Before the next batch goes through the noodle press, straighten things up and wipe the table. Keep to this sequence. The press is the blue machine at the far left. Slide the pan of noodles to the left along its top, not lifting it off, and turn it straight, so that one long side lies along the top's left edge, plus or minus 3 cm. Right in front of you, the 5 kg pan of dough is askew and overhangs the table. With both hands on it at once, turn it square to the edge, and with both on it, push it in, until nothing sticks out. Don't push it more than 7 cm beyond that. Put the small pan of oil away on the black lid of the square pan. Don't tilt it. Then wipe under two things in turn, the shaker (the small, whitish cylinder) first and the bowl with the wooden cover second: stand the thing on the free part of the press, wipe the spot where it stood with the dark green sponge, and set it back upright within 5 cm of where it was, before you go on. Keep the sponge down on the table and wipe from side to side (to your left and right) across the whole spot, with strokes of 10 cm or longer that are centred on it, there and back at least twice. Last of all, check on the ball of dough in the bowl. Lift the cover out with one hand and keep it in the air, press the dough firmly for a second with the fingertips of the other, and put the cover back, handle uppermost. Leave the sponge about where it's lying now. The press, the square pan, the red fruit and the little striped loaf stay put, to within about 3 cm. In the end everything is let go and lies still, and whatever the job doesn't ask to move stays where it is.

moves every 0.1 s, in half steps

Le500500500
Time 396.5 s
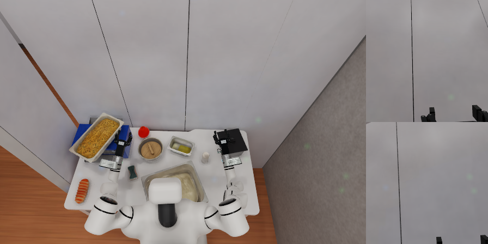C555 R563771418481463591597510524062e565760317 L422769415520458589598503479062e420759318

L504502500498502498500e498500500
L508504502496506496500e494498502
L514506505494510496500e490496504
L518508505494512496500e484494503
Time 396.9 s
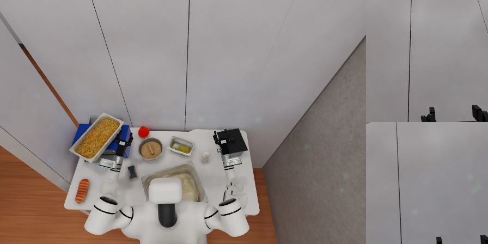C555 R563771418481463591597510524062e565760317 L424770416524460588596499473062e419759319

L518508505492514494500e478492503
L522508505490518492500e474490505
L524508505488520493500e472488505
L530508503488522491500e468486505
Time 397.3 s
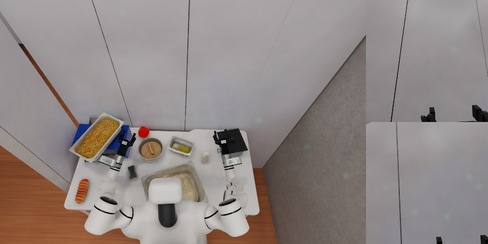C555 R563771418481463591597510524062e565760317 L429772416534465587591490460062e417758319

L532508501486524491500e464484504
L534508500486526491500e460482504
L530506497484526491500e468486501
L536506494484528493500e470486501
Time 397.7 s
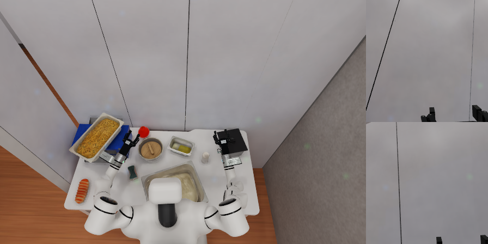C555 R563771418481463591597510524062e565760317 L437773416548471583581477445062e411755321

L542506490482530493500e468484501
L541506488482530495500e466482498
L541506484480530499500e466482498
L541506480480532501500e464478498
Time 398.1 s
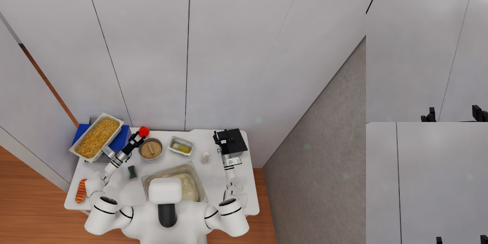C555 R563771418481463591597510524062e565760317 L447774413565479573565465433062e404751321

L531508475480532503500e474480503
L533508475480530505500e476480503
L533508471480528507500e470476501
L521514471479526513500e468474501
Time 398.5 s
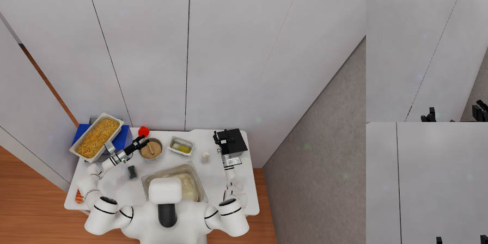C555 R563771418481463591597510524062e565760317 L454775407580492559550455426062e399746322

L509516472479524515500e472474501
L503520472481522519500e476474503
L499524474481520523500e476472503
L489524477483518525500e476472501
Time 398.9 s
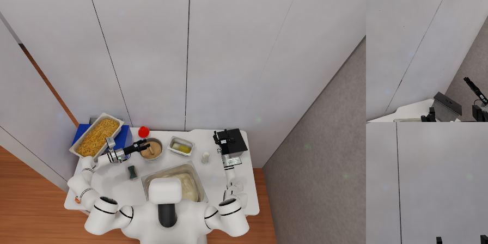C555 R563771418481463591597510524062e565760317 L455779401588511546545449426062e393740322

L477528481483514527500e476472501
L471528485485510529500e476470499
L458528494486506533500e476468497
L446528500486502535500e478470497
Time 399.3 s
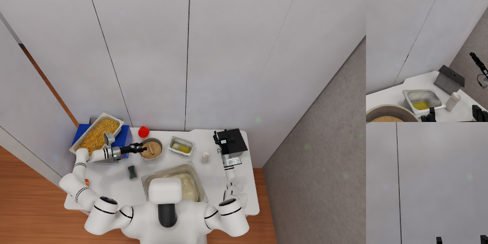C555 R563771418481463591597510524062e565760317 L449785399586535537551450430062e388735322

L438524505490500536500e480470497
L430522509492496536500e480470497
L423516517494494536500e482470497
L417508522496492536500e484472497
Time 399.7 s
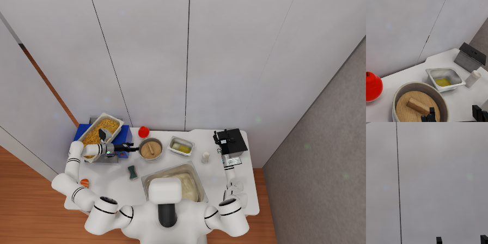C555 R563771418481463591597510524062e565760317 L434789401573558537564460435062e384729321

L415502526498488534500e484472495
L415494528503488532500e486474495
L413490530503486532500e488476495
L415484530503486530500e490476498
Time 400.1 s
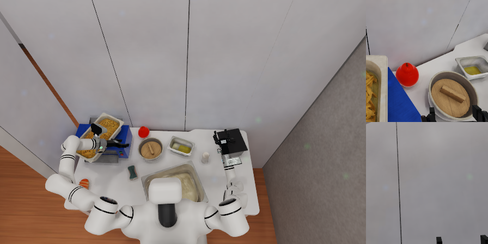C555 R563771418481463591597510524062e565760317 L417788407554572543578477442062e382724320

L419478528505486526500e490478498
L427474529505486522500e492480498
L433474527505488520500e492482498
L441474523507490518500e494484498
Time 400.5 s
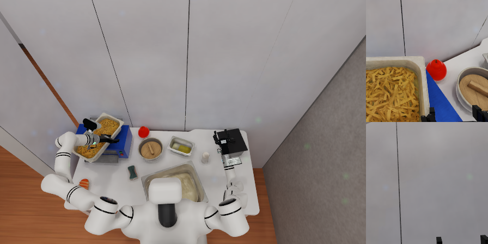C555 R563771418481463591597510524062e565760317 L402783413538578550586491449062e380720320

L451472522507490516500e494488496
L459478514503492512500e496490498
L471484511504496508500e498492500
L484490507e498496498
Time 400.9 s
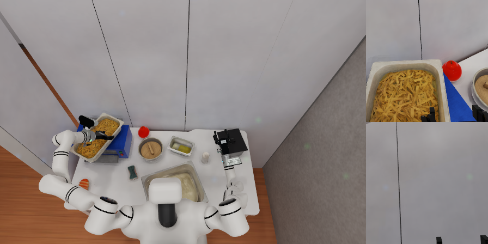C555 R563771418481463591597510524062e565760317 L395779416530579554588499453062e380718319

L492496504e498498498
hold
hold
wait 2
L502522506500498502495
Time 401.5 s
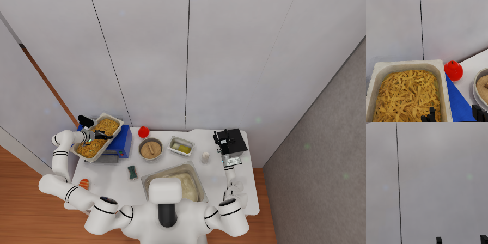C555 R563771418481463591597510524062e565760317 L394779416529579554588500453062e380718319

L506540510500498502495
L510542508500502500490
L506524506500502498490
L506520504500500498490
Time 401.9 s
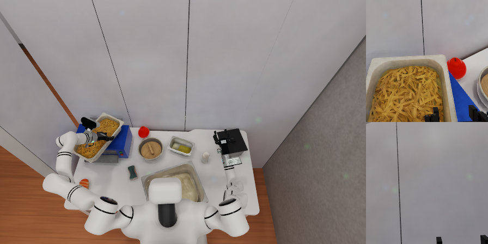C555 R563771418481463591597510524062e565760317 L395785418529579555588500453050e381721321

L506520506500500500490
L504522504500500500490
L504518504500500500494
L504516502
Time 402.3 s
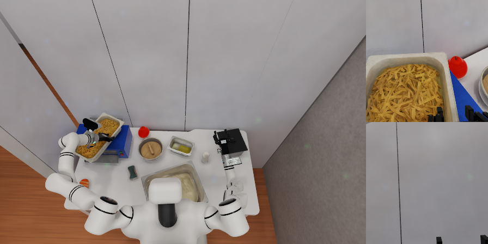C555 R563771418481463591597510524062e565760317 L396789419529579555588500453039e383723322

L504514502
L504514504
L504516504
L504510502
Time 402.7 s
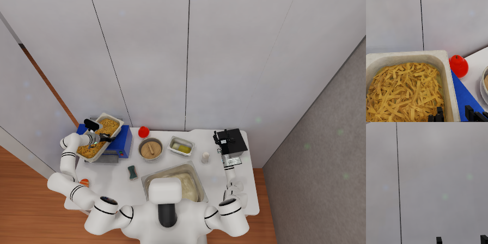C555 R563771418481463591597510524062e565760317 L396792419529579555588500453039e384724323

L502506500500500498495
L500502500500500500495
L502500500500500500490
L502500500500500500490
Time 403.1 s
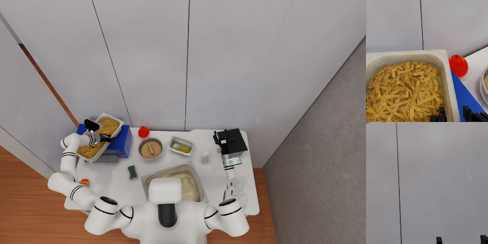C555 R563771418481463591597510524062e565760317 L396792419529579554588500453030e384725323

L500500500500500500490
L500500500500500500490
L500500500500500500490
L500500500500500500490
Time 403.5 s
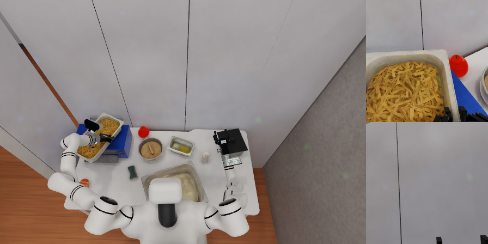C555 R563771418481463591597510524062e565760317 L396792419529579555588500453016e384725323

L500500500500500500491
L500500500500500500493
L500500500500500500494
L500500500500500500495
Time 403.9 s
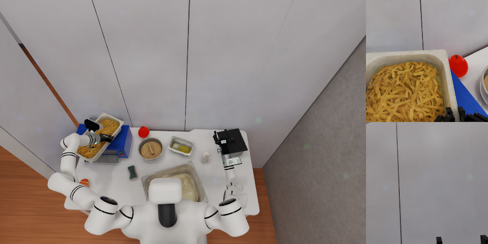C555 R563771418481463591597510524062e565760317 L396792419529579554588500453012e384725323

L500500500500500500495
L500500500500500500505
hold
hold
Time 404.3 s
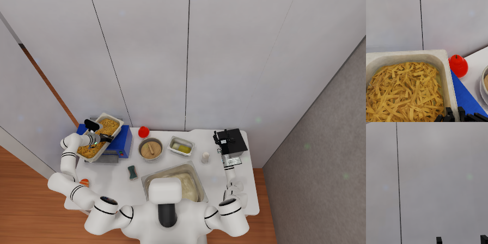C555 R563771418481463591597510524062e565760317 L396792419529579554588500453012e384725323

hold
L492500504500494500500
L484498505500490500500
L472498509500486500500
L463498512500482500500
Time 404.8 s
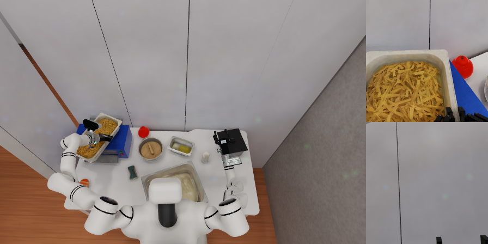C555 R563771418481463591597510524062e565760317 L393792421525579556592499460013e384724322

L455498516500478502500
L451498516500478502500
L447498516502478502500
L447500518502476502500
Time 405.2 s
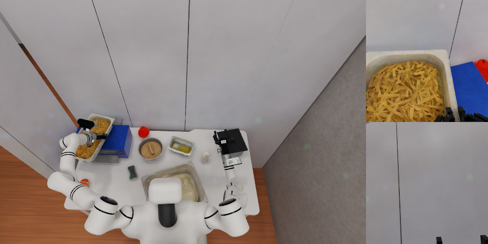C555 R563771418481463591597510524062e565760317 L384792424516579560597499476013e384724323

L447500516500476502500
L447500516500476502500
L451500514500478502500
L458500510500482502500
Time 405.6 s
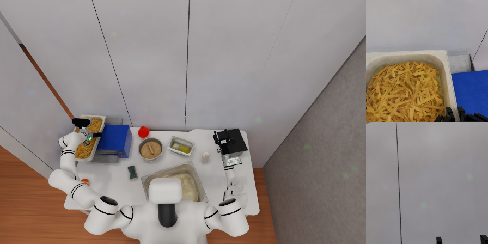C555 R563771418481463591597510524062e565760317 L375792427505579561600500492012e385723325

L466500508500486502500
L470500507500488500500
L482500503500492500500
L494500502
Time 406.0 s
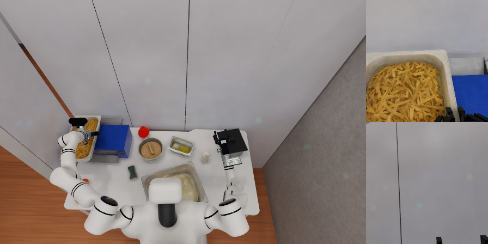C555 R563771418481463591597510524062e565760317 L370792428501579561600500499012e386722327

hold
hold
hold
L500500500500500500526
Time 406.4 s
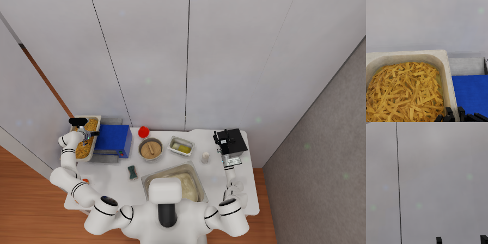C555 R563771418481463591597510524062e565760317 L370792428501579561600500499016e386722327

L500500500500500500526
L500500500500500500518
hold
hold
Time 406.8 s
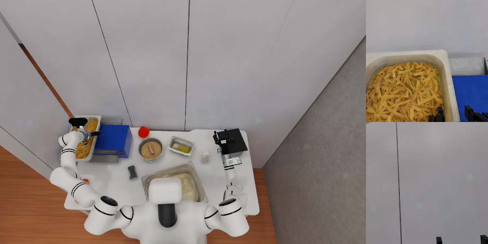C555 R563771418481463591597510524062e565761315 L370792428501579561600500499038e385721326

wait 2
R487506511490498498500 L500468492
R473510521480496495500 L503438486
R459522526466498490500e480534403 L516444461494498500500
R448528534459498486500 L533468435486496497500
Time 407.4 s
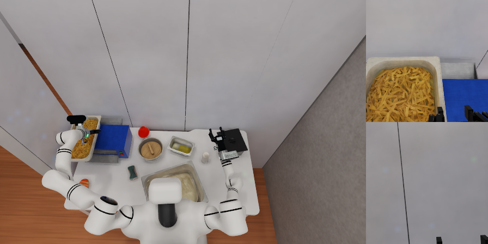C555 R554773424476481595596511526062e564766302 L375782423502580560600497501038e381717322

R453526524459496484495 L554496414480496497500
R459526516457496484495 L568508409478494497500
R468524507457496482495 L574520409476496497500
R472518499459496478500 L572520413478494497500
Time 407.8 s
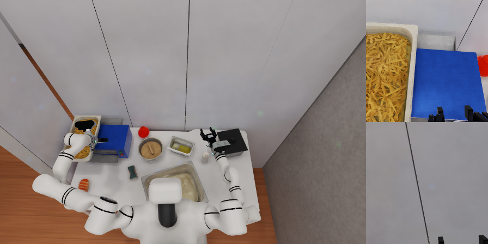C555 R541781426470516594595514528057e579758299 L390784406503588546600493507038e377712315

R480514489461496476500 L576520415478494495500
R485502485463494476500 L576520415476496495500
R485502479461492480500 L578520415476494495500
R479500473461492482500 L582518420478494493500
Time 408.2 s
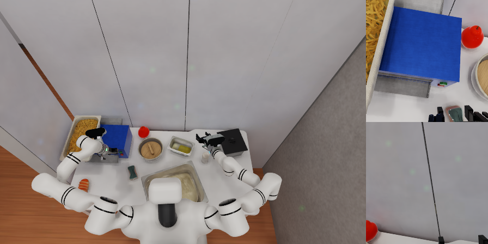C555 R535787420470549582595511529056e599727320 L407788388505595531598490515038e377711316

R478502457461492484495e493360578 L582518420480496493500
R476500447461492484495e477370561 L584518418478496493500
R479506435459494486495 L586518416478496493500
R479504433460492488500 L588518418478496493500
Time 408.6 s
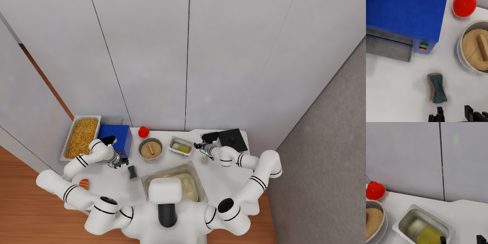C555 R531791406473576560595510531050e594701333 L424792370508598516597488523038e379713320

R479504425460492488500 L586518418478496491500
R480502419460494488500 L588516420478496491500
R480502413460492490500e467456511 L586518416478496493500
R482506407458494490500e490496506 L590518418478496491500
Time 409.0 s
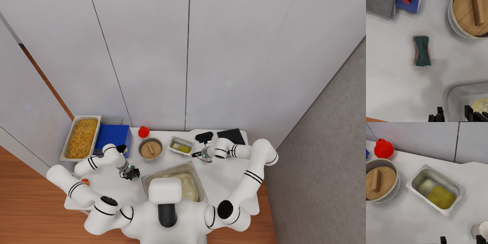C555 R528793387477592532593511534050e585686338 L441796353513599501594487531038e384718326

R501522392452500488494 L575514431482498491500
R501526386452496488494 L561510445486500493500
R496516410464494490495 L538508464490500498500
R497512426472496493500e497536512 L525504477494500498500
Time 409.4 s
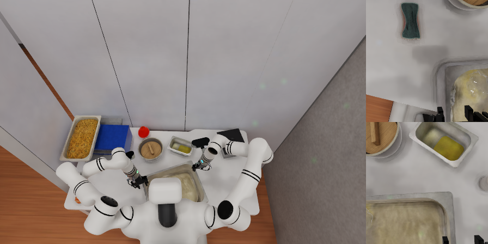C555 R528797367485599504593513534043e582688340 L452798343517598492593486534038e388723330

R498508452480498495500e506540508 L513502489
R506512466486500495500 L504500494
R503506484494498498500
R498500496
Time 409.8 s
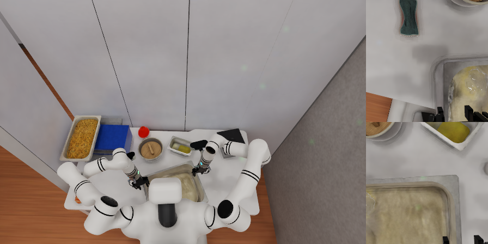C555 R529799361487599496593514534043e583693341 L453798342518598492593486534038e389724330

hold
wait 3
R500518500 L500520500
R500534500 L500534500
R502534496 L502532498
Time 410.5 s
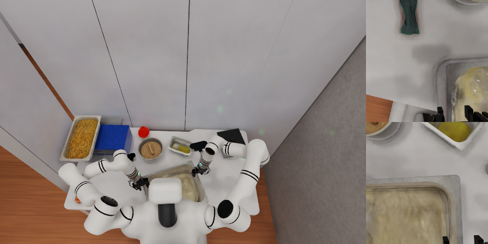C555 R528802361487599496593514534043e582695342 L453803342517598492593486533038e389726329

R500528496e508536500 L502526500
R500526498e508538500 L500524500
R504526494 L500520500
R502518498 L502516500
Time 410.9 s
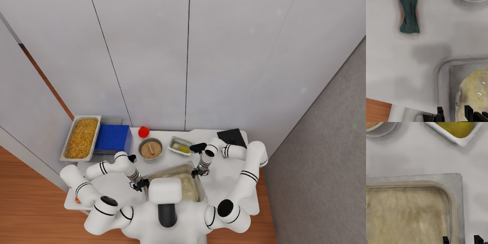C555 R528807361487599496593514534043e583701343 L453807342517598492593486533038e390728328

R500516500 L500516500
R502516498 L500516500
R502516498 L500516500
R502516498e506524496 L500514502
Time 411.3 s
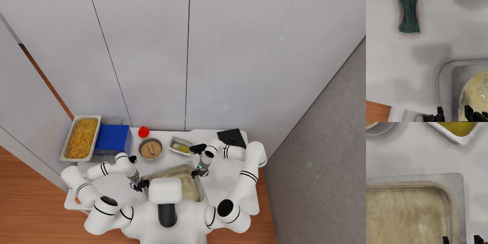C555 R528809361487599496593514534043e583703343 L453810342517598492593486533038e390730327

R502510498500502500491e506520496 L500508500500500500491
R504506496498502500491 L500504500500500500491
R502502498498500500482 L500502500500500500482
R500502498500500500482 L500502500500500500482
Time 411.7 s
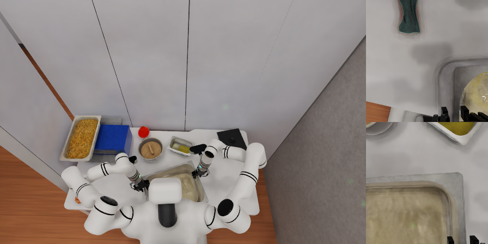C555 R528810361487599495593514534025e583705343 L453810342517598492593486533021e390730327

R500502498500500500482 L500502500500500500484
R500500498500500500486 L500500500500500500488
R502500498500502500489 L500500502500500500491
R504502500500500500491 L498500500500500500491
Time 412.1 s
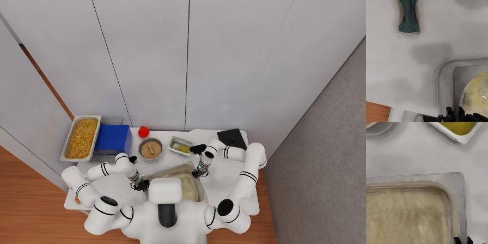C555 R528810361487599496593514533011e583705342 L453810342517598492593486533011e390730327

R504502500500500500495 L498500500500500500495
R504502498500500500495 L500502500500500500495
R504500498500500500495 L500502500500500500495
R504500500 L498500500
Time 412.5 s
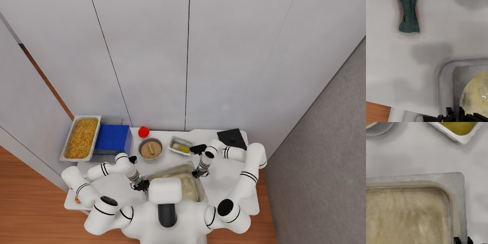C555 R528810361486599496593514533011e583705342 L453810342517598492593486533011e390730327

R504502500 L498500500
L500500500
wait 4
R504500496500504498490 L500500506500502500490
R506498492500506498490 L500498510500506500490
R511494486498510500490 L499494518500510500490
R511496484498512500490 L499496520502512500490
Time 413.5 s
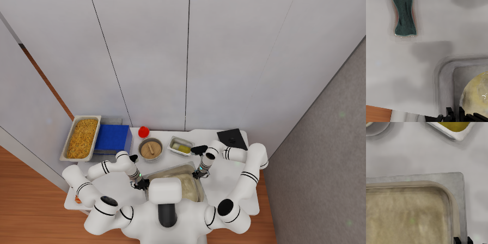C555 R529810359486599496595514528011e585704341 L453810344517598490595486528011e391730329

R511502484500514500490 L501500524502512500490
R509506482502514500490 L501506524500514500490
R511502478500516500490 L503504528502516502490
R513500473498518500490e521504485 L502504534502522500490e521494525
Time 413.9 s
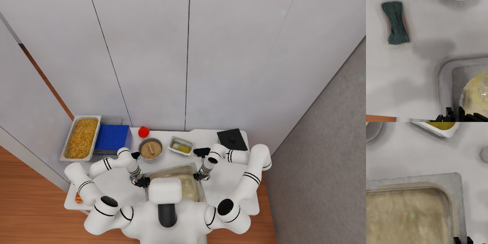C555 R530810356486599499597514518011e587703340 L454810347517598488597486519011e393729332

R513496469498518500490e521504483 L504500540502520500490e521494525
R511494470498518500490 L504498542504518502490
R511500472498516498490 L505506558502530502490e538492540
R507500482500514498490 L503504560506526502490e536492536
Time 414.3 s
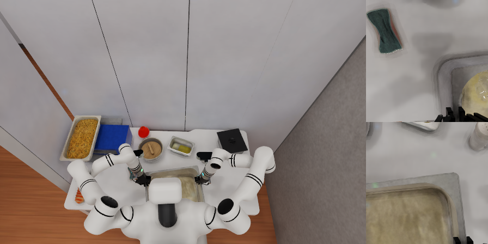C555 R532810351486599499599514506012e590704337 L455810350516597484599485507011e396728335

R505504480500514500490 L505498556508516504490
R503508480500512500490 L504496534504512502490
R505504478498510500490 L505494526502510500490
R505500476496508500490e510510490 L507496520502508500490
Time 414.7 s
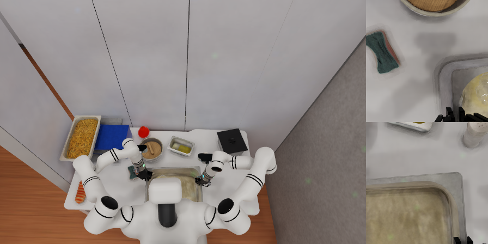C555 R532810349486599502599514500011e591704336 L455810356513598485599486498011e400727339

R505502482496510500490e510512490 L505502516
R500508494 L501504514
R500506506 L499504518
R499502514 L497502526
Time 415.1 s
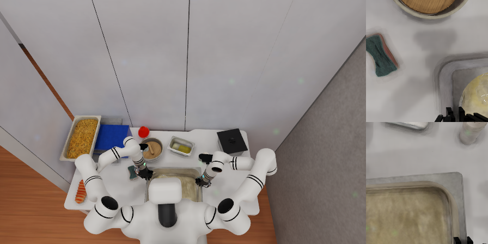C555 R533810348486599500599514498011e592705336 L456810357513598483599486496011e402727340

R499498524 L496498536
R496500536 L494494540
R496496542 L492496544506498500490
R498500540 L494502540
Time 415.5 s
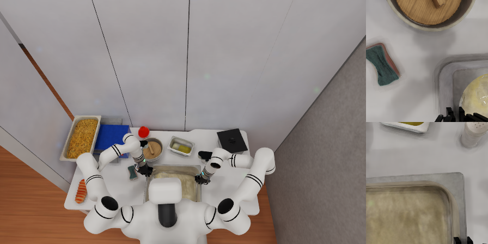C555 R532810352486599499599514497011e591705337 L455810363514598484599486496011e404726342

R500498538 L496502534
R500494534 L497500532
R501490532 L496504536e516498511
R501494532 L497506532
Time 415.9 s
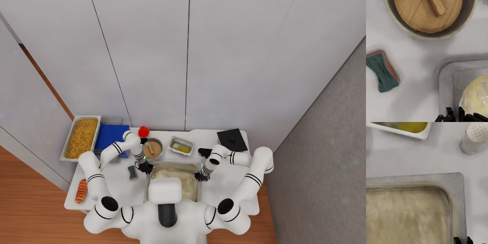C555 R532810356486599499599514497011e590706338 L456810367514598484599485497011e406725343

R497500526 L495508524
R495502526 L491504524
R495498528 L491502526
R495494530 L491498528
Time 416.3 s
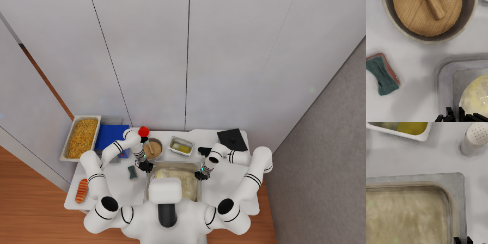C555 R532810357487599498599513497011e589706338 L455810368514598483599485496011e407725344

R495494532506502502490 L491498524
R495498524506502500490 L491500520506498502490
R497498514 L493502512
R497494514 L493502512
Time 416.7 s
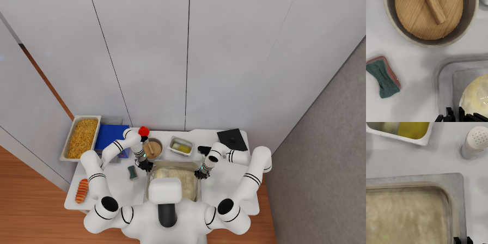C555 R532810359487599499599513496011e588706339 L455810370514598484599485497011e408725344

R500500500500500500490 L500500500500500500490
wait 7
R500500502500500500532 L500500502500500500532
R500500502500500500532 L500500502500500500532
R500500498500500500525 L500500500500500500525
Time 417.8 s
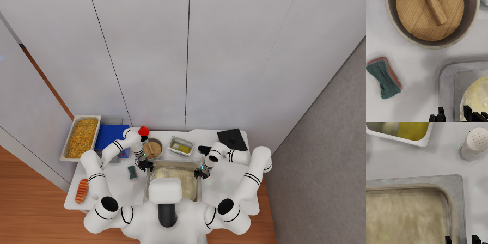C555 R532810360487599499599513496038e588706339 L455810370514598485599485497038e408725344

R498500496500500500507 L502500498500500500507
hold
hold
hold
R498470500 L502482498
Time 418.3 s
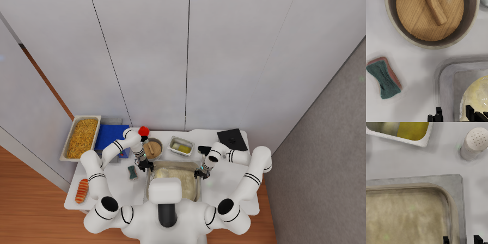C555 R532809359487599499599513496042e588705339 L455809370514598485599486497041e407724344

R500440504502500500500 L500462498
R504442534508506498500 L500450502
R512458555512510497500 L498448502
R510480587518516495500 L498460502
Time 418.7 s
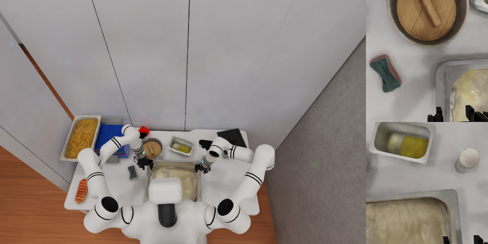C555 R533799368489599506599512491042e588700339 L455800370514598485599485497041e406720345

R511498611522518493500 L498474500
R501516610522518495500 L500488498
R493526602522518495500 L500496500
R482538593522516495495
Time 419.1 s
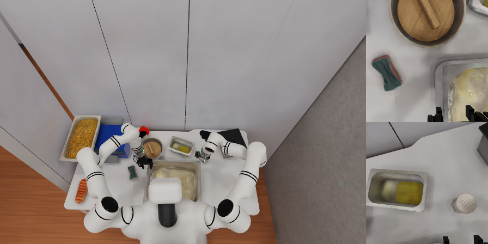C555 R535803391496597524597510478041e581704343 L455798370514598485599485497041e406719346

R468544589520516495495
R458554582518514495495
R452558578520514497500e423572523
R457552560516510497500e431564513
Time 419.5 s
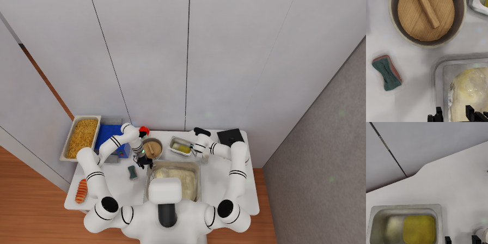C555 R528812409503592539594511467036e568714349 L455798370514598485599485497041e406719346

R464544542510508498500
R475528529506506498500
R481518517504502498500
R490510506
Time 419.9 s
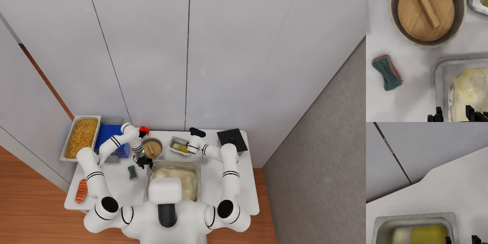C555 R524818415506590543593511464036e559720350 L455798370514598485599485497041e406719346

R496504500
hold
hold
R498522502
R498540504
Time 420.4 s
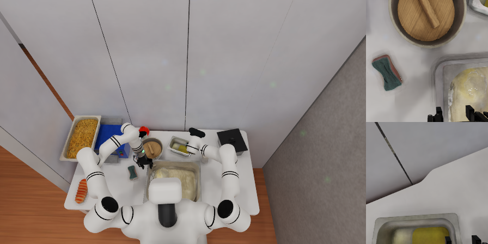C555 R524820416506590544593512465036e558722350 L455798370514598485599485497041e406719346

R498542498
R500534498
R500528500
R502526500
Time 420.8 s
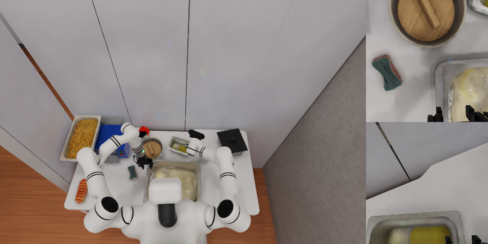C555 R523826417506590544593512465036e555726349 L455798370514598485599485497041e406719346

R502522498
R502520498
R502518500
R500518498
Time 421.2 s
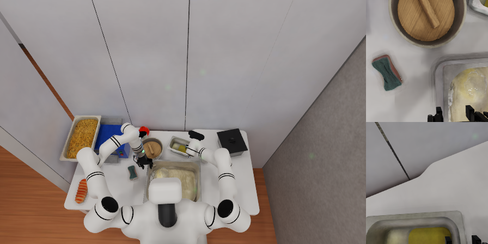C555 R524829418506590544593511465036e553729348 L455798370514598485599485497041e406719346

R500518498
R502512496498502500464
R502506496498502500464
R502504496498502500479
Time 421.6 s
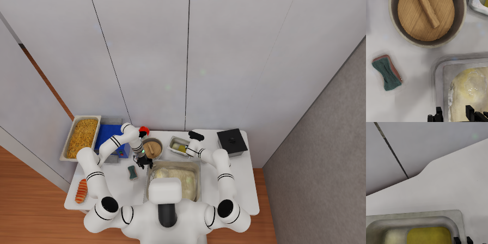C555 R524831417506590544593511464011e552730347 L455798370514598485599485497041e406719346

R500502498498500500490e502510496
R500502498500500500490e504510496
R504504496500502500490
R502504496
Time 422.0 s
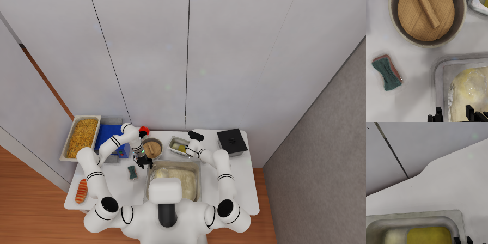C555 R523831418506590544593511464011e552731347 L455798370514598485599485497041e406719346

hold
hold
R502502496
R502502496
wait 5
R502474498
R504446498
R524416511502502502490
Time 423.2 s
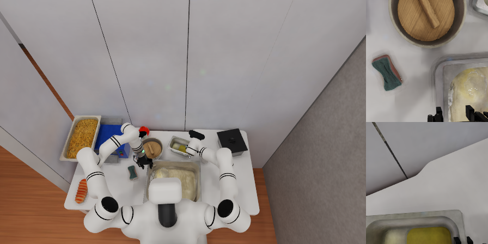C555 R525825415506591542592511463011e557726348 L455798370514598485599485497041e406719346

R543402514
R585414514504504498490
R610432511502506498490
R624448508502508500490
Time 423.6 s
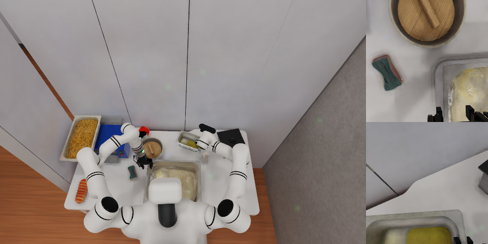C555 R541810416507591542592511461011e572716347 L455798370514598485599485497041e406719346

R620450511502506500490e586474464
R622456509502506500490e576480459
R624464506502508500490
R624470504502508500490
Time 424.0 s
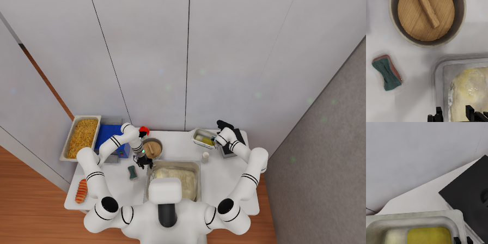C555 R566802417509591542591510459011e587711339 L455798370514598485599485497041e406719346

R622472507502508502490
R626480508502508502490
R626484508504508502490
R626490508504508500490
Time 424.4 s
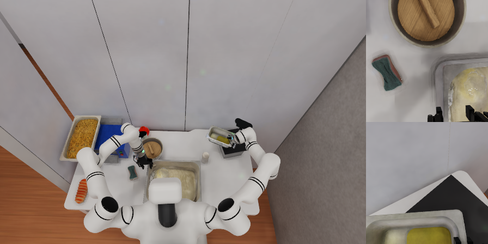C555 R591799417510590542589510456011e595710332 L455798370514598485599485497041e406719346

R628494508502508500490
R600510506502508502490
R572524503502508502490
R528530503
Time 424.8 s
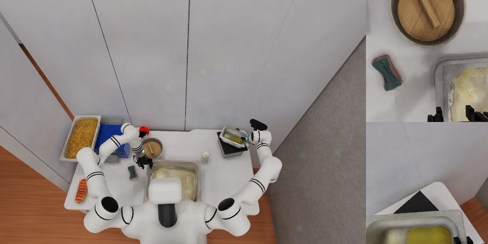C555 R610802417512590541588510453011e596713331 L455798370514598485599485497041e406719346

R506522506
R494514508
R498508506
R498506502
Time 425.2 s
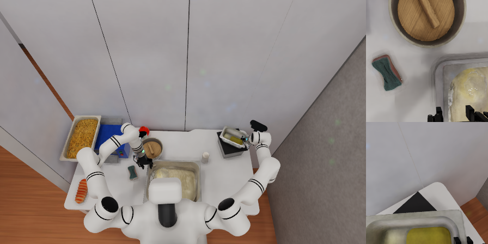C555 R610805418511590542587511453011e595716331 L455798370514598485599485497041e406719346

R498504500
R498504500
R498504500
R498504498
R498504498
R498504498
R498504498
R498504498
R498504498500500500524
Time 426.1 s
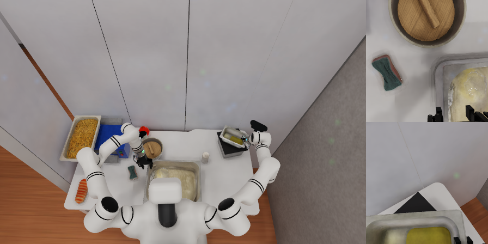C555 R610805418511590542587511453013e595716331 L455798370514598485599485497041e406719346

R498504498500500500524
R500502500500500500518
hold
hold
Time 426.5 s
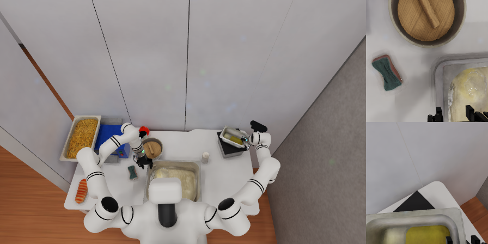C555 R610805418511590542587511452033e596715331 L455798370514598485599485497041e406719346

R498500504
R498500504
R496468498500496500500
R492434492
R471434481504486498505
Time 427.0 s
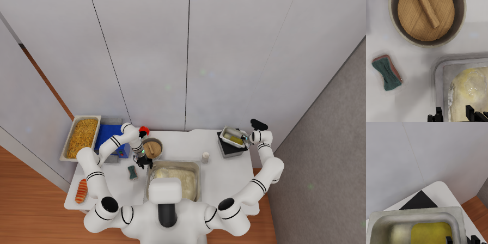C555 R607798416509590542589512455034e598711328 L455798370514598485599485497041e406719346

R445450472504474494505
R418480462502464492508
R401496466504456492506
R394516463504454494509
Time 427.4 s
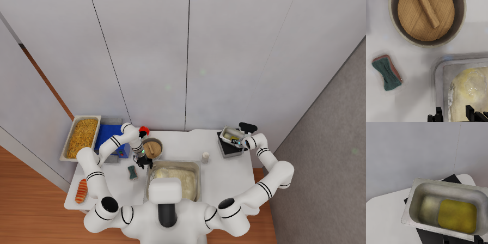C555 R588795409501589546598509482044e603706322 L455798370514598485599485497041e406719346

R395524465506456494506
R395536465504456494508
R393544465504456494506e498540500
R393552467504458494508e494552504
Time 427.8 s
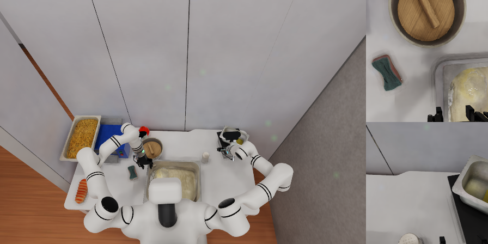C555 R567803402491587548599503513054e604710321 L455798370514598485599485497041e406719346

R395560465504458496506
R411552472502464498506
R427540477502472498500
R450524490502482498500
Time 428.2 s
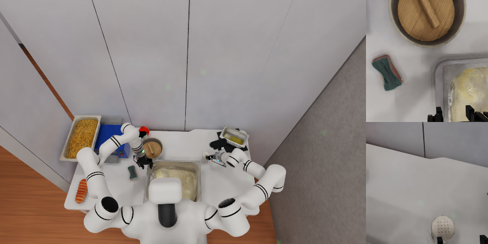C555 R552812396482587546593500535060e601718323 L455798370514598485599485497041e406719346

R464514492502488500500
R484504499
R492500500
hold
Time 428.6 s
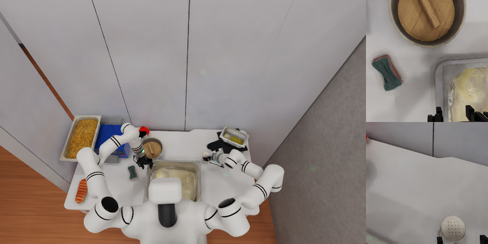C555 R549814396481587546592500539060e600720324 L455798370514598485599485497041e406719346

hold
R491522514
R489540524
R485536521
R485528519
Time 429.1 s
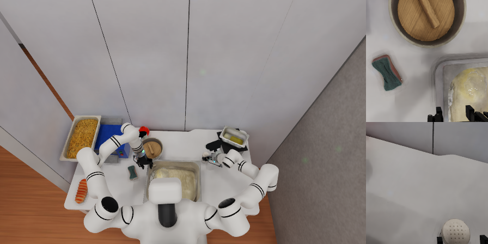C555 R548820399481587546592500539060e597724326 L455798370514598485599485497041e406719346

R487526517
R489522514
R489516512
R491512512
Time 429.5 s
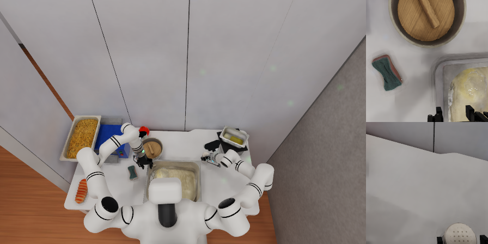C555 R546825402481587546592500539060e594728328 L455798370514598485599485497041e406719346

R494512510
R494512510
R494512510
R492510510
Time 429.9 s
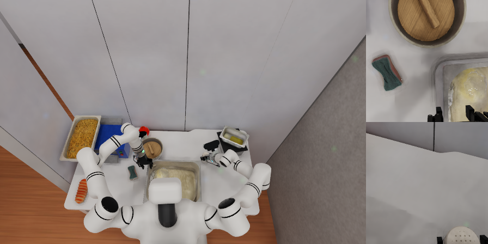C555 R546828403481587546592500539060e592729329 L455798370514598485599485497041e406719346

R494504506500500500492
R496500504500500500492
R500498502500500500484
R500498502500500500484
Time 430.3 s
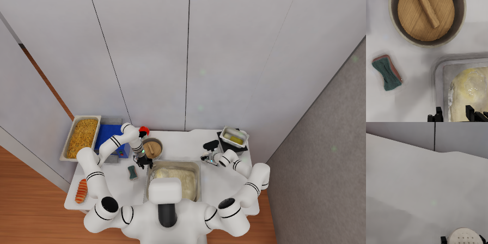C555 R545828403481587546592500539047e592730329 L455798370514598485599485497041e406719346

R500498502502500500484
R500498502502500500484
R500498502500500500492
R500498502500500500492
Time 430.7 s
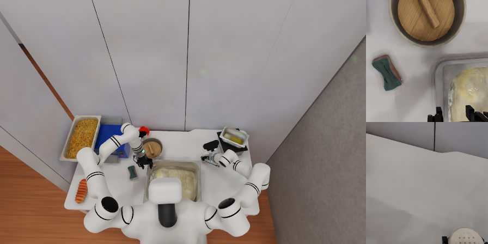C555 R545828403481587546592500539045e592730329 L455798370514598485599485497041e406719346

R500498502500500500492
hold
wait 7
R492474502500496500490 L506498506508504496500
R484450503500494500490 L513496513514508491500
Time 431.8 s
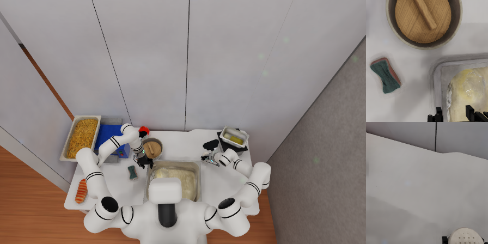C555 R544825403480587545592500540045e592727330 L456797371516598488598483494041e405719344

R454426508502486500490 L519496523525514485500
R430416509502478500490 L523496529533518483500
R407412512502472502490 L523494529535518482505
R401418512502472502490 L523494529535518480505
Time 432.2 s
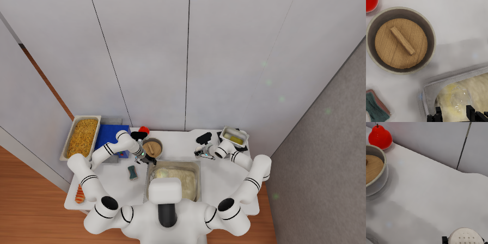C555 R530809405473587542584500554045e589718336 L462796377528596508593474475044e397722338

R397420509502472502490 L523496529535518482506
R398422507500472500490 L523496527533518481500
R397422509500472500490 L525494527533518479500
R395422509500470502490 L525496527533516479500
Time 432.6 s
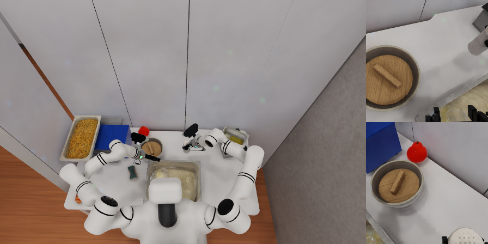C555 R510793407465587535570499571045e580711344 L468794384544586526584471454049e390728329

R414436506500476502490 L527496525533516479500
R434452503500484502490 L527494525533518479500
R456470500500490500490 L527494525533518479506
R468478501500492502490 L527494527531516477506
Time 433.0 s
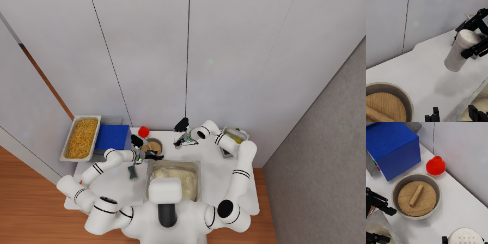C555 R498784407461587531562500579045e573708348 L474792390560570539571476434052e388736319

R480488499 L529494527531516477506
R488492499 L529492527531514477500
R492496498 L531492525529514475500
R496498500 L531492525529516475500
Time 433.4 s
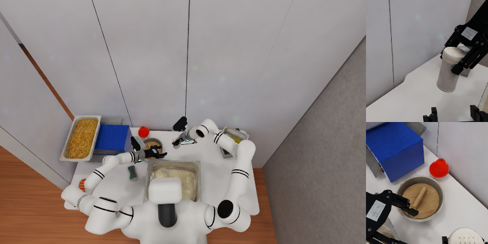C555 R496783407460586531561500580045e571707348 L479790396575549545557487419056e392745313

L535492524527516475500
L539492520527518475500
L537492514523516477506
L536490510515514481506
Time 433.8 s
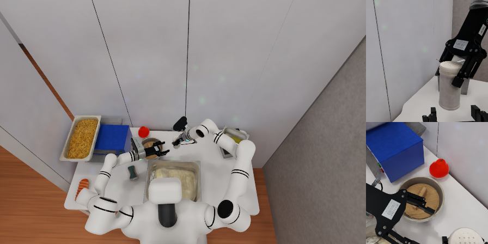C555 R496783407460586531561500579045e571707348 L484789401585529543546498411060e404754314

L526492505511510488500
L518492505506506492500
L510496502502504496500
L506496500
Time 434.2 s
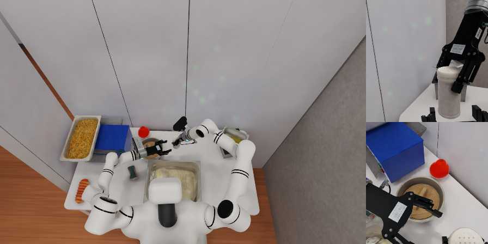C555 R496783407460586531561500579045e571708348 L486788402588523541542500409061e408755318

L504498500
hold
hold
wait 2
L522502507
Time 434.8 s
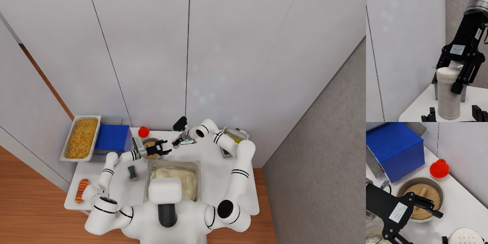C555 R496783407460586531561500579045e571708348 L487789402588523541542500409061e409755318

L537506514
L539506514498500500500
L532508511
L526506511
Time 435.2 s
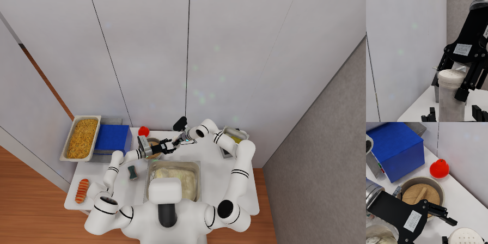C555 R496783407460586531561500579045e571708348 L494790405588523541542499409061e413755321

L522506509
L518504509
L516504507
L514502507
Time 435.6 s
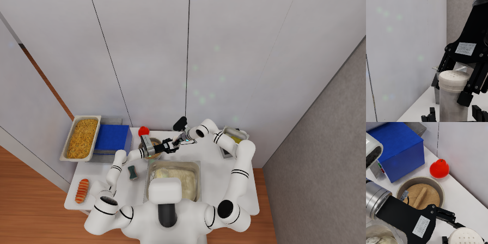C555 R496783407460586531561500579045e571708348 L498791406588523540542499409061e416755323

L512504507
L512504509
L510502506
L506500502500500500492
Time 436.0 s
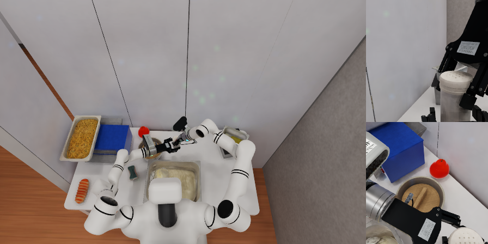C555 R496783407460586531561500579045e571708348 L500791407589523540542499409060e417755325

L500500502500498500492
L500502502500498500484
L500502500500500502484
L498502500500500502484
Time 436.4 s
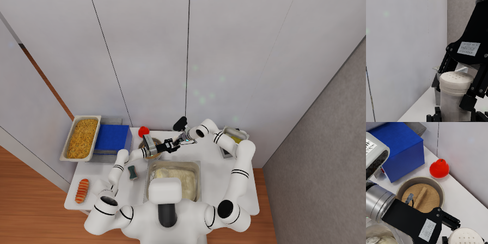C555 R496783407460586530561500579045e571708348 L500791407588523541542499409045e417755324

L498502502502500500484
L498502500500500500492
L500502500498500502492
L498502502500500502492
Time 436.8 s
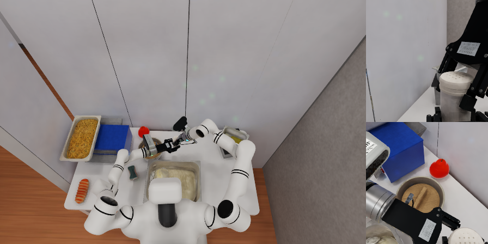C555 R496783407460586530561500579045e571708348 L500791407588523540542499409045e417755324

hold
hold
hold
R498500500500498500518
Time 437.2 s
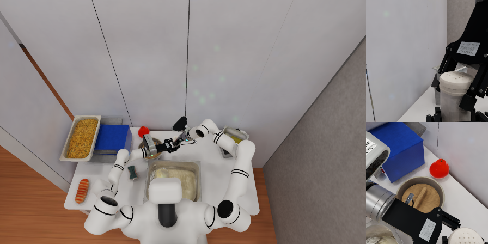C555 R496783407460586530560500580047e571708348 L500791407588523540542499409045e417755325

R498500500500498500518
R500500500500500500513
hold
hold
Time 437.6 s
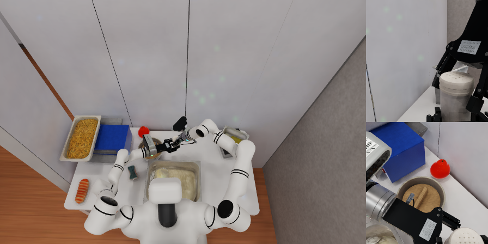C555 R496783407459586530560500580062e572707348 L499791407588524541542499409045e417755324

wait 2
R510478492
R521456485
R531442483 L478506503500490500490
R535440480 L454514506500480500490
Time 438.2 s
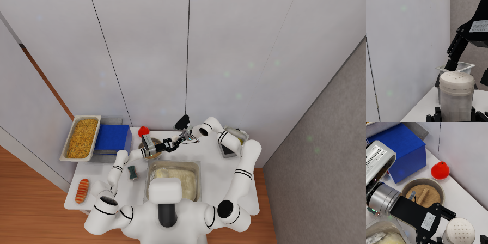C555 R499774404459586530560500580062e576703347 L497791408586523545546500411045e416756321

R527454485 L414518508500464500490
R518472493 L389512511500454500490
R510490496 L373512512498450500490
R504496498 L375512512498450500490
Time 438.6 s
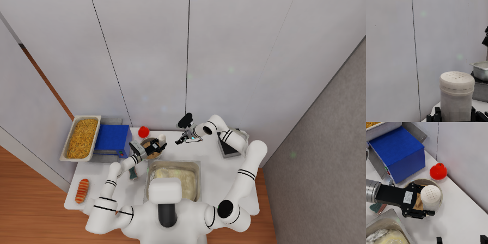C555 R502768403460586531560500580062e579699345 L475792412568522570572500430045e411761303

L379508511498450500490e484506419
L381508509498450500490e487502429
L373504514500450500490
L373506512498450500490
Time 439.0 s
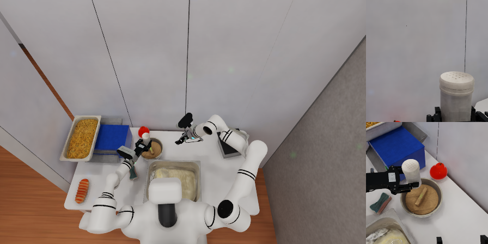C555 R502768403460586530560500580062e579699345 L450792415539522589592499461045e409762290

L383504511498452500490
L379500513502452504490
L375498512502450504490
L381498513500452500490e481492511
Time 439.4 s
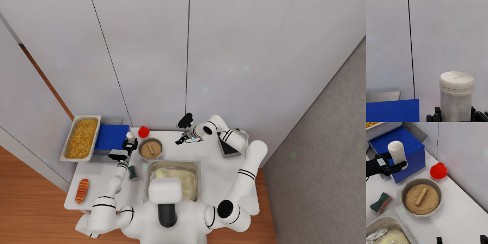C555 R502768402460586530560500580062e579699345 L425793417504523597600500496045e407761287

L379496515500452500490
L383496515500452502490
L411514512500462498490
L436526509502474498490
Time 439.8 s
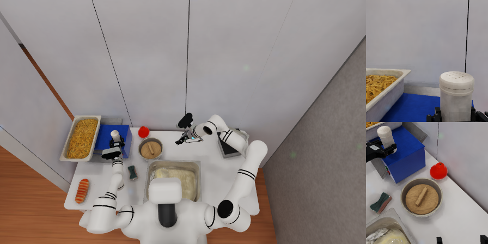C555 R502768402460586530560500580062e579699345 L402794420474522594596499527045e409762291

L474530505500486500490
L500524504e501500518
L508516504e487494515
L494506502
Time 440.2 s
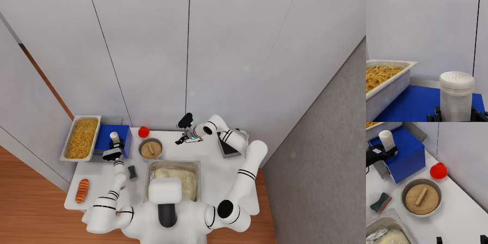C555 R502768402460586530560500580062e579699345 L400799420470523593595498531045e411763294

L496502500
hold
hold
hold
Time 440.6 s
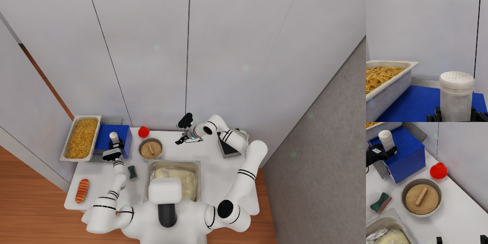C555 R502768402460586530560500580062e579699345 L400799420470523593595499531045e411763294

L502500502500500502518
L500500502500500502518
L502500500500500500513
hold
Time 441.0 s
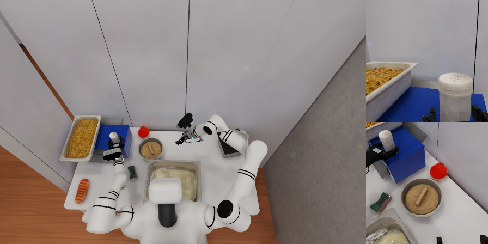C555 R502768402460586530560500580062e579699345 L400798421470522593595500531061e411763294

hold
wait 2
L507496476
L514488453
L526498419486498495500
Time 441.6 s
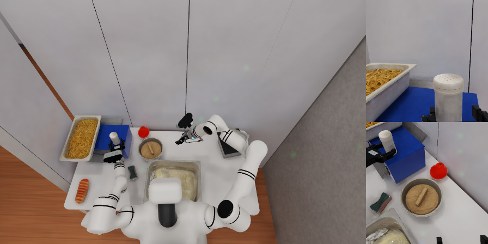C555 R502768402460586530560500580062e579699345 L403796414471524593595501530061e411763289

L533506397476496491500
L536520408467494480500e468482461
L528528421459494482500e456480502
L531530433459498486500
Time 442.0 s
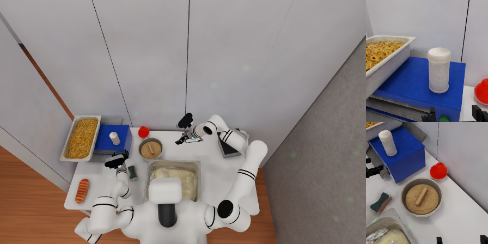C555 R502768402460586530560500580062e579699345 L411800396472549582595500532061e407761282

L541536438459498484500
L543546440459498484500
L545552442461500484500
L545564440459498484500
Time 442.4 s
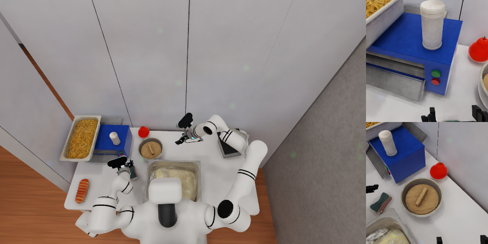C555 R502768402460586530560500580062e579699345 L419811382478575562594500534061e406761289

L545570440459498484500
L542560452467500486500e500498542
L532548461472500491500e496496536
L515530479482500495500
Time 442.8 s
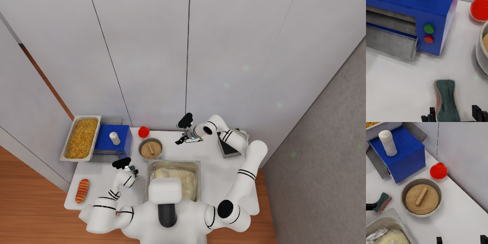C555 R502768402460586530560500580062e579699345 L427823372485589543594499535061e407761296

L511518486490500498500
L506508494
hold
hold
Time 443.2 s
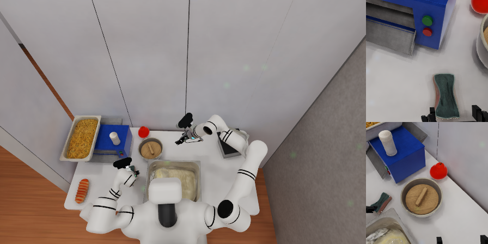C555 R502768402460586530560500580062e579699345 L428825371485590540594500535061e408761297

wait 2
L498526504
L496544508500502500500
L496540506
L496530508
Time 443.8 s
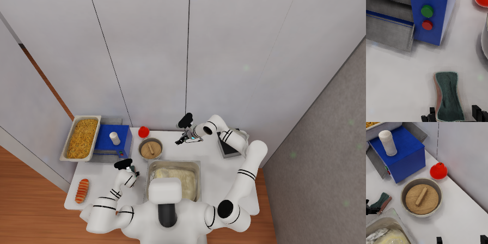C555 R502768402460586530560500580062e579699345 L427832372486591540594500534061e408762296

L498528506e490494506
L500524504e490494508
L496516508
L498514506
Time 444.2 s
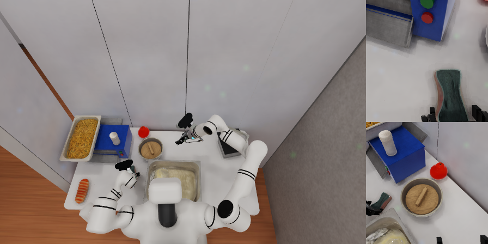C555 R502768402460586530560500580062e579699345 L427837373486591540594500534061e407761297

L498512504
L500512504
L500514504
L502512504
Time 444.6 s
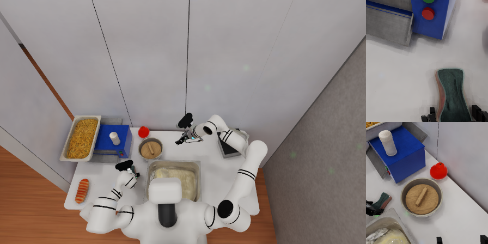C555 R502768402460586530560500580062e579699345 L426840373485591540594500534061e407761297

L502506504500500498460e492496506
L502502502500500498460e492494506
L498498504502502500460
L498498502502502502460
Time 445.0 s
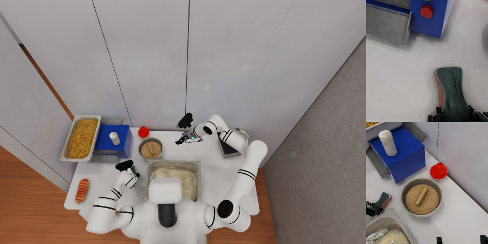C555 R502768402460586530560500580062e579699345 L427840373486591540594500533041e407761298

L498498502500500500460
L500500502500500500460
L498498502
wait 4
R502506494504492498500 L500480506502508502490
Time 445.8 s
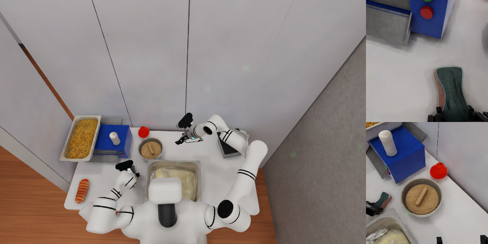C555 R502769402459586530559499581062e580699344 L427839374486591540595500532041e406760298

R503512488510484498500 L504462508502518502490
R507520480516474499500 L503436514504532504490
R511524472522466497500 L501416518506542506490
R513528471522464497500 L499408522506542506490
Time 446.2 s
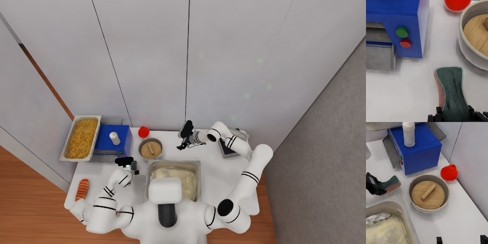C555 R503773397454583532539486591062e586703341 L429825376495589545600502507041e397754300

R511526470522464499500 L499410520506542506490
R511522476518472501500 L509418520506544506490
R511520480514478499500 L515428521506544506490e448430538
R506512490510486500500 L529436523506544506490e460434540
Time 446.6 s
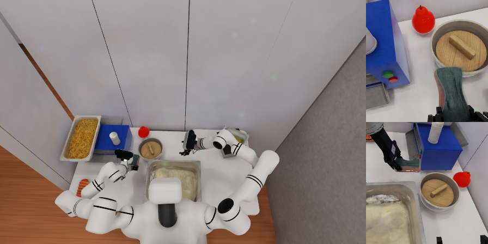C555 R505777392449579532519474595062e592707336 L432810380507588548596506474041e386742306

R502506494506492500500 L535442526506544508490
L547450524508544504490
L553456524508544504490
L557464523506544504490
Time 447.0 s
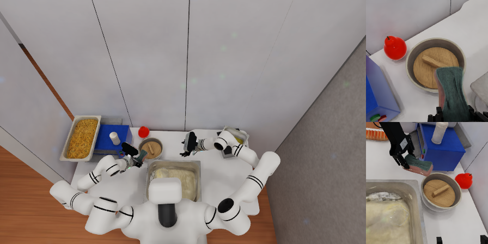C555 R505778392448579532517473595062e593708335 L442801384519586547582512444041e383732314

L561466525506544504490e502454552
L565470523506544504490e510458554
L567470527506544504490
L573476525506542504490
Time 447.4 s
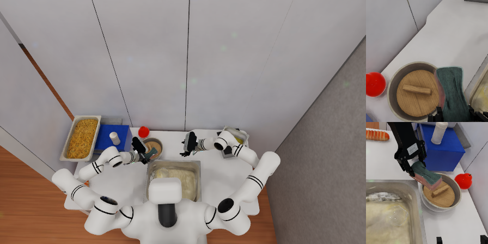C555 R505777392448579532517472595062e593708335 L455796388530586541559518421041e385725325

L577480523506542504490
L583480522506544502490
L583480524506544502490
L585482522504544502490
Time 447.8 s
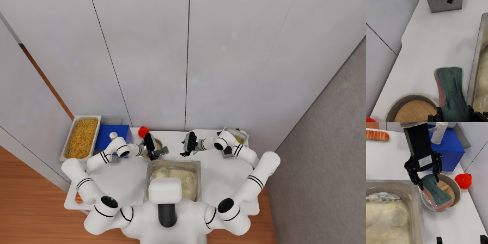C555 R505777392448579532517472595062e593708335 L470793392538586533528523407040e394722335

L585482520504544502490
L587480518504544502490
L585484516504544504490
L572486511504534502490
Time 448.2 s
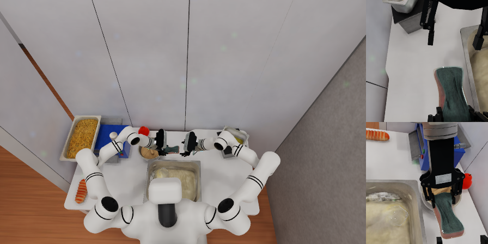C555 R505777392448579532517472595062e593708335 L485790396544587523497527404040e406720345

L558488507502526502490
L538492506500518502490
L530492503500512500490
L518496501500508500490
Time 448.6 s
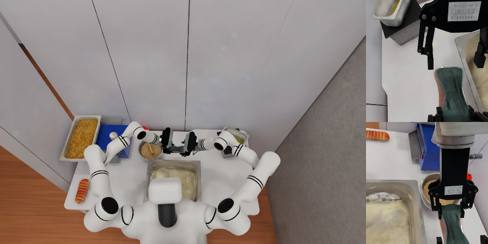C555 R505777392448579532517472595062e593708335 L492789397546587518484528405040e413719349

L512498501
L508498500
L506498500
L504498500
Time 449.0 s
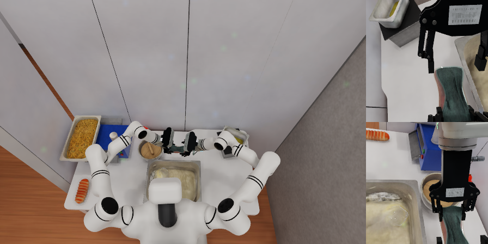C555 R505777392448579532517472595062e593708335 L493789397546587518484528405040e414719349

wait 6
R496518506500498500500
R491534512500496502500
R492532510
R490526506
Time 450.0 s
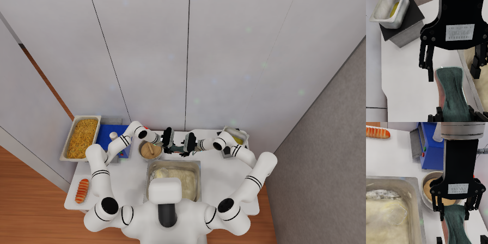C555 R504783394447578532515472595062e591712336 L493789397546587518484528405040e414719349

R490522508
R492520506
R492514506
R492514504
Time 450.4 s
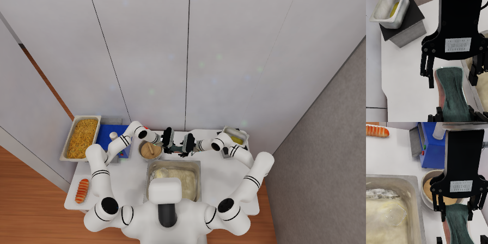C555 R503786395447578532516472595062e589715337 L493789397546587518484528405040e414719349

R492512506
R492512506
R492510506
R494506502500498500460
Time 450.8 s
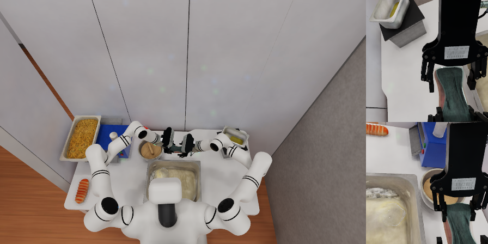C555 R502789396447578531515472595055e588716338 L493789397546587518484528405040e414719349

R496500502500498500460
R496500502500500500460
R496498500500500500466
R496498498498500500467
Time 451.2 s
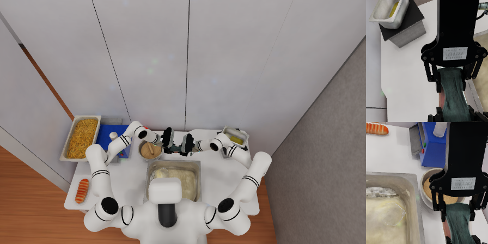C555 R502789396447579531515472595034e588716338 L493789397546587517484528405040e414719349

R496498498498500500467
R496498498
R496498500
R496498500
R496498498
R496498498
R496498498
R496498498
R496498498
R496498498
R496498498
R496500498
R496500498 L500500500500500500523
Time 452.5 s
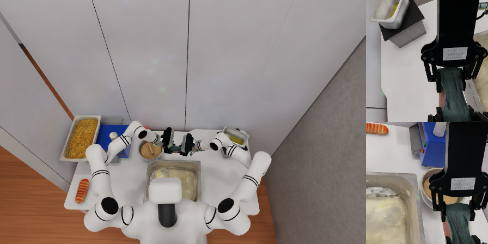C555 R502789396447579531515473595034e588716338 L493789397546587517484528405042e414719349

L500500500500500500523
L500500500500500500519
R500498504
R500498504
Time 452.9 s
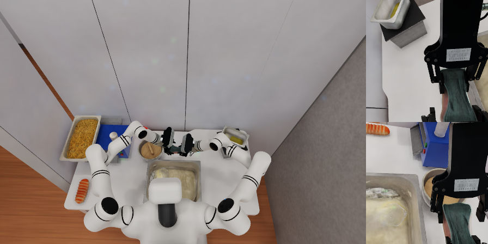C555 R501789395447579531515473595034e588716338 L493789398546587518484528405061e414718349

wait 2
L494478494
L489454487
R522516507500504502490 L484438489
R542532512498510502490 L483436487
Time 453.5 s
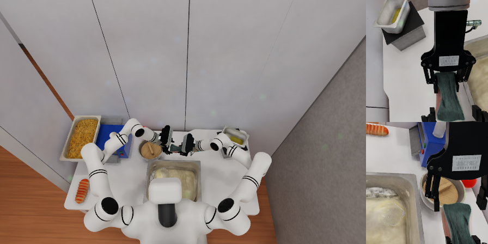C555 R504790397446578532517473595034e589718337 L491780395546587517484527405061e411714349

R577560519492526504490 L486452491
R593572526490536506490 L490470496
R605584525488544505490 L494488498
R603582523488546507490 L500494500
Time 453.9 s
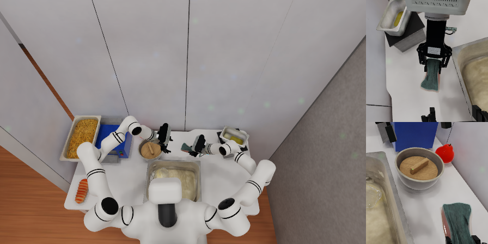C555 R522804403452578540542480588034e594724330 L490774394546587517484528405061e409711349

R603582515486546507490
R602580509486548507490
R600580500488546507490
R600582492488546507490
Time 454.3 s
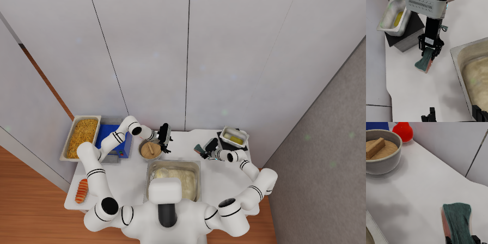C555 R543819406463580548571491570034e596732323 L490774394546587518484528405061e409711349

R599584484486546509490
R597584480488542507490
R573574477490532506490
R547564474494520504490
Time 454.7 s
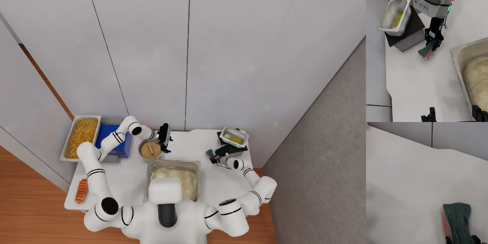C555 R560835403472582551587498550034e595739317 L490774394546587518484528405061e409711349

R523548479498510504490e485538475
R513538481498506502490e485532481
R501524484
R501514488
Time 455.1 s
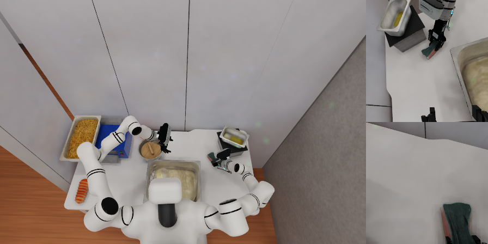C555 R562840400473582551588500547034e593744314 L490774394546587518484528405061e409711349

R502506492
R502506492
R502506492
R502504494
R502504494
R502504494
R502504494
R502504494
R502504494
R500504494
R500504496
R500502496
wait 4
R494502498498496498490
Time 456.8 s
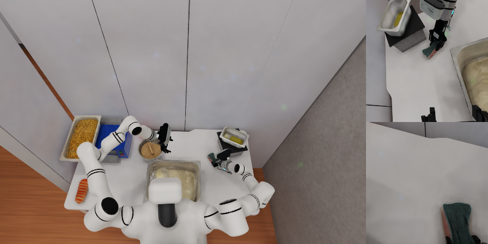C555 R562841400473582551588500547034e593744313 L490774394546587518484528405061e409711349

R486502495498494496490
R472500495500490498490
R460500494500488498490
R442502495498488502490
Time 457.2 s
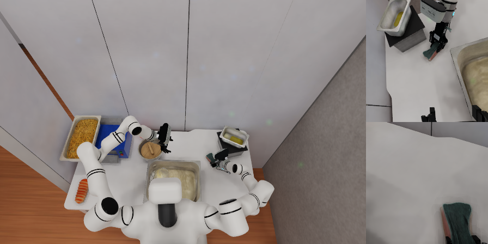C555 R559841400473582550586497551034e593744315 L490774394546587518484528405061e409711349

R428502497498484504490
R418504494498484506490
R416506492498482506490
R418506490498482506490
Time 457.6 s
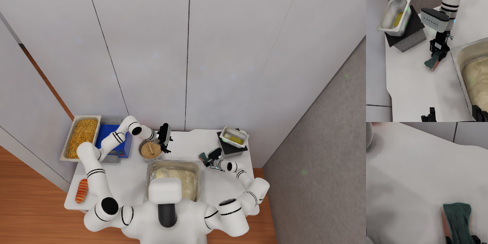C555 R546840401467581548580498559034e589745318 L490774394546587518484528405061e409711349

R418506490496486508490
R424506491496486506490
R428504489496486506490
R439504487496488506490
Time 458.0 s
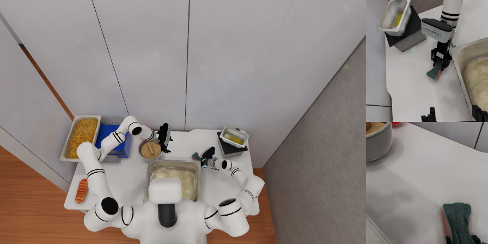C555 R535841401461580545575500566034e585747321 L490774394546587518484528405061e409711349

R449504488496490506490
R478504489498498502490
R502506490
R528506493498504498490
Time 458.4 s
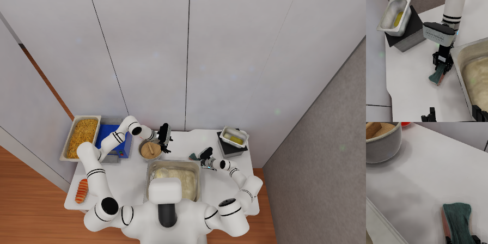C555 R532841400459580544574502567034e584747321 L490774394546587518484528405061e409711349

R546506498496512498490
R564506499498512494490
R574506499500512492490e519500477
R582508498500514492490e519500475
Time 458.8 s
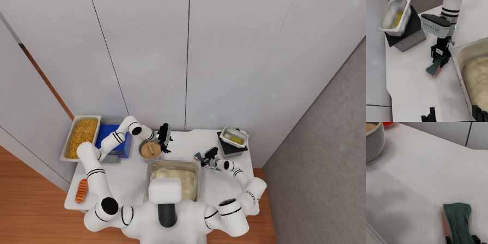C555 R542840401464581547580501560034e587747319 L490774394546587518484528405061e409711349

R582510496498514494490
R580508498498514492490
R582508498498516492490
R574508495498512492490
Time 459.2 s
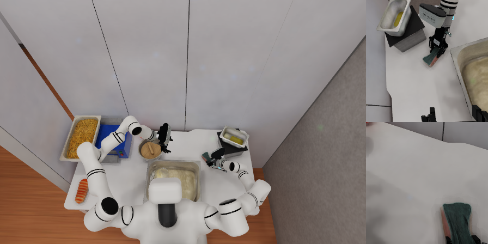C555 R554840401470582549585499553034e591745316 L490774394546587518484528405061e409711349

R570506495498512494490
R562506497498510494490
R554506496498510494490
R522506493498504496490
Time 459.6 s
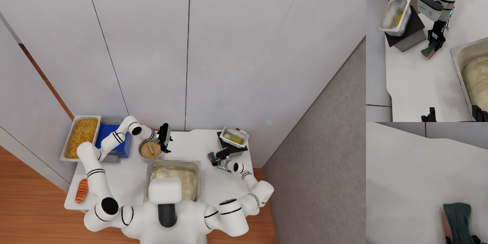C555 R562840401475582551588498547034e592744314 L490774394546587518484528405061e409711349

R496506490500496498490
R470504489500492502490
R453504486498490504490
R436504489498486504490
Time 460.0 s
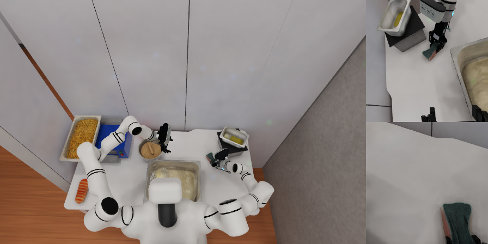C555 R559840400473582550586497551034e592745314 L490774394546587518484528405061e409711349

R426504493498486504490
R416504494498484506490
R412504492498482508490e469520513
R416506490496484508490e469520513
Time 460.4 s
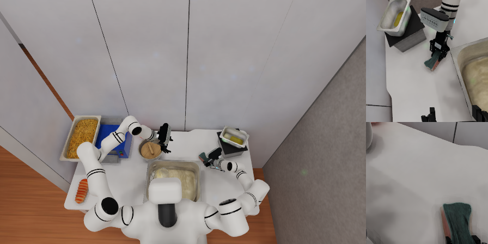C555 R546840401466581548581499559034e588747317 L490774394546587518484528405061e409711349

R418508488496484506490
R424506491498486506490
R430504491498486506490
R442504489496488504490
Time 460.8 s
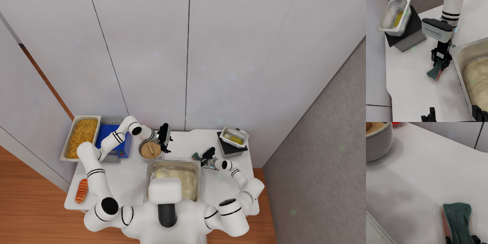C555 R535841401461580545575500566034e584749320 L490774394546587518484528405061e409711349

R448504490496492506490
R476506489496496504490
R504506490496502500490
R526504493498506498490
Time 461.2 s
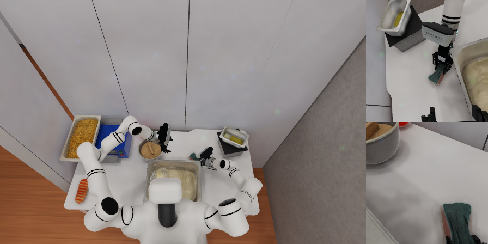C555 R532841400459580543575503566034e583749320 L490774394546587518484528405061e409711349

R546504494498508496490
R564506499498512494490
R574508499500512494490
R580508500500514492490
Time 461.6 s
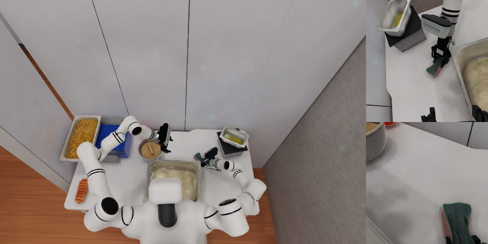C555 R541840400463581546580502560034e586748318 L490774394546587518484528405061e409711349

R584508498498516492490
R582508498498514492490
R580508498498514494490
R576506497498514494490
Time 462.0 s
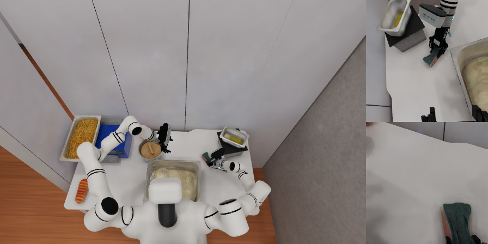C555 R554840401470582549585500553034e590746315 L490774394546587518484528405061e409711349

R572506497498514492490
R560506497500510492490
R550506494500506494490e505504486
R518506493498502498490e498508490
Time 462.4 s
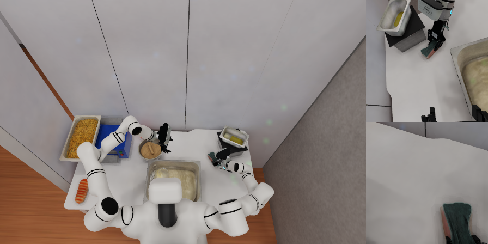C555 R563840401475582551588497548034e592746313 L490774394546587518484528405061e409711349

R490508490498498500490
R464504488498492502490
R449502486498490504490
R434504489498486504490
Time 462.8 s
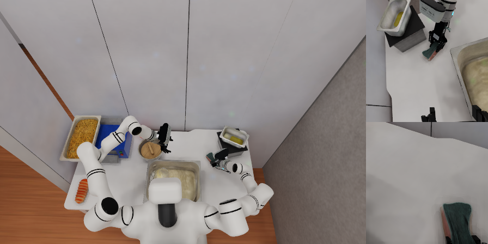C555 R559840400473582550586497551034e591747313 L490774394546587518484528405061e409711349

R426506493498484504490
R418506492498484506490
R418506492498484506490
R420506490496484506490
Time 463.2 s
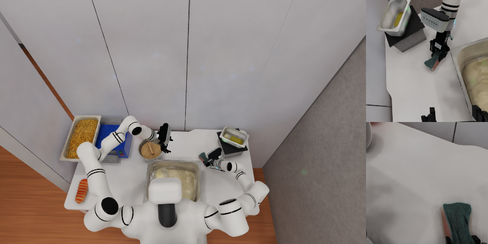C555 R546840401467581548581498559034e588748316 L490774394546587518484528405061e409711349

R420506490496484506490
R426506491496486506490
R432506489498486506490
R444504489498488504490
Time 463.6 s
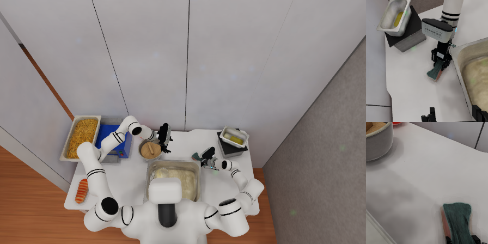C555 R535841401461580545575500566034e584749319 L490774394546587518484528405061e409711349

R450504490496492504490
R466504490496494502490
R480504491
R490504492
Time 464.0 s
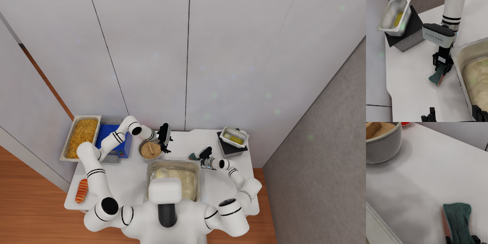C555 R531841400459581543574502568034e582750321 L490774394546587518484528405061e409711349

R492502494
R494502496
R494502496
R494502496
R494502496
R494502496
R494502496
R512482503500496500490 L496512504
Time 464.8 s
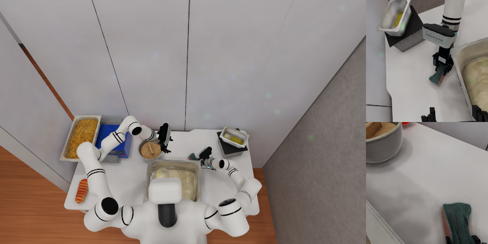C555 R531841400459581542573502568034e582749321 L490774394546587518483528405061e409711349

R530462509502494500490 L492522508
R541432528508486496490 L492518506
R540412536512478495490 L498508502
R514402535516470493490
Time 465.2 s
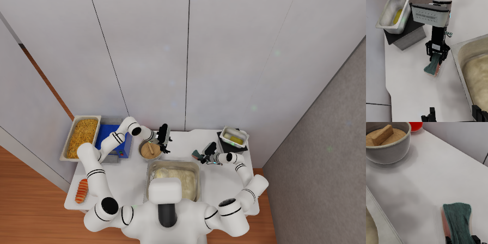C555 R537828402455580539563497578034e588743322 L489777394546587517483528405061e409712348

R493404526518464491490
R456406510518462491490
R434406503516466491490
R418412490516468493490
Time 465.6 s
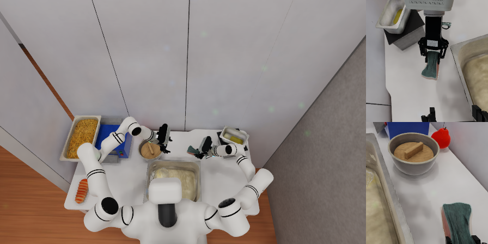C555 R527810402451579535540485590034e591734327 L489777394546587518484528405061e409712348

R414416488514474493490
R411422482512476493490
R407420484514474495490e482476533
R425436487512480497490e481484527
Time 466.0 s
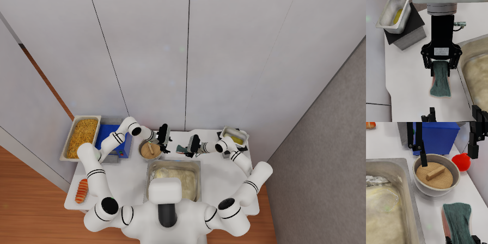C555 R510796397449580533524477594034e589728332 L489777395546587518484528405061e409712348

R436448489510486498490
R456464494506490498490
R470472499506492500490
R482482501
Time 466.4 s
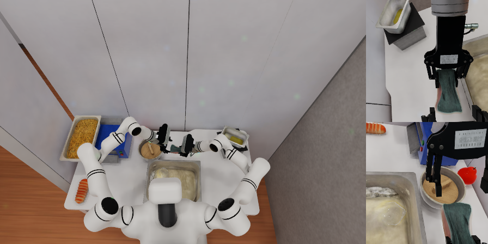C555 R502790395448579532518474595034e587726336 L489777395546587518484528405061e409712348

R486486501502498500490
R490488504
R492490504
R496492504
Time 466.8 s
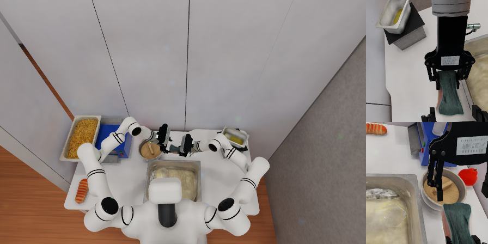C555 R501789395448579532517473595034e586725336 L489777395546587518484528405061e409712348

R496494504
R496494504
R496492504
R496492504
R496494504
R496494504
R496494504
R496494504
R496492504
R496494504
R496494504
R496494504
R498496504
R498496504
R498496504
R498496504
R498496504
R498496504
R498496502
R498496502
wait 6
L504520504500502500500
L508536506
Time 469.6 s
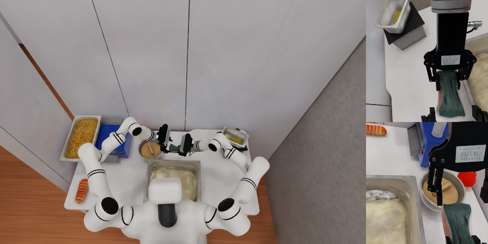C555 R501789396448579532517473595034e586725337 L489779395546587518483528406061e410713348

L508534502498502500500
L510526502
L510522504
L508520502
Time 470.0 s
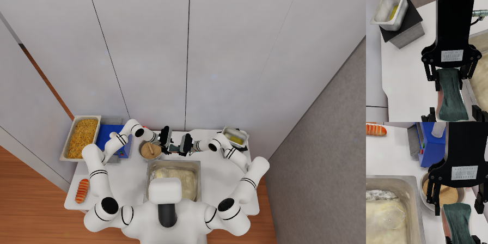C555 R501789396448579532517473595034e586725337 L491785396546587517482528406061e412717349

L508514502
L506512502
L506512502
L506512502
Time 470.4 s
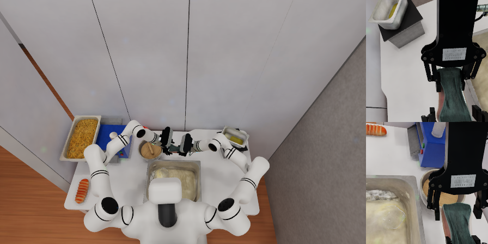C555 R501789396448579532517473595034e586725337 L492788397546587517482527406061e413718349

L506512502
L504508502
L502502500500500500460
L502500500500500500460
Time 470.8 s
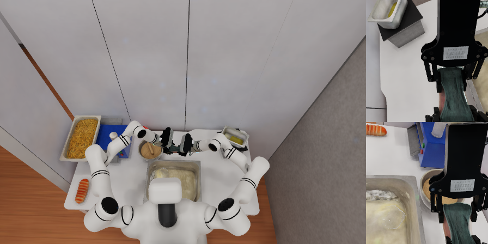C555 R501789396448579532517473595034e586725337 L492789397546587517482527406045e414719349

L502500500500500500460
L502500498500500500460
L502500498500500500460
L500500498500500500460
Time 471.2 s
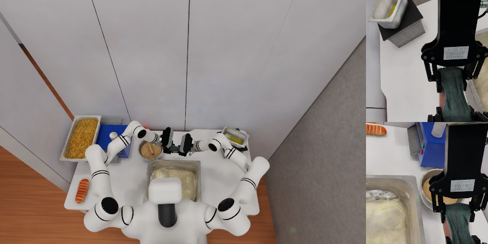C555 R501789396448579532517473595034e586725337 L492789397546587517482528406041e414719349

hold
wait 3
R500500500500500500529
R500500500500500500529
R500502500500498500524
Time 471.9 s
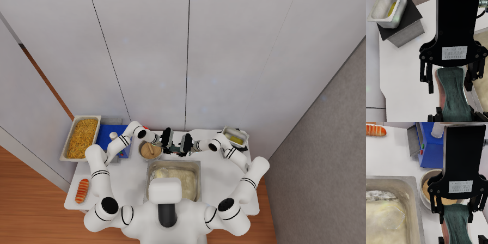C555 R501788396447579532517473595059e586725337 L492789397546587517482527405041e414719349

R502502498500498500506
hold
hold
hold
R508486492
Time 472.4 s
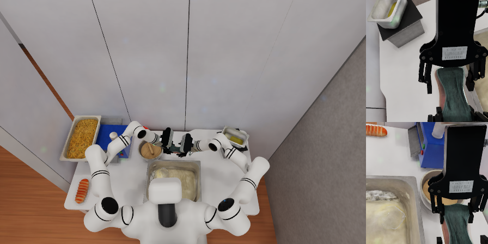C555 R501788396447579532517473595062e587725336 L492789397546587517482527405041e413719349

R517468487
R523456485 L484500497498490498490
R527454481 L466500492498480498490
R521468487 L438508491498468498490
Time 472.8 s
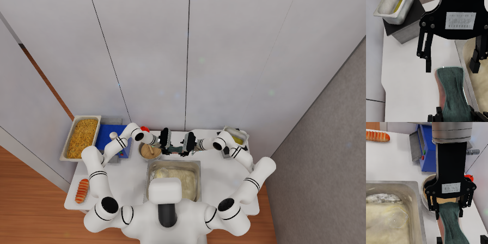C555 R504779392446578532516473595062e591720335 L489789395546586520493526404041e408720346

R516482493 L423512487496458496490
R508494494 L413518486496454496490
R504500498 L415518486496456498490
R502504498 L417518484496456498490
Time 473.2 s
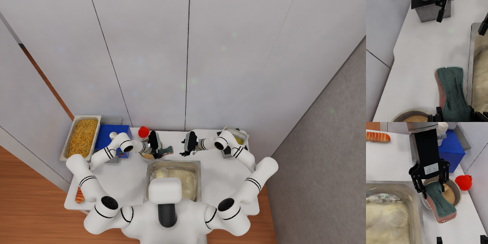C555 R505777392447578532516472595062e592718334 L473792392541586531527522406041e395721337

R502504498 L419516484496454496490
R502504498 L419518482496456496490
R502504498 L419518482496456496490
R502504498 L421520480496454498490
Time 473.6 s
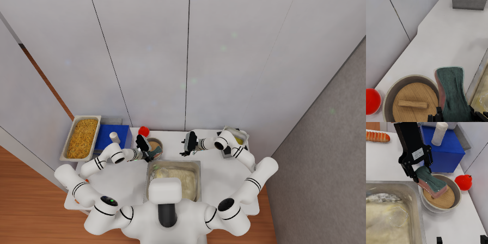C555 R505777392447578532517472595062e592718334 L458794388532585541558517420041e386724326

R502502498 L421524480496454498490
L427526479496456496490
L431530479494456496490e482516457
L437534477494456496490e490520463
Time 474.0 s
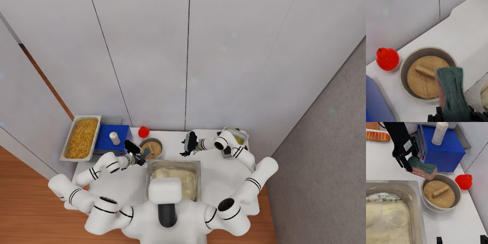C555 R505777392447579532516473595062e592718334 L443799385520586547582511444041e382728317

L441536479494456498490
L449544478494456496490
L457548476494456496490
L463558474494456496490
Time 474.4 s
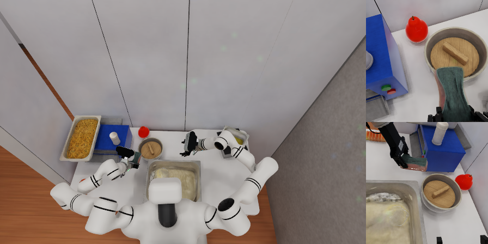C555 R505777392447579532516473595062e592718334 L432808381507587549596507475041e384736310

L471564479494456494490
L481576479494454494490
L487582477494456496490
L495584476494456494490e549556484
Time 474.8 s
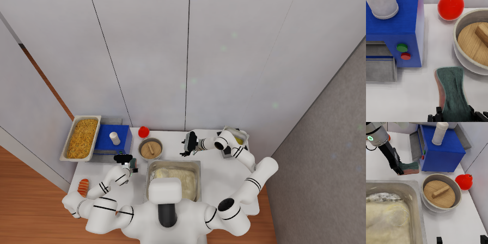C555 R505777392447579532516473595062e592718334 L428824377494589545600502509041e392749305

L495586478494454494490e551548486
L499568484496466496490
L503552488496476496490
L502540494498486496490
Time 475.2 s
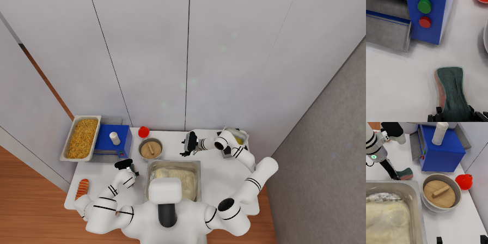C555 R505777392447579532516473595062e592718334 L426837374487590540595500532041e400756303

L502530498500494498490
L502518498
L500510498
L500506500
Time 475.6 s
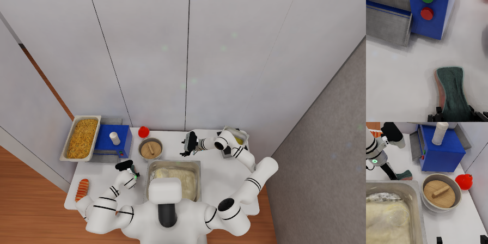C555 R505777392447579532516473595062e592718334 L427840374486590540594499534041e401757302

hold
hold
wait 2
L500500500500500500522
L500500500500500500522
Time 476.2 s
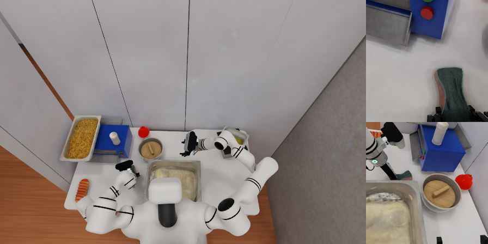C555 R505777392447579532516473595062e592718334 L427840374486590540594499533050e401757302

L500500500500500500518
hold
hold
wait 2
L502476490
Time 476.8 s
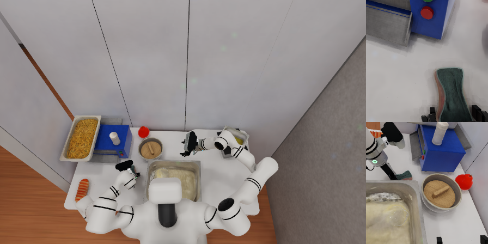C555 R505777392447579532516473595062e592718334 L427839374487590540594499533061e401757302

L505450482
L492422498512500505500
L481402515522500509500
L470404539531500513500
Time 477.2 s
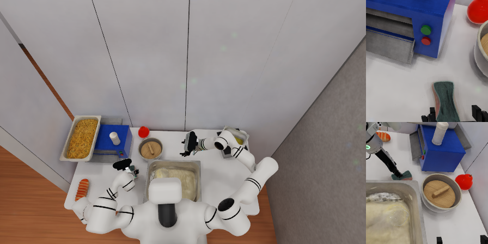C555 R505777392447579532516473595062e592718334 L426822376484584551594498533061e398755300

L461414556537500516500
L457424560539500516500
L457430562541500516500
L455442562543502516500
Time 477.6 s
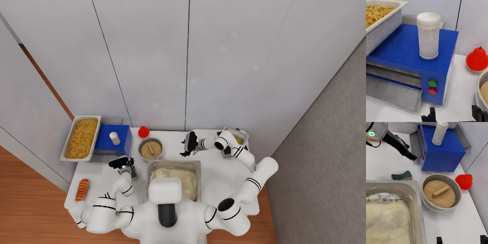C555 R505777392447579532516473595062e592718334 L418806389476563574595499532061e396755295

L453450562543502516500
L449462558539500516500
L451468560539502516500
L462478550533502514500
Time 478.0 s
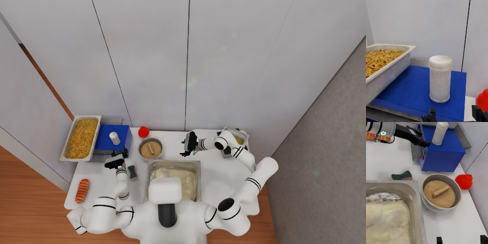C555 R505777392447579532516473595062e592718334 L408798402471535589595498532061e397755291

L468484539527502513500
L483488527518502509500
L491492518510502506500
L498494510
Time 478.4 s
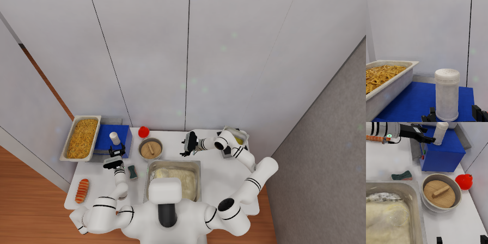C555 R505777392447579532516473595062e592718334 L404796407470523593595500531061e399756291

hold
hold
hold
L493504522
L486508537
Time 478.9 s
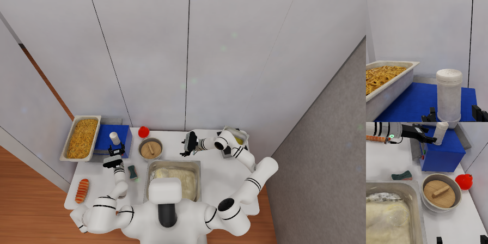C555 R505777392447579532516473595062e592718334 L403796410470522593595500531061e399756293

L492506536
L497504530
L493504526
L495504522
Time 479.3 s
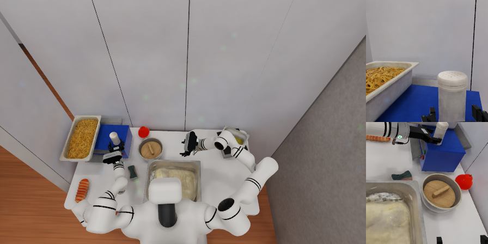C555 R505777392447579532516473595062e592718334 L401798416470522593595500531061e399756298

L497504518
L497504514
L497504514
L497502514
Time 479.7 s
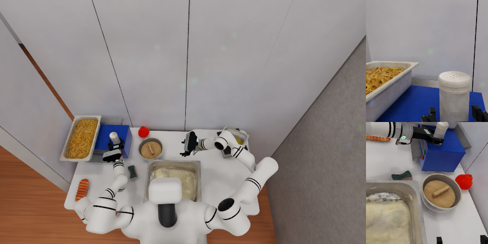C555 R505777392447579532516473595062e592718334 L400798419470522593595500531061e400756301

L497502514
L498502510
L500500504500500500492
L500500500500500500492
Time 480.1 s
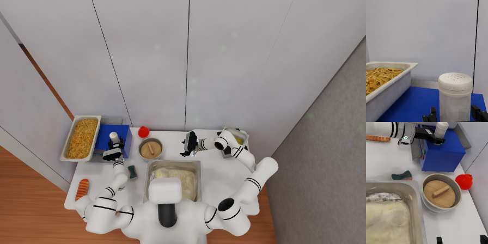C555 R505777392447579532516473595062e592718334 L400798420470522593595500530057e400756302

L500502500500500500484
L500502500500500500484
L500500500500500500484
L500500500500500500484
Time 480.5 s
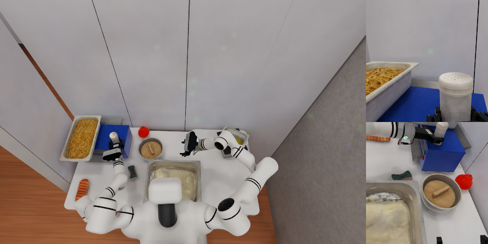C555 R505777392447579532516473595062e592718334 L400799420470522593595500531045e400756302

L502500500500500500492
L502500500500500500492
L500500500500500500492
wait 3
R498496506496510500500 L514474499500506500490
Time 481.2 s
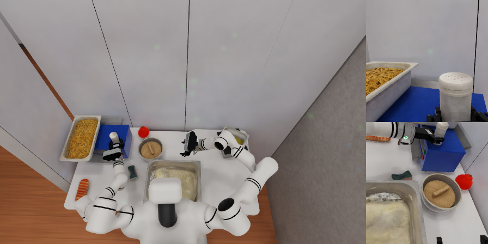C555 R506777392448579532519474595062e591718335 L401798420471522593595500530045e399756302

R495492514490518502500 L528450497500512500490
R489484524486524501500 L564460493500528500490
R487482531478534501500 L593486486500540500490
R480478533478536501500 L607496485500546502490
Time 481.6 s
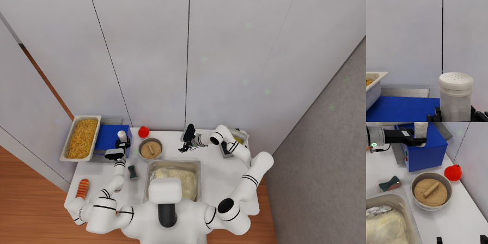C555 R504775397454583532540487591062e586714340 L417792418494522597600499507045e393751299

R480478533480536503500 L605496487500546502490
R483482525484528501500 L609496487500548502490
R485486519486522501500 L613494487502548504490e490486510
R487488511490514502500 L613494487502548504490e491484526
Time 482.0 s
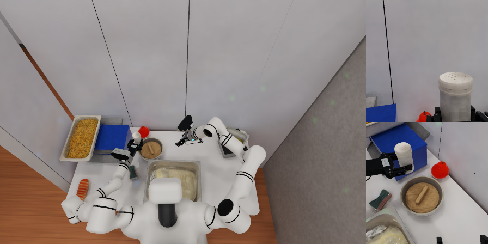C555 R502771402459586531558498581062e578710345 L441792415527523593596498472045e390747302

R492494508494508500500 L613498487502548504490
R496498504 L613494489504548506490
L612486495508550504490
L614480497508550502490
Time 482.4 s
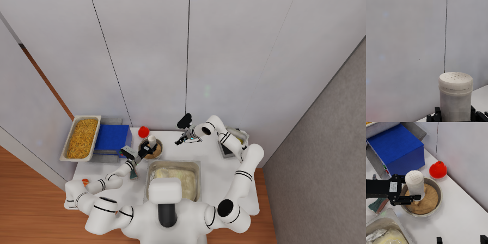C555 R502771403460587530561500580062e577709346 L465795411558524578581496441045e390740317

L616474499510550504490
L622472495510550502490
L622478493508550500490
L606478493506542498490
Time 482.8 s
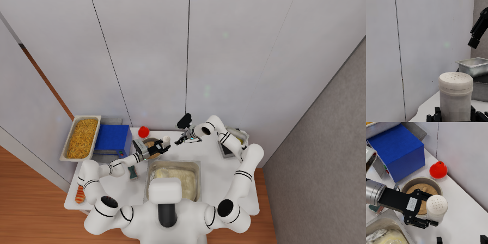C555 R501771403460587530560500580062e576709346 L487793409580524555557498418045e400733335

L588480492506534498490e558506537
L560486493504522498490e537514514
L541500488504516500490
L524498493502510500490
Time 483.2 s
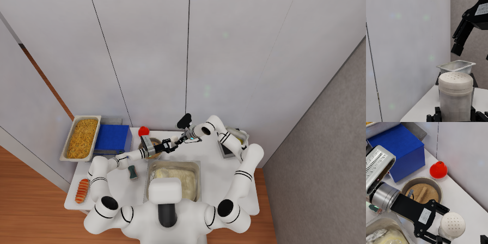C555 R501771403460587530560500580062e576709346 L497792408587523543544500410045e408734340

L518494497502506500490
L510494496
L504496498e498510494
L504496498e496510492
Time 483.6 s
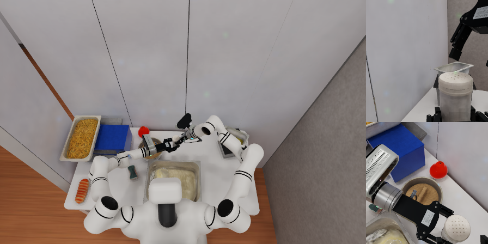C555 R501771403460587530560500580062e576709346 L499791408588523541542501409045e409734340

L500504496
hold
hold
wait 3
R492520508500500502500
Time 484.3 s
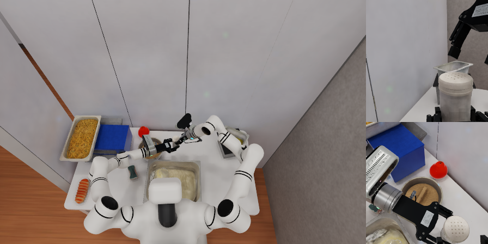C555 R501771403460587530560500580062e576710346 L499791408588523541542501409045e409735340

R483536513500500504500
R485538511
R488530509
R490524510
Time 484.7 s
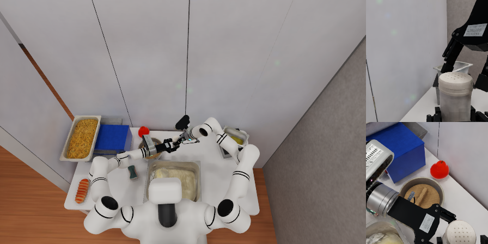C555 R498778406459586530560501580062e574714347 L499791408588523541542501409045e409735340

R490520508
R490516506
R492512506
R492512506
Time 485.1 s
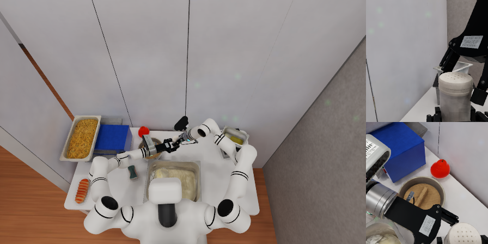C555 R497781407459586530560501580062e572716347 L499791408588523541542501409045e409735340

R494512506
R492512506
R494506506
R496502504500500502492
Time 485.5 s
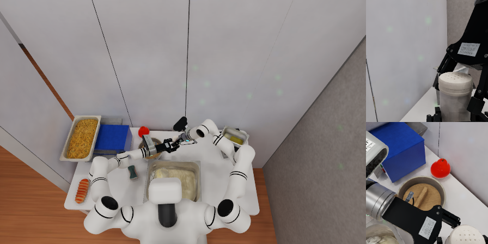C555 R496784407459586530560501580060e570717348 L499791408588523541542501409045e409735340

R500498502502500502492
R500498502502500502484
R502498502500500500484
R502498502500502500484
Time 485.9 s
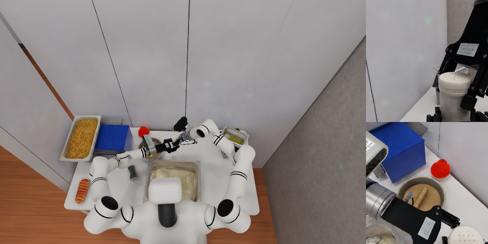C555 R496784407459586530560501580045e571717347 L499791408588523541542501409045e409735340

R498498500500502502484
R498498500500500502492
R498498502500500502492
R498498502500500502492
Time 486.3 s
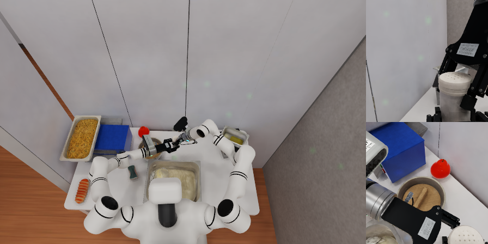C555 R496784407459586530560501580045e571717347 L499791408588523541542501409045e409735340

hold
hold
hold
L500500500500500500518
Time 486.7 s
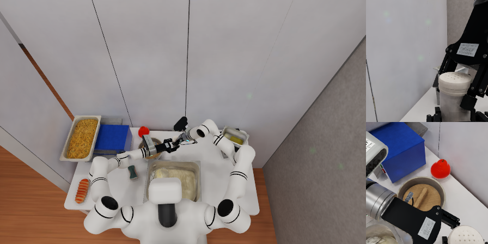C555 R496784407458586530560501580045e571717347 L499791408588523541542501409047e409735340

L500500500500500500518
L500502498500500500513
hold
hold
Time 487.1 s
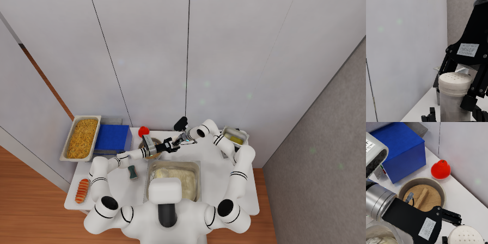C555 R495783408458586530560502580045e571717347 L499791408588522541542501409061e408735340

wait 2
L480496491
L461492482
R522516497500506498490 L443490481
R542532496500510498490 L439490479
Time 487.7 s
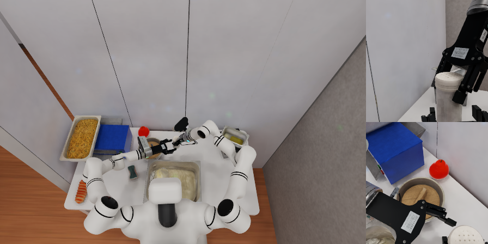C555 R498785407459586531562501578045e573718346 L492789403589522541542500409061e403733337

R574558493500516498490 L453492486e461496474
R594572492500524498490 L468498491e473502477
R607580489498524496490 L482508491
R603578489498524498490 L490506498
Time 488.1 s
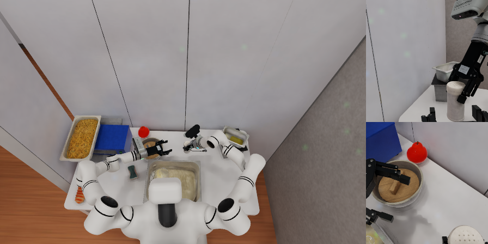C555 R516799406465586537574501567045e584725338 L487788402588522541542500409061e398732334

R601578488498524498490 L498500502
R601580487498524498490
R601580488498524498490
R601582487498524498490
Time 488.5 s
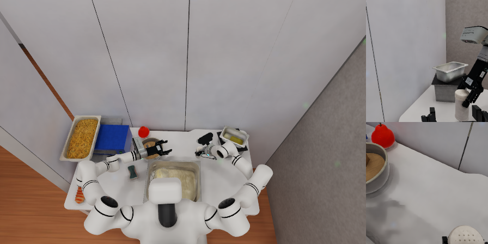C555 R536814405473586543585500553045e591732328 L487788402588522541542500409061e397732334

R575576489498518498490
R549568488498512500490
R518548495
R506536494
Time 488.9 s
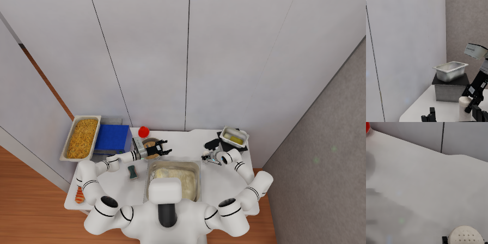C555 R545826404476587544588500547045e592737323 L487788402588522541542500409061e397732334

R496520498
R498512496
R500506496
R500504496
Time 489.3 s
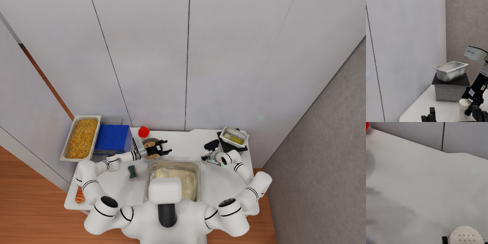C555 R545828403476587544588501547045e591739323 L487788402588522541542500409061e397732334

hold
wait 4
R500500500500500500518
R500500500500500500518
R500500500500500500513
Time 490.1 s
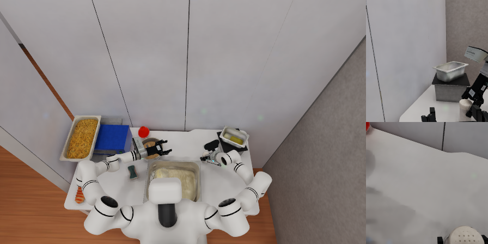C555 R545828403476587544588501547060e591739323 L487788402588522541542500409061e397732334

hold
hold
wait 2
R502482494 L490506502492494504500
R505464488 L480510503486488507500
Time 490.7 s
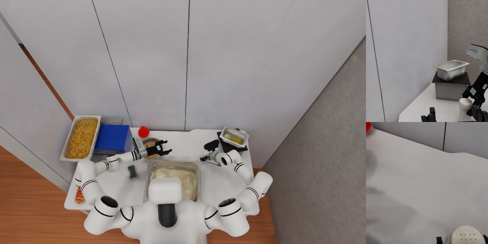C555 R545826402476587544588501547062e593737322 L486789402587525543545498410061e396730333

R515434485 L464518508479478513500
R519416479 L451524512473472519500
R519422483 L445526512469470521494
R519440485 L443524513471468521494
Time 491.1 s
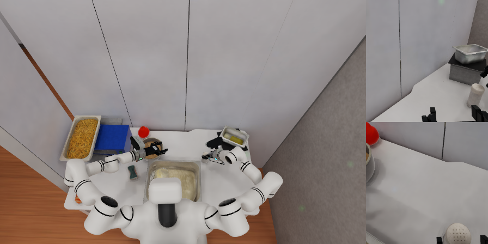C555 R547811398476586544588501547062e599730320 L478793404573545551562487423058e389722331

R513460489 L447522512473468519493e480472489
R510476492 L448526508473468519500
R506490496 L444530507473466519494
R504496500 L446528508473466519500
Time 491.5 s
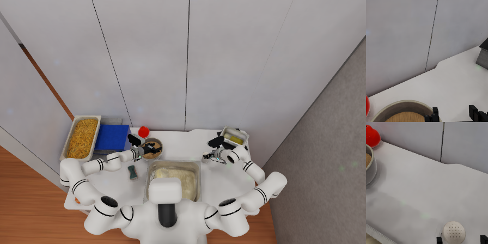C555 R548807397476587544588500547062e601726319 L467798406552564556581483444051e387718331

L448530506473466517494
L450526508475464515500
L450528506477464513494
L450528506479464513500
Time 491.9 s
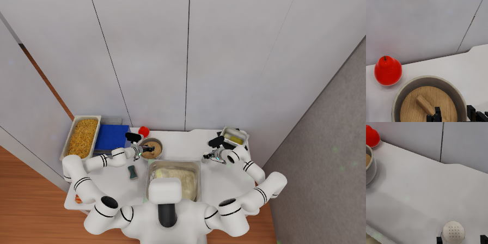C555 R548807397476587544588501547062e601726319 L454804408529579554595485472044e391717334

L446530508479462511494
L448530510480462507500e525516519
L446532510480460505494e525518517
L444536503478460503495
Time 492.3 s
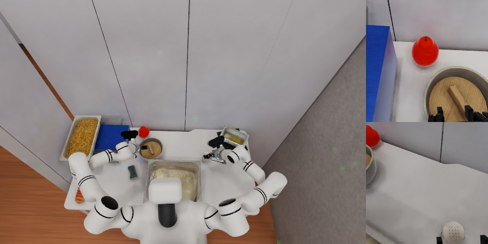C555 R548807397476587544588501547062e601726319 L441811410509588547599489503038e395719338

L456528504482468501495
L466520506488474499500
L480514501492482498500
L488510499494488500500
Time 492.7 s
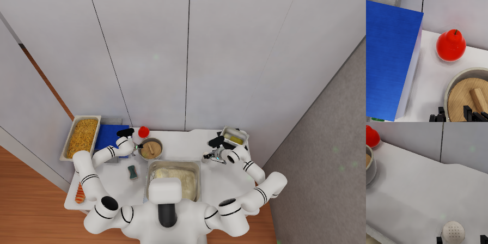C555 R548807397476587544588501547062e601726319 L434814411501591541597490521034e399720341

L496506500
hold
hold
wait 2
L502520502
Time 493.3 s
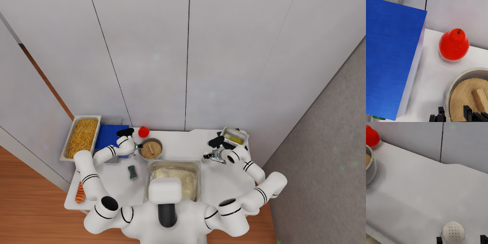C555 R548807397476587544588501547062e601726319 L434815411500592540597490523034e400721341

L502538506
L504536502
L504530502
L502526504
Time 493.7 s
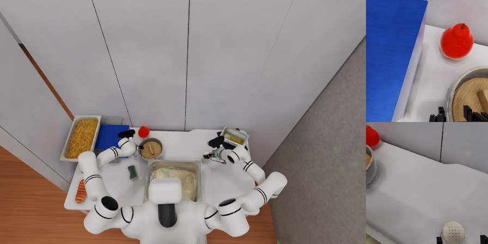C555 R548807397476587544588501547062e601726319 L434822413500592540597490523034e402724341

L500524500
L502518500
L500516502
L500514502
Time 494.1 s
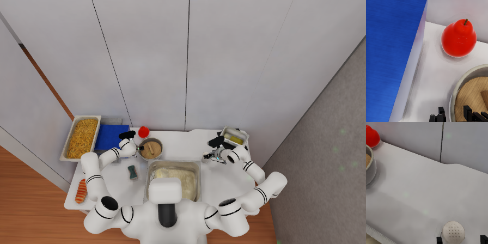C555 R548807397476587544588501547062e601726319 L434825413500592540597490523034e404727341

L500514500
L502516500
L500512500
L500506500500502500466
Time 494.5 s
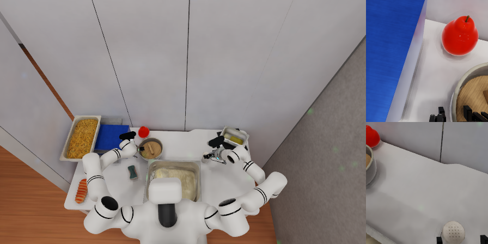C555 R548807397476587544588501547062e601726319 L434827413500592540597490522027e405728341

L500502500500502500466
L500500500500500498480
L500500500500500500495
L500502498500500500494
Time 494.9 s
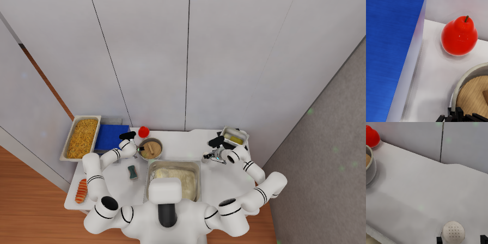C555 R548807397476587544588501547062e601726319 L434827413501592540597490522007e405728341

L498502500500500500494
L498500500
hold
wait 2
L494478498500496500494
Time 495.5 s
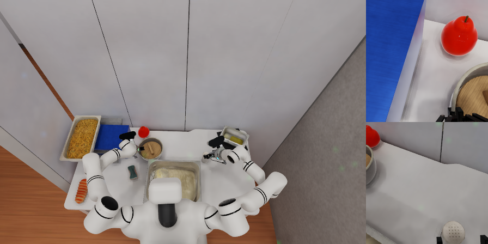C555 R548807397476587544588501547062e601726319 L434827413500592540597490523007e404727341

L488456499500494500494
L480418509502490500494
L477392513504486500494
L469382515504488500494
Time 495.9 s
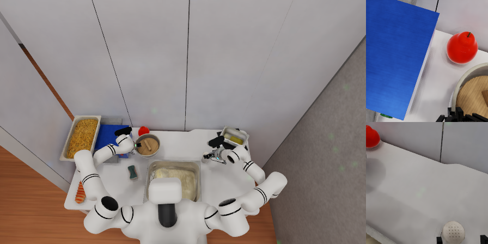C555 R548807397476587544588501547062e601726319 L431811412498592539595490531007e399718341

L463384512504486500494
L447394512504484502494
L437400511504484502494
L415420512502482500494
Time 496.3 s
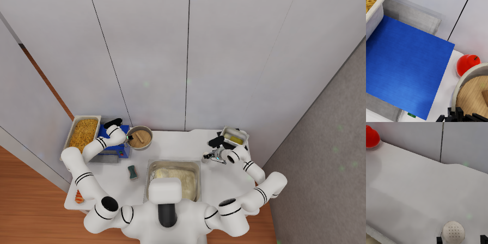C555 R548807397476587544588501547062e601726319 L419792413493592539591490541007e393706339

L403438514502480500494
L387462509502478500494
L386474507502480500494e471496473
L383486509502480500494e477506477
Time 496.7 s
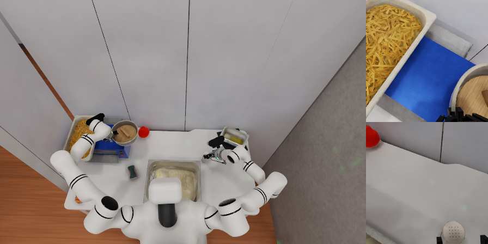C555 R548807397476587544588501547062e601726319 L397784414487592538584490553007e388703334

L382498507502482500494
L410512504502484500494
L438516509504488500494
L476520509
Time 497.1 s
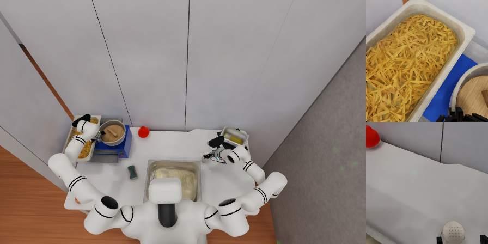C555 R548807397476587544588501547062e601726319 L380787414483592536579491561007e386705332

L494520506
L504514506
L502508506
L500504502
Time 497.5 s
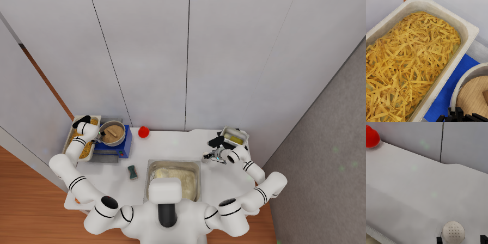C555 R548807397476587544588501547062e601726319 L380790415483591537579490561007e386707332

hold
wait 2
L500502502500500500526
L500502502500500500526
L500500500500500500520
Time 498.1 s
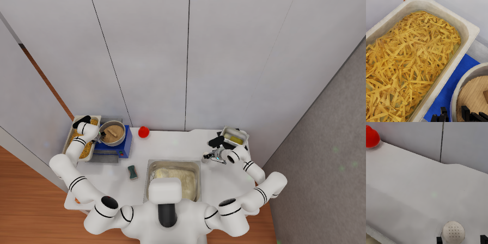C555 R548807397476587544588501547062e601726319 L380790415483591537579490561029e386707332

L500498502500500500505
hold
hold
hold
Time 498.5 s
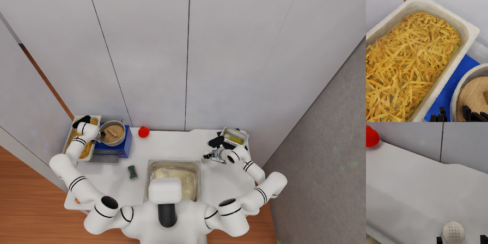C555 R548807397476587544588501547062e601726319 L380790415483591537579490561032e386706332

L504468496
L506436490
L525440471502504502506
L542466448504506504506
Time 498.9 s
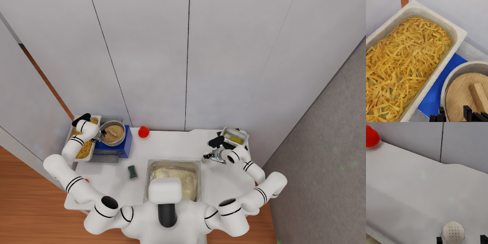C555 R548807397476587544588501547062e601726319 L386781411484591538580489559035e384701329

L556500422502510508512
L562516417504510510509
L572532417504514510513
L570536423504514510509
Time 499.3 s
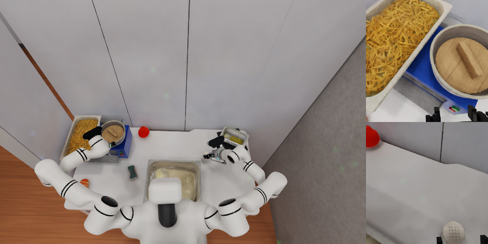C555 R548807397476587544588501547062e601726319 L400785394482589542584492554050e380699323

L569550429504514510511
L573562435504516508507
L572578449504516506507
L566590463504514506500
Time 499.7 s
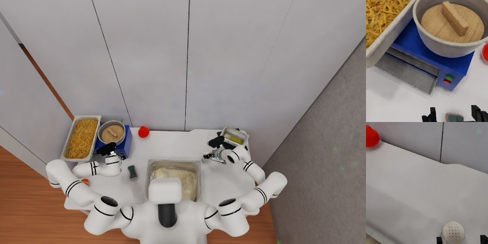C555 R548807397476587544588501547062e601726319 L413799382480586546589497545060e383712325

L561602475504514506500
L557608485504514504500e540618496
L542592492502510502500e537594488
L535578488500506502500
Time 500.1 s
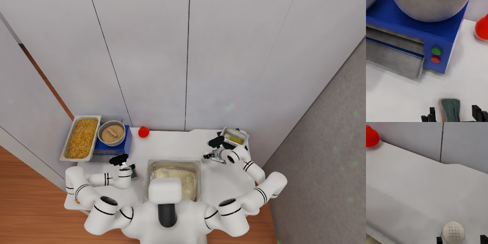C555 R548807397476587544588501547062e601726319 L422819379480584550593500538061e389731326

L524550495
L520532495502504500500
L506512500
L502504498e502494508
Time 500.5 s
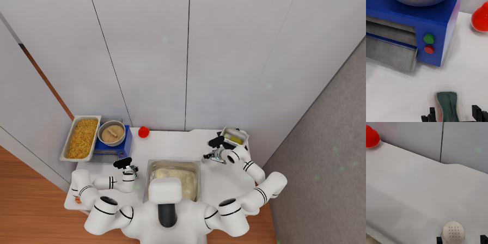C555 R548807397476587544588501547062e601726319 L425825378480584551593500536061e393737325

Le502492510
L500498504
hold
hold
L498524508
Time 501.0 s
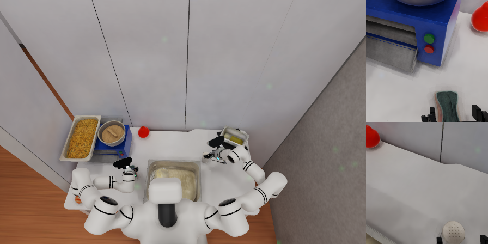C555 R548807397476587544588501547062e601726319 L424826379480584551593500536061e393736326

L498542510
L500540504
L502532504
L500528504
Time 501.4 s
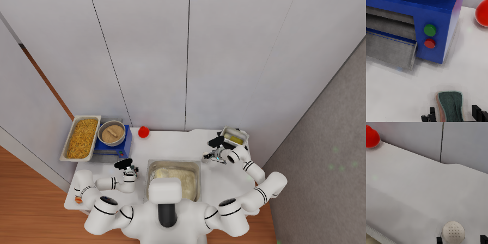C555 R548807397476587544588501547062e601726319 L424833381480583551593500536061e395739325

L500526502
L500520502e508502508
L500516502e508500508
L504512508
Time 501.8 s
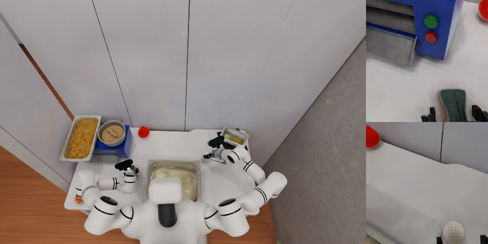C555 R548807397476587544588501547062e601726319 L423837381480584551593500536061e396740326

L502512504
L502512502
L500514502
L500510500500498500460
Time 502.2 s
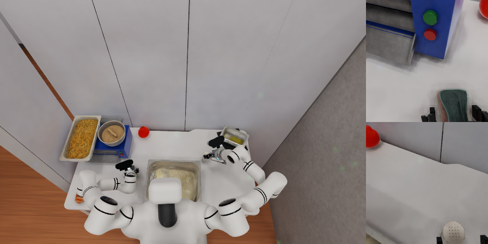C555 R548807397476587544588501547062e601726319 L423840382480584551593500536055e397741326

L502504500498498500460
L502500500500500500460
L500498502500500500468
L500500500500500500467
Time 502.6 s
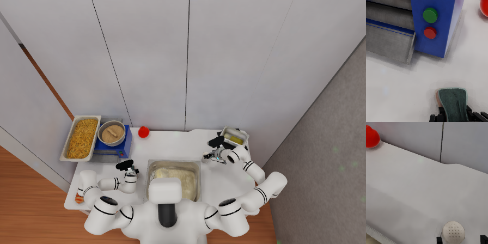C555 R548807397476587544588501547062e601726319 L424840382480584551593500536034e397741326

L500498500500500500467
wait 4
L503476512496506500490
L509454524492514500490
L517462559486524497490
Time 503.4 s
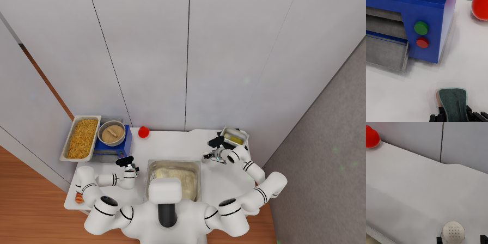C555 R548807397476587544588501547062e601726319 L425836384484587547596502528034e396735330

L523486577480532497490
L532488596486536495490
L538490598490540494490e530468539
L540490598500540490490e529492523
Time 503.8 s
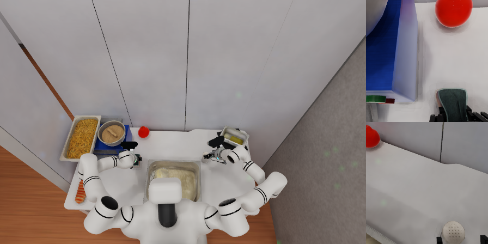C555 R548807397476587544588501547062e601726319 L431834403499592540600502497033e401726340

L540496592507536488490
L538500586514534491490
L544494586520532491490
L532518551516526493490
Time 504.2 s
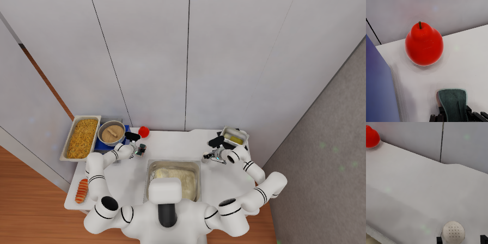C555 R548807397476587544588501547062e601726319 L437833421515586548595501469033e407730342

L519538527514516493490
L504546496504506496490
L501538482
L503520488
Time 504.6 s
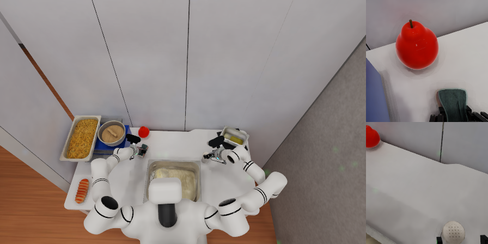C555 R548807397476587544588501547062e601726319 L439840422520584551593500464033e411738339

L498512492
L498508494
L498506494
L498506496
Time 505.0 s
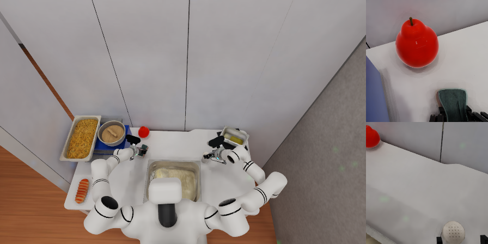C555 R548807397476587544588501547062e601726319 L439841422520584551593500464033e411739338

L498506496
L498504496
L498504496
L498504496
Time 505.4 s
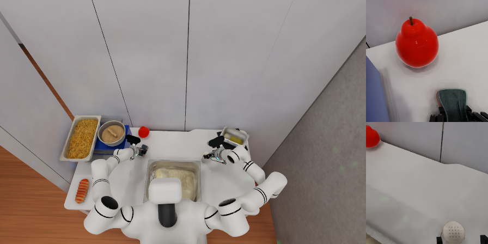C555 R548807397476587544588501547062e601726319 L438841422520584551593500464033e411739338

L498504496
L498504496
L498504496
L498504496
L498504496
L500502496
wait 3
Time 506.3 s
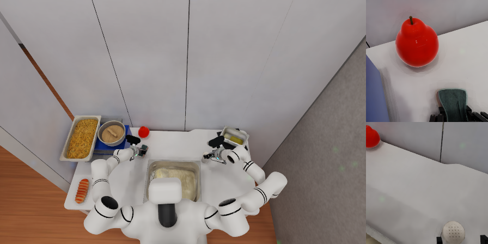C555 R548807397476587544588501547062e601726319 L438841421520584551593500464033e411739338

L506500496500504502490
L514498495500506504490
L528498493500508502490
L542498492500512502490
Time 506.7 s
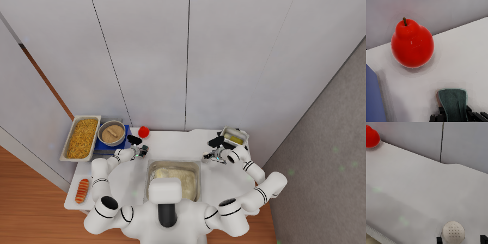C555 R548807397476587544588501547062e601726319 L440841421519584551592503461033e411738339

L562498493500514498490
L580498492498516494490
L591502490496514492490
L591504486496514492490
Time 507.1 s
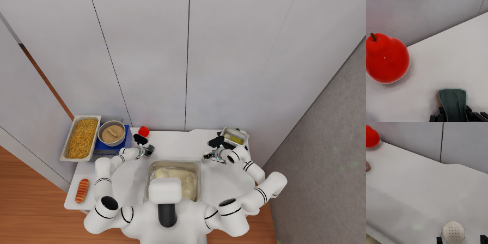C555 R548807397476587544588501547062e601726319 L452840421525584549588502452033e415739340

L591504484498516492490
L589506484496516492490
L581506484496512492490
L581506482496512492490
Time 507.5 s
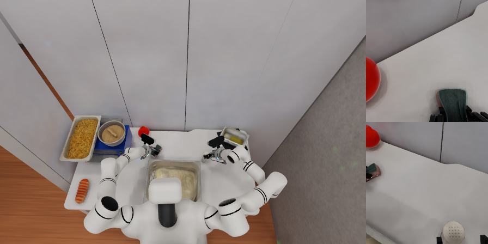C555 R548807397476587544588501547062e601726319 L464840421531582547583501444033e422741341

L571506481496512494490
L563506479494508494490
L533506481494504496490
L505508484494498498490
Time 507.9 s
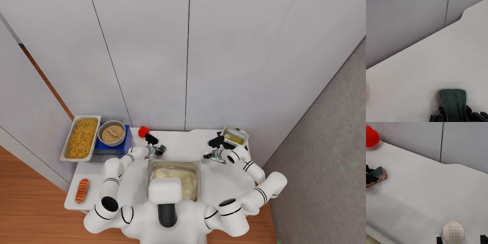C555 R548807397476587544588501547062e601726319 L470840420534582546581499441033e426742341

L476508489496494500490
L456506494498492502490
L434508501498488506490
L416508506500486508490
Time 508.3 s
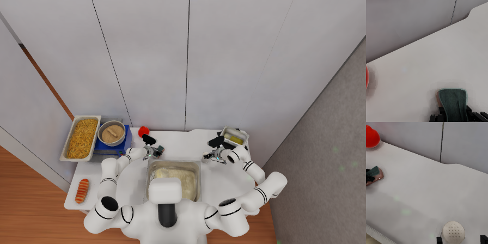C555 R548807397476587544588501547062e601726319 L465840419533582546584497447033e421741341

L406508508500486510490
L402508508500484510490
L406508508500484508490
L408506506500486508490
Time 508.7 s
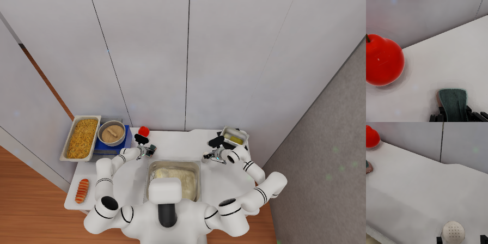C555 R548807397476587544588501547062e601726319 L451840421525583549589499455033e415739340

L414506504500484508490
L420506504500486508490
L434504503500492508490
L442504501500490506490
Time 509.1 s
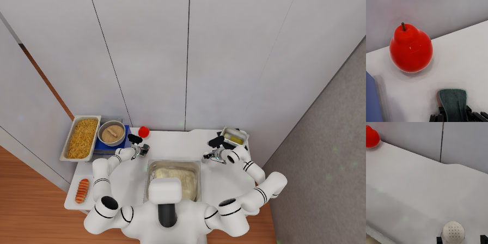C555 R548807397476587544588501547062e601726319 L440840422519584551593502463033e412738339

L474504495498496504490
L504502492498504502490
L531502487498508500490
L551500486500512498490
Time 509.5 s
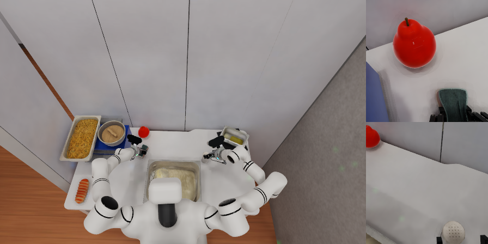C555 R548807397476587544588501547062e601726319 L440841421518584550592504461033e411738339

L569500489500514494490
L581500490498514492490
L589502488496514492490
L591504486496516494490
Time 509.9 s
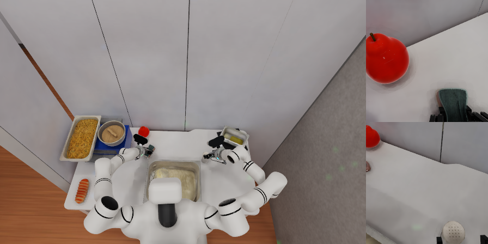C555 R548807397476587544588501547062e601726319 L452840421525584549588502452033e415739340

L589506486498516492490
L589504484498514492490
L581506482496512492490
L579506482496514494490
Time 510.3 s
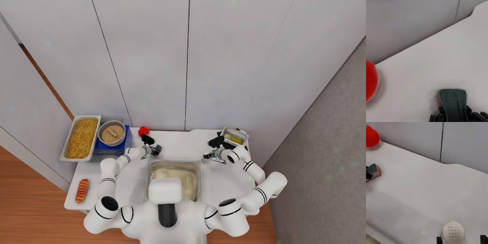C555 R548807397476587544588501547062e601726319 L464840421531582547583501444033e422741341

L567506481494510494490
L563504481494510494490
L533506483494502496490
L505508486
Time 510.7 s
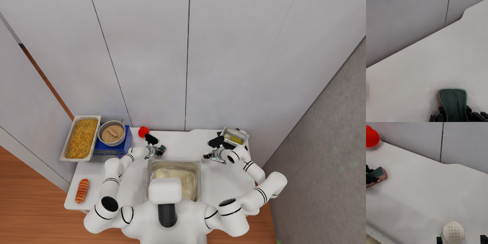C555 R548807397476587544588501547062e601726319 L470840420534582545581498441033e426742341

L476508491498496500490
L456506496498488502490
L434506501498488506490
L416508506500488508490
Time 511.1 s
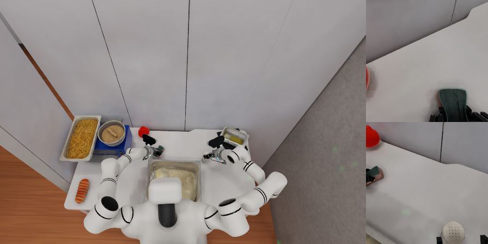C555 R548807397476587544588501547062e601726319 L465840420533582546584497446033e421741341

L406508508500484510490
L404508508500484510490
L404508508500486510490
L408508506500484508490
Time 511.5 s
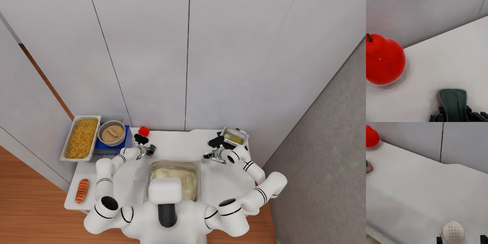C555 R548807397476587544588501547062e601726319 L451840422525583550590500456033e415740340

L416506502500486508490
L420506502500488508490
L432504501500490508490
L442504501498490506490
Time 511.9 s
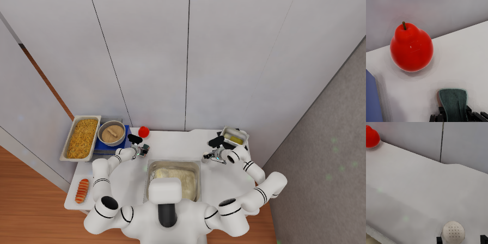C555 R548807397476587544588501547062e601726319 L440840422519584551593502462033e412738339

L474504497500498504490
L504502492500502500490
L531502487500510500490
L549500486498510498490
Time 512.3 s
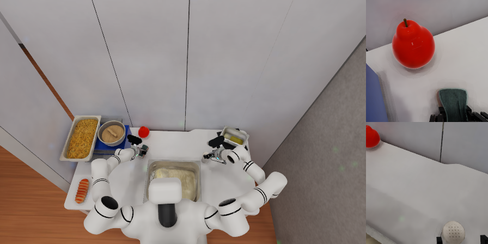C555 R548807397476587544588501547062e601726319 L440841421518584551592504460033e411738339

L567500489498512494490
L580500492498516494490e524516501
L587504488496514492490
L587506486498516494490
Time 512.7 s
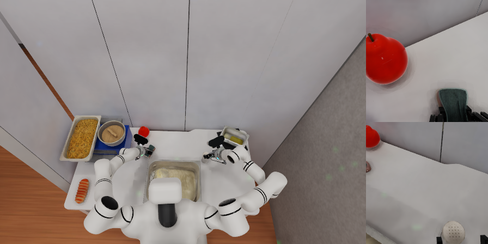C555 R548807397476587544588501547062e601726319 L452840421525584549587502451033e415740339

L585504486498514494490
L589504486496514494490
L585504484496514492490
L581504482496514492490
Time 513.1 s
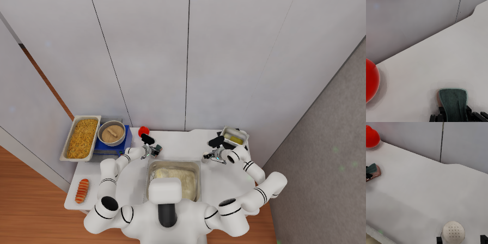C555 R548807397476587544588501547062e601726319 L464840421531583547582501443033e422742340

L567506481494510494490
L559506483494508494490
L545504482496506496490
L531504481496502496490
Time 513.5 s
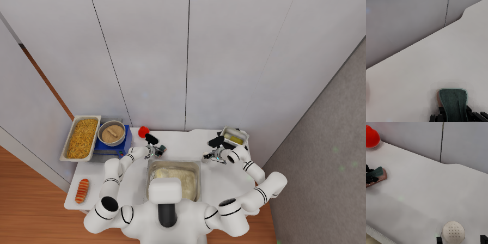C555 R548807397476587544588501547062e601726319 L471840420534582545581499441033e426742341

L521504483496504498490
L513506489
L510504490
L510504490
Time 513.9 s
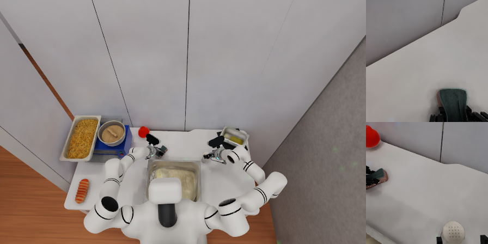C555 R548807397476587544588501547062e601726319 L472840419535583544580499440033e427742341

L508502492
L508502492
L508502494
L508502494
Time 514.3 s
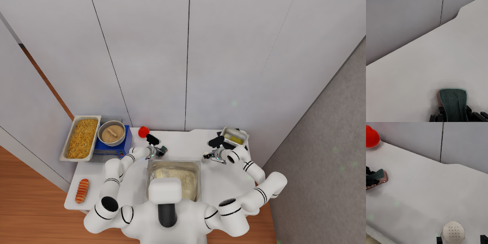C555 R548807397476587544588501547062e601726319 L472841419535583544580498440033e426742341

L506500494
L492480496496496498490
L476458499494492500490
L448450502492482504490
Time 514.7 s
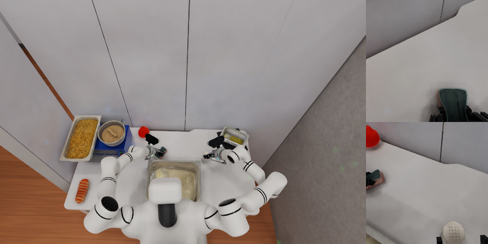C555 R548807397476587544588501547062e601726319 L470837416533585541583494445033e420738342

L430448507492472504490
L428456497492470508490
L431462487490466508490
L435468477492466508490
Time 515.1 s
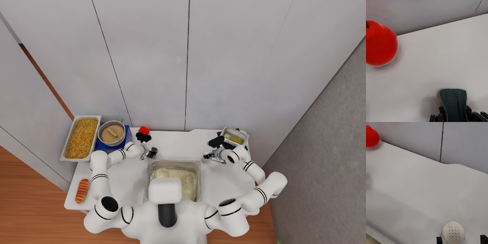C555 R548807397476587544588501547062e601726319 L455831411519590538595493470033e410728344

L431476473496464510490
L432486461500464510490
L430494453504464510490
L429504441510464508490
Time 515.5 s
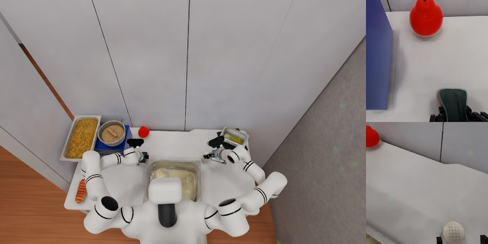C555 R548807397476587544588501547062e601726319 L441829400501591541600499500033e402726341

L431512435514464507490
L433520429516466507490
L435526425516464505490
L455534436514472501490e483564431
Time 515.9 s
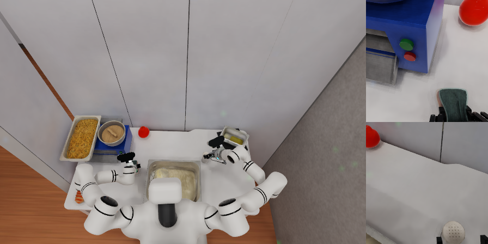C555 R548807397476587544588501547062e601726319 L426833386485586550596501527033e396735330

L468536453510480500490e495554444
L489530475506490498490
L500526494
L506516504
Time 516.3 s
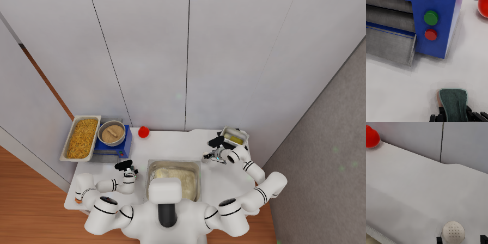C555 R548807397476587544588501547062e601726319 L423839381481584551594501533033e395742323

L508508504
L508502504e505494512
L508500504e505494512
L508500504
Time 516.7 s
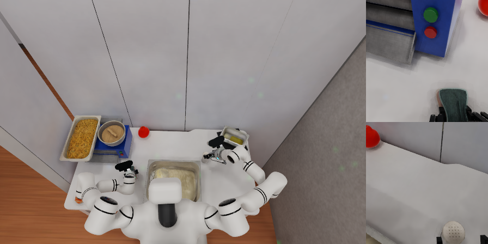C555 R548807397476587544588501547062e601726319 L423840381481584552594501533033e396742324

L508500504
L508500504
L506500504
L506500504
L506498504
L506498504
L508498504
L508498504
L506498504
L506498504
L506498504
L506498504
L506498504
L506500502
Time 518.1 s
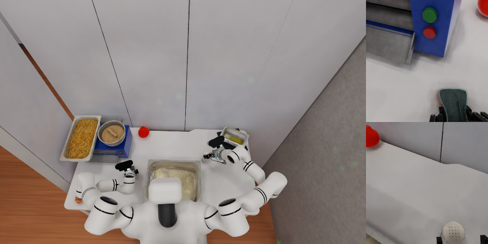C555 R548807397476587544588501547062e601726319 L423840382482584552594500533033e396742324

L504500502
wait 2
L502500500500500500530
L502500500500500500530
L500500500500500500524
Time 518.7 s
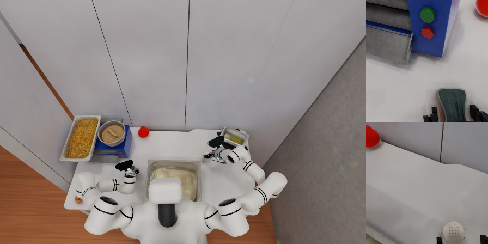C555 R548807397476587544588501547062e601726319 L424840382482584552594500533058e396742324

L498500500500498500507
hold
hold
L494500500
L492474504
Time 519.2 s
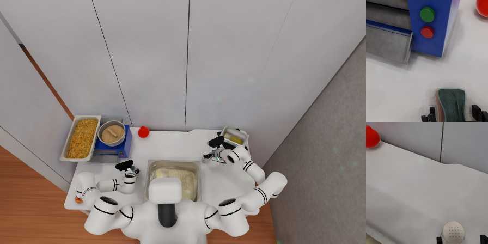C555 R548807397476587544588501547062e601726319 L424840381482584551594499534061e396741324

L490448508498496500500
L481410517498492498500
L475384521498490496500
L469374525498492498500
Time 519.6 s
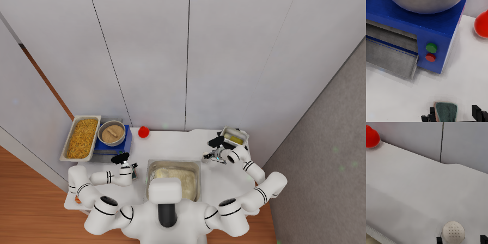C555 R548807397476587544588501547062e601726319 L422821384483586548592496539061e390729328

L467376521498492500500
L465378524498490498500
L461378526498488498500
L446384534498488498495e477414485
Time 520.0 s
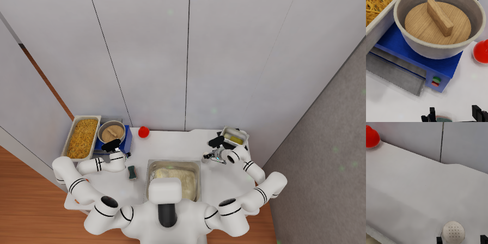C555 R548807397476587544588501547062e601726319 L417795390483587546589494545061e385710329

L438392539496488496500e479422477
L414418546494482494489
L405434558496482494492
L397460563496482494486
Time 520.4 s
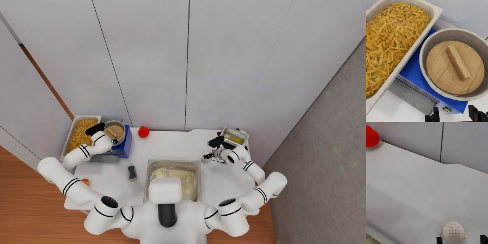C555 R548807397476587544588501547062e601726319 L400780401482590540584492553049e382699326

L397480565496484492489
L416490552498486492488
L438494541498490494493
L463498528498494496494
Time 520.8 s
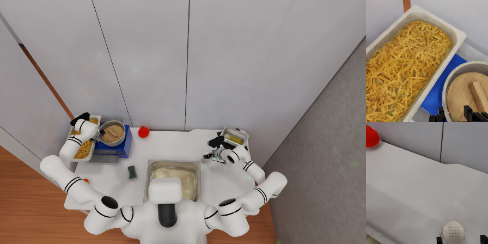C555 R548807397476587544588501547062e601726319 L382777411483591538579490560035e384699328

L481500517498496496500
L496502506
hold
hold
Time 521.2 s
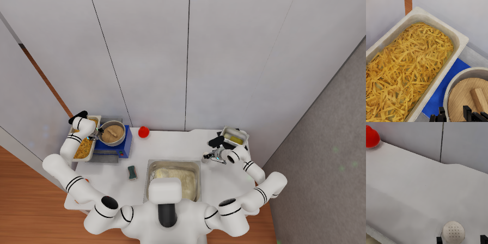C555 R548807397476587544588501547062e601726319 L381777413484592537579489561033e385700330

hold
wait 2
L498520504
L496536506
L496536504
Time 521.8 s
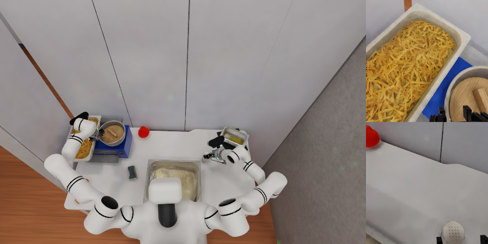C555 R548807397476587544588501547062e601726319 L381781414484592537579489561033e385702331

L496530502
L498526504
L496524502
L496520502
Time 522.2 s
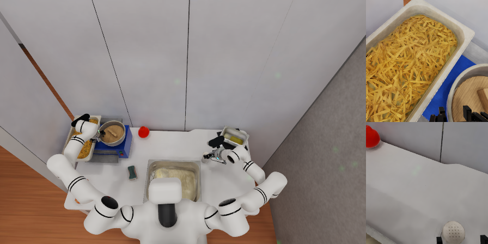C555 R548807397476587544588501547062e601726319 L381786414484592537579489561033e386705331

L496518500
L498516500
L496514502
L496514502
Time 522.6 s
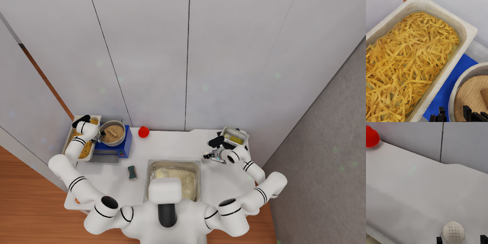C555 R548807397476587544588501547062e601726319 L380789415484592537579489561033e386707332

L498510500
L498506500500500500467
L496502500500500500467
L498502500500500500481
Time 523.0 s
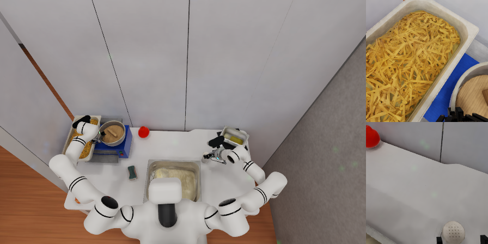C555 R548807397476587544588501547062e601726319 L380790415484592537579489561007e386707332

L498502500500498500494
L498502500500498500494
L500502500500500502494
hold
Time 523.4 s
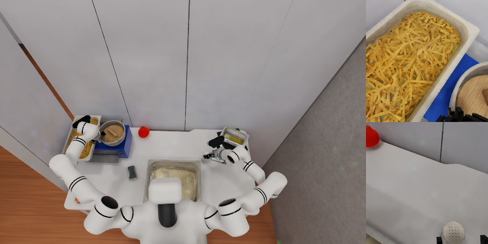C555 R548807397476587544588501547062e601726319 L380790415484592537578490561007e387707332

hold
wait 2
L516480497
L534458496500502500494
L570462499502508500494
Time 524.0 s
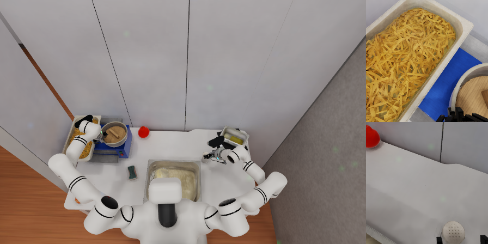C555 R548807397476587544588501547062e601726319 L386787413483592535579491561007e387705332

L596474502504510500494
L614494495502514498494
L616500495504514500494
L616510493502514500494
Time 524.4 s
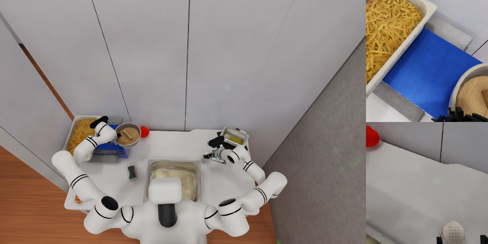C555 R548807397476587544588501547062e601726319 L408787410486592537583490555007e390705336

L618516495502516500494
L610536495502516500494
L606552495502518498494
L586574494502516498494
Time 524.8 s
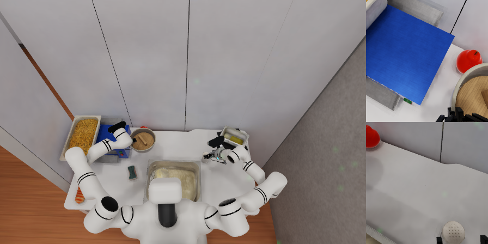C555 R548807397476587544588501547062e601726319 L429797408490592538589491545007e397712341

L572588497502514498494
L554604496502512498494
L544612496502512498494e530582491
L534592496500510498494
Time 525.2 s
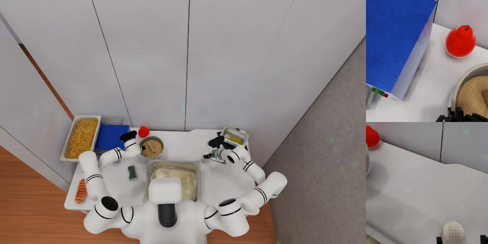C555 R548807397476587544588501547062e601726319 L438818407493592540593491537007e404725342

L526570493500506496494
L516542503
L506530504
L502514506
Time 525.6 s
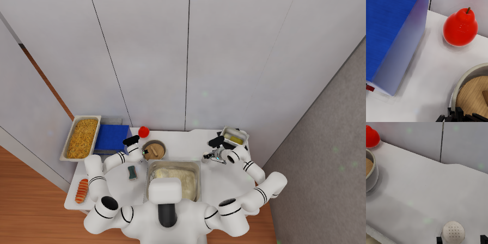C555 R548807397476587544588501547062e601726319 L441827407495591541593489535007e407732341

L502508502
L500506498
L500506496
L500506494
L500506494
L500506494
L498506494
L498506494
L498506494
L498506494498500500526
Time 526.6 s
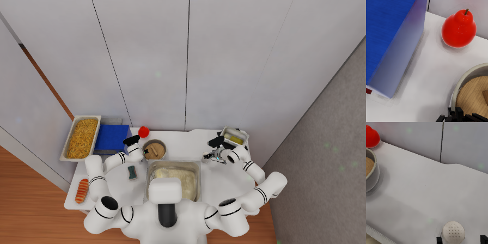C555 R548807397476587544588501547062e601726319 L441827407496591541593489534009e407732341

L498506494498500500526
L498502496498500500520
L498500502500498500505
hold
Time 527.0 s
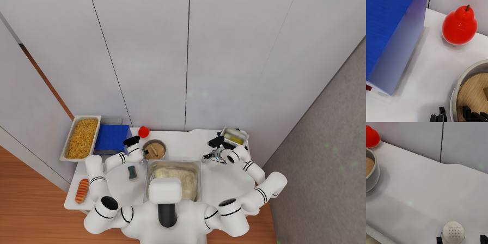C555 R548807397476587544588501547062e601727319 L441828407496591540593489534032e407732341

hold
L498498502
R476502505 L496472498500502502500
R454504510 L496446492500504502500
R415506518502496500496 L490430498502514504500
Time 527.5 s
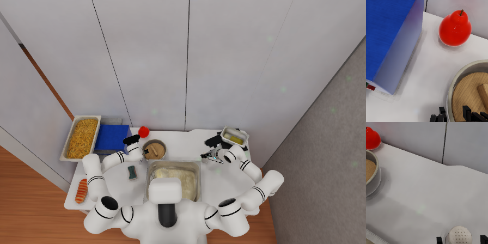C555 R542808399477587544589500546061e597729323 L442821405496592540595490531032e405728341

R393510525504494500500 L480428499500522508500
R379510525504494502494 L472442505500528510500
R381510523 L470458509501534512500
R379510519502494502494 L472470507501536512500
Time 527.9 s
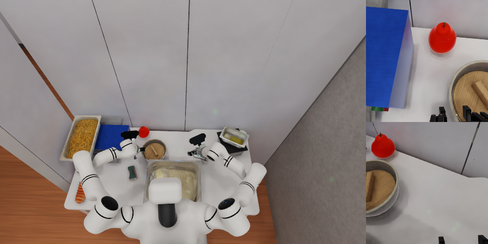C555 R520810404475585546588500547054e583735333 L437811405499591540600499507032e398719340

R377510517504494502500 L472474507502536510500
R379512509502496502494 L472474507502536510500
R378510505502494500500 L470476507499536512500
R378510501502494500494 L474476507500536510500
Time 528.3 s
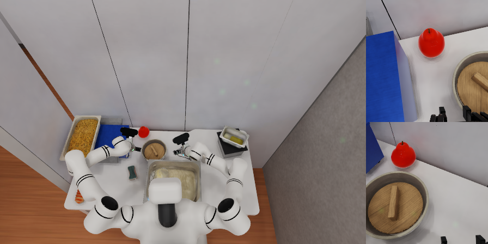C555 R497812407474584547587500549047e565739340 L433807406503592540597507476032e394713338

R378510495 L474474509502534510500
R378512491502496502494 L476478507502528508500
R376510490504494502500 L478482505500522508500
R394508489502494502500 L484488503500512504500
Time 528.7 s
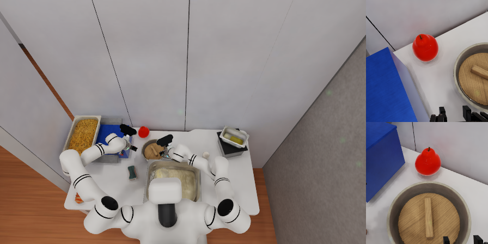C555 R474815406472584548586500551041e546740342 L429803407505592539589513457032e391709337

R412504490 L492490504500506502500e494502494
R444504495 L496496504
R462502494 L494504498
R482500497e488484505 L496502498
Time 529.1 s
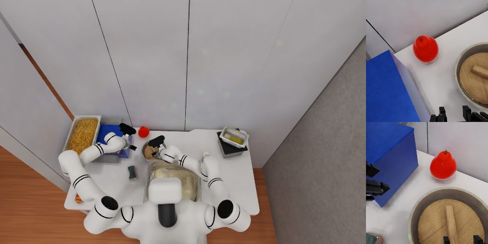C555 R464816405471583547586500552041e536738342 L428802407506592539588514455032e391709336

R490498498e498486508
R500496504
R502498504
hold
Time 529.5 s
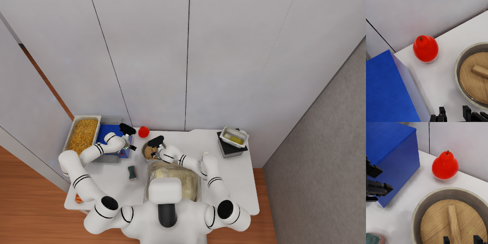C555 R463815405471583547586500552041e535737342 L428802407505592539588514455032e391709336

hold
R498520506
R496538510502500500500
R492546504
R490540502
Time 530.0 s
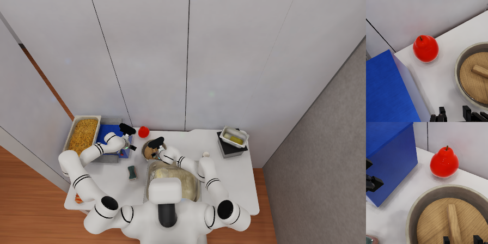C555 R463822408472583548586499552041e531738340 L428802407505592539588514455032e391709336

R492534502
R492524502
R492510498500500502460e490492502
R494502496500498502460e500492504
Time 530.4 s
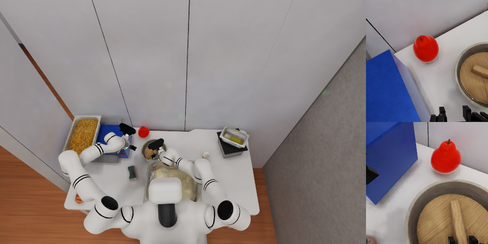C555 R462827408471583548586500552020e528738339 L428802407505592539588514455032e391709336

R498496500500498500474
R500500500500500500487
R498500500500500500487
R498498500500500500487
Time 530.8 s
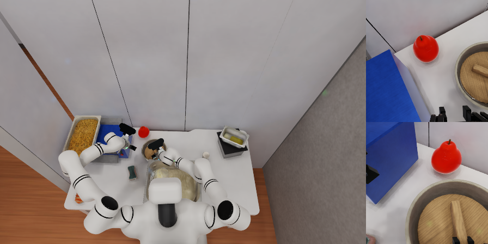C555 R463827408471583548585500552014e528738339 L428802407505592539588514455032e391709336

R496478500
R498460500
R500470504
R506492504
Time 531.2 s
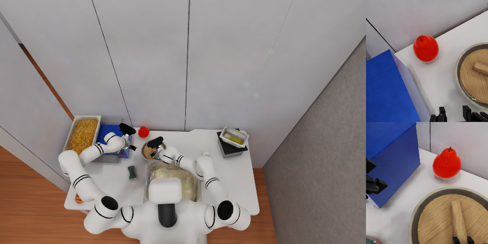C555 R462821408471583548585500552014e530736341 L428802407505592539588514455032e391709336

hold
hold
hold
R502478500
R500456500
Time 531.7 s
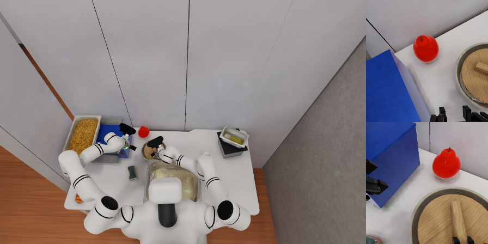C555 R462819407471583547585500552014e533735343 L428802407505592539588514455032e391709336

R516424503502502500490
R530402501502504500490
R570428505502508500490
R600464502500514500490
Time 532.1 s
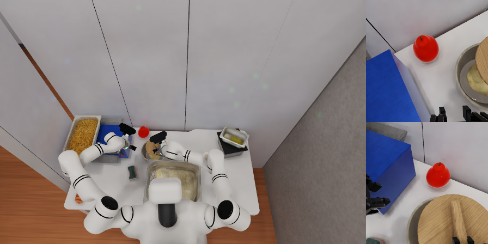C555 R470804406472583549587501549014e545730347 L428802407505592539588514455032e391709337

R618484499500516498490 L516506503500504502493
R614480497500514498490 L530510505500508504493
R614480497500514498490 L558518509498516504482
R614480499500514500490 L574524511496520506485
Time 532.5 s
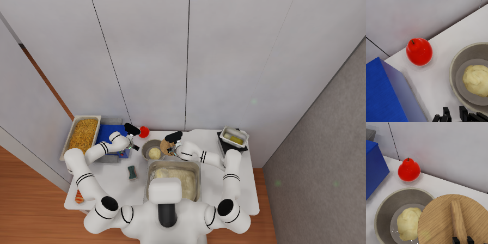C555 R493800405478583551592500540014e563729346 L434805409505593537584516449017e395711340

R594484500500512500490 L570520509496516506487
R574488499500512500490 L558514507498514504494
R546490498500506500490 L536510506498510502500
R532494499502504500490 L526508501498506502500
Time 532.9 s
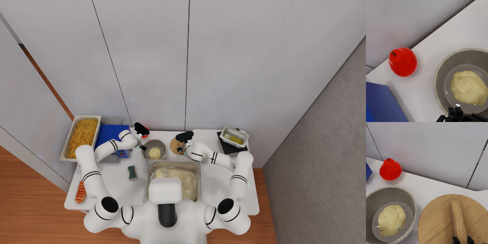C555 R506798404481583552594500534014e573728343 L443808410505593535580517442005e403714345

R518494499 L516506501500504502495
R512496501 L514504501500504500495
R506498502 L506502502
L506500500
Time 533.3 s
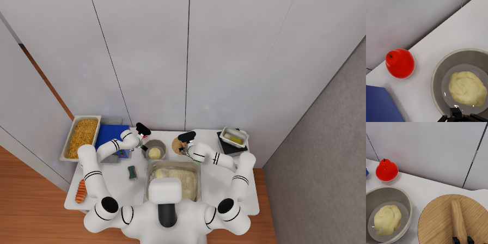C555 R509797404482583553594499533014e575728342 L445808410505594535579518441000e404714346

L506498500
R496498500 L506498500
R496498500 L506498500
L506500500
L504500500
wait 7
L520516503500502504500
L540534506498506506500
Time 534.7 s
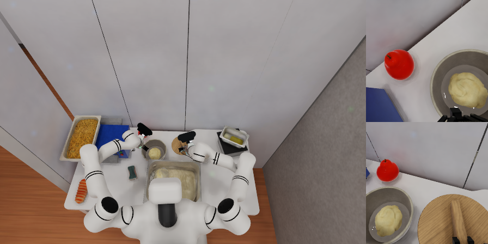C555 R508797404481583553594500533014e575728342 L447811411504594535578519440000e408716347

L568564507498510506500
L580588510498512508500
L562586501496510504500
L536570496
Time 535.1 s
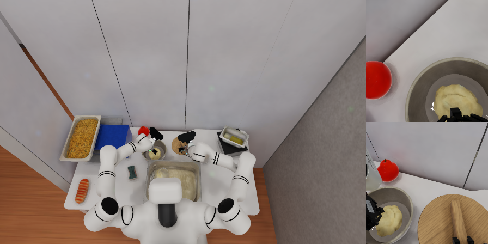C555 R508797404481583553594500533014e575728342 L458826413503594533573521435000e423726349

L508552496
L504538494
L504524498
L500516498
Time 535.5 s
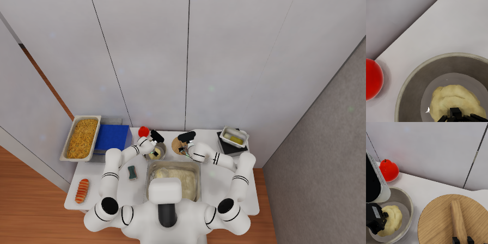C555 R508797404481583553594500533014e575728342 L459833413503594533573521435000e427730348

L500508498
L500504498
L500502498
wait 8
L500506496
L500512494
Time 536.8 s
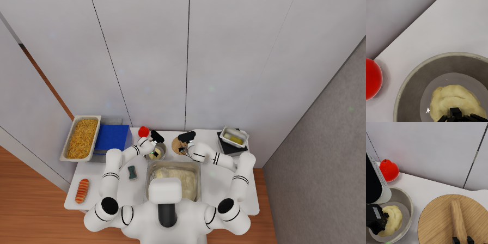C555 R508797404481583553594500533014e575728342 L459833413503594533573521435000e427731348

L500512494
L500514492
L498516490
L499514488
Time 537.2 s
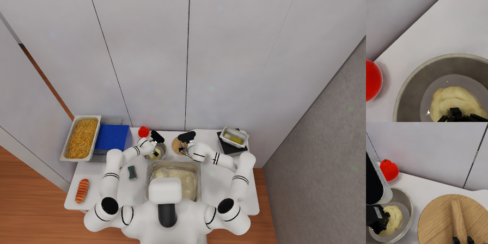C555 R508797404481583553594500533014e575728342 L459834414503594534573521435000e428731348

L497514486
L497514486
L497514486
L497514486
L497512484
L497512484
L497514484
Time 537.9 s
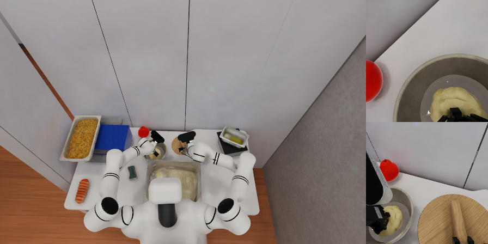C555 R508797404481583553594500533014e575728342 L459834414503594535573521435000e428731348

L497514484
L497514484
L497514484
L497514484
L497514484
L497514484
L497514484
L497514484
L497514484
L497514484
L497512484
L497512484
L497486486496500502514
L495458488496500502505
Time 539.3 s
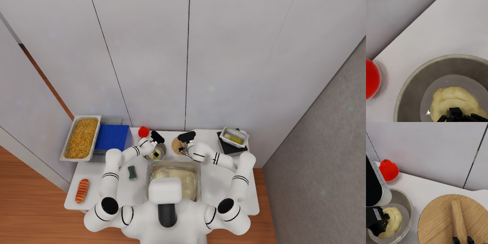C555 R508797404481583553594500533014e575728342 L460832411503595532573520435004e425729348

L474420495500502502507
L456390504
L414400496504498502522
L389422483502498502519
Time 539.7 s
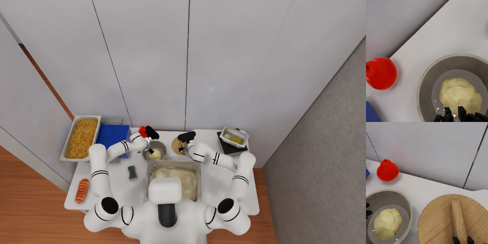C555 R508797404481583553594500533014e574728342 L451814408504595532572519433020e410718347

R478504503500498500490 L373436472500496504531
R456510504500494500490 L377434474502496502522
R420518504500486500490 L397444479502498502524
R398524505498482500490 L413456482502496502514
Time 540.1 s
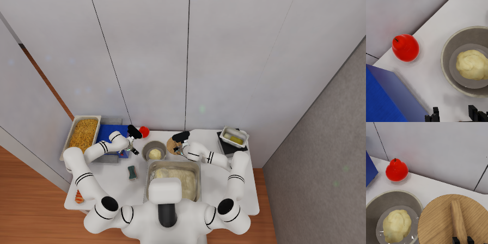C555 R497800406478583552592500539014e567729345 L430803402503595532572520434054e393708339

R384524505500482500490 L446470490502498502511
R384524503500482500490 L462480496502498502505
R382530503500482500490 L486488499
R382532503500484500490 L492494502
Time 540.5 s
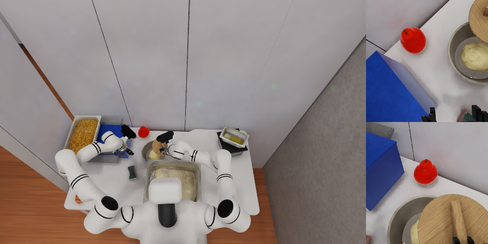C555 R475806408472583549587499550014e548731347 L424800400502595532573520435061e389704335

R404554498498486500490 L500496504
R428572497498488502490 L500496504
R466576496 L500496504
R484568493 L500496504
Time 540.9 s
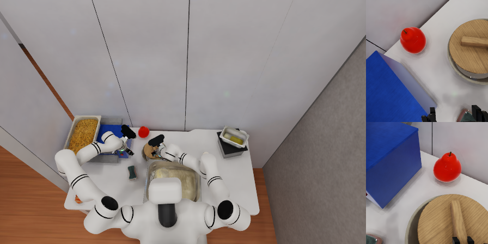C555 R463818409468582547583500556014e534735343 L424800400502595532573520435061e389704335

R494552496 L500496504
R499542488 L500496504
R500522492 L500496504
R500508500 L500498504
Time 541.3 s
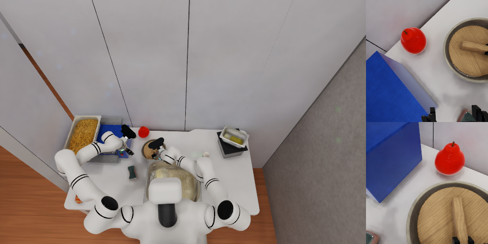C555 R462825408469583546583500555014e530738340 L424800400502595532573521435061e389704335

hold
Re498492506
Re500490506
R502496504
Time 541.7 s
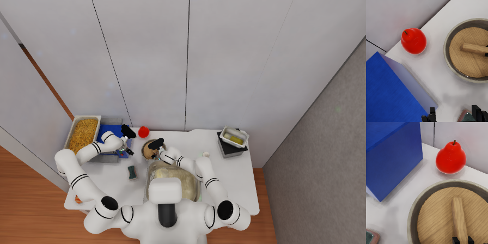C555 R462826407469583546583501556014e530737341 L424800401502594533573521435061e389704335

R502498504
hold
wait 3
R504500498498498496490
R504498496494500494490
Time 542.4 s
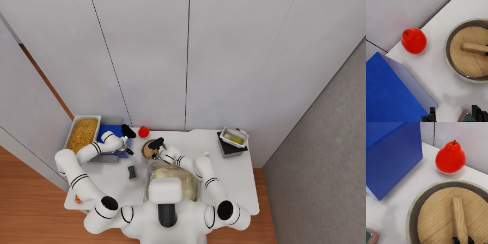C555 R463826407470584545583500556014e529736341 L424800401502594533573521435061e389704335

R502498496492502496490
R500498496494500498490
hold
hold
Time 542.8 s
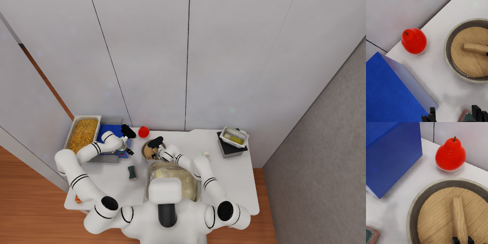C555 R463825407471586543583500556014e527735341 L424800401502594533573521435061e389704335

hold
hold
R502500500498500498525
R502500500500500498525
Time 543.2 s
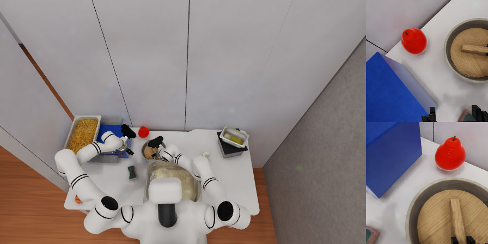C555 R463825407472586542583500556026e526734341 L424800401502594533573521435061e389704335

R500500500500502500520
hold
hold
hold
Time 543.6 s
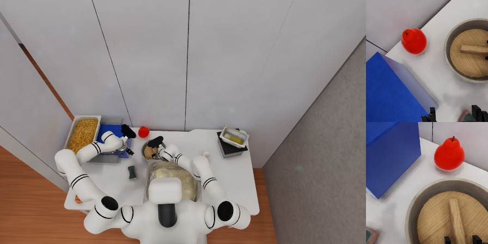C555 R463825407472586542583500555038e527734341 L424800401502594533573521435061e389704335

hold
R500476496
R502450494
R522418499
R540398498
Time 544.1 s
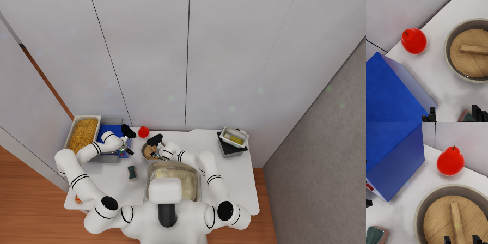C555 R463813404471586541583501556038e535729346 L424800401502594533573521435061e389704335

R572404501502500498510
R596420500502500498510
R612432501502502498514
R612436499500502500509
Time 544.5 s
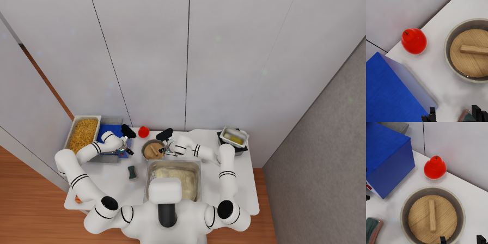C555 R480796402471586542582500557053e555721350 L424800401502594533573521435061e389704335

R598448498500504500510
R582458500500504498506
R552474498500502498505
R534484502
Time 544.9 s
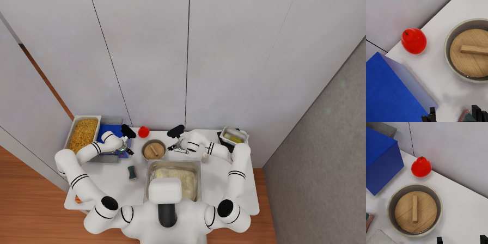C555 R494788402472586542583500556061e568716349 L424800401502594533573521435061e389704335

R516496499
R508500500
R504502498
R504502498
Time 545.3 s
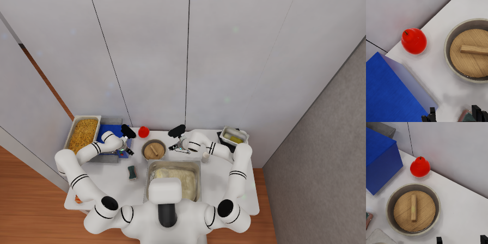C555 R495788402472586542583500556062e569715348 L424800401502594533573521435061e389704335

R504502498
R504502500
R504502500
hold
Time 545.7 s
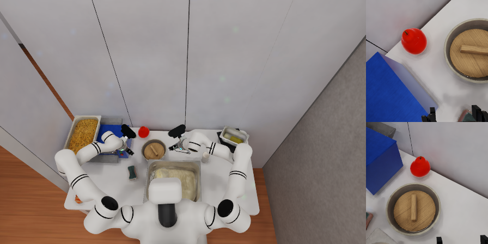C555 R495788402472586542583500556062e569715348 L424800401502594533573521435061e389704335

hold
hold
hold
hold
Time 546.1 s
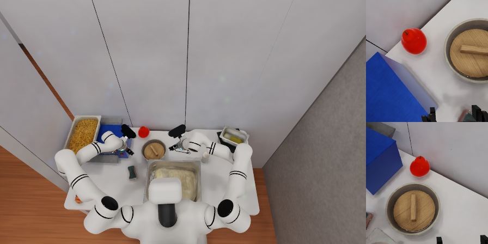C555 R495788402472586542583500556062e569715348 L424800401502594533573521435061e389704335

hold
hold
hold
hold
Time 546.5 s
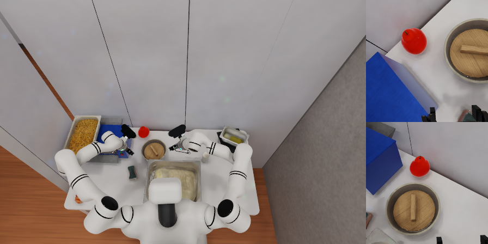C555 R495788402472586542583500556062e569716348 L424800401502594533573521435061e389704335

done
